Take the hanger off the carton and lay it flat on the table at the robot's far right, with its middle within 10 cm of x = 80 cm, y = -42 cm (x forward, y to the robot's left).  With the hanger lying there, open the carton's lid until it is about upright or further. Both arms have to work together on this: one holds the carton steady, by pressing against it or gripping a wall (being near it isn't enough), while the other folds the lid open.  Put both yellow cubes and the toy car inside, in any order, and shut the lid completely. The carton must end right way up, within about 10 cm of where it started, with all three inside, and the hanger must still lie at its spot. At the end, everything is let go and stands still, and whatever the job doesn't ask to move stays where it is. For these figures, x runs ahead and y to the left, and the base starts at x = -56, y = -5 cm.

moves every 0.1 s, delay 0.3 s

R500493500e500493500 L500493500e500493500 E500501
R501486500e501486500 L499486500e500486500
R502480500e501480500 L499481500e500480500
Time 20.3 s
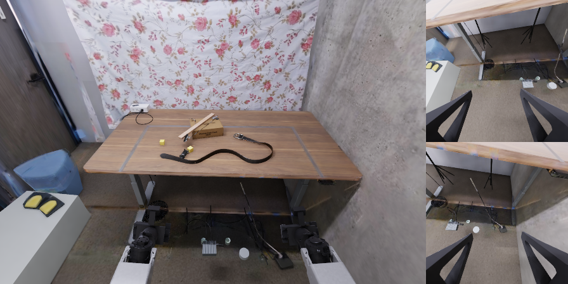C536 R584687359507563578599487501089e577654208 L440686360492561579599515499089e448653208 E500536

R501478500e500478500 L500478500e500478500
R501477500e500478500 L500477500e499478500
R501477500e501477500 L499477500e499477500
R501477500e501477500 L499478500e500477500
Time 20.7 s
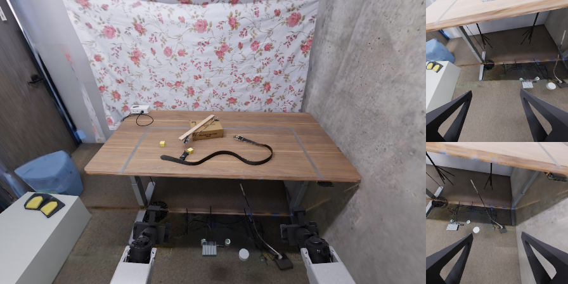C536 R585690363507563578599487502089e578656212 L441689363491561579599515499089e449656212 E500536

R501477500e500477500 L500477500e500477500
R501477500e500477500 L500477500e500477500
R501477499e501477500 L499477500e500477500
R501477500e501478500 L500478500e500478500
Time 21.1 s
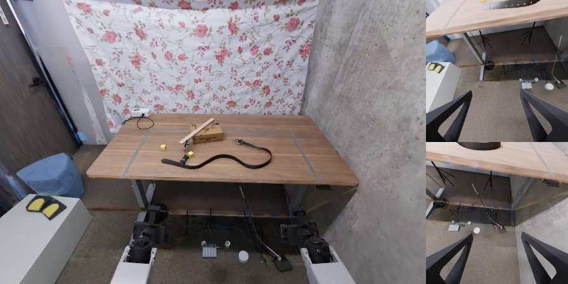C536 R584689361507563578599487501089e577656210 L439688361492561579599515499089e448656210 E500536

R501477500e500478500 L500478500e500478500
R501477500e500477500 L499477500e499477500
R501477500e501477500 L499477499e499477499
R501477500e501477500 L499477500e500477500
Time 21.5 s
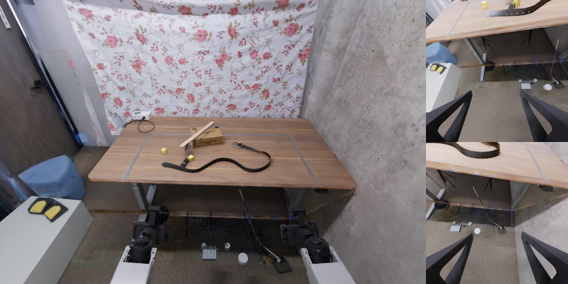C536 R586686363507563578599487501089e579652212 L442684363491561579599515499089e450652211 E500536

R501477500e500477500 L500478500e500477500
R501477500e500477500 L500477500e500477500
R501477500e500477500 L499477500e500477500
R501477500e501478500 L499478500e500478500
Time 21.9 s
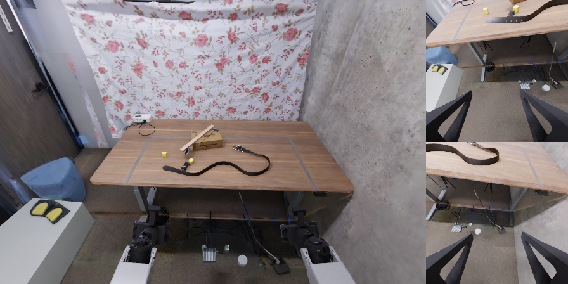C537 R587691360507563578599487502089e580658209 L442690359491561579599515500089e451657208 E500536

R501477500e501478500 L499477500e500478500
R501477500e501477500 L500478500e499477499
R501483500e500483500 L500484500e499483500
R501490500e500490500 L500490500e500490500
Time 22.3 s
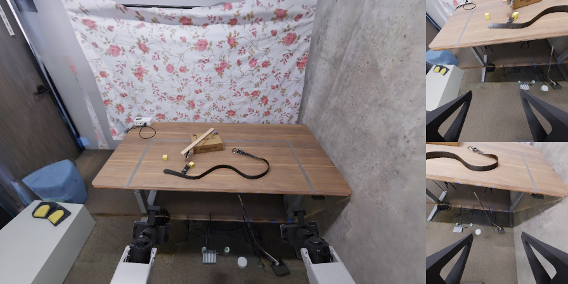C536 R584688361508563578599487500089e575654210 L439686363492561579599515498089e446654211 E500536

R500496500e500496500 L500496500e500496499
R501498500e500498500 Le500498500
R501498500e500498500 Le500498499
R501498500e501498500 Le500498499
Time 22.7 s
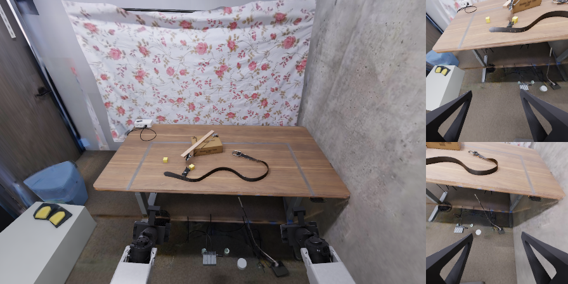C536 R587690363506563578599487502089e581656212 L442688362491561578599515500089e452656211 E500537

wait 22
L500498500
hold
hold
E500598
E500598
E500551
E500508
hold
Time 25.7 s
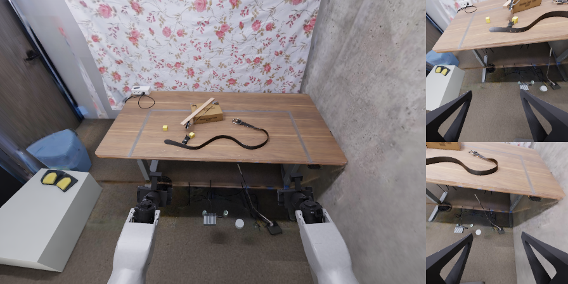C546 R587688359508563578599487501089e579655208 L442687360492561579599515499089e450655208 E500546

hold
B505500500
B510501499
B515501500
B518502500
B519502500
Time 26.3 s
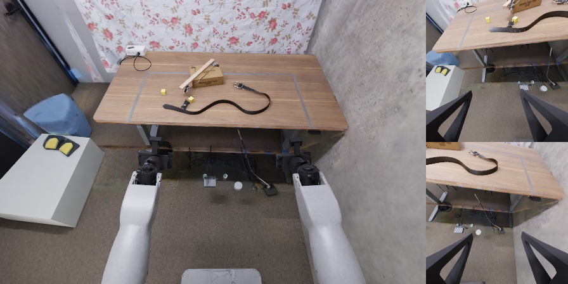C555 R584684360508563578599487500089e575650210 L440682362492561579599515498089e446650211 E500555

B519503500
B520503500
B520503500
B520503500
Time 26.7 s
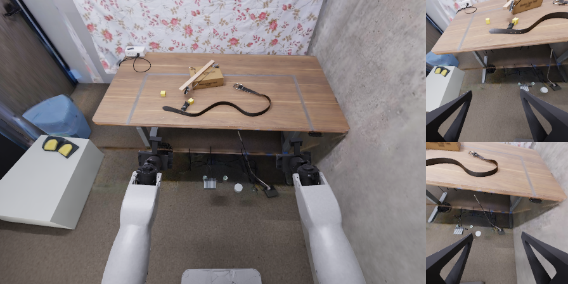C557 R585687360507563578599487502089e580654209 L441686359491561578599515500089e450653208 E500555

B520504500
B519504500
B519504500
B519503500
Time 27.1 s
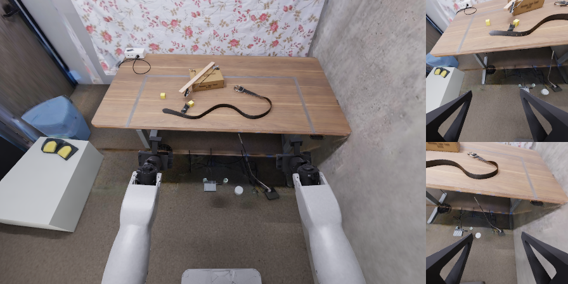C555 R586685363507563578599487502089e579651211 L441684362491561579599515500089e450651211 E500555

B519503500
B520503500
B520503500
B520503500
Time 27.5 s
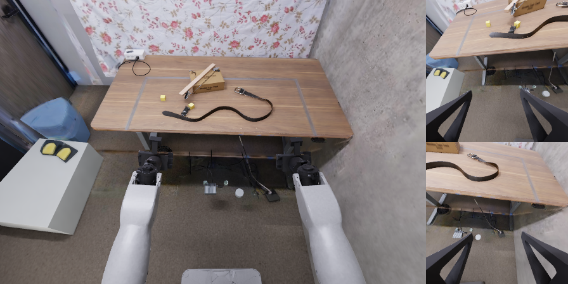C556 R584687361507563578599487501089e577653210 L440685362491561579599515499089e448653210 E500555

B520503500
B519504500
B519504500
B519504500
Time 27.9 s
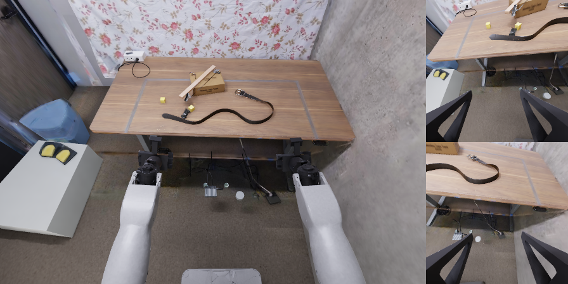C556 R585685362508563578599487501089e577651211 L440683363492561579599515499089e448651212 E500555

B520503500
B520503500
B520503500
B520503500
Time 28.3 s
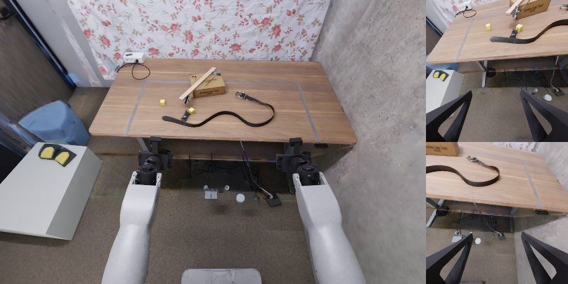C556 R585685365506563578599487503089e581652214 L440684362490561578599515501089e452652211 E500555

B519503500
B519503500
B519503500
B520504500
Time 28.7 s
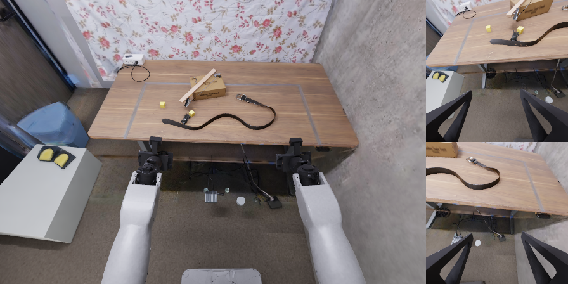C555 R584683362507563578599487501089e577650211 L439682362491561579599515499089e448650210 E500555

B520504500
B520504500
B520503500
B519503500
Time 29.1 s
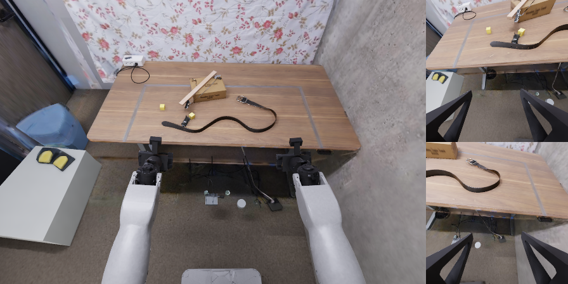C556 R588685362507563578599487502089e582652211 L443684361491561578599515500089e453651210 E500555

B519503500
B519503499
B519503500
B520503500
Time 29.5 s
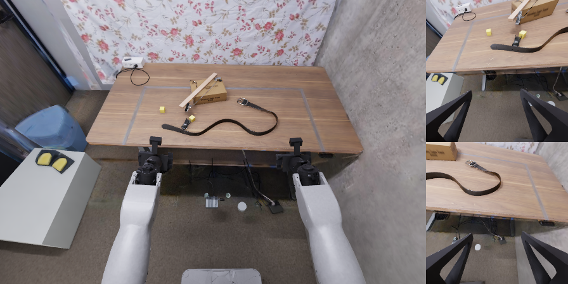C556 R586684363507563578599487501089e579650212 L441682364491561579599515499089e450650212 E500555

B520504500
B520504500
B520504500
B519503500
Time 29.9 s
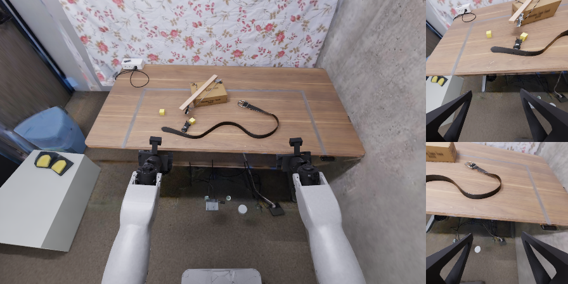C555 R582686356508563577599487500089e573653205 L438685358493561579599515498089e444652207 E500555

B519503500
B519503500
B520503500
B520503500
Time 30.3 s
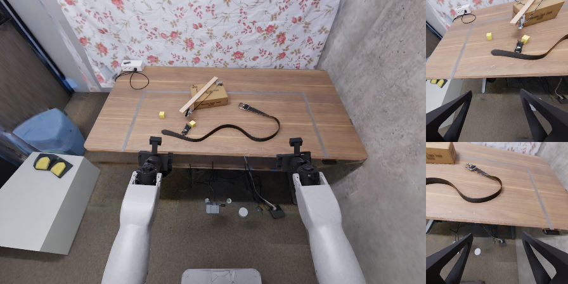C556 R587686360507563578599487501089e580652209 L443684360492561579599515499089e451652209 E500555

B520503500
B520504500
B519504500
B519504500
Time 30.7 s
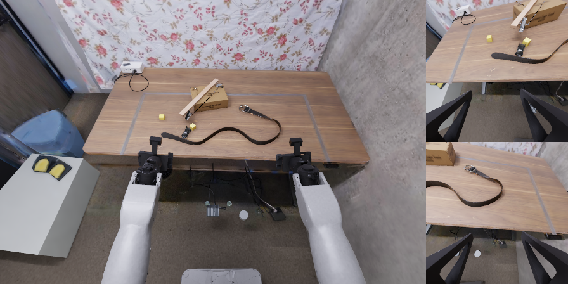C555 R583684361507563578599487501089e575650210 L438682362492561579599515499089e446650210 E500555

B519503500
B519503500
B520503500
B520503500
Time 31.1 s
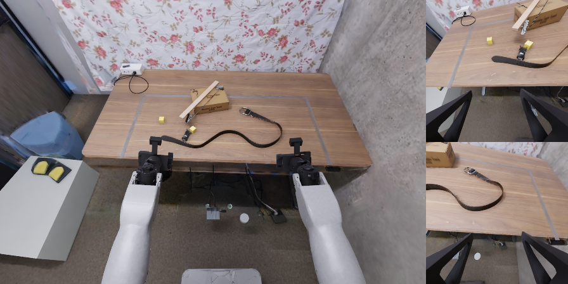C554 R587679361507563578599487502089e580645210 L442677360491561579599515500089e451645209 E500555

B520503500
B520503500
B519504500
B519504500
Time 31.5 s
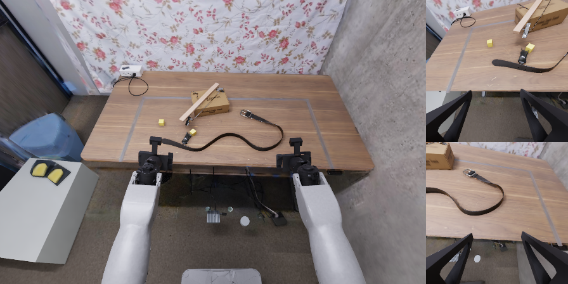C555 R585684361507563578599487502089e579651210 L441683361491561579599515500089e450650209 E500555

B519504500
B519503500
B520503500
B520503500
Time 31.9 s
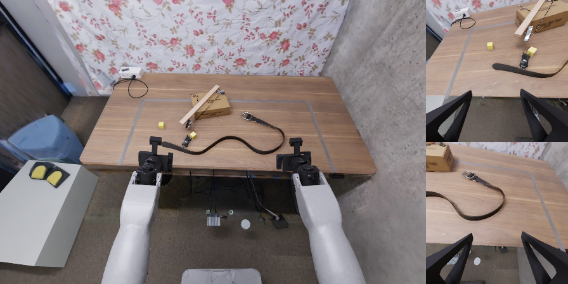C555 R587685364507563578599487502089e580652213 L442684364491561579599515499089e451652212 E500555

B520503500
B520503500
B520503500
B519504500
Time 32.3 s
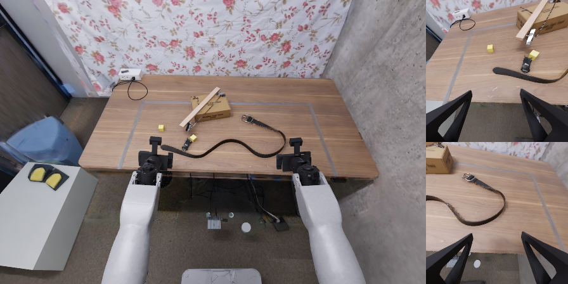C555 R580686363507563578599487501089e573653212 L435685363491561579599515499089e444653211 E500555

B519504500
B519504500
B520503500
B520503500
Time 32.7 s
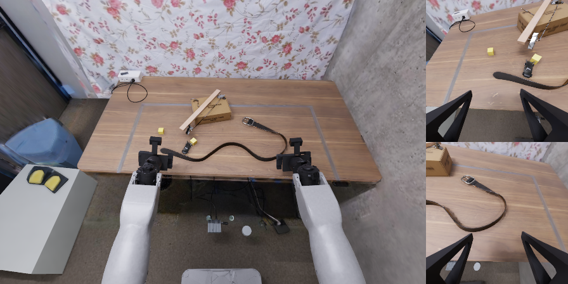C555 R589684366507563578599487501089e582651215 L444683367492561579599515499089e453650215 E500555

B520503500
B520503500
B519503500
B519503500
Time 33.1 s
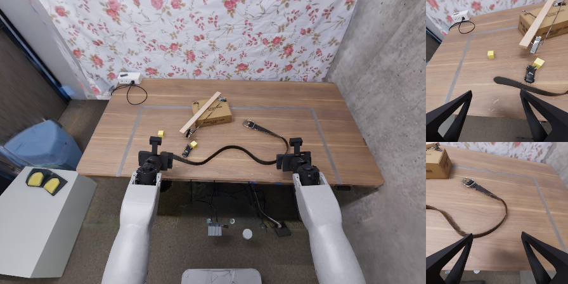C555 R583679364506563578599487502089e577646213 L439678363491561578599515500089e448645212 E500555

B519503500
B519504500
B520504500
B520504500
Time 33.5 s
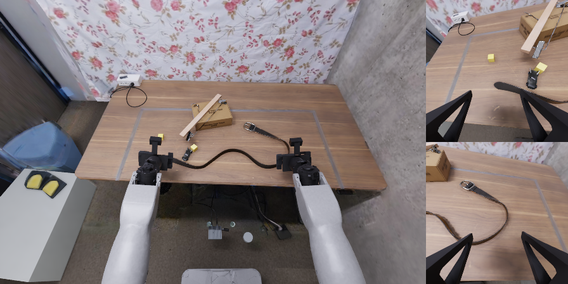C556 R586686361507563578599487501089e578652210 L441685361492561579599515499089e449652210 E500555

B520503500
B520503500
B519503500
B519503500
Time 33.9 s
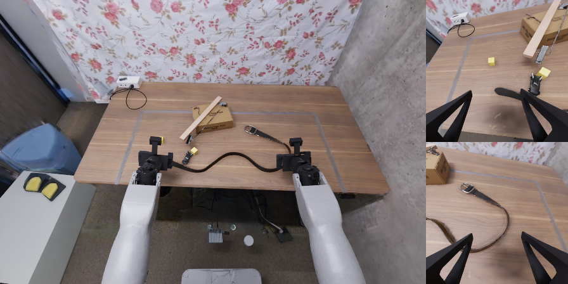C555 R587680361508563578599487501089e579646210 L442678362492561579599515498089e450646211 E500555

B519503500
B520503500
B520504500
B520504500
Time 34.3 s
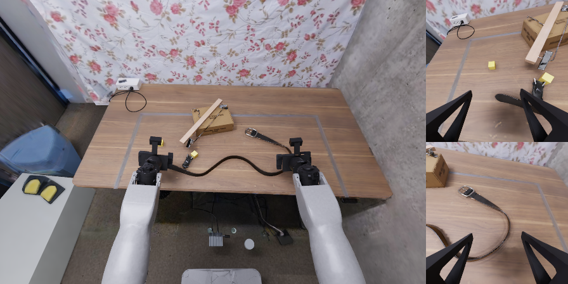C556 R583681361507563578599487501089e576648210 L439680362492561579599515499089e447648210 E500555

B520504500
B519503500
B519503500
B519503500
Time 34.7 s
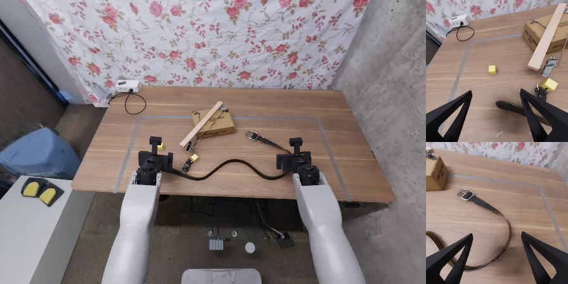C555 R586685363507563578599487502089e579651212 L441683362491561579599515500089e450651211 E500555

B519503500
B520503500
B520503500
B520504500
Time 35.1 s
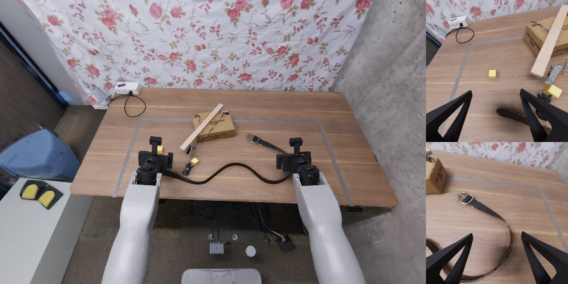C556 R585687359508563578599487501089e577653209 L441685361492561579599515498089e448653209 E500555

B520504500
B519504500
B519503500
B519503500
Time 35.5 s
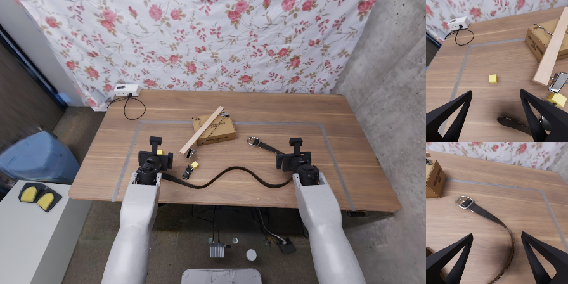C556 R585686360506563578599487503089e580653209 L440685358490561578599515501089e451652207 E500555

B519503500
B520503500
B520503500
B520503500
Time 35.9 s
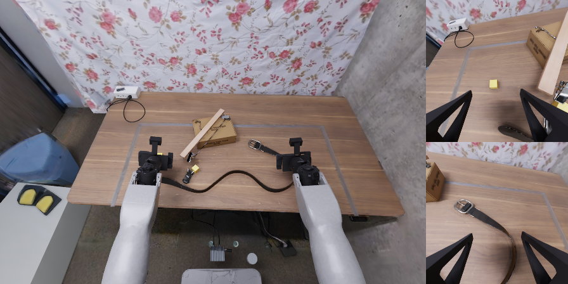C556 R586686363507563578599487502089e580653212 L442685363491561579599515499089e451653212 E500555

B520504500
B520504500
B519504500
B519503500
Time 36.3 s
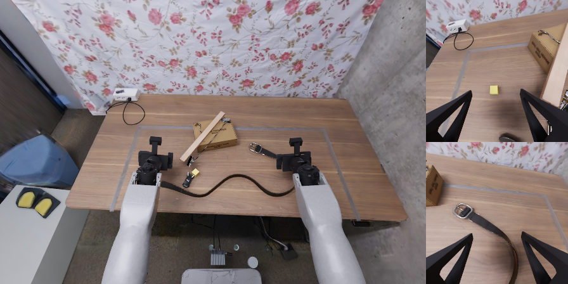C555 R585684361508563578599487501089e577651210 L440683363492561579599515498089e447651211 E500555

B519503500
B519503500
B520503500
B520503500
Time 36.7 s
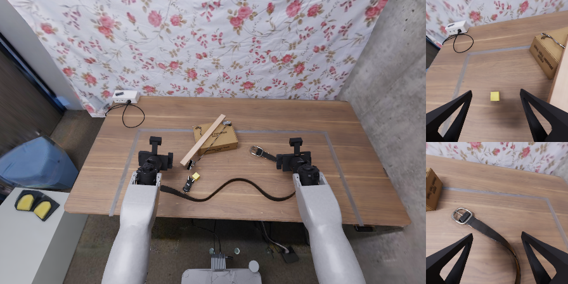C556 R582683361507563578599487501089e575649210 L437682361491561579599515499089e446649210 E500555

B520503500
B515503500
B510503500
B505502500
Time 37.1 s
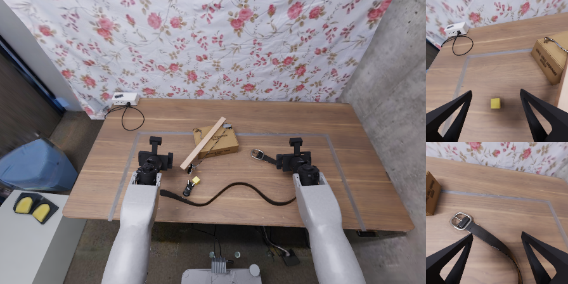C557 R587687357507563578599487502089e580654206 L442686356491561579599515500089e451653205 E500555

hold
hold
hold
R498498501e499498500
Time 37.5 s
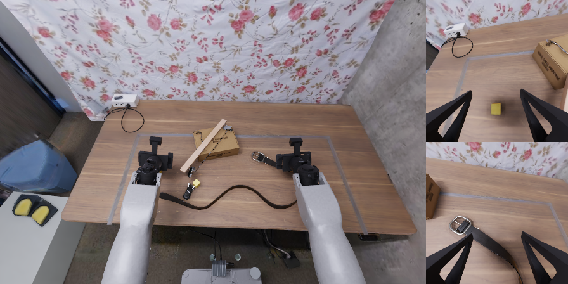C556 R587686361507563578599487502089e581653210 L443685361491561579599515499089e452652209 E500555

R493497503501498500500e499498502
R486496507501496500500e499498505
R476494512502494500500e498498509
R469492517503492501500e497498513
R463490519503490501500e496498516
R459489521503489500500e496498518
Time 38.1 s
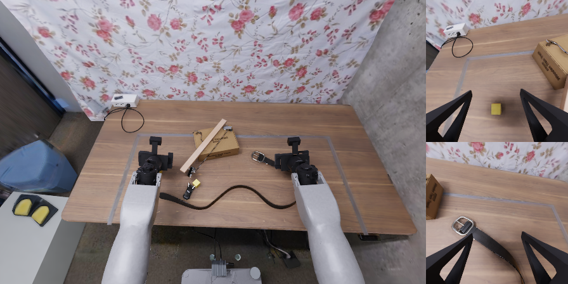C556 R584686362505562578599487505089e580653211 L443685361491561579599515499089e452652209 E500555

R452487522504488500500e495497521
R445485523505486500500e494497522
R440484522505484499500e493496525
R436483521504483498500e492496527
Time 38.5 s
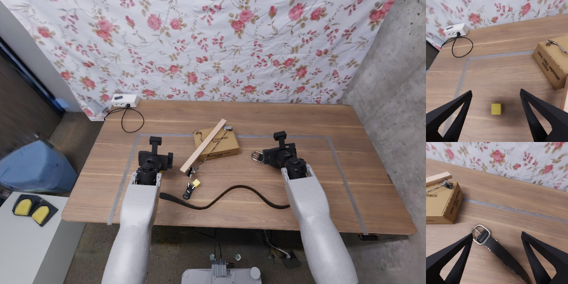C556 R569683369493559580597487519089e579653217 L443685361491561579599515499089e452652209 E500555

R433481519505482498500e492495528
R431480517505480498500e492494529
R429481513505479497500e492493531
R429481510505479495500e492491532
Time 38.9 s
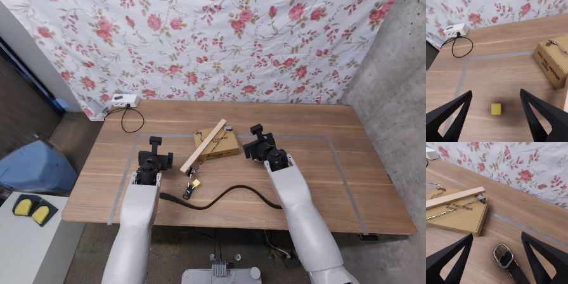C556 R543678376475555580590483540089e577652226 L443685361491561579599515499089e452652209 E500555

R428482506505477494500e492490532
R430483502505477493500e491489533
R434485499505477492500e492488533
R436488494504476491500e492487533
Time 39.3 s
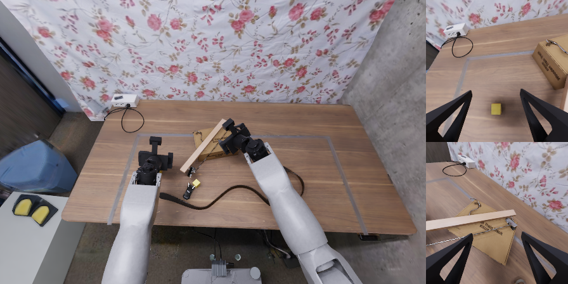C556 R514673379454552572572475565089e574649237 L443685361491561579599515499089e452652209 E500555

R441492492504476489500e492485533
R447494490505477487500e492484533
R453497488504477486500e492483532
R460500487504477485500e492482531
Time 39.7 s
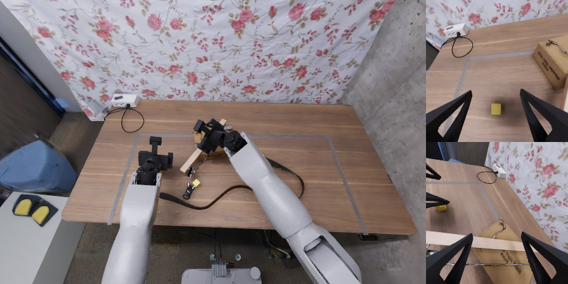C556 R486670376438556555541464583089e571645250 L443685361491561579599515499089e452652209 E500555

R469503488504478484500e493481531
R476505489503479483500e494481530
R484508491503480482500e493480529
R491508494504481481500e494480527
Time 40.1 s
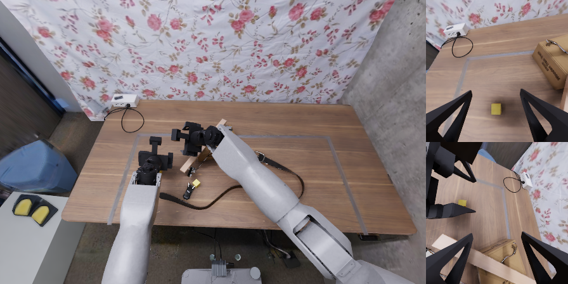C556 R468672368435567536503455589089e568640261 L443685361491561579599515499089e452652209 E500555

R498508495504482480500e494479526
R504508498504484479500e495479525
R509506502504486479500e495479524
R514504506503487480500e495479522
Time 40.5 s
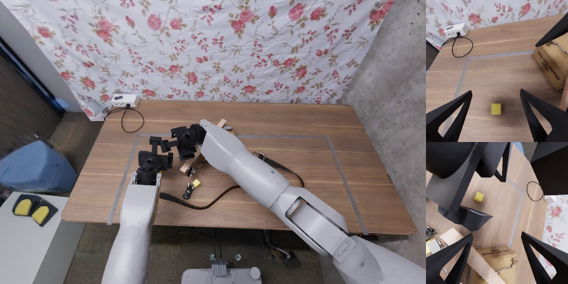C556 R462677363445580523469455584089e566634271 L443685361491561579599515499089e452652209 E500555

R517502509503488480500e495480521
R520500511504490480500e496480519
R521498511504491481500e497482517
R521496512503492483500e497483515
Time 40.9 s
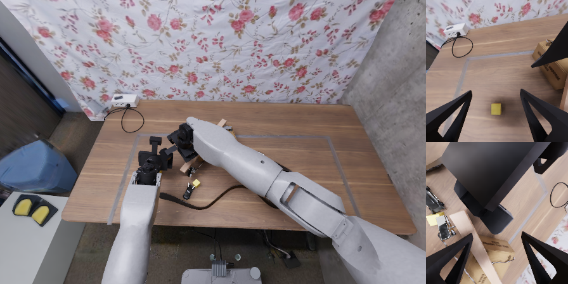C556 R467683362471594516437468571089e564626281 L443685361491561579599515499089e452652209 E500555

R522495513503493484500e497484514
R521494513503495485500e498485512
R518493512503496487500e498487510
R515493511503496489500e498488509
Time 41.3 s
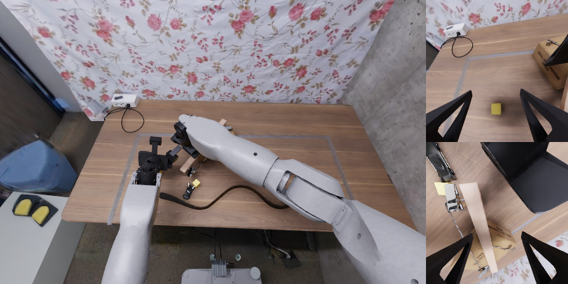C556 R476684366494598518422484561089e563620287 L443685360491561578599515499089e452652209 E500555

R512493508502497491500e498490507
R509494506501498494500e498492505
R505495504501499497500e499495503
R502497502e499497501
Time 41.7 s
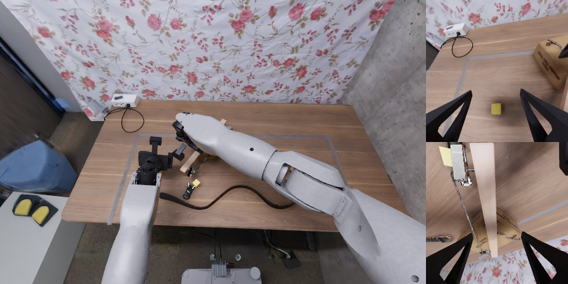C556 R484683370511597522417496556089e562616291 L443685360491561578599515499089e452652209 E500555

hold
hold
hold
hold
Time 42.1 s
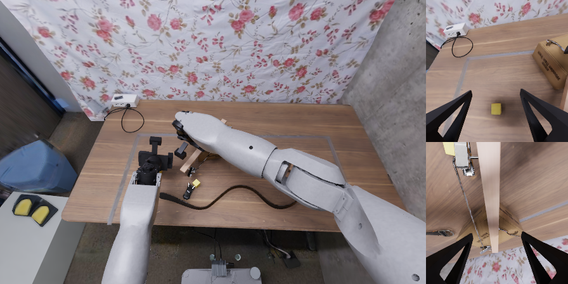C556 R486682371514596524416499555089e562614292 L443685360491561578599515499089e452652209 E500555

hold
hold
hold
hold
hold
hold
R499498500
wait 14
R505504503500500500482
R509510506500500499482
R512515507499500499473
R511516506499500500483
R506515504500500501488
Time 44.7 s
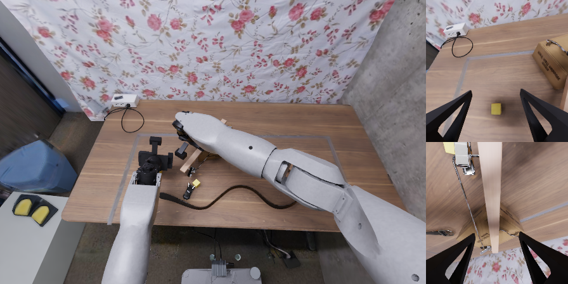C556 R487683372515596523416500554075e562614292 L443685360491561578599515499089e452652209 E500555

R503515501
R501515499
R499514499
R498507499500500500460
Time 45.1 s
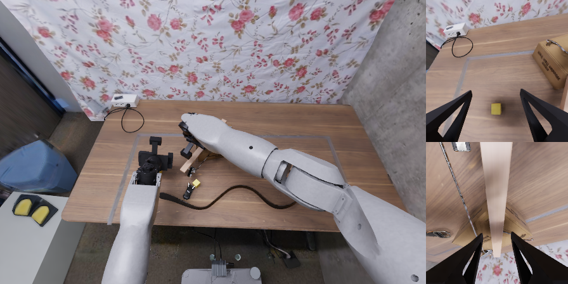C556 R491689375515596524416500555051e562615291 L443685360491561578599515499089e452652209 E500555

R498502499500500500460
R498499499500500500465
R498499499500500500473
R499499500500500501473
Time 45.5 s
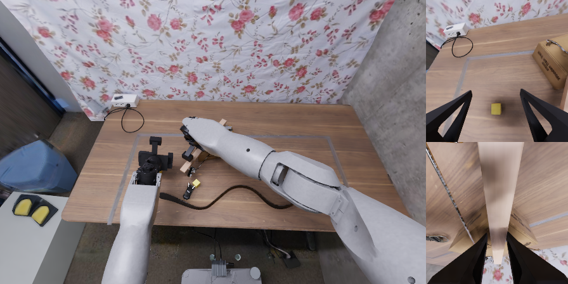C556 R491693375516596523416500555035e560616290 L443685360491561578599515499089e452652209 E500555

R498499499500500501473
R499486500
R500475500
R504466501
R511460507
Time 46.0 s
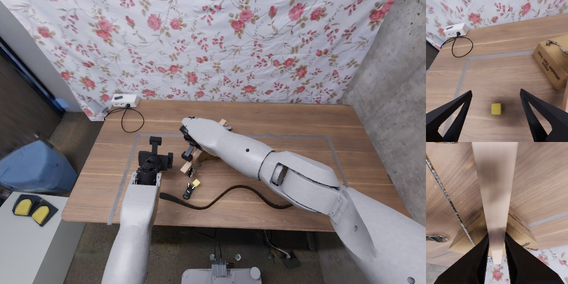C556 R491693374516596523416501554028e560615291 L443685360491561578599515499089e452652209 E500555

R528470512
R538483512
R530494507e525493505
R531499506e525494503
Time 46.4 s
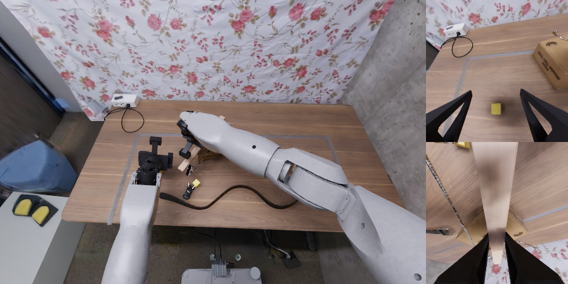C556 R491682373514596523415500553028e566614292 L443685360491561578599515499089e452652209 E500555

R534497508
R535495509
R525495507
R531498508500500500490
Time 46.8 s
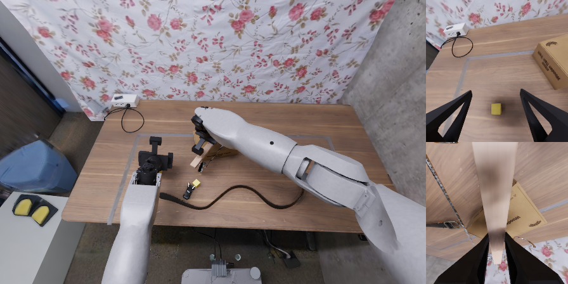C556 R504681376516596522416501554028e576613293 L443685360491561578599515499089e452652209 E500555

R534498507
R538497508
R529497507
R531497507
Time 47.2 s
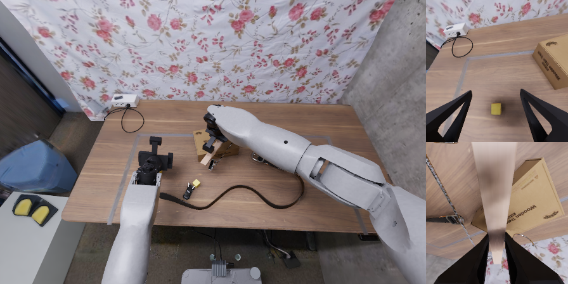C556 R514681378515596523415501553028e585612293 L443685360491561578599515499089e452652209 E500555

R532497507
R536497508501499500490
R526496506
R532497507
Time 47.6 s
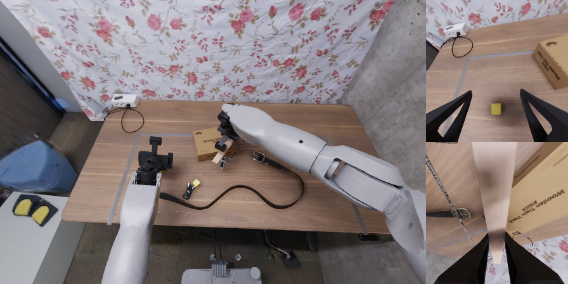C556 R526682380515596522415501553028e593612292 L443685360491561578599515499089e452652209 E500555

R533496507
R537496508
R528496506
R531497507
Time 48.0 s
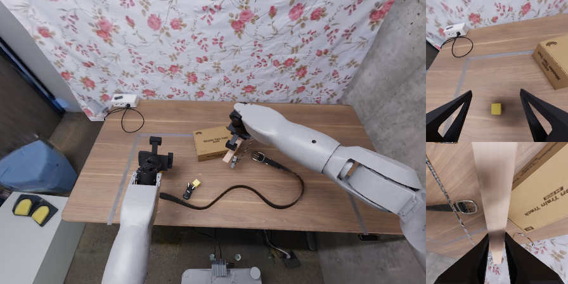C556 R537682382515596523415501552028e600611290 L443685360491561578599515499089e452652209 E500555

R533497507500499501490
R538497508
R530496506
R532496507
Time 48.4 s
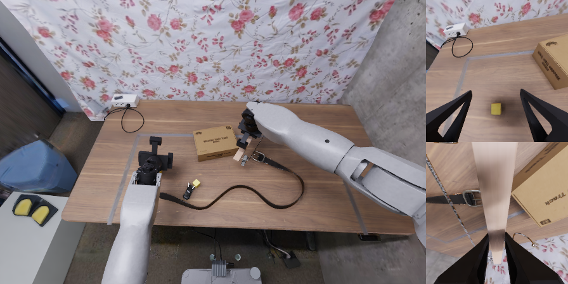C556 R548682384515596523414501552028e607609288 L443685360491561578599515499089e452652209 E500555

R534496508
R538496509
R528495508
R532495508
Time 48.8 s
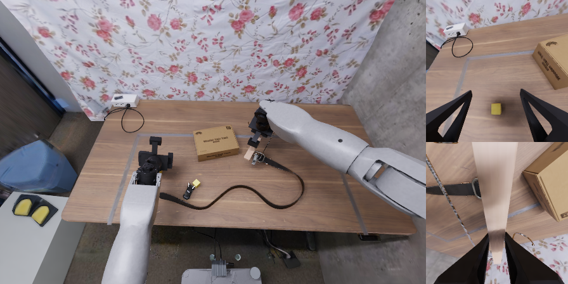C556 R560683386514596522414501551028e613608287 L443685360491561578599515499089e452652209 E500555

R534495509501500500490
R539495509
R531494508
R533494508
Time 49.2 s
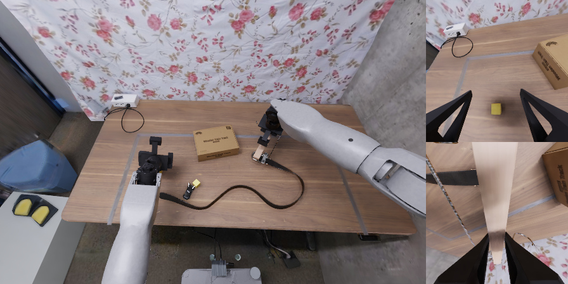C556 R570684388514596522414500551028e618606285 L443685360491561578599515499089e452652209 E500555

R534495509501499500490
R539495509
R528494507
R534495507
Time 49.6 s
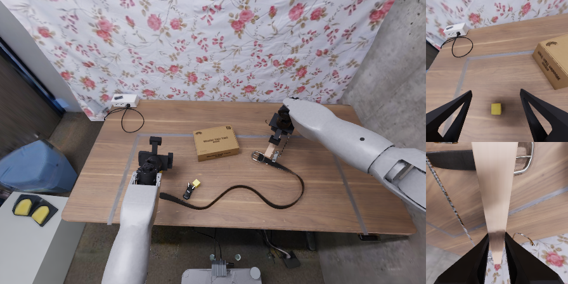C556 R583684390514596523414501550028e622604284 L443685360491561578599515499089e452652209 E500555

R535495508
R539495509
R530494506
R532497506
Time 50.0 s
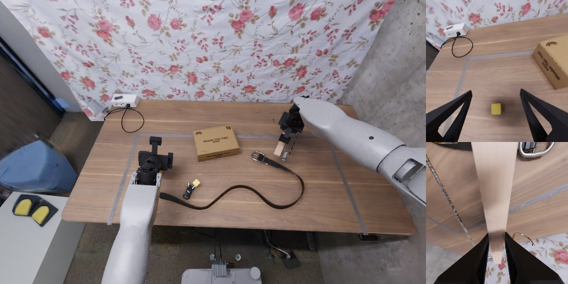C556 R594684393513596523413500549028e626602283 L443685360491561578599515499089e452652209 E500555

R533500507
R540500508
R526498505
R526504505500500499490
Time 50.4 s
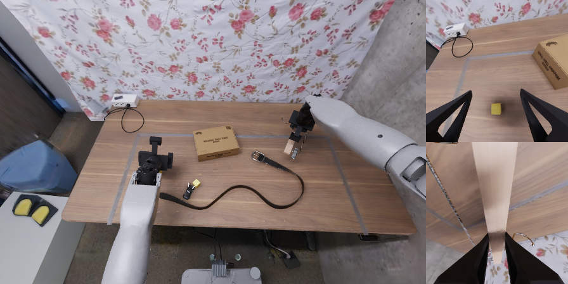C556 R606684395513596523413500550028e628601282 L443685360491561578599515499089e452652209 E500555

R526510506
R530512505
R522509504
R513507505
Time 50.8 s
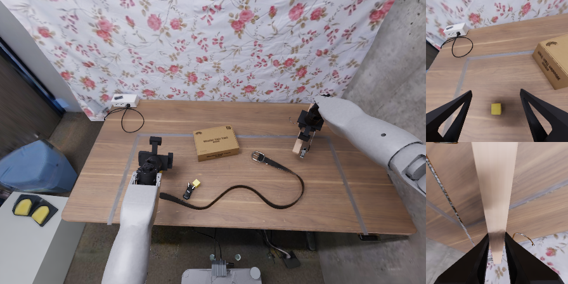C556 R617687397513596524413500549028e628600283 L443685360491561578599515499089e452652209 E500555

R509505505
R507503504
R507502503
R507501503
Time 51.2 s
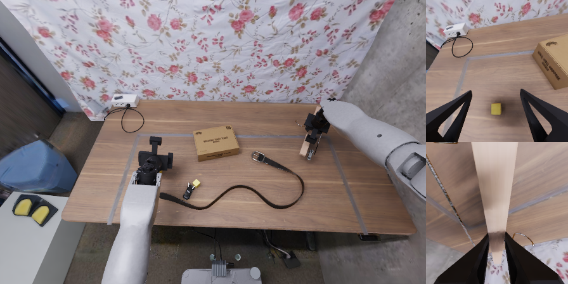C556 R626693398514596523413501550028e626600284 L443685360491561578599515499089e452652209 E500555

R506500504e498493505
R505500504e498493506
R505498506
R504497506
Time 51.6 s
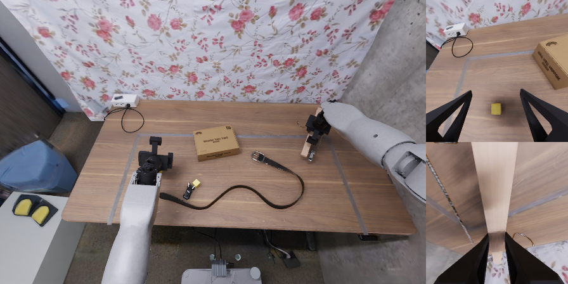C556 R629696398514596523413501549028e624601285 L443685360491561578599515499089e452652209 E500555

R502497504
R500497502
R500496502
R501496502
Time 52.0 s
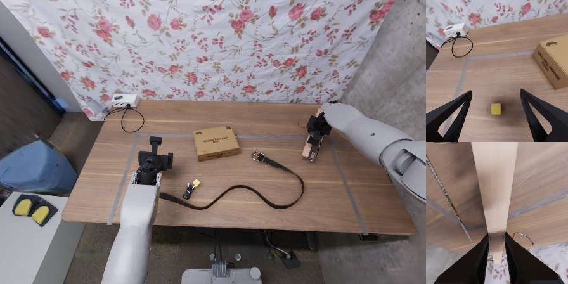C556 R631697399514596523413501550028e623600287 L443685360491561578599515499089e452652209 E500555

R500496502
R500496502
R500496502
R500496501
R500497501
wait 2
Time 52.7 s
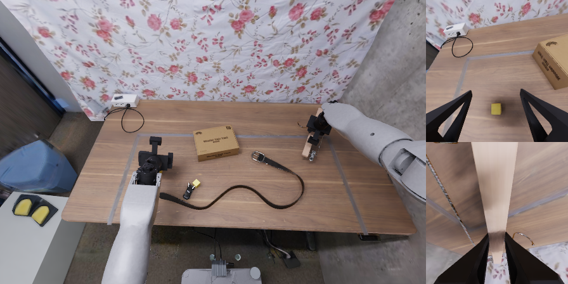C556 R631697399514596523413501550028e622600287 L443685360491561578599515499089e452652209 E500555

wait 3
R500510499
R499521498
R494525491
R487524487
R490521487
R495518490
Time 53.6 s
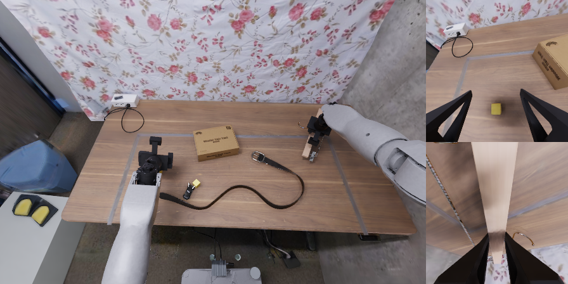C556 R632700399514596524413500550028e620601288 L443685360491561578599515499089e452652209 E500555

R498510494500500500521
R498502499500500500521
R499499500500500500519
hold
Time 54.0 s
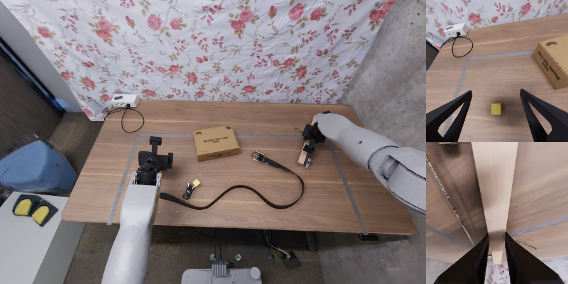C556 R629708395514596523413501549028e618605286 L443685360491561578599515499089e452652209 E500555

hold
hold
hold
R498488499
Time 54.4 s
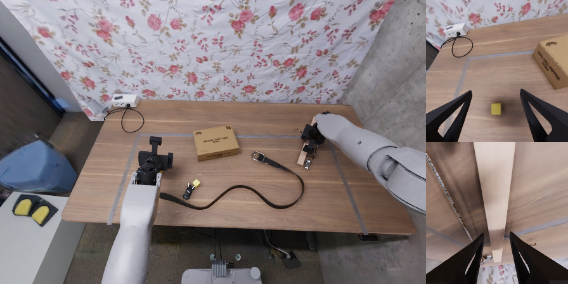C556 R629709395514596523413501549047e619605286 L443685360491561578599515499089e452652209 E500555

R498476498
R496466497501501502500 L503498504498500498495
R505460495501503501500 L505498508496500497495
R508465495 L506496510497501497500
R495474492501506504500 L513494520494501493486
R480480488500510508500 L519497527489501489486
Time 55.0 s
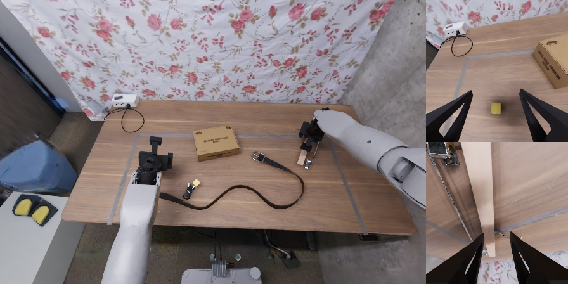C556 R623701394512597523413500549047e625602283 L443685361492563577599514499086e452652211 E500555

R467490485499511511495 L523492535488502487479
R466499483499512511495 L522487538489502488486
R480503486499508506500 L513491526493501493493
R479504485499508507500e505501493 L508495525490501493486e429474543
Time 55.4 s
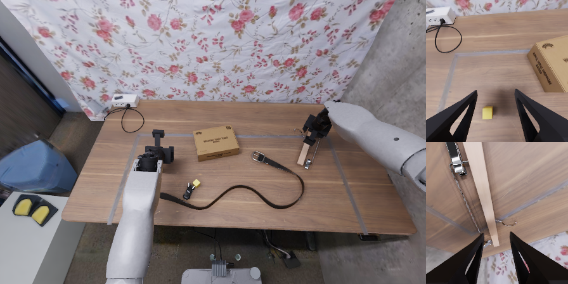C556 R620689392507597523419492559046e634599279 L448686367500573568600503497066e452652221 E500555

R477500485499512509500 L501500528486500492486e428465555
R483497489499509506500 L500498525488500493493e440466549
R480498489499509507494 L505489534488501491486e452461559
R473500486499512510494 L507487538487501490486e463456565
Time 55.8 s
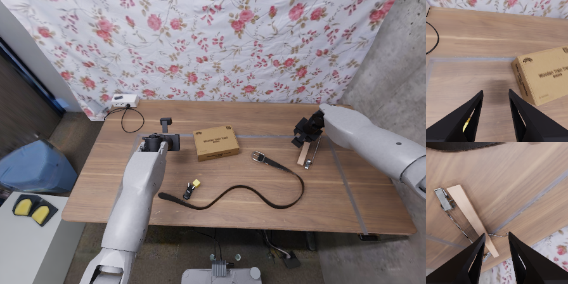C556 R607690386497598522430483569043e635602276 L458684376512578561599488495044e441647236 E500555

R478501487499508507500 L502491532489500493493e471462553
R479503485499508506500 L507490534488500491486e479458557
R475500485499512509500 L510489538487500489486e487453563
R480500487499508508500 L506489533490500492493e489458553
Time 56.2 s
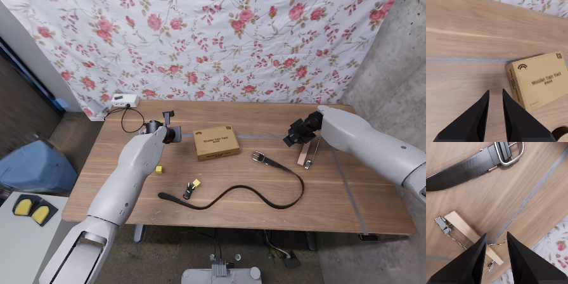C556 R596689383489597522443475579037e636604272 L463684384523584549597477495025e427637251 E500555

R479502487499508507494 L508491535491500492500e497458552
R474500487499512509494 L512494536491499492500e507459553
R478499489499509508500 L509494530493499494500e507466542
R477501486499508508500 L511498527496499496491e512472535
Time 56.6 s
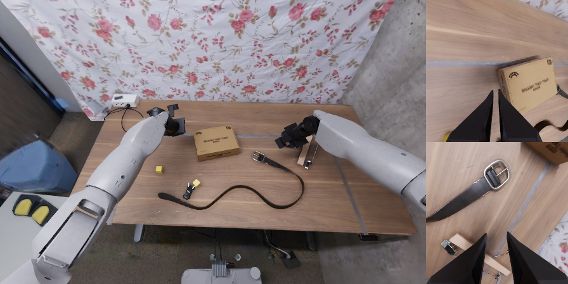C556 R587690378482596523457471585035e637607269 L469684391532587538594467497010e424627267 E500555

R473500486499512509500 L516502525499499497491e518479529
R477500488499508507500 L513501516
R477502486499508507494 L515503512
R472500487500512510494 L516511510
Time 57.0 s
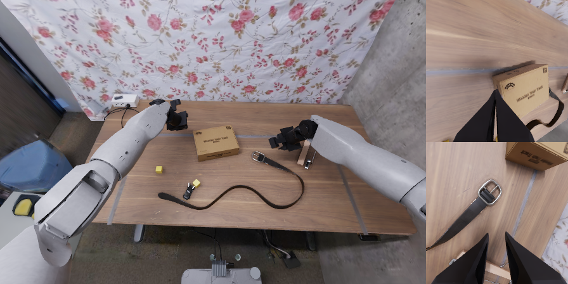C556 R579690375475594525471468590031e637610266 L471686399537588531592461500001e425617279 E500555

R475499488500508508500 L509511507e512489513
R473503484498508508500 L509502503e502489509
R470501485498512510500 L502492505
R476501487499508508500 L495490508
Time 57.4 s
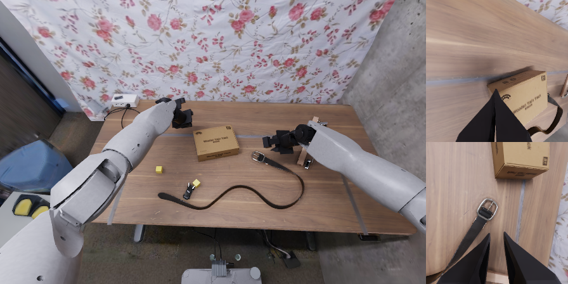C556 R570688371468590530490465593025e637614261 L476689405538587531591459501000e432614285 E500555

R473503485499507508494 L495494504
R470501486499511510494 L498497501e495491504
R475500487499508507500 Le494489505
R471502483498508508500 L497496503
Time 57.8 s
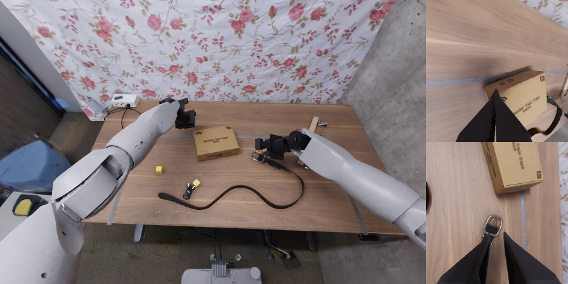C556 R559689366461586534508466594023e634619256 L480690405539587531591459500000e432612287 E500555

R469501485499512510500 L498494505
R475500487499508508500 L501498500
R472503483498507508494 L501502497
R469501484499511510494 L501501498e495489505
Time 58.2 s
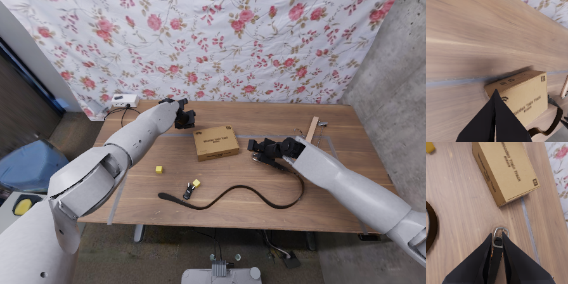C556 R549688363457581540526468591019e631625251 L479690405539587531591459500000e431611288 E500555

R475500488499509508500e480519480 Le494488506
R469503482498507509500e476520478 L497494503
R467502482498511510500 L497493505
R475500486499509508500
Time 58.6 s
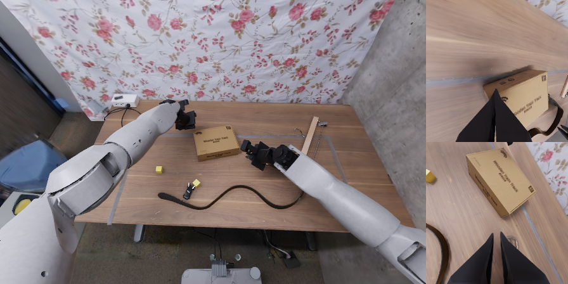C556 R539688359454575547542472586013e624633244 L480692404539587530591459500000e430609289 E500555

R470501483498507509500 L502503496
R468500485499511511500 L501502498e496490505
R477498490499509508500 Le496489506
R469501483498508509494 L498496502
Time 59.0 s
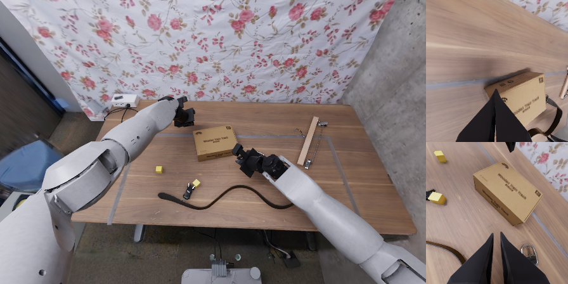C556 R529689354452571552554478581013e616640236 L479688406538587532591460500000e429608290 E500555

R466501483498511510494 L497492505
R475499488499509508500 L498498500
R467502486498507509500 L500502497
R465503491499509510500 L502502497
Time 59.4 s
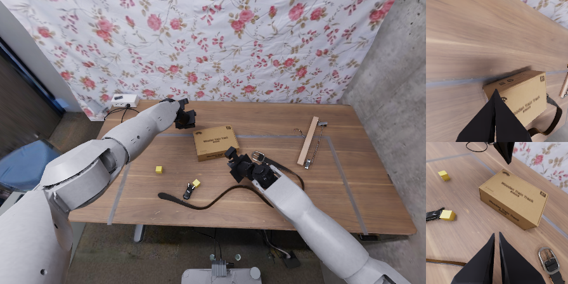C556 R519688351452565559569486571006e605646227 L480690405539587531591459500000e429606290 E500555

R475502495499508508500 L502500499e497490505
R472507500499504506496 Le497489505
R476512508500503503500 L499495502
R481514512499503502500 L498493504
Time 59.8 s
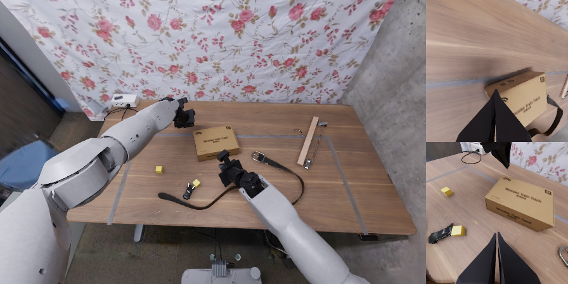C556 R508689347453560565579495562003e591651220 L479690405539587531591459500000e428605291 E500555

R489504509
R490501509 L500502497
R492504510 Le498491504
R493507509 Le498490505
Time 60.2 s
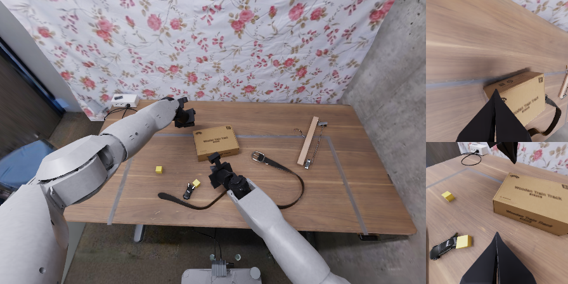C556 R499695348453559566581500559000e582652220 L479689406539587532591459500000e427603292 E500555

R493503507 L500496502
R493502505 L500493505
R494502505 L500498500
R495503505e491498503 L500502497
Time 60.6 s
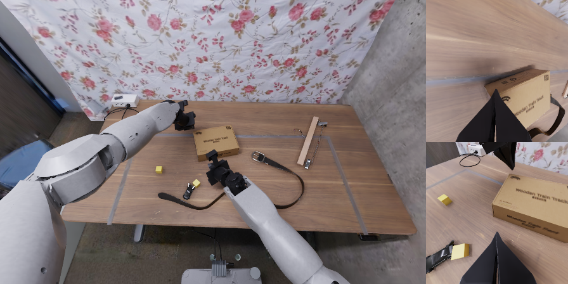C556 R497696352453558566582501558000e578652223 L479691404538587530591460500000e427602292 E500555

R495502505 L500501498
R493502503
R497500503 Le499492504
Le499492504
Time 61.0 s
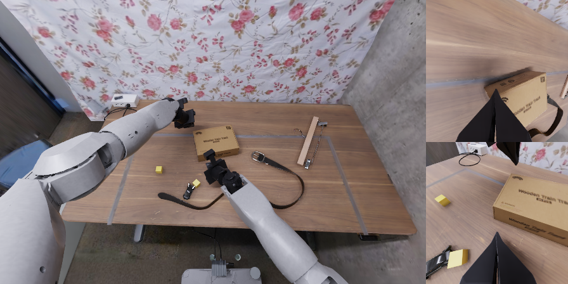C556 R495698354453558566581500558000e576652225 L479690405538587531591459500000e426601293 E500555

R500498500 L499495502
L499495503
hold
L500502498
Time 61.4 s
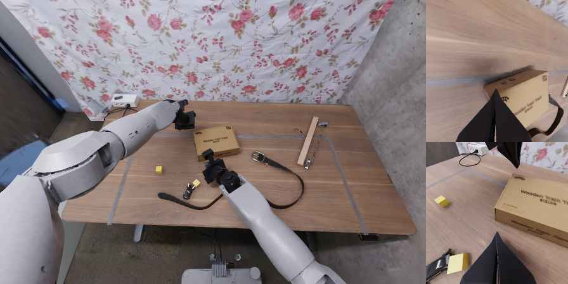C556 R494699355453558566581500558000e574652226 L479691405539587531591459501000e426600293 E500555

L501500498
hold
hold
hold
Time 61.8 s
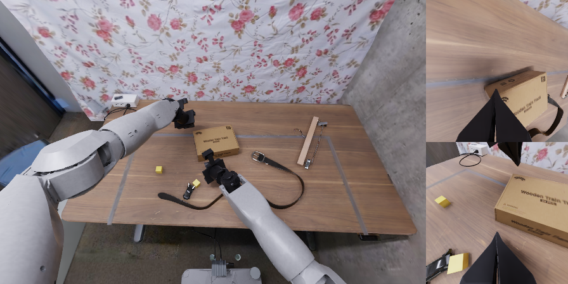C556 R493698355452558566581500558000e574652226 L479690405538587531591459500000e426600294 E500555

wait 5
R500498500
hold
hold
R500498501
hold
hold
L503505500
L505512500
R500502505 L505516499
R500506510 L509516498
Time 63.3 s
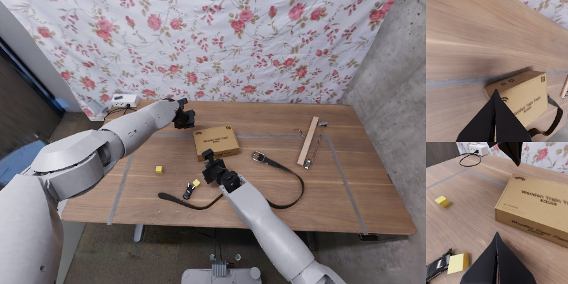C556 R493698355452558566581500558000e574652226 L479690405539587531591459500000e426600294 E500555

R501508513 L509514494
R499505514 L507512490
R499505514 L503507493
R498505513 L499504496
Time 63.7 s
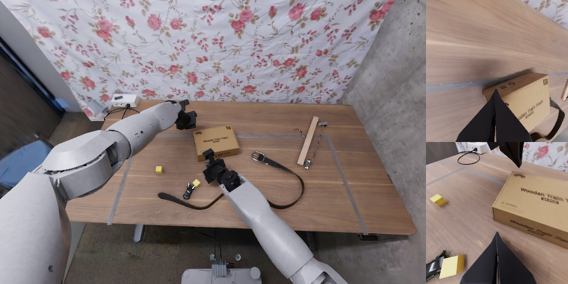C556 R494701357453558566581500558000e574652228 L481694406539586532591459500000e430601294 E500555

R498503513 L498502498
R497500512 L498502498
R497497508 L498502498
R497497507 L499501498
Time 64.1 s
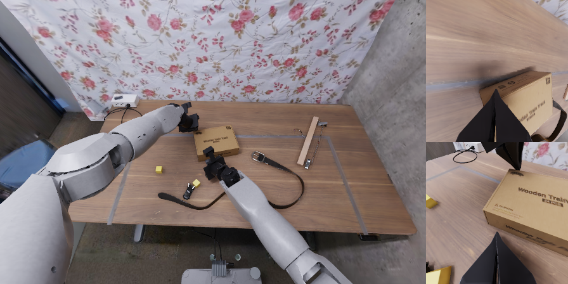C556 R494704362453558566581500558000e572651232 L483696405539586532591459500000e431602294 E500555

R497498507 L499501498e499495502
R498499506 L499501498e500495502
R497496507 L499500498
R497496509 L501500497
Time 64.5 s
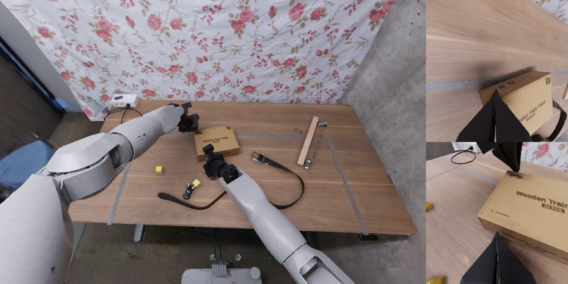C556 R494705365453558566581500558000e571650235 L483696405539586532591458500000e431602294 E500555

R498496510 L501500497
R499495508 L501501497
R500495506 L502502496
R500495504 L504502495
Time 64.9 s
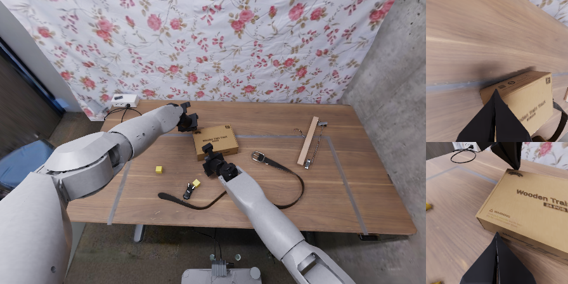C556 R493705366452559565581501559000e570650237 L482696405539586533591459500000e430602294 E500555

R500495504 L504502495
R500495505 L504502495
R500495504 L504501495
R500495504 L504501495
R500495504 L504501495
R500494505 L504502495
R500493506 L504501495
R500491506 L504501495
R500488506 L504502495
R500486506 L504501496
R500483507 L504501496
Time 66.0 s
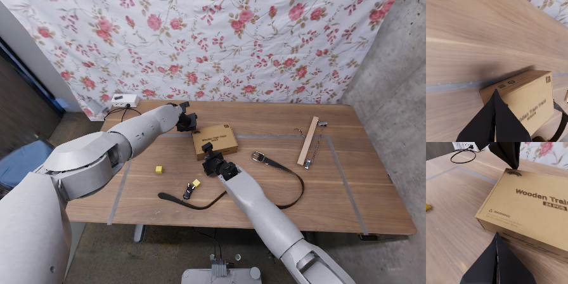C556 R492705367452559565581501559000e569649238 L481696406538586534591459501000e430601294 E500555

R499480507 L504502495
R500477507503501501500 L504502495
R500475508503501501500 L504501496
R500474509503501501500 L504501496
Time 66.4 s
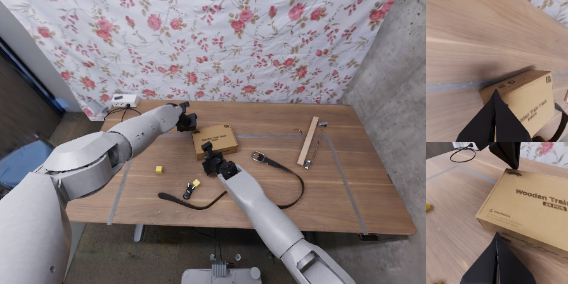C556 R492704366452561564581501559000e569649238 L481696406538586534591459501000e430601294 E500555

R500474510503501501500 L504502495
R501474510504502501500 L505502495
R501474510503502500500 L505502494
R501474510503501500500 L505502494
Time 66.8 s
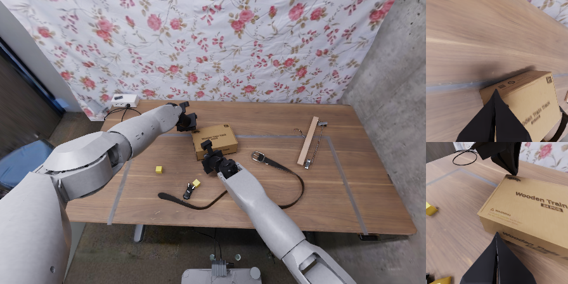C556 R492701366452561563580501559000e570650237 L480696406538586534591459501000e430601294 E500555

R501473511503501501500 L505502494
R501472511503501501500 L505502493
R502471512503501501500 L505502494
R501471514504501500500 L506502493
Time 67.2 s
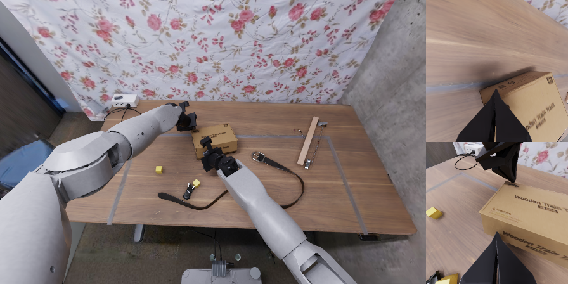C556 R492695366452561564581501559000e570650237 L480696406538586534592460501000e430601294 E500555

R501473514503501500500 L506503493
R502474514503502500500 L506503493498502500500
R502474514503502500500 L506503492497502500500
R502475513 L506503492497502500500
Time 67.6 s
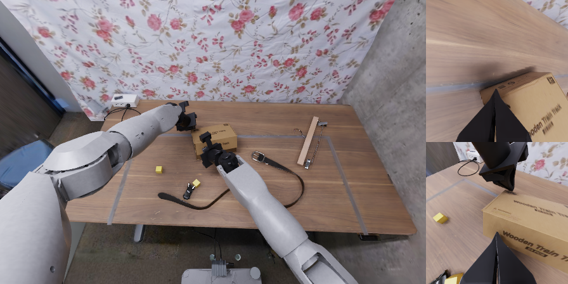C556 R491688368452560564580502559000e571649238 L480695407537586535592460501000e430601294 E500555

R502482511 L506503492498502500500
R503488508 L506504492
R503493506 L507504492
R503494505 L507503492498502499500
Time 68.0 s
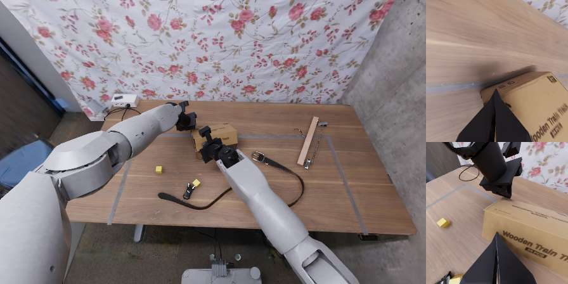C556 R491681370452559564581501559000e570649240 L480695407537586534592460501000e430601294 E500555

R500500500500500500500 L507503492498502499500
L506504492
L506504492498502500500
L506504492
L506504492
L506503492
L506503492
L506503492
L507503492498502499500
L506504492498502499500
L506504492
L506504492
R502498492 L506504492
R504498484 L506504492
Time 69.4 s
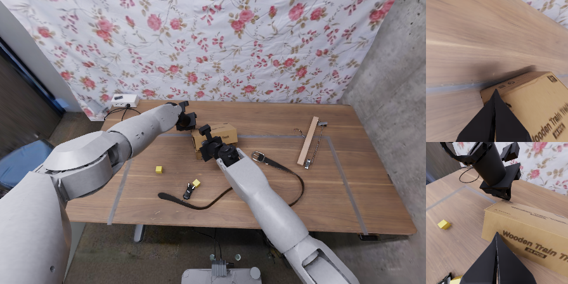C556 R490680371452559565581501559000e570649240 L480695407537586535592460501000e430601294 E500555

R507501479 L498498495
R512510477500500501500 L489491501501500500500
R518521482502500501500 L481486500504502500500
R521527487503500502500 L473482502508503499500
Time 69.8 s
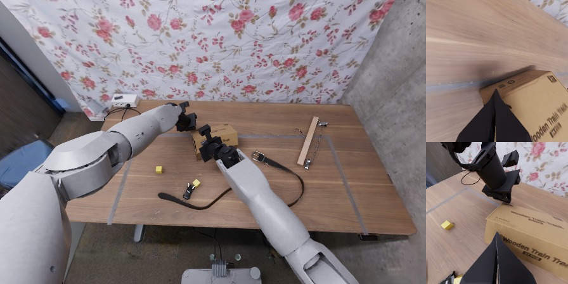C556 R490678369451557566581501559000e571649239 L480696406538586533591459500000e430601294 E500555

R522530490503500502500 L469481501513507498500
R522531490503501502500 L470482497515510497500
R520530489503500502500 L477483494516511497500
R519529489502500502500 L483483494516511497500e470497481
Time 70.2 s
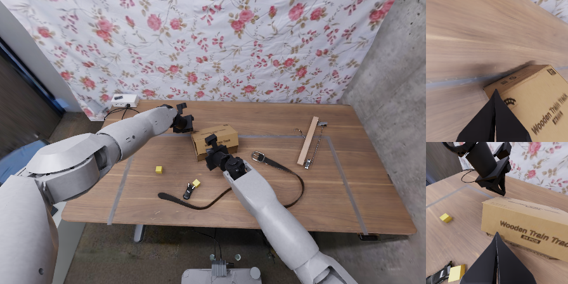C556 R497684363450552569581501559000e576651231 L476694402542584534590458492000e422600291 E500555

R513520497 L490485492516512496500e475501481
R506511504500500500500 L495489489515511495500
R497501510 L499498482514512497500
R495495513 L501496483514513496500
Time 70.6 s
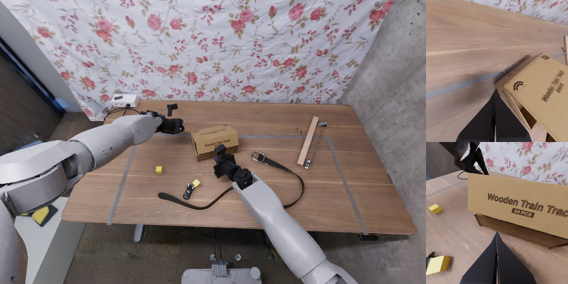C556 R503694361449547572582500558000e580652226 L467690399549576542587460472000e409597285 E500555

R493494513 L503492486515513496500
R492495511 L503491487516512496500e491506485
R494498506 L504491486515512496500e492508485
R496499501 L503498482514512496500
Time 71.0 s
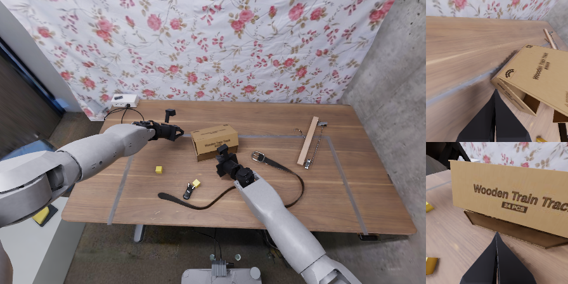C556 R506697365450547572582499557000e580651229 L467689392563563546576464446000e402599279 E500555

R496500498 L504499481514513496500
R497500497 L504494484515512495500
R497500497 L503493487515512496500
R497500498 L500494487515512497500
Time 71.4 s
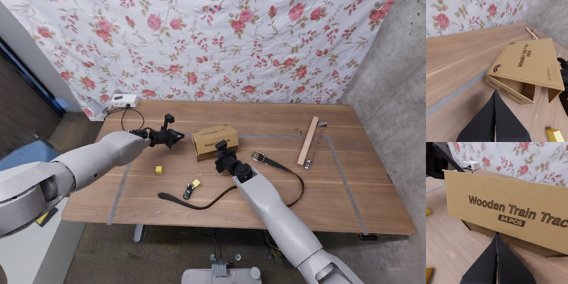C556 R505696368450547573582499557000e579651232 L469688385574551545562474426000e399602274 E500555

R498500498 L501495487515512497500
L505495485515512496500e504509494
L513496491512509497500e508510498
L521498495509507497500
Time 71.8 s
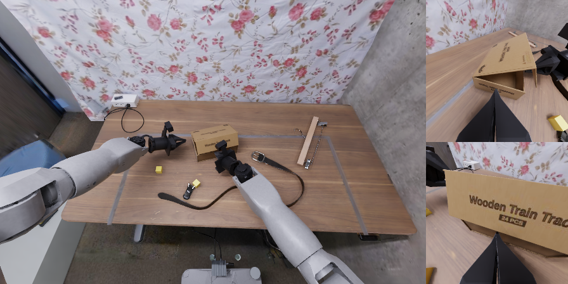C556 R505696368450547572582499557000e579651232 L471687378584538539547488412000e399604272 E500555

L530496500505505498500
L532493507503502498500
L529493509
L525494508
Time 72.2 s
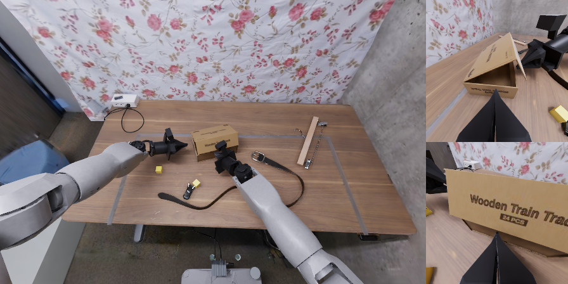C556 R505696368449547572582499557000e579651232 L475688374589531534536499407000e401607271 E500555

L515494507
L506499506
L502503506
L500501505
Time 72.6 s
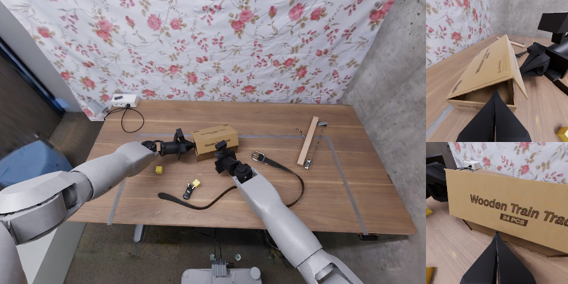C556 R505696368449547572582499557000e579651232 L486689375590530533535499406000e406610273 E500555

L500500503
L501502501
L501503501
R500498500 L501499501
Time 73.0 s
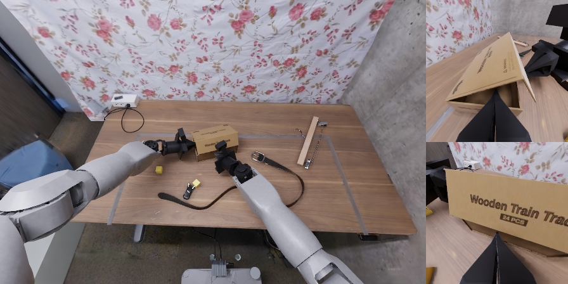C556 R505696368449547572582499557000e579651232 L486691377589530534536500407000e409611275 E500555

L500498502
R500498500 L498500502
L497502501
R500498501 L496503501
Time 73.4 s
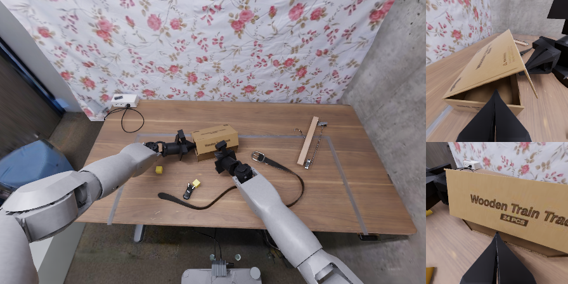C556 R505696368449547572582499557000e579651232 L486693377589530534535500406000e411612275 E500555

R500498501 L496503501
R500498500 L496503501
L496503500
R500498500 L496503500
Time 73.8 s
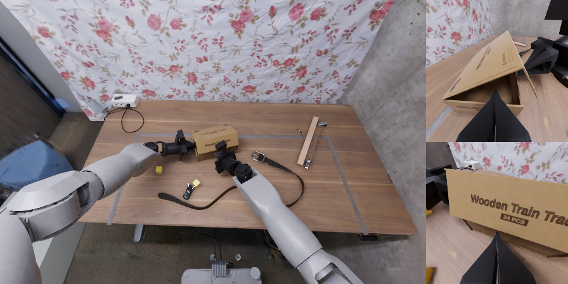C556 R505696368449547572582500558000e579651232 L486693377590528533534500406000e412613275 E500555

R500498501 L496503500
L496503500
L496503500
L496503500
R499492502 L496503500
R499486504 L496503500
R497480505 L496503500
R497476507 L496503500
R497477509 L496503500
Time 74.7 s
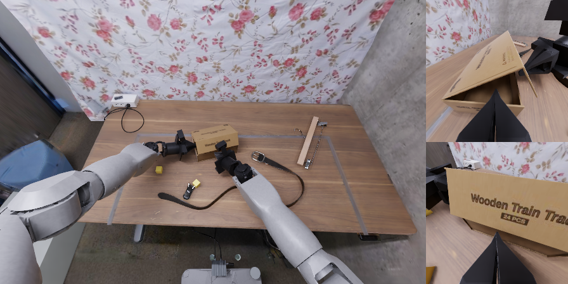C556 R505696367450548572582500558000e579651232 L486693377590528533534500406000e412613275 E500555

R497478511 L496503500
R496474516500500499500 L496503500
R494469519 L497503499
R492464524500500500500 L497503499
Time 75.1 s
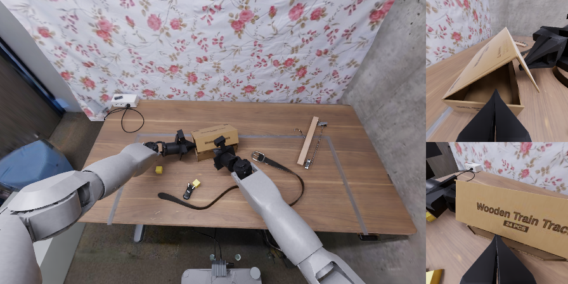C556 R503690369449548571581500558000e579650234 L486693377590528533534500406000e412613275 E500555

R492463525499500500500 L497503499
R492466526 L497503499
R493467527 L497503499
R493473525500500499500 L497503499
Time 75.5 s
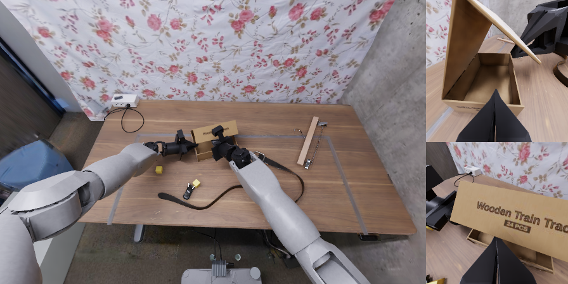C556 R501681376450551570581500558000e577649240 L486693377590528533535501406000e412613275 E500555

R494479523 L497503499
R494481524499500499500 L497503499
R493483525 L497503499
R492483527e485486525 L497503499
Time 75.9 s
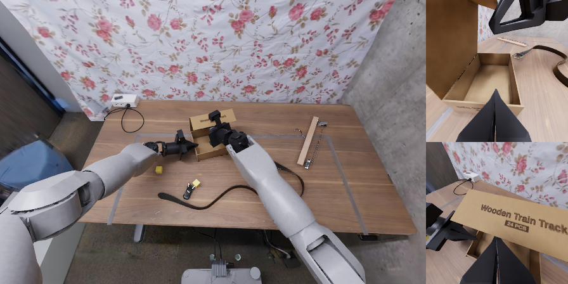C556 R499671384450551570581500558000e574646248 L486693377590528533534501406000e412613275 E500555

R492483528499501500500 L497503499
R492487526 L497503499
R492488523 L497502499
R494490520500500499500 L497503499
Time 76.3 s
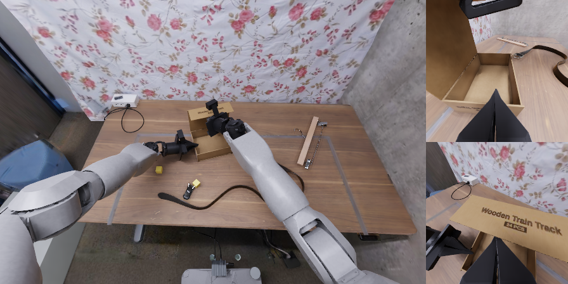C556 R496665394451553569581500558000e569641258 L486693377590528533534501406000e412613275 E500555

R495491518 L497503499
R497492511 L498503499
R499493505 L497503499
R503495491 L492492497499500501514
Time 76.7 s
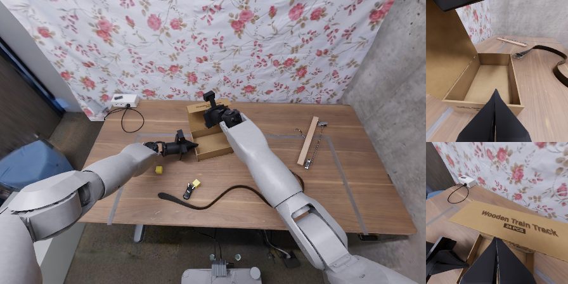C556 R493664402452555568582500557000e565637266 L486693377590528533534501406000e412613275 E500555

R506497479 L486482496499500501512
R510499469e521514475 L484477493499500502523
R518508465e525515471 L483474496500498502514
R521510465 L488473497501498501508
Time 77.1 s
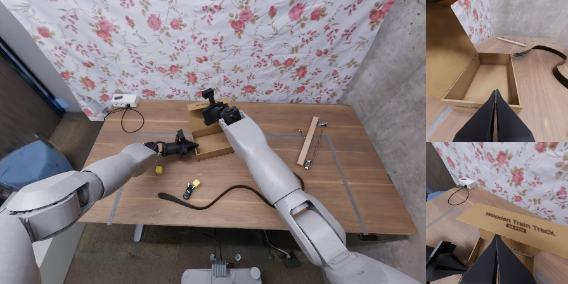C556 R492660402451554569581500558000e565637266 L486693376590529533534499406007e410612274 E500555

R524506470499499498500 L495478491499497502507
R529502474499498498500 L499487483496496504506
R534501478499498498500 L501490478495496505500
R538501483499498498500 L498491479495495506506
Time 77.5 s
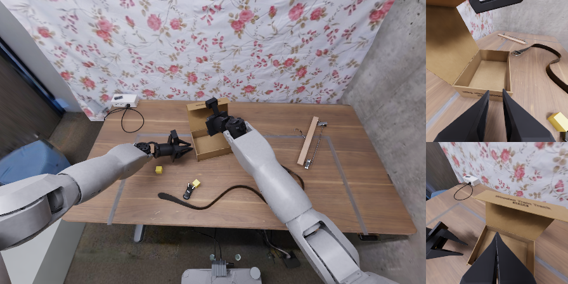C556 R497662389451554568581501558000e573643256 L478689372587535535539497408026e399607270 E500555

R539502485498498498500 L497492479494494506506e479489481
R539502485498498498500 L498491479494494505500e481491481
R527501491 L501490488497496502500
R526501491499499498500 L501496481496497503506
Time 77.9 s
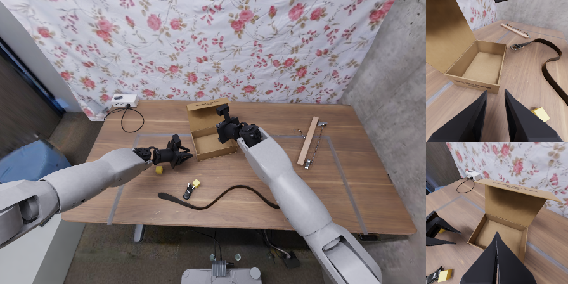C556 R506662382449556566579500561000e582645249 L478689364581545538545493411032e392602265 E500555

R530500488499497498500 L499496481495495505506
R535499485499497499500 L503492476494495504500
R531502492 L501492486497496502500
R529502491499499498500 L500494485496496503506
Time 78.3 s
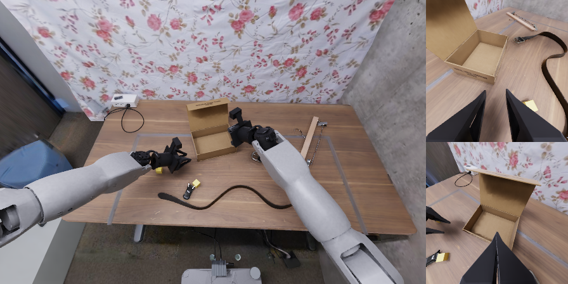C556 R519663376448558563577500564000e594645245 L476689357572556540554491416038e386599259 E500555

R529500487499497498500 L500495482495495505506
R533498485499496498500 L503493476494495505500
R529501491 L503494485496496502500
R530501492499500498500 L502494485496496502506e495498491
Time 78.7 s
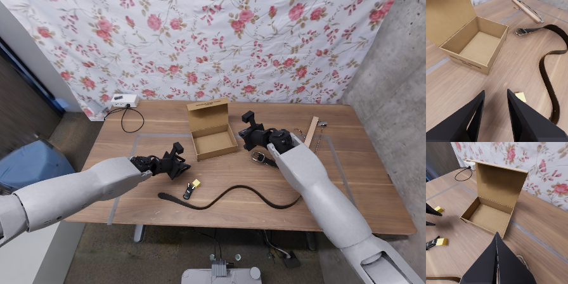C556 R531664372447560560575501566000e604643241 L475690349564565541561490421043e382597255 E500555

R530499488499498499500 L500495482495494504506
R532499485499496499500e534485489 L502496475493494505500
R526502491499499497500e526487493 L504496483496497502500
R524500495500500497500 L504494485496496502505
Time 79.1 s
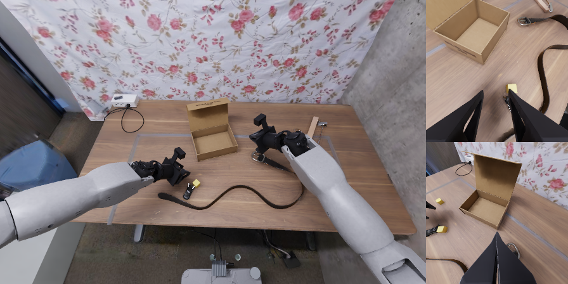C556 R542664368446562557573500568000e614640237 L474691342555573540568489427048e379596252 E500555

R518498494500499499500 L501495483495494504505
R515497492499498499500 L503494480494495504500
R515501493 L504494487497497502500
R510499498 L504493492498497501506
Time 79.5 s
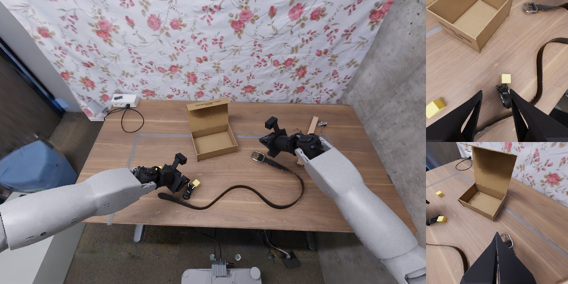C556 R551665365446563556572500570000e623637234 L473693333546581538574489433052e378596249 E500555

R503497499 L502493493498496501506
R500497499 L503493493498497501500
R499498499e506494502 L504494493498498501500
R500498500e507494502 L504494495498498500500
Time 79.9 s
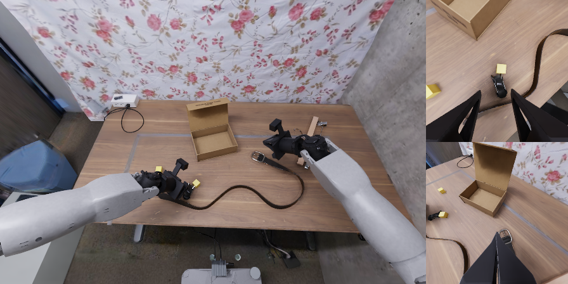C556 R555666363446565554571500570000e626635233 L473693327539585535578490438056e377595248 E500555

R502498500 L504493496499498500500
R501496501 L504493496499498500500e500502495
R500497501 L504493497e500502496
R500498501 L504495497
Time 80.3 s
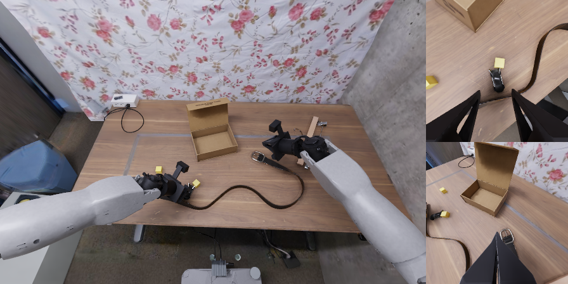C556 R555666362446565553571501571000e627635233 L472694323534588533580490441058e377596247 E500555

L504496499
L504494502
L504493503
L504493503
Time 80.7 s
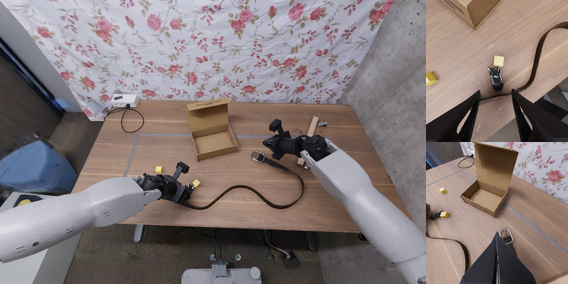C556 R555665362446565554571500571000e627634233 L472693322533589532581491442058e377597245 E500555

L503494502
L502496502
L501497501
L501497500
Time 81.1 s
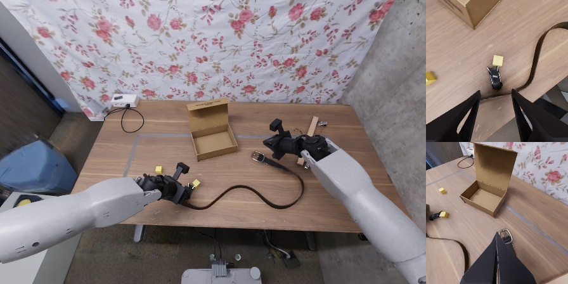C556 R555665362446565554571500571000e628634233 L473693322534589532581490442058e377597245 E500555

L501498501
L500498500
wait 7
L502508502499498501500
L504517504498496502500
L506529506497494502495
L510535506496494502495
L507525502497496501500
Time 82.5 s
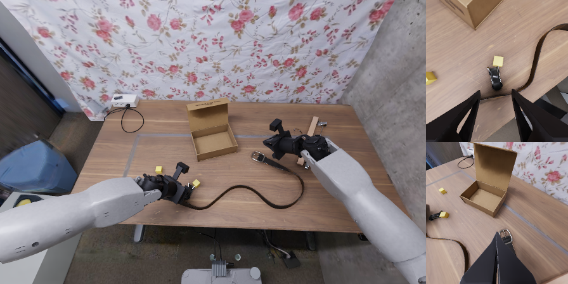C556 R555665362446564554571500571000e628634233 L472694323533589532582490444058e378598246 E500555

L506516502
L504514503
L502515505
L504514503
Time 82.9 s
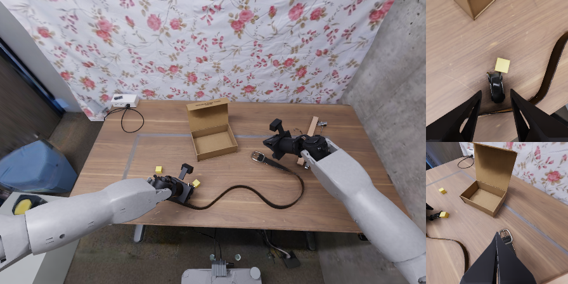C556 R555665362446565554571500571000e628634233 L476704325529590531586490450053e384604249 E500555

L505508499499500500460
L502504499499500500460e504505497
L500502499499500500462
L499503498499500501473
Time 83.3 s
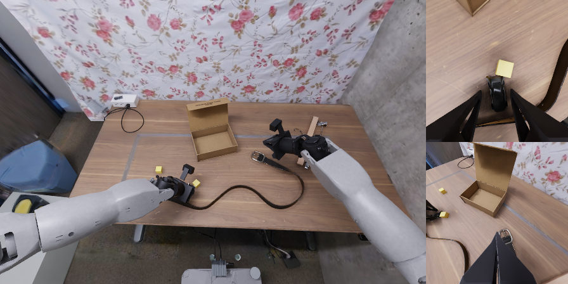C556 R555665362446565554571500571000e628634233 L476709327529590531586490451046e386607251 E500555

L498502498499500501473
L499501498500500500473
L499490499500502500490
L499479499501503500490
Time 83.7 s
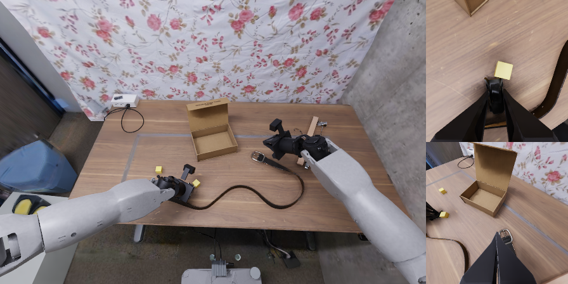C556 R555665362446565554571500571000e628634233 L477709327529590531586489451028e386608250 E500555

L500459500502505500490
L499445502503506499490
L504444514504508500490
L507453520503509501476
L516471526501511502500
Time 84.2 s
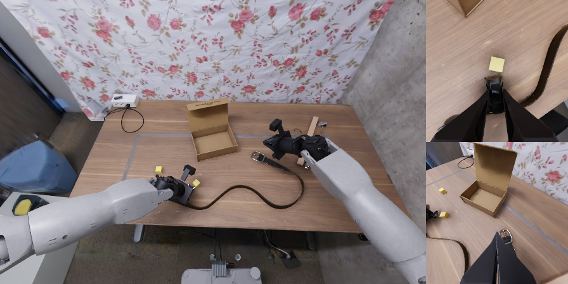C556 R555665362446565554571500571000e628634233 L477702324530591529584489446026e384604250 E500555

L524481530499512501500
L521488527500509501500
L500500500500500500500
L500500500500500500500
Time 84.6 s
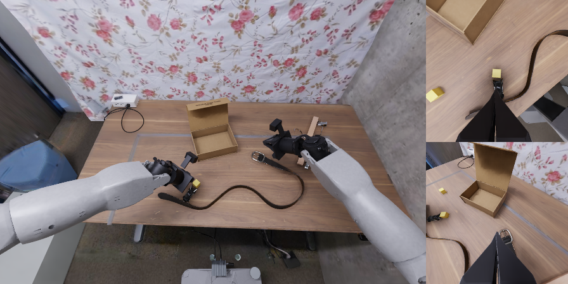C556 R555665362446565554571500571000e628634233 L478688329532591527577492437000e381598253 E500555

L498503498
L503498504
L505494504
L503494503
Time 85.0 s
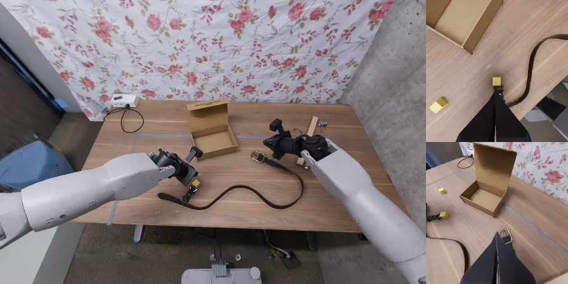C556 R555665362446565554571500571000e628634233 L482686335533591524573492432000e384599258 E500555

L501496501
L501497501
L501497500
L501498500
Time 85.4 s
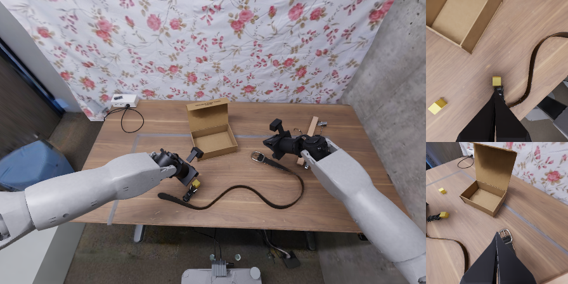C556 R555665362446565554571500571000e628634233 L482687335532592523573492432000e385599259 E500555

L496501492500499499516
L491505484501497498516
L486508477500496499535
L482513474499496500523
L487511477499497499512
L493505486e493492495
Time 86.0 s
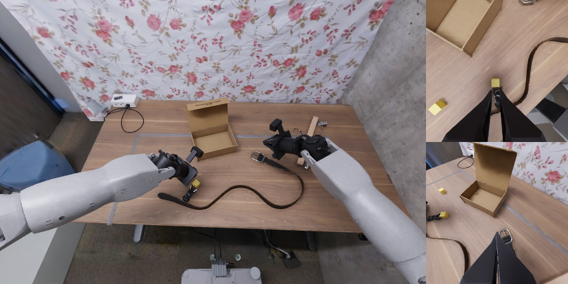C556 R555665362446565554571500571000e628634233 L482686334535590527573492433020e384599257 E500555

L493504490499499500522e495491498
L494501493500498500522
L495497498502498499512
L494501493
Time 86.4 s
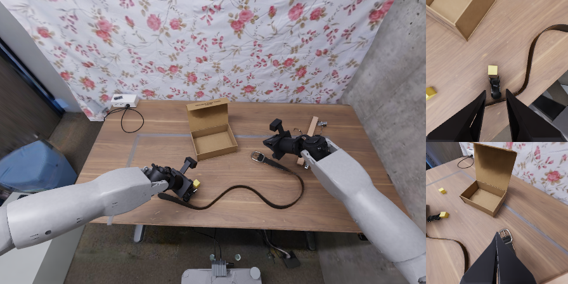C556 R555665362446565554571500571000e628634233 L478691324535590526575490435041e380597251 E500555

L494503492499499500500
L495504490
L495504489499498500500
L496503491
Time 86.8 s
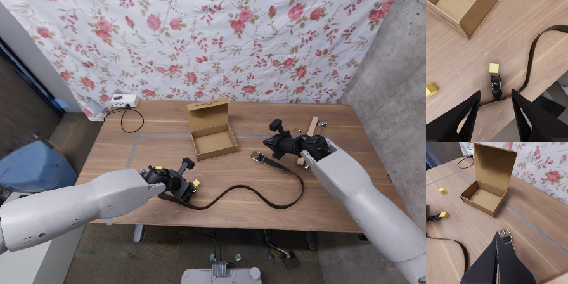C556 R555665362446565554571500571000e628634233 L477690325535589529577491436057e379596250 E500555

L497503494
L498502497
L499501498
L499501497
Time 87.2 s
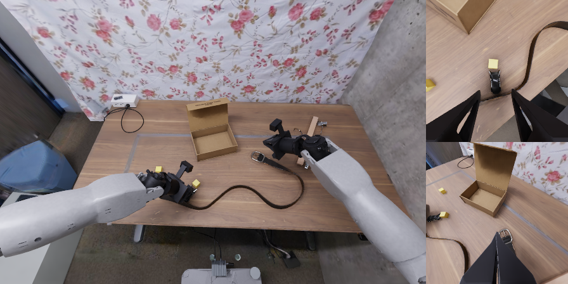C556 R555665362446565554571500571000e628634233 L475691322535589529577490438057e377596248 E500555

L499501497
L499501498
hold
hold
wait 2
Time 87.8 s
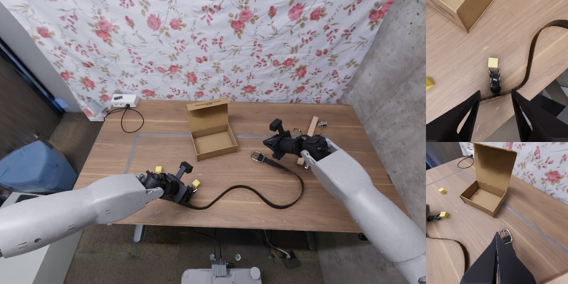C556 R555665362446565554571500571000e628634233 L475692321535589528578490438057e377596248 E500555

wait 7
L500498500
L500498500
hold
hold
hold
hold
hold
hold
L500508500500501501500
L501518501499502502500
L502526501498503503495
L506525501498503503495
L507520501498503502500
L504514501
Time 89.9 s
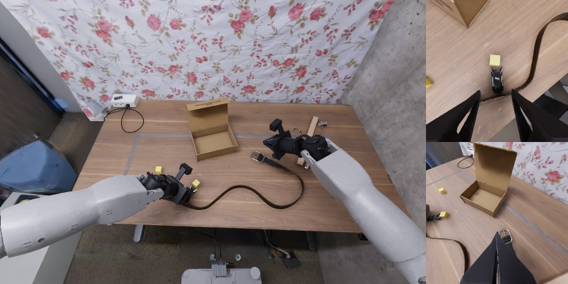C556 R555665362446565554571500571000e628634233 L474697321533590528577491437057e379597249 E500555

L503512501
L503510502
L503509502
L506507501499501500500
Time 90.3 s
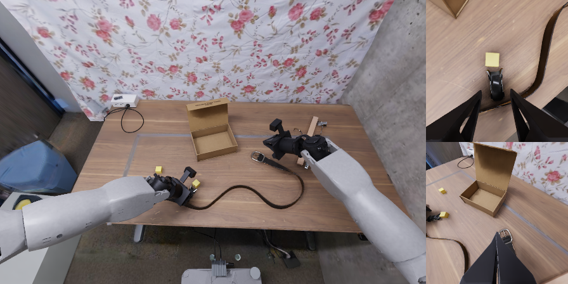C556 R555665362446565554571500571000e628634233 L476704322532592525576491435053e383601252 E500555

L505506501
L504506502
L504506502
L503505501
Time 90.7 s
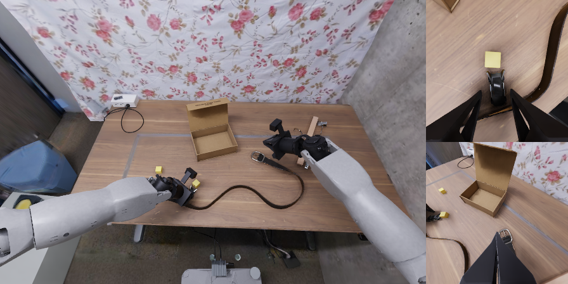C556 R555665362446565554571500571000e628634233 L476708322531592524576491435053e384603253 E500555

L503502500500500500460
L502500500500500500460
L501499500500500500463
L501499500500500500473
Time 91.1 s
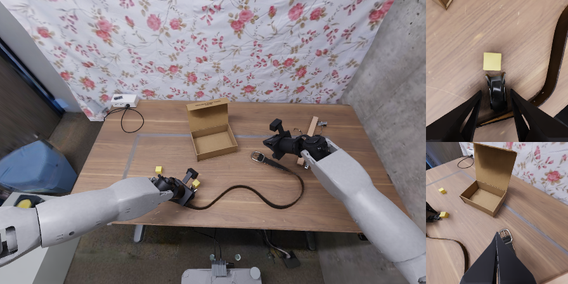C556 R555665362446565554571500571000e628634233 L477710323531592524576491435045e386604254 E500555

L501499500500500500473
L501499500500500500473
hold
hold
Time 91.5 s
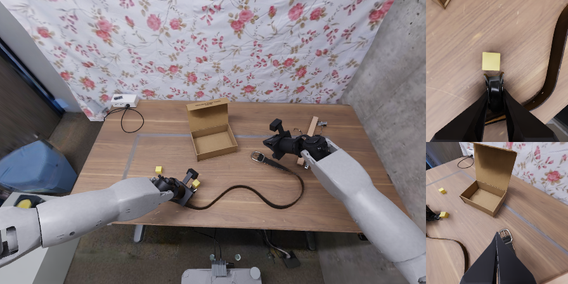C556 R555665362446565554571500571000e628634233 L477710323531592524576491435028e386604254 E500555

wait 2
L500487500501501500490
L499476500501502500490
L501456500502505498490
L500442504503506498490
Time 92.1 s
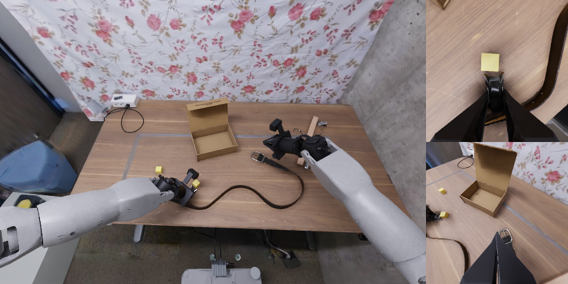C556 R555665362446565554571500571000e628634233 L478710323531592524576491435028e386604254 E500555

L504443515503507499490
L509452521502507500490
L517471527501508501490
L524482530500510501490
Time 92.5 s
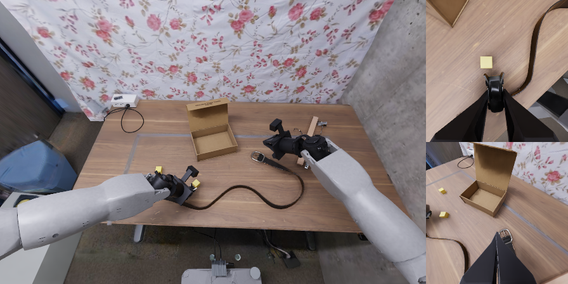C556 R555665362446565554571500571000e628634233 L478697321533592523571491430028e382599253 E500555

L523489528500508501490
L520492529499507502490
L520495530498508502490
L518496537499508503490
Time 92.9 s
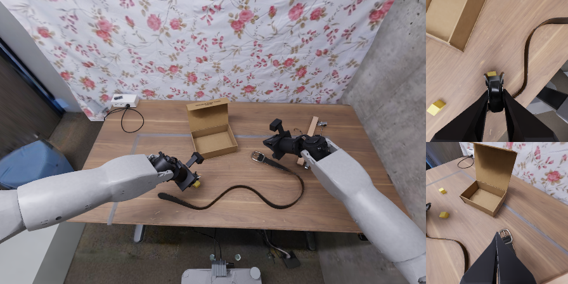C556 R555665362446565554571500571000e628634233 L483687331534592519563493423028e384595261 E500555

L518493527500505501490
L520492527501505502490
L520495528499508503490
L518498534499508504490
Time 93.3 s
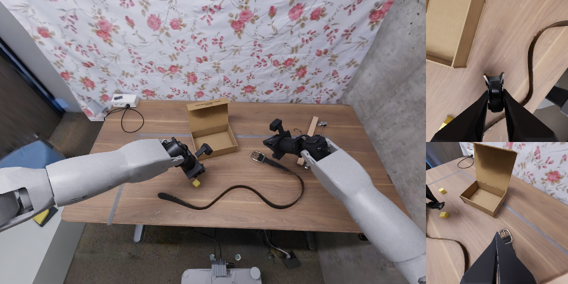C556 R555665362446565554571500571000e628634233 L489688342532594513555492417028e393595272 E500555

L519490528500505501490
L520489528500506501490
L519495529499508502490
L518497537500508504490
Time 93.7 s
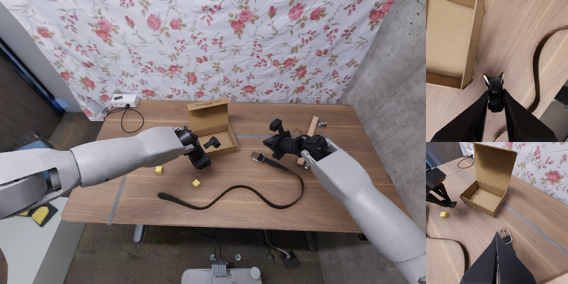C556 R555665362446565554571500571000e628634233 L495689351530595508548492413028e403594283 E500555

L521491527500506501490e528501516
L523488527500506500490e529503514
L518496523498506501490
L510505521498505504490
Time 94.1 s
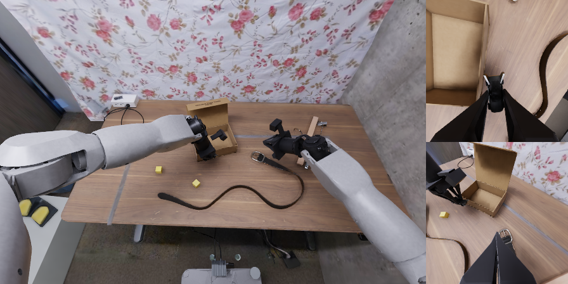C556 R555665362446565554571500571000e628634233 L501689362527596503540492409028e414592292 E500555

L516496521500505502490
L516490517501504500490e520504505
L512489516501503500490e516506502
L507497509499502500490
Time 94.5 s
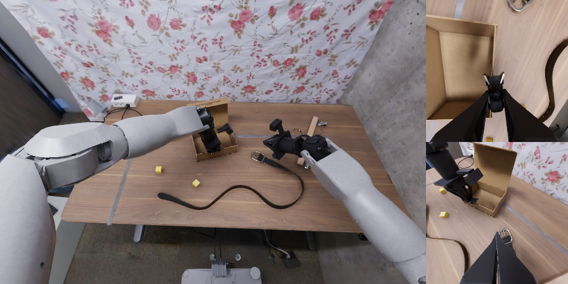C556 R555665362446565554571500571000e628634233 L506690370524597498534490406028e426592298 E500555

L502506503498502501490
L505501505499502501490
L507496507
L509495506500503500490e513506500
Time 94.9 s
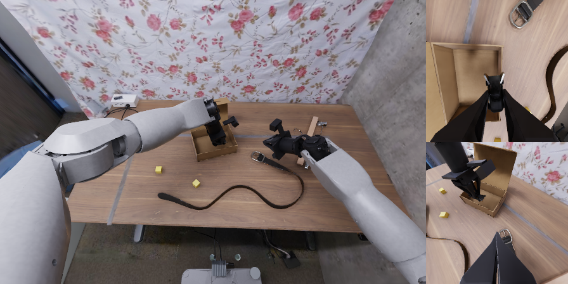C556 R555665362446565554571500571000e628634233 L510687376524597498530491405028e433593300 E500555

L507495507e512507499
L505497507
L502500501
L502499499
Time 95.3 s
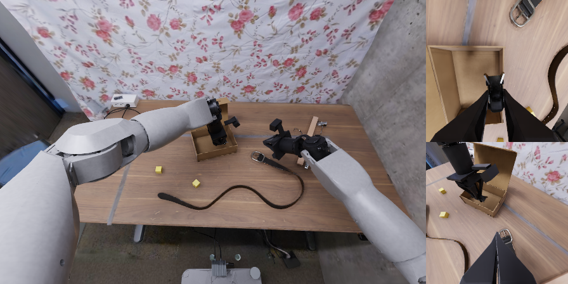C556 R555665362446565554571500571000e628634233 L512687379522597497527491404028e437594301 E500555

L502498499
L501497499
L501497499
L501497499
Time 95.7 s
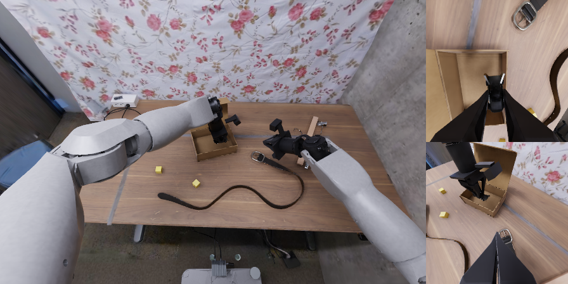C556 R555665362446565554571500571000e628634233 L512687380523597497527491404028e440596301 E500555

L501497500
L501497500
L500498500
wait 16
L500509503
L501519506
L502530508
L504536506
L504526503e532518493
L505521503e531516493
L505523502
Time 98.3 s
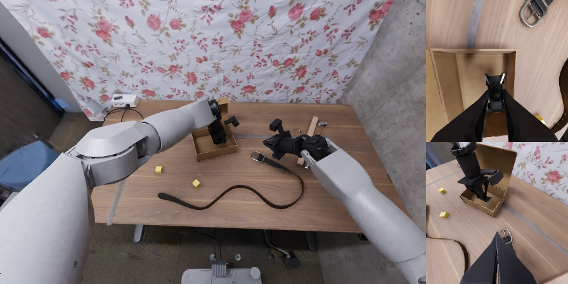C556 R555665362446565554571500571000e628634233 L512695383523597498527491404028e446599301 E500555

L499523504
L504515503
L506507500499501500516
L504502499499501501516e513501498
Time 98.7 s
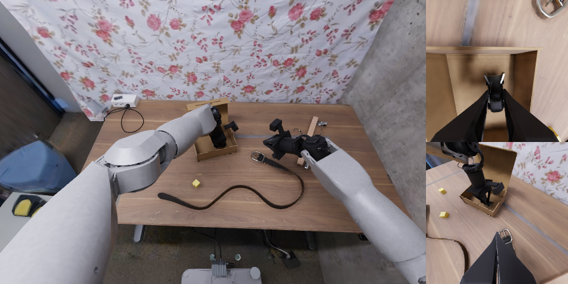C556 R555665362446565554571500571000e628634233 L512705385523597497527491404028e458604299 E500555

L501499500500500500515
hold
L497501500
L498501499
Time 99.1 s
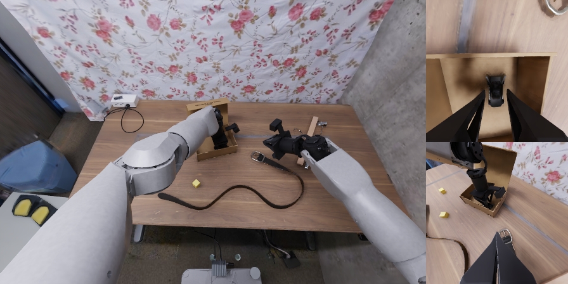C556 R555665362446565554571500571000e628634233 L514708386523597496525490404041e466606298 E500555

hold
L499489498
L500479497
L495462495
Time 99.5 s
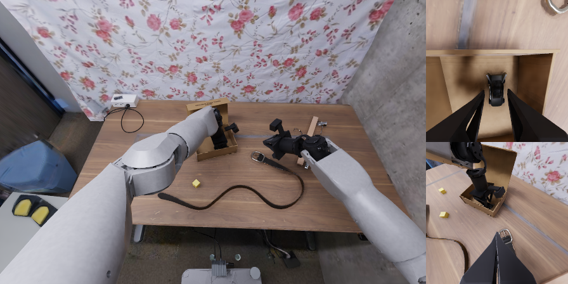C556 R555665362446565554571500571000e628634233 L513708386523597496526490404042e464606298 E500555

L490449497
L487442497
L485445497
L477464494503501501500
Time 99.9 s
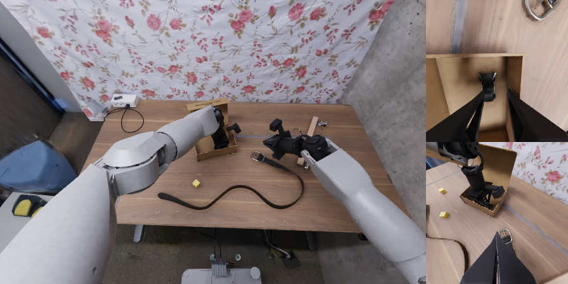C556 R555665362446565554571500571000e628634233 L515704382523597494525489404042e456605298 E500555

L470480490503502501500
L464494487502502501500
L459502486502502502500
L460505488503502502500
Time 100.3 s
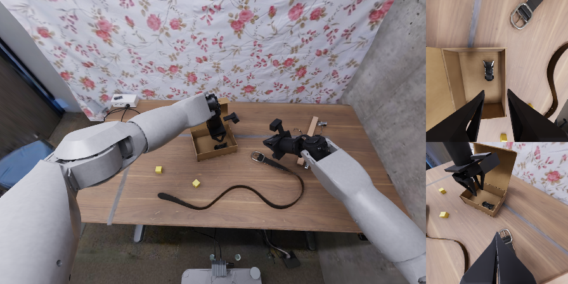C556 R555665362446565554571500571000e628634233 L509683379523597497524491403042e435597299 E500555

L463504486503503502506
L464504486503503501506
L464503486502503501500
L475502492
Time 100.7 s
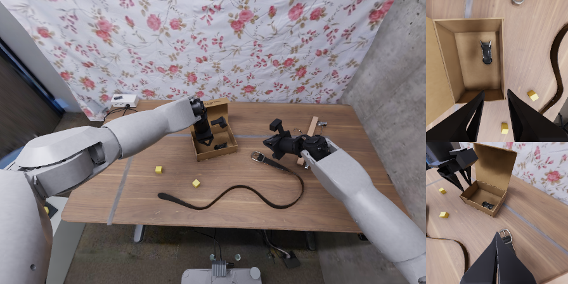C556 R555665362446565554571500571000e628634233 L495683374521598500522495403044e420595293 E500555

L475502492502501501500e482500487
L474501489503503501500e478500483
L469504484502504501500
L473504490
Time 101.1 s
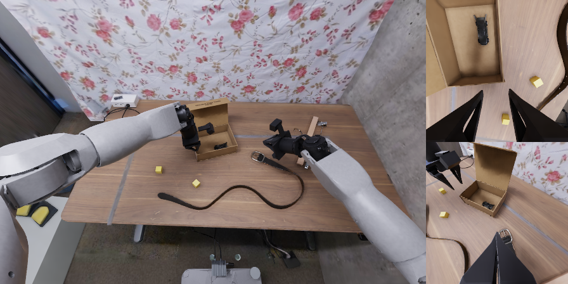C556 R555665362446565554571500571000e628634233 L482685370519598501519498402047e410594288 E500555

L472503491502501501506
L471501490503502500506
L468502485502503500500
L473502491
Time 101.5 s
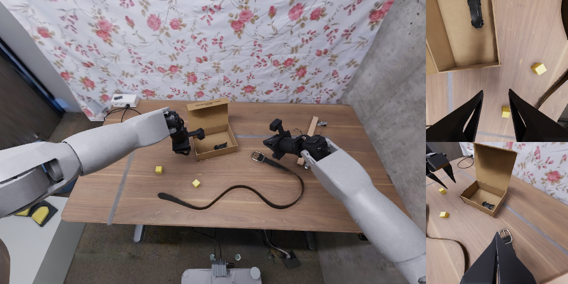C556 R555665362446565554571500571000e628634233 L472687365518598503516501401048e402594282 E500555

L472502492502501502500
L472502490503503501500
L469503485503504501500
L474503490e486499483
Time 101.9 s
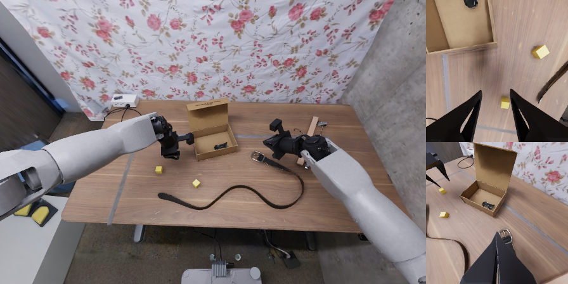C556 R555665362446565554571500571000e628634233 L461688361517598506513503401052e394592276 E500555

L474502491501500501505e487500483
L478502490501502500505
L480502488
L479502491501501501500
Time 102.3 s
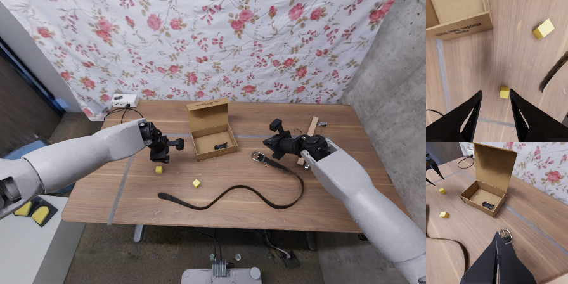C556 R555665362446565554571500571000e628634233 L450690358516598509510507401053e388591270 E500555

L483501495
L489500495502501501500
L492499496
L494499495
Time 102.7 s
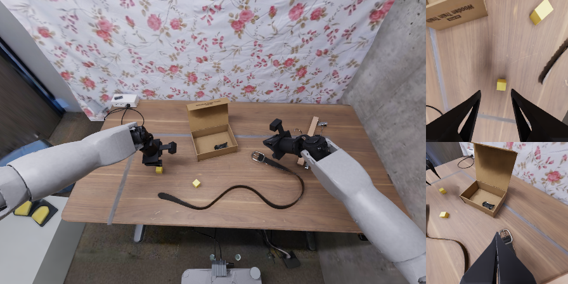C556 R555665362446565554571500571000e628634233 L443691354516598509508508401056e384590265 E500555

L493499497500502500500
L492499497
L491500497
L492499498501500500500
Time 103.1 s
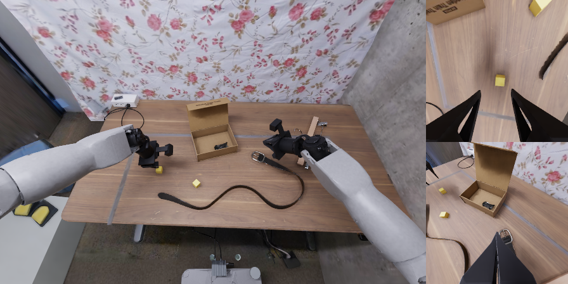C556 R555665362446565554571500571000e628634233 L441691353516598510506509401056e382589263 E500555

L495499498
L498499499
L501498500
L502498500
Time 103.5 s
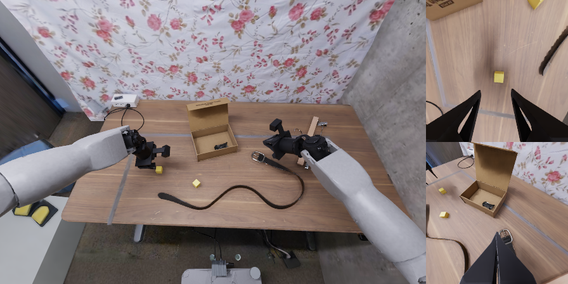C556 R555665362446565554571500571000e628634233 L438692352516598510506510401056e381589262 E500555

L501498500
L502498501
L501498501
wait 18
L501508500500502501500
L501518500
L503530499500503501500
L503538497499504501500
L502525497
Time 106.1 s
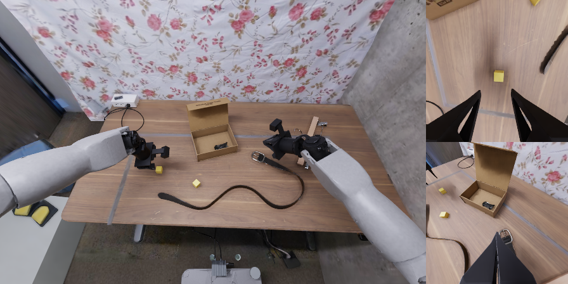C556 R555665362446565554571500571000e628634233 L437693352516598511504511401056e381589262 E500555

L502516500500500500496e508512500
L502513502e508512499
L499515502
L499516499
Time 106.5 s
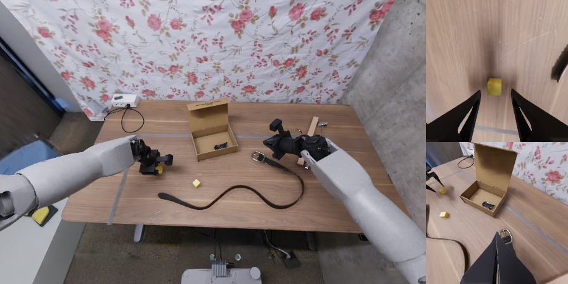C556 R555665362446565554571500571000e628634233 L439704351515598510499510400056e386594264 E500555

L502510498499500500460
L501503499499500500460
L499500500499500500463
L497499501500500501474
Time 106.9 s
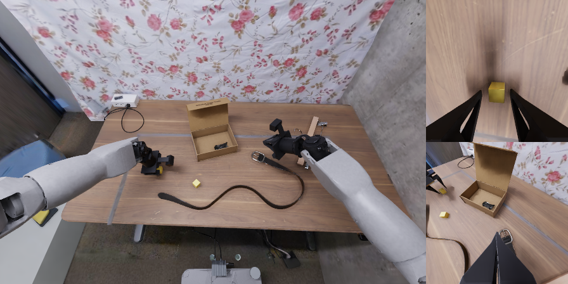C556 R555665362446565554571500571000e628634233 L439709352515598511500511401045e388598264 E500555

L496499501500499501474
L497499501500499501474
L497489500
L497477500
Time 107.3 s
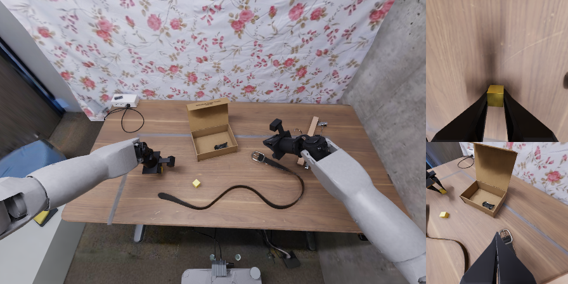C556 R555665362446565554571500571000e628634233 L440710352516598511499511401027e388598264 E500555

L500459499500501501490
L499444503
L506445510502501501490
L513453514502501502490
L525472516
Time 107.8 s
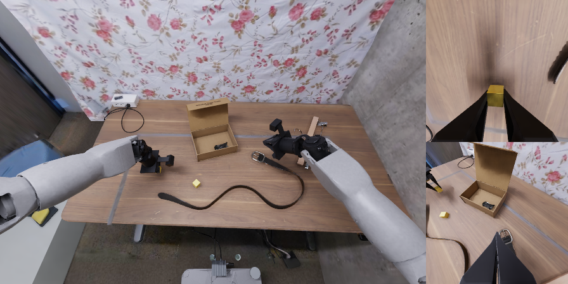C556 R555665362446565554571500571000e628634233 L440702350514599509499509400027e385595263 E500555

L537484517500502501490e518507519
L533492514e518509516
L532498514500501501490
L530503512499501502490
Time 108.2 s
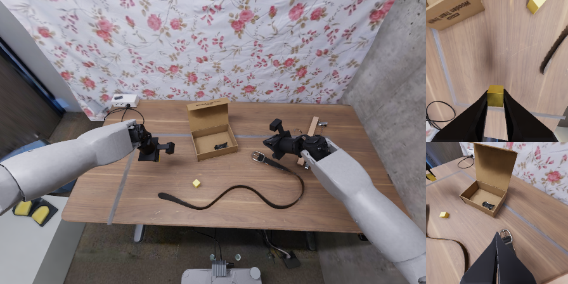C556 R555665362446565554571500571000e628634233 L443686356511599511499511401027e384589266 E500555

L531501518
L526497515
L528495516501502501490
L528497517
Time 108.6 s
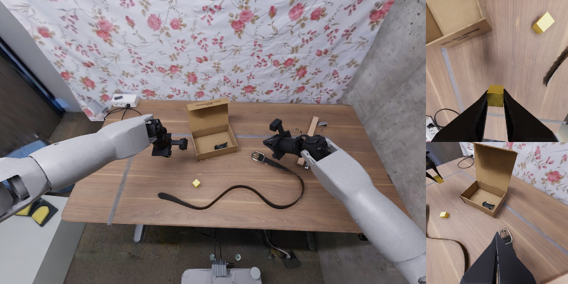C556 R555665362446565554571500571000e628634233 L455687361509599509497510401027e392593273 E500555

L531498521501500502490
L528497513
L529498513500502501490
L529499516500501502490
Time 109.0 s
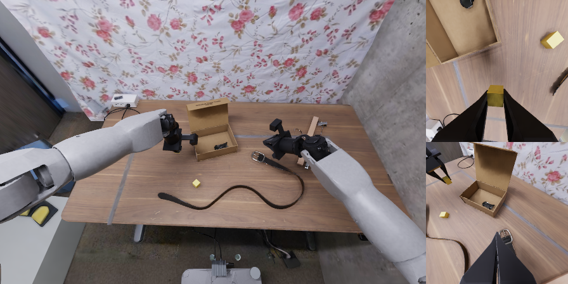C556 R555665362446565554571500571000e628634233 L464687367507599510496510401027e400595280 E500555

L531499521501500503490
L528496513
L529495513500502500490
L525498513500501501490
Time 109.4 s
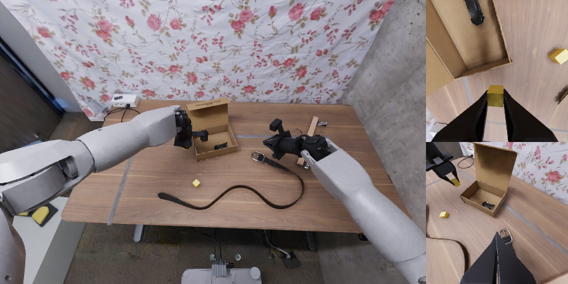C556 R555665362446565554571500571000e628634233 L474688373504599510495510401027e410597286 E500555

L522499516e527504511
L523497512500501501490
L519498507
L514499505
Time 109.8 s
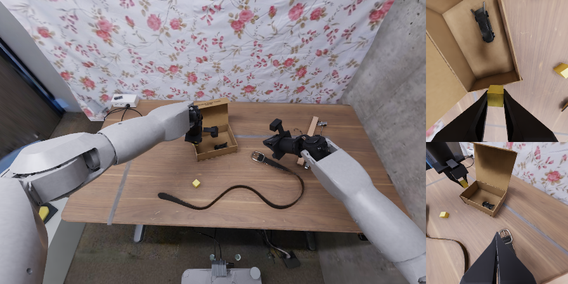C556 R555665362446565554571500571000e628634233 L484688379503599511494511401027e420598292 E500555

L511499505500501501490
L508498506
L508497505
L510496505
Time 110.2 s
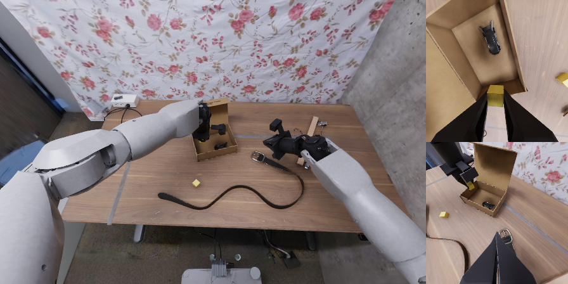C556 R555665362446565554571500571000e628634233 L491688382502599510493511401027e427599295 E500555

L510497504
L509497504
L507497504
L504497503
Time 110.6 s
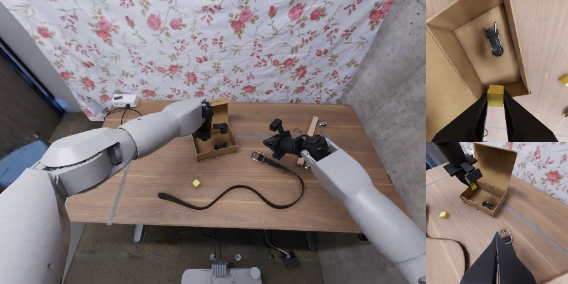C556 R555665362446565554571500571000e628634233 L493688384501599511493511401027e430599296 E500555

L502497501
L501497500
L501497500
L501497500
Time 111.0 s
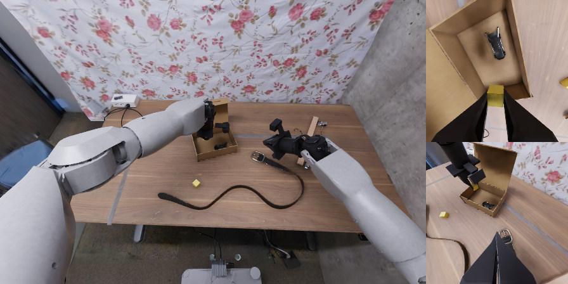C556 R555665362446565554571500571000e628634233 L495688385501599511493511401027e433599297 E500555

L501497500
L501498500
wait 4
L500509502
L501519503
L502530504
L504538501
L504529498
L505522498
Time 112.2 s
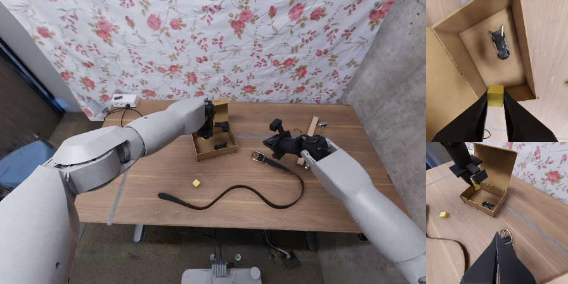C556 R555665362446565554571500571000e628634233 L495689387502599511493512401027e435599297 E500555

L504521501
L499519504
L502516501
L503509499500500501516
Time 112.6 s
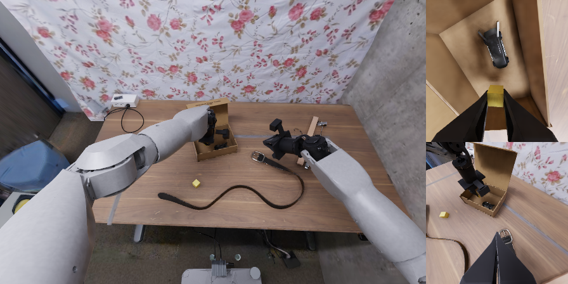C556 R555665362446565554571500571000e628634233 L496703387502599510492510401027e444605296 E500555

L502505497500500501516
L501501499500500500515
hold
hold
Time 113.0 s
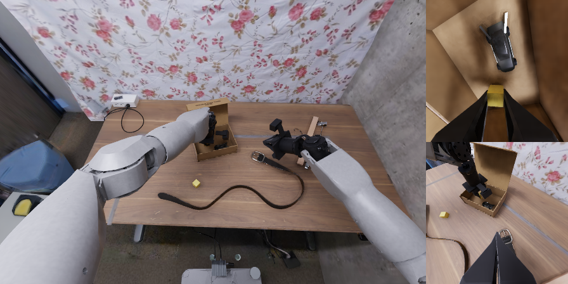C556 R555665362446565554571500571000e628634233 L496707389501599511492511401033e449607296 E500555

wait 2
L499491498
L499481498
L499463498
L495451499
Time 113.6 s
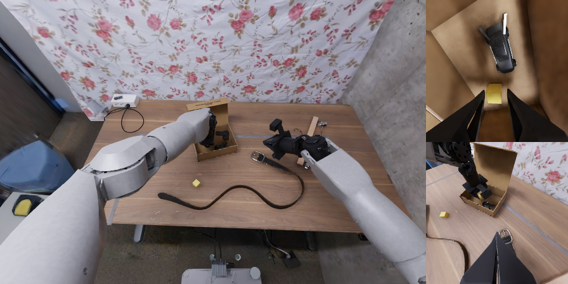C556 R555665362446565554571500571000e628634233 L496707389501599511492511401041e449607296 E500555

L494444500502501500500
L494447499502502500500
L494464487500505500500e469487496
L493478479500508500500e470493492
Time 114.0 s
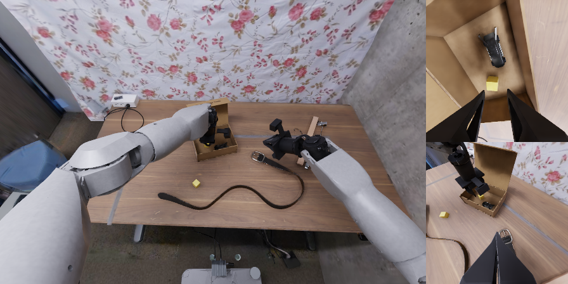C556 R555665362446565554571500571000e628634233 L497696385501600510492510401041e439603296 E500555

L492495469499510501506
L489507461498512501506
L490507466499511501500
L491505467499511501500
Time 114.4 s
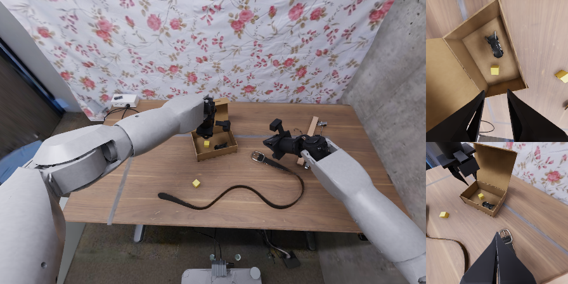C556 R555665362446565554571500571000e628634233 L495681381502599512484512402042e427597296 E500555

L491505467500512501500
L493505465499512500500
L491506463499512500507e476505481
L490506463499512500507e477506479
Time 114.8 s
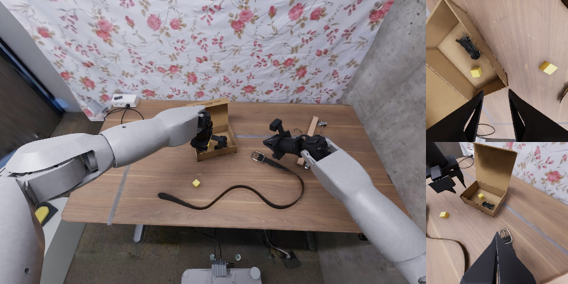C556 R555665362446565554571500571000e628634233 L491685368501599510468510406046e416597291 E500555

L490508460498512500500
L490508462498512501505
L492505468499511501500
L495502475500509500500e487505484
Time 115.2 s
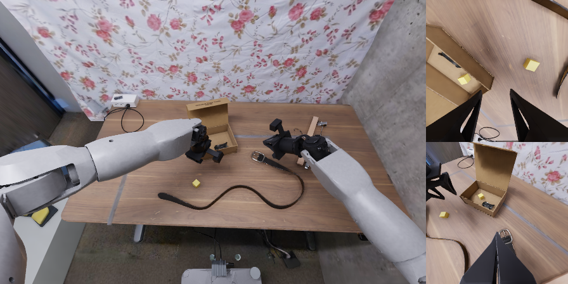C556 R555665362446565554571500571000e628634233 L488688354503599510453510413052e408598284 E500555

L496501480500507500500e489507484
L497503482499504500500
L497504483498504500500
L498501487499504500500
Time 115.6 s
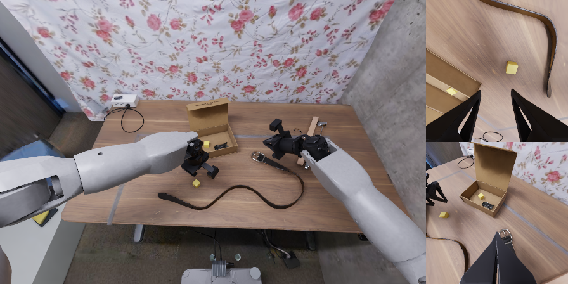C556 R555665362446565554571500571000e628634233 L485690344503600509441509420056e402598279 E500555

L498499489500503500500
L499499490500503500500e496504492
L499500490499503500500e497505491
L499502488499503500500
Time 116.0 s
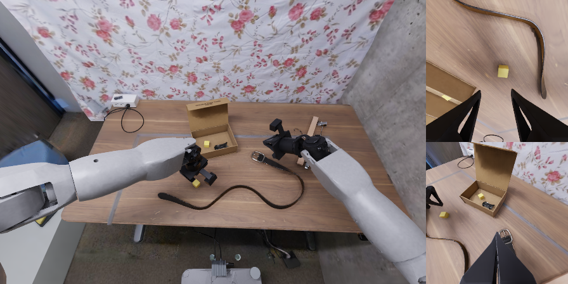C556 R555665362446565554571500571000e628634233 L484692338503600507437508423056e399600276 E500555

L499501489499503500500
L499499492
L500498496
L501498498
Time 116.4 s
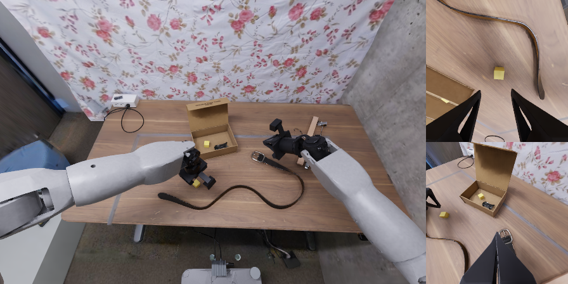C556 R555665362446565554571500571000e628634233 L484692335503600507434508425056e398601273 E500555

L501498498
L501498498
L501498498
L500498499
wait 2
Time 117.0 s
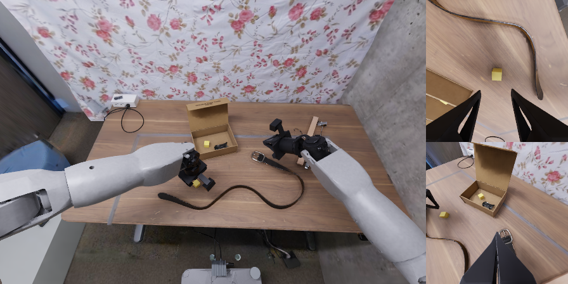C556 R555665362446565554571500571000e628634233 L484692334503600507434507426056e398601273 E500555

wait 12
L500508500500502501500
L500518501
L500529502500502501500
L502534502
L503529500e513518495
L502521500e511516494
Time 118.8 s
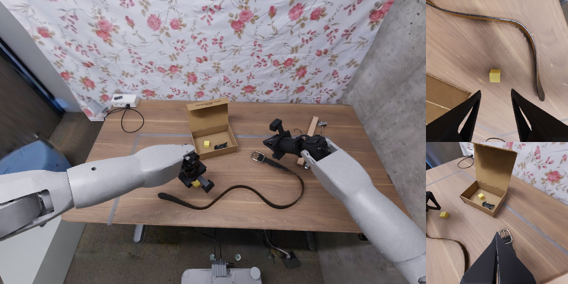C556 R555665362446565554571500571000e628634233 L483697334502600507432507427056e398602272 E500555

L501516499
L500515499
L500507503500500500460
L501502503500500500460
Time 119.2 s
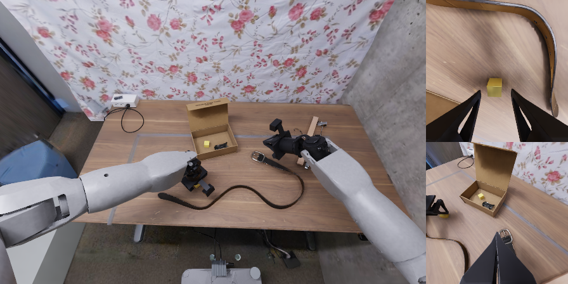C556 R555665362446565554571500571000e628634233 L483707334502600507431506428056e403608271 E500555

L501500501500500500460
L500500501501500500475
L500500501501500500476
L500500501500500500476
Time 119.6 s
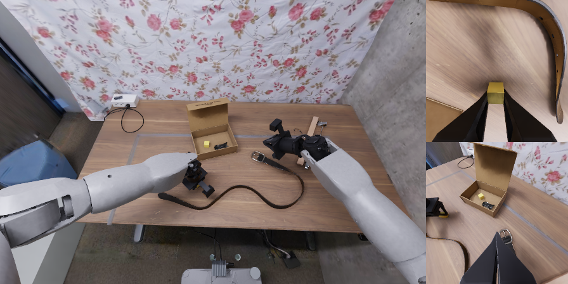C556 R555665362446565554571500571000e628634233 L483709334502600506430506428026e404609271 E500555

L500489500500498500490
L500478500500496500490
L501459500500493500490
L500445503500491500490
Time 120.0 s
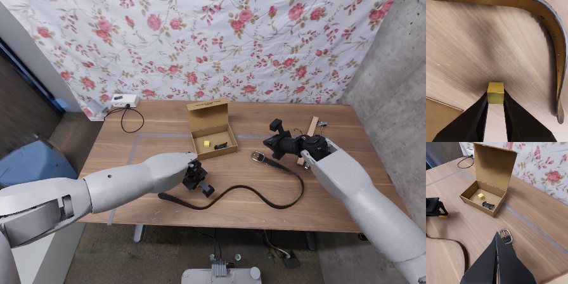C556 R555665362446565554571500571000e628634233 L483709335502600507430506428026e403609271 E500555

L499446515501487499490
L500454522501484499490e497492504
L500473526499483500490e508500506
L503487529498482499490
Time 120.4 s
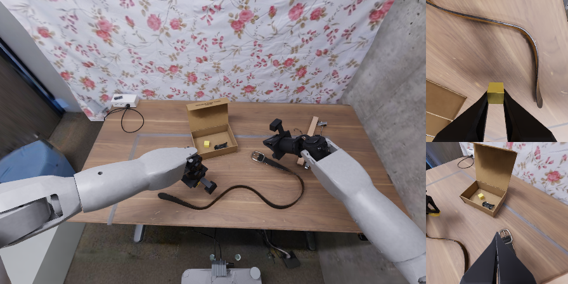C556 R555665362446565554571500571000e628634233 L484696333501600505438505421026e401606271 E500555

L505499530498481500490
L505501533498481500490
L506500535499481499490
L505500536499481499490
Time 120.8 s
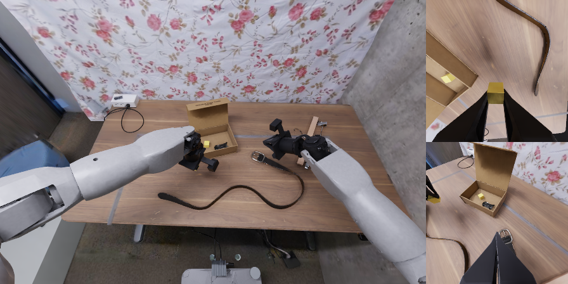C556 R555665362446565554571500571000e628634233 L483685346500600506460505408026e403605275 E500555

L505500535498481499490
L505500535498481500490
L505499522499489500490
L506497520500491499490
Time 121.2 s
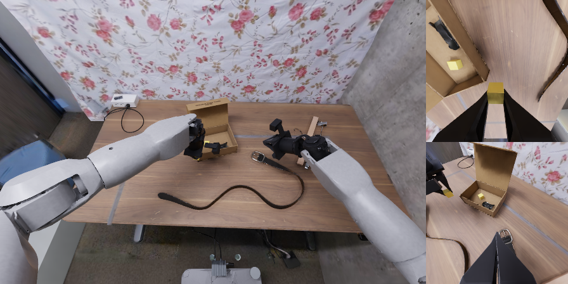C556 R555665362446565554571500571000e628634233 L484686357500600504483504401026e411608279 E500555

L505496521500489499490
L500498523499488500490
L503497515500492500490e517504504
L505496513500494499490e515504502
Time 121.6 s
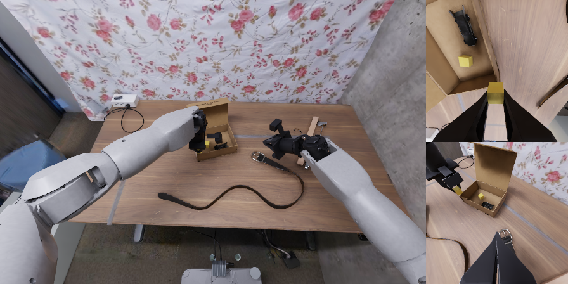C556 R555665362446565554571500571000e628634233 L486688368500600501505501400026e421610284 E500555

L503498510499494499490
L502502506498494500490
L501500507499495500490
L502498508500496499490
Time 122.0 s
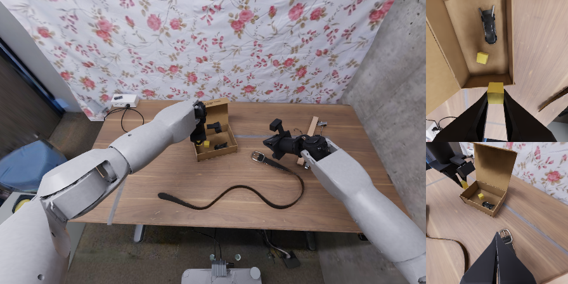C556 R555665362446565554571500571000e628634233 L486686376500600503515503401026e426610286 E500555

L502497508500496499490
L501498508500495500490
L501498507499496500490
L503496504
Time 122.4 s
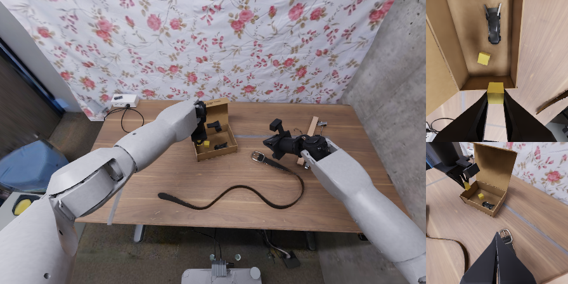C556 R555665362446565554571500571000e628634233 L486688378499600501521501402026e430611287 E500555

L502495503e504502499
L501495503e503502498
L501498501
L501500497
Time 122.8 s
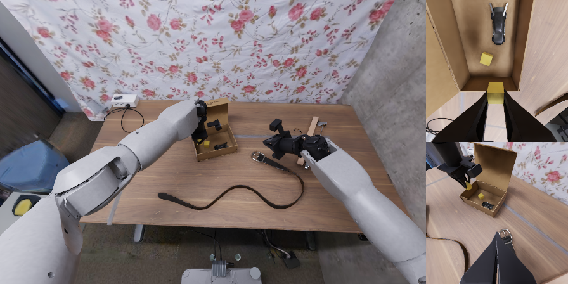C556 R555665362446565554571500571000e628634233 L486689379499600500526500403026e433611288 E500555

hold
L500497501
L500497501
L500498500
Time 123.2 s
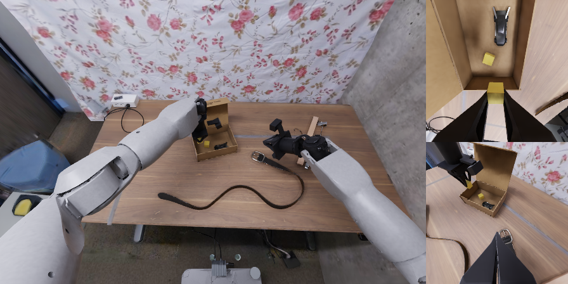C556 R555665362446565554571500571000e628634233 L486688380499600501526501403026e434611288 E500555

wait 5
L501509500
L501519501
L500531500
L501537498
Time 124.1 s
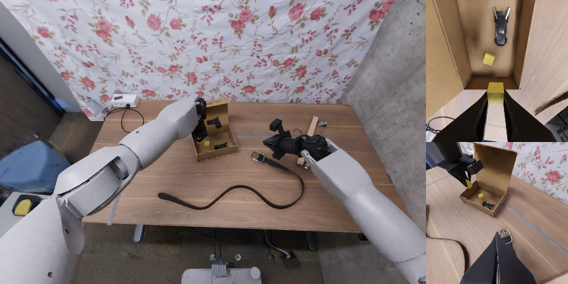C556 R555665362446565554571500571000e628634233 L486688381500600500526500404026e434612288 E500555

L501526498
Re505494502 L502519498
Re506494502 L502518502
R502498500 L500517504
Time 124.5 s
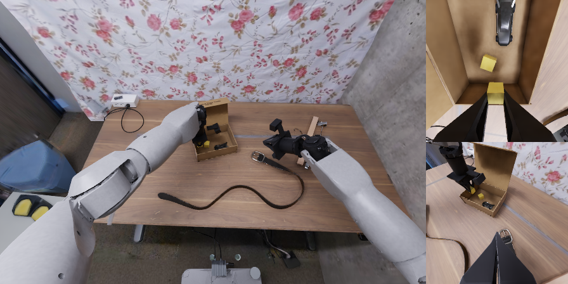C556 R555665362446565554571500571000e628634233 L486699381499600500526501403026e440615287 E500555

R502498501 L502514501
L502506501500500500516
L500501501501500500516
L499499501501499500514e502502497
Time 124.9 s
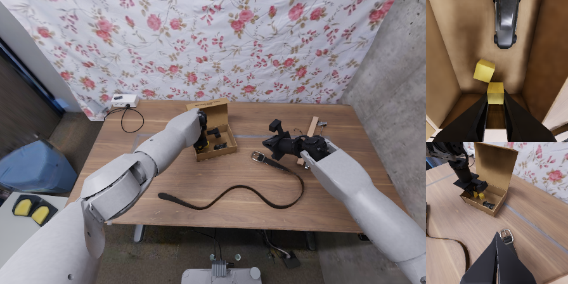C556 R554666362446565553571501571000e629633234 L486707381499600500526500403026e445617287 E500555

hold
hold
L502500498
hold
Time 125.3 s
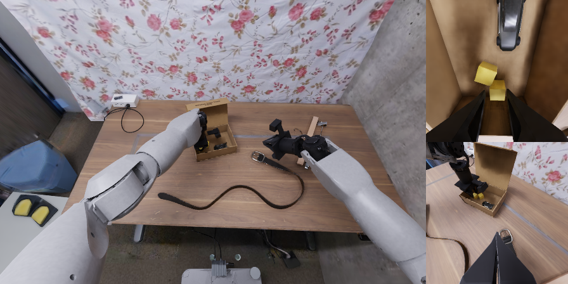C556 R555665362446565554571500571000e629633234 L486707382500600501527501404039e447618287 E500555

L500487500
L500477498
L499466499
L491463500
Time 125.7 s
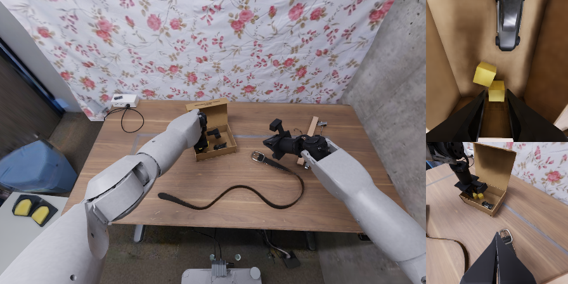C556 R555665362446565554571500571000e629633234 L486707381500600501527501404039e446618287 E500555

L490460502
Re506494502 L489458503
Re507493503 L488458501
R501498500 L488469500
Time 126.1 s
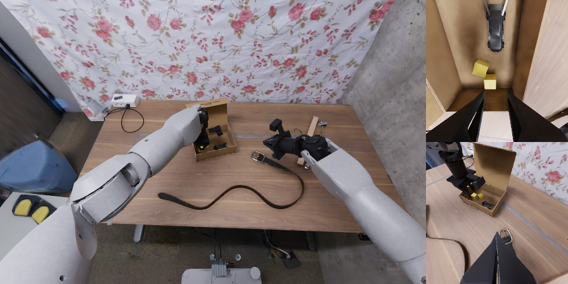C556 R555665362446564554571500571000e629633234 L488697378501600499527499404039e439616286 E500555

R495496503 L476479498e479497492
R489495505 L467485493e474500486
R491495505499501500500 L474492492
R485494507498501499500 L469500489
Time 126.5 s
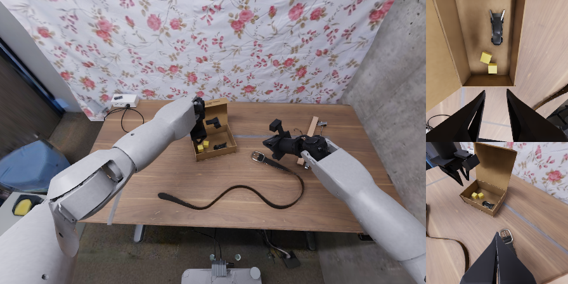C556 R555665362446565554571500571000e630632235 L484683378500600501526500404039e429612286 E500555

R479493509498502499500 L467498488500500499500
R474490512498502499500 L465496486501500498500
R480491509e493497517 L471497491
R478490510499501499500e492496520 L473499486502496497511e479508474
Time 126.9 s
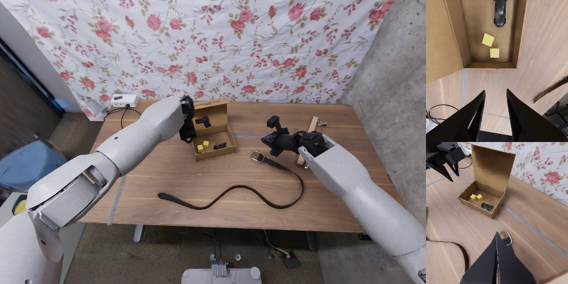C556 R553664364448566554572500570000e629633237 L474680376499600501527501404039e422612282 E500555

R475489514497502498500 L478496479504495492511e476514464
R471487519497504498500 L476499469504495491507
R475486513 L477506474501497495500
R472489509499500500500e486496521 L479506476501496495511
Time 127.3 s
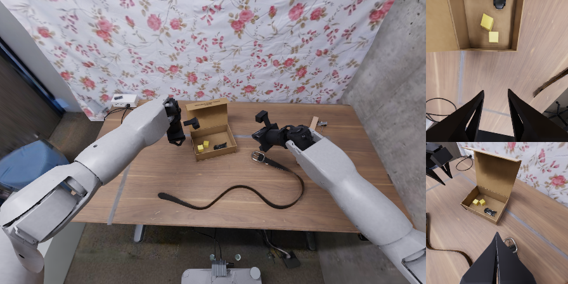C556 R544661368451569553574501568000e622634245 L464678372505600504529503404047e411613273 E500555

R472492511497502498500e484494525 L487499480504494492511
R470488518496503497500 L492495475505494490506
R478484514 L492502481502496495500e494511471
R477483514499500499500 L491507477501496495511e496513468
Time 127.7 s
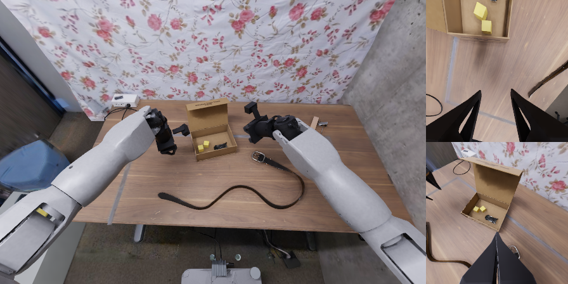C556 R534658374454571553576501565000e614634253 L457679362515598509535503407057e403618260 E500555

R477488517498503497500 L496502476504495492511
R471488518497503497500e498467545 L498499471504494489507
R472481526498503497500e490468545 L493502467504494489512
R472481531499503497500e482471543 L489503465505493488511e495513442
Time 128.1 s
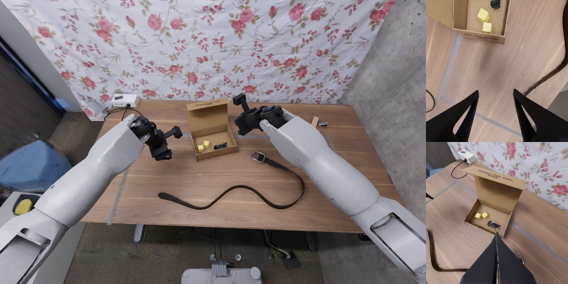C556 R524654379457573552578501563000e611629264 L455677356525596516542504410067e399622248 E500555

R475483528500503498500e480476535 L491502468505493489506e498512447
R475488527 L492501464506492486511e501513438
R479497528499501499500 L491500458507491484511e504513429
R489503520 L494501465505492487506e505509443
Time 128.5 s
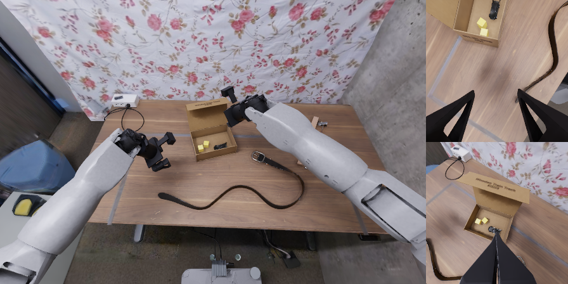C556 R515651387463577552581500559000e608620278 L453677348536590523549503413080e398627233 E500555

R488501519e492476522 L496501474503494491500e504506458
R488503523e493470526 L497502482502497495500e502503474
R498500523e496473522 L500503491
R502492526
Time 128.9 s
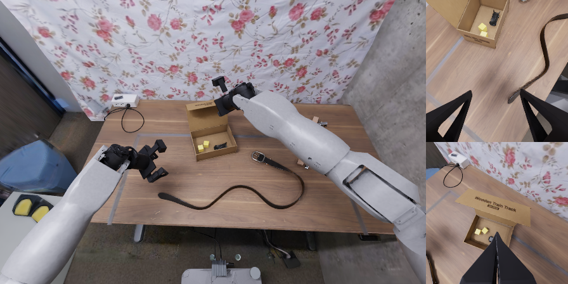C556 R507650396463578551581500558000e599614288 L451676339545583532556501417089e398630218 E500555

R495495522 L498495503
R495504518 L497495504
R494505508e495484511 L499496503
R495503506e498482511 L500498501
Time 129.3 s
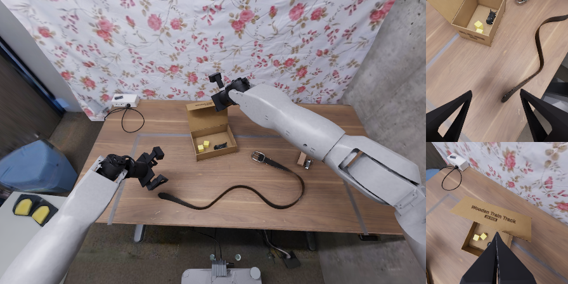C556 R506650404463578551581500558000e597607294 L452679334547582532557499418089e399631212 E500555

R500498511
R503496514
R500500509
R496501506
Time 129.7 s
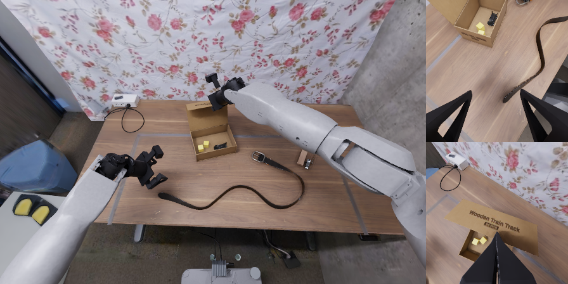C556 R503653408463578551581500559000e593602298 L451677335547582533558500418089e399631212 E500555

R496503505e496486508
R498502506e497484509
R501497508
R502492508
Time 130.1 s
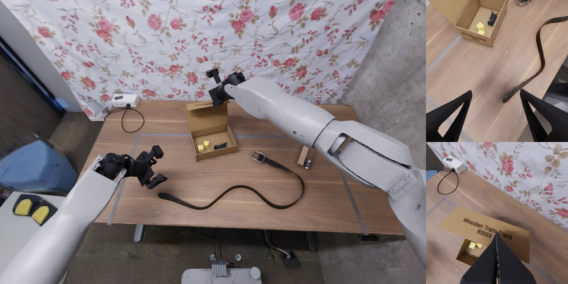C556 R503652413464578552582500558000e591600300 L451677335547582533557500418089e399631212 E500555

R501496502
R501499500 L500498500
R501502499
hold
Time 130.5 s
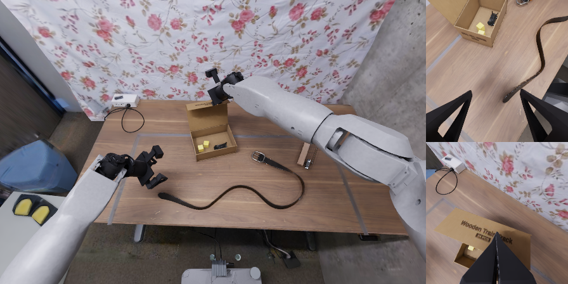C556 R502653415464578551581499558000e589596303 L451677335547582533557500418089e399631212 E500555

hold
hold
hold
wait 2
R501498500
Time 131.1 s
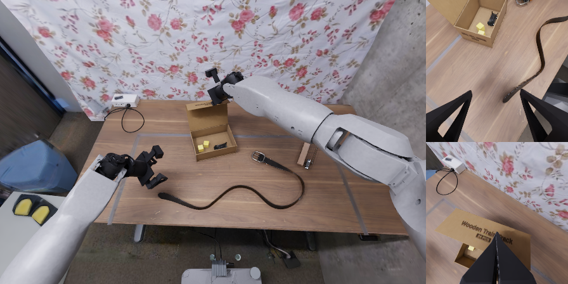C556 R502653414464578551581500558000e589596303 L451677335547582533557500418089e399631212 E500555

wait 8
R499504500
R498509499
R499513499
R497515497
R496513497
R496511497e497495502
R499508487e509497499
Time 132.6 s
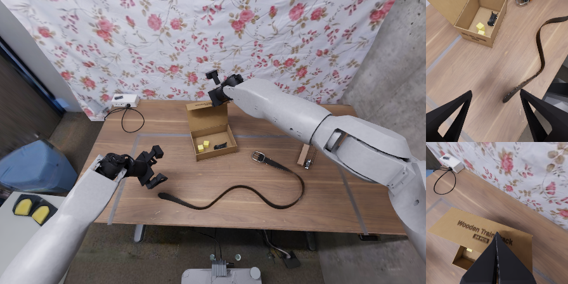C556 R502656415464578552582499557000e589597302 L451677335547582533557500418089e399631212 E500555

R502506477498499501500
R503507470499498502500
R511509472
R512510472499500501500
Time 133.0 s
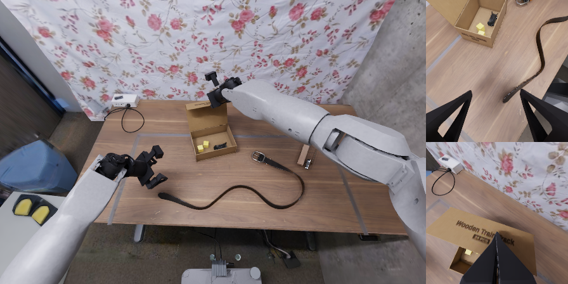C556 R501656414464576554582498557000e590597302 L451677335547582533557500418089e399631212 E500555

R511511474
R509510481
R508509484e514498495
R508508485e514496496
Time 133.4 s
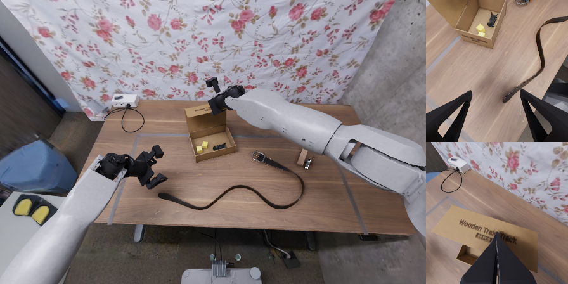C556 R502656404461574555581500558000e599600298 L451677335547582533557500418089e399631212 E500555

R507507485
R506506491
R505498494
R504490496
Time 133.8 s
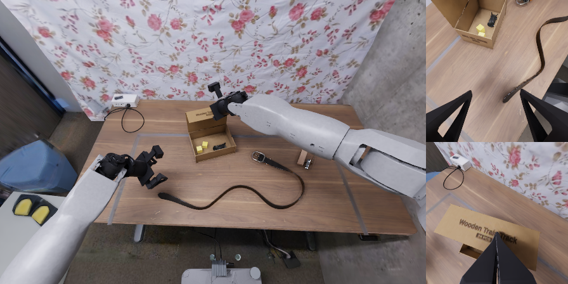C556 R503657399461574554581501558000e604600296 L451677335547582533557500418089e399631212 E500555

R504491498
R502495500e504493502
R502496501e503494502
R502495502
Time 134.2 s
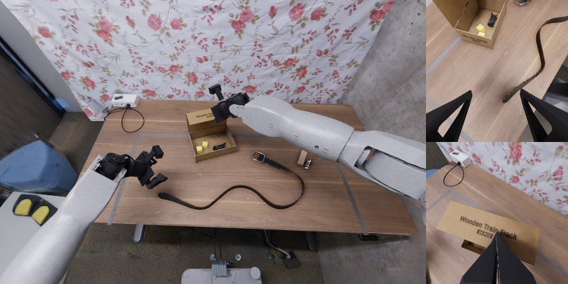C556 R505657396461576553581501558000e606600296 L451677335547582533557500418089e399631212 E500555

R501497501
R501498501
hold
R501498501
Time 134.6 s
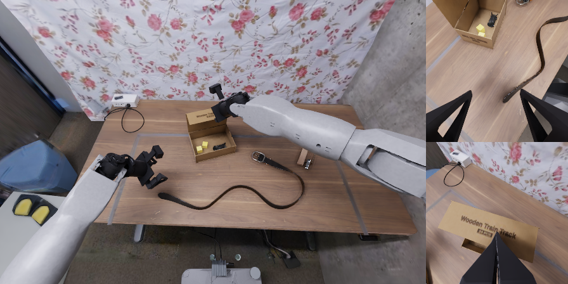C556 R505657396462576552581501558000e607599296 L451677335547582533557500418089e399631212 E500555

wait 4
R494498510
R490498519
R485495530
R475493530
R478493521
R483499516
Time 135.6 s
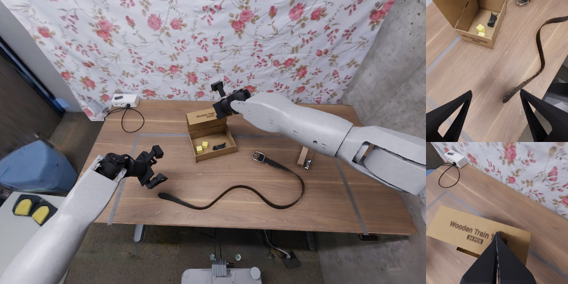C556 R506657402463576553582500557000e603598298 L451677335547582533557500418089e399631212 E500555

R486506515
R496514511
R497515501499500499500
R499509487e507500498
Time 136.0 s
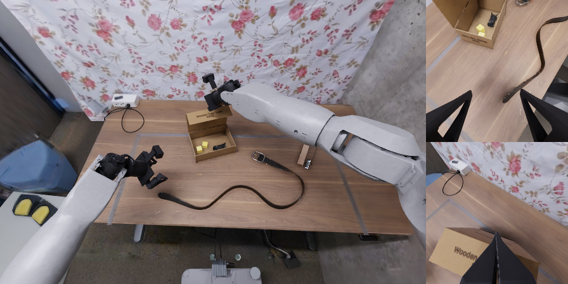C556 R498655409460575553581502559000e593596302 L451677335547582533557500418089e399631212 E500555

R504504478500499500500e521502494
R503501470501498502500
R512505471502500501500
R516511469502501501500
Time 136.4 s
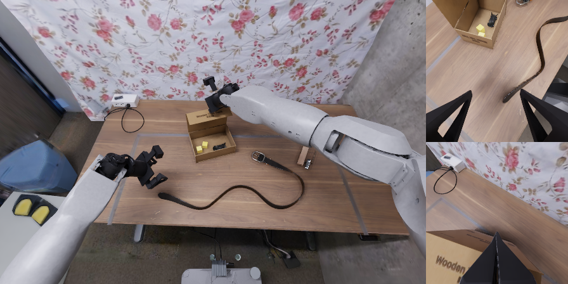C556 R498660410462575554582500558000e591596302 L451677335547582533557500418089e399631212 E500555

R515513466501501501500
R513516469501500502500
R510517474
R509518476502500501500
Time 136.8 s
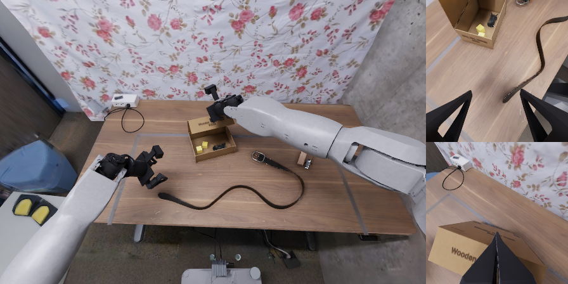C556 R501661399460573556581499558000e602600297 L451677335547582533557500418089e399631212 E500555

R508521475503500501500
R507529474502500502500
R508534475501500502500
R506525482
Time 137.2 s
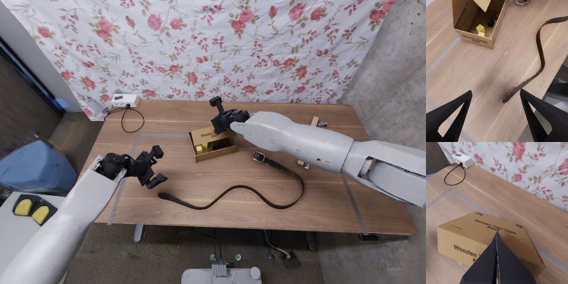C556 R504667389458569559581500558000e610604291 L451677335547582533557500418089e399631212 E500555

R504525486e501513487
R502528488501500500500e497515487
R501521492
R501521491
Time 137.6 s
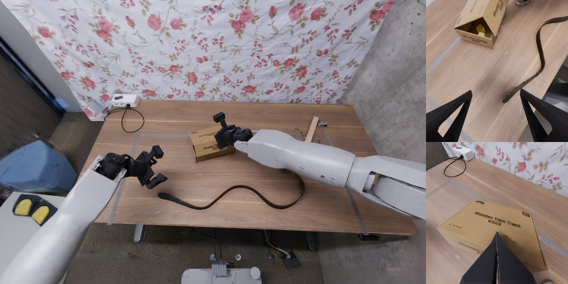C556 R507678381457568559581501558000e613609286 L451677335547582533557500418089e399631212 E500555

R498518493
R497517495
R498519494
R498518494
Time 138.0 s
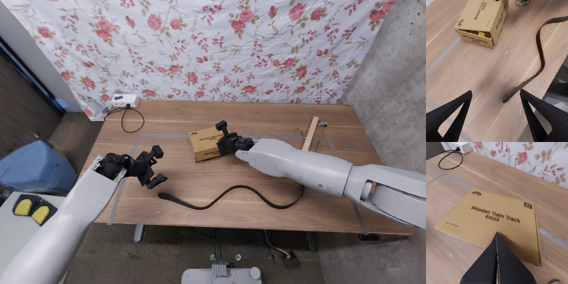C556 R509687378458567561582500557000e613613282 L451677335547582533557500418089e399631212 E500555

R498517493
R497508496
R497505497
R500495491
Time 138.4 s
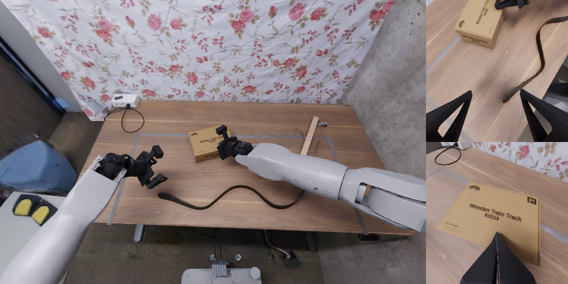C556 R510693378458567561582500557000e611615281 L451677335547582533557500418089e399631212 E500555

R501484486
R504471479499499501514
R515465479500500500511
R524471484500500500528
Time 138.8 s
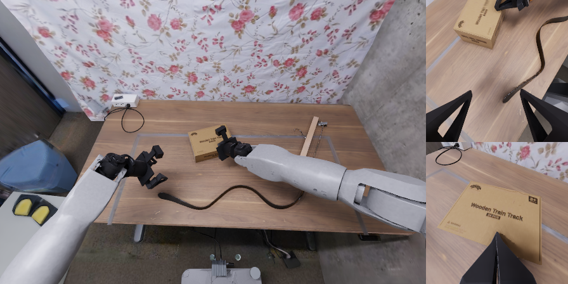C556 R508692376457566561582500558000e612615280 L451677335547582533557500418089e399631212 E500555

R525480486500500500520e528493484
R523487487500501499531e523495484
R520491485500500499522
R517495483499499499532
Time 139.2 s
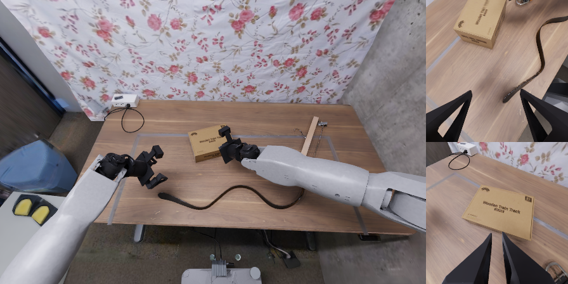C556 R513681368456566560581501559023e623612277 L451677335547582533557500418089e399631212 E500555

R516495487499500500522
R514495491499500500511
R508497494
R506497495500500500521
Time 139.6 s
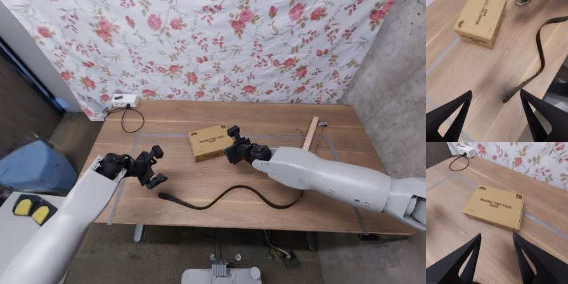C556 R520677363456566561581500558063e631610272 L451677335547582533557500418089e399631212 E500555

R505496495500500500521
R505496494499500500512
R507497495
R506496495
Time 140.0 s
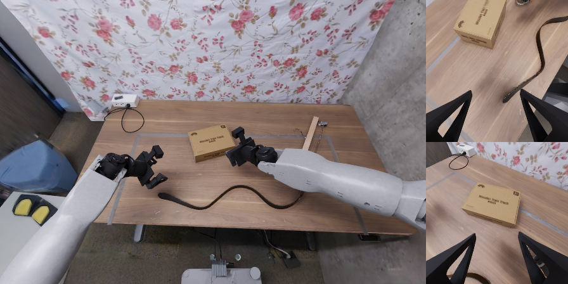C556 R524676362456566561581500558078e634609270 L451677335547582533557500418089e399631212 E500555

R506496495
R505497497
R503498499
hold
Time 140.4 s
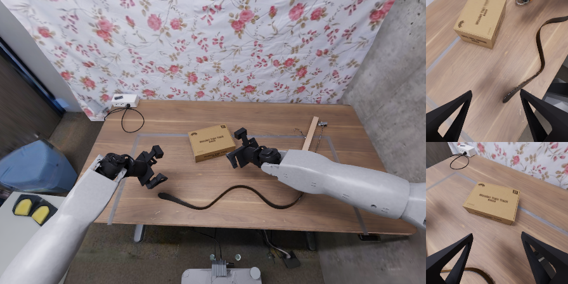C556 R526675359456566560581501558089e637607269 L451677335547582533557500418089e399631212 E500555

hold
hold
hold
hold
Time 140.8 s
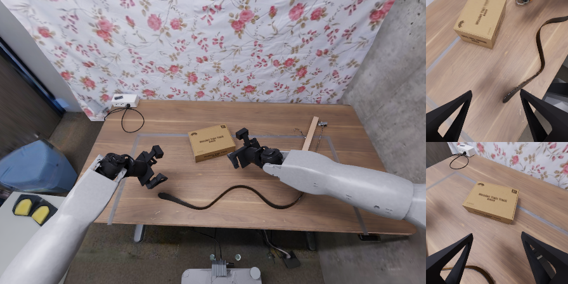C556 R527675359456567561581501558089e638607268 L451677335547582533557500418089e399631212 E500555

hold
hold
hold
hold
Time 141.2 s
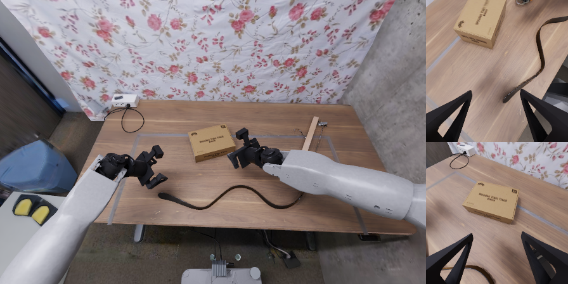C556 R527675359456567560581501558089e638607268 L451677335547582533557500418089e399631212 E500555

hold
hold
hold
hold
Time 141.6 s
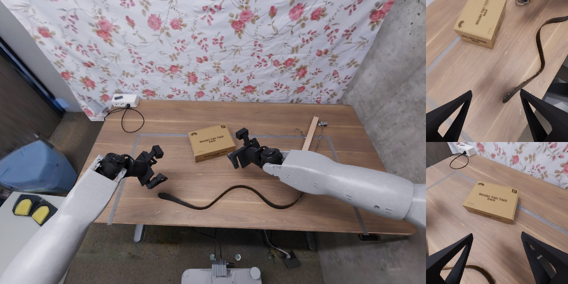C556 R527675359456567560581501558089e638607268 L451677335547582533557500418089e399631212 E500555

hold
hold
hold
hold
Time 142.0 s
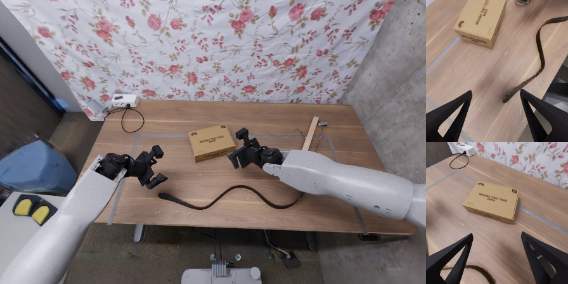C556 R527675359456567560581501558089e638607268 L451677335547582533557500418089e399631212 E500555

done
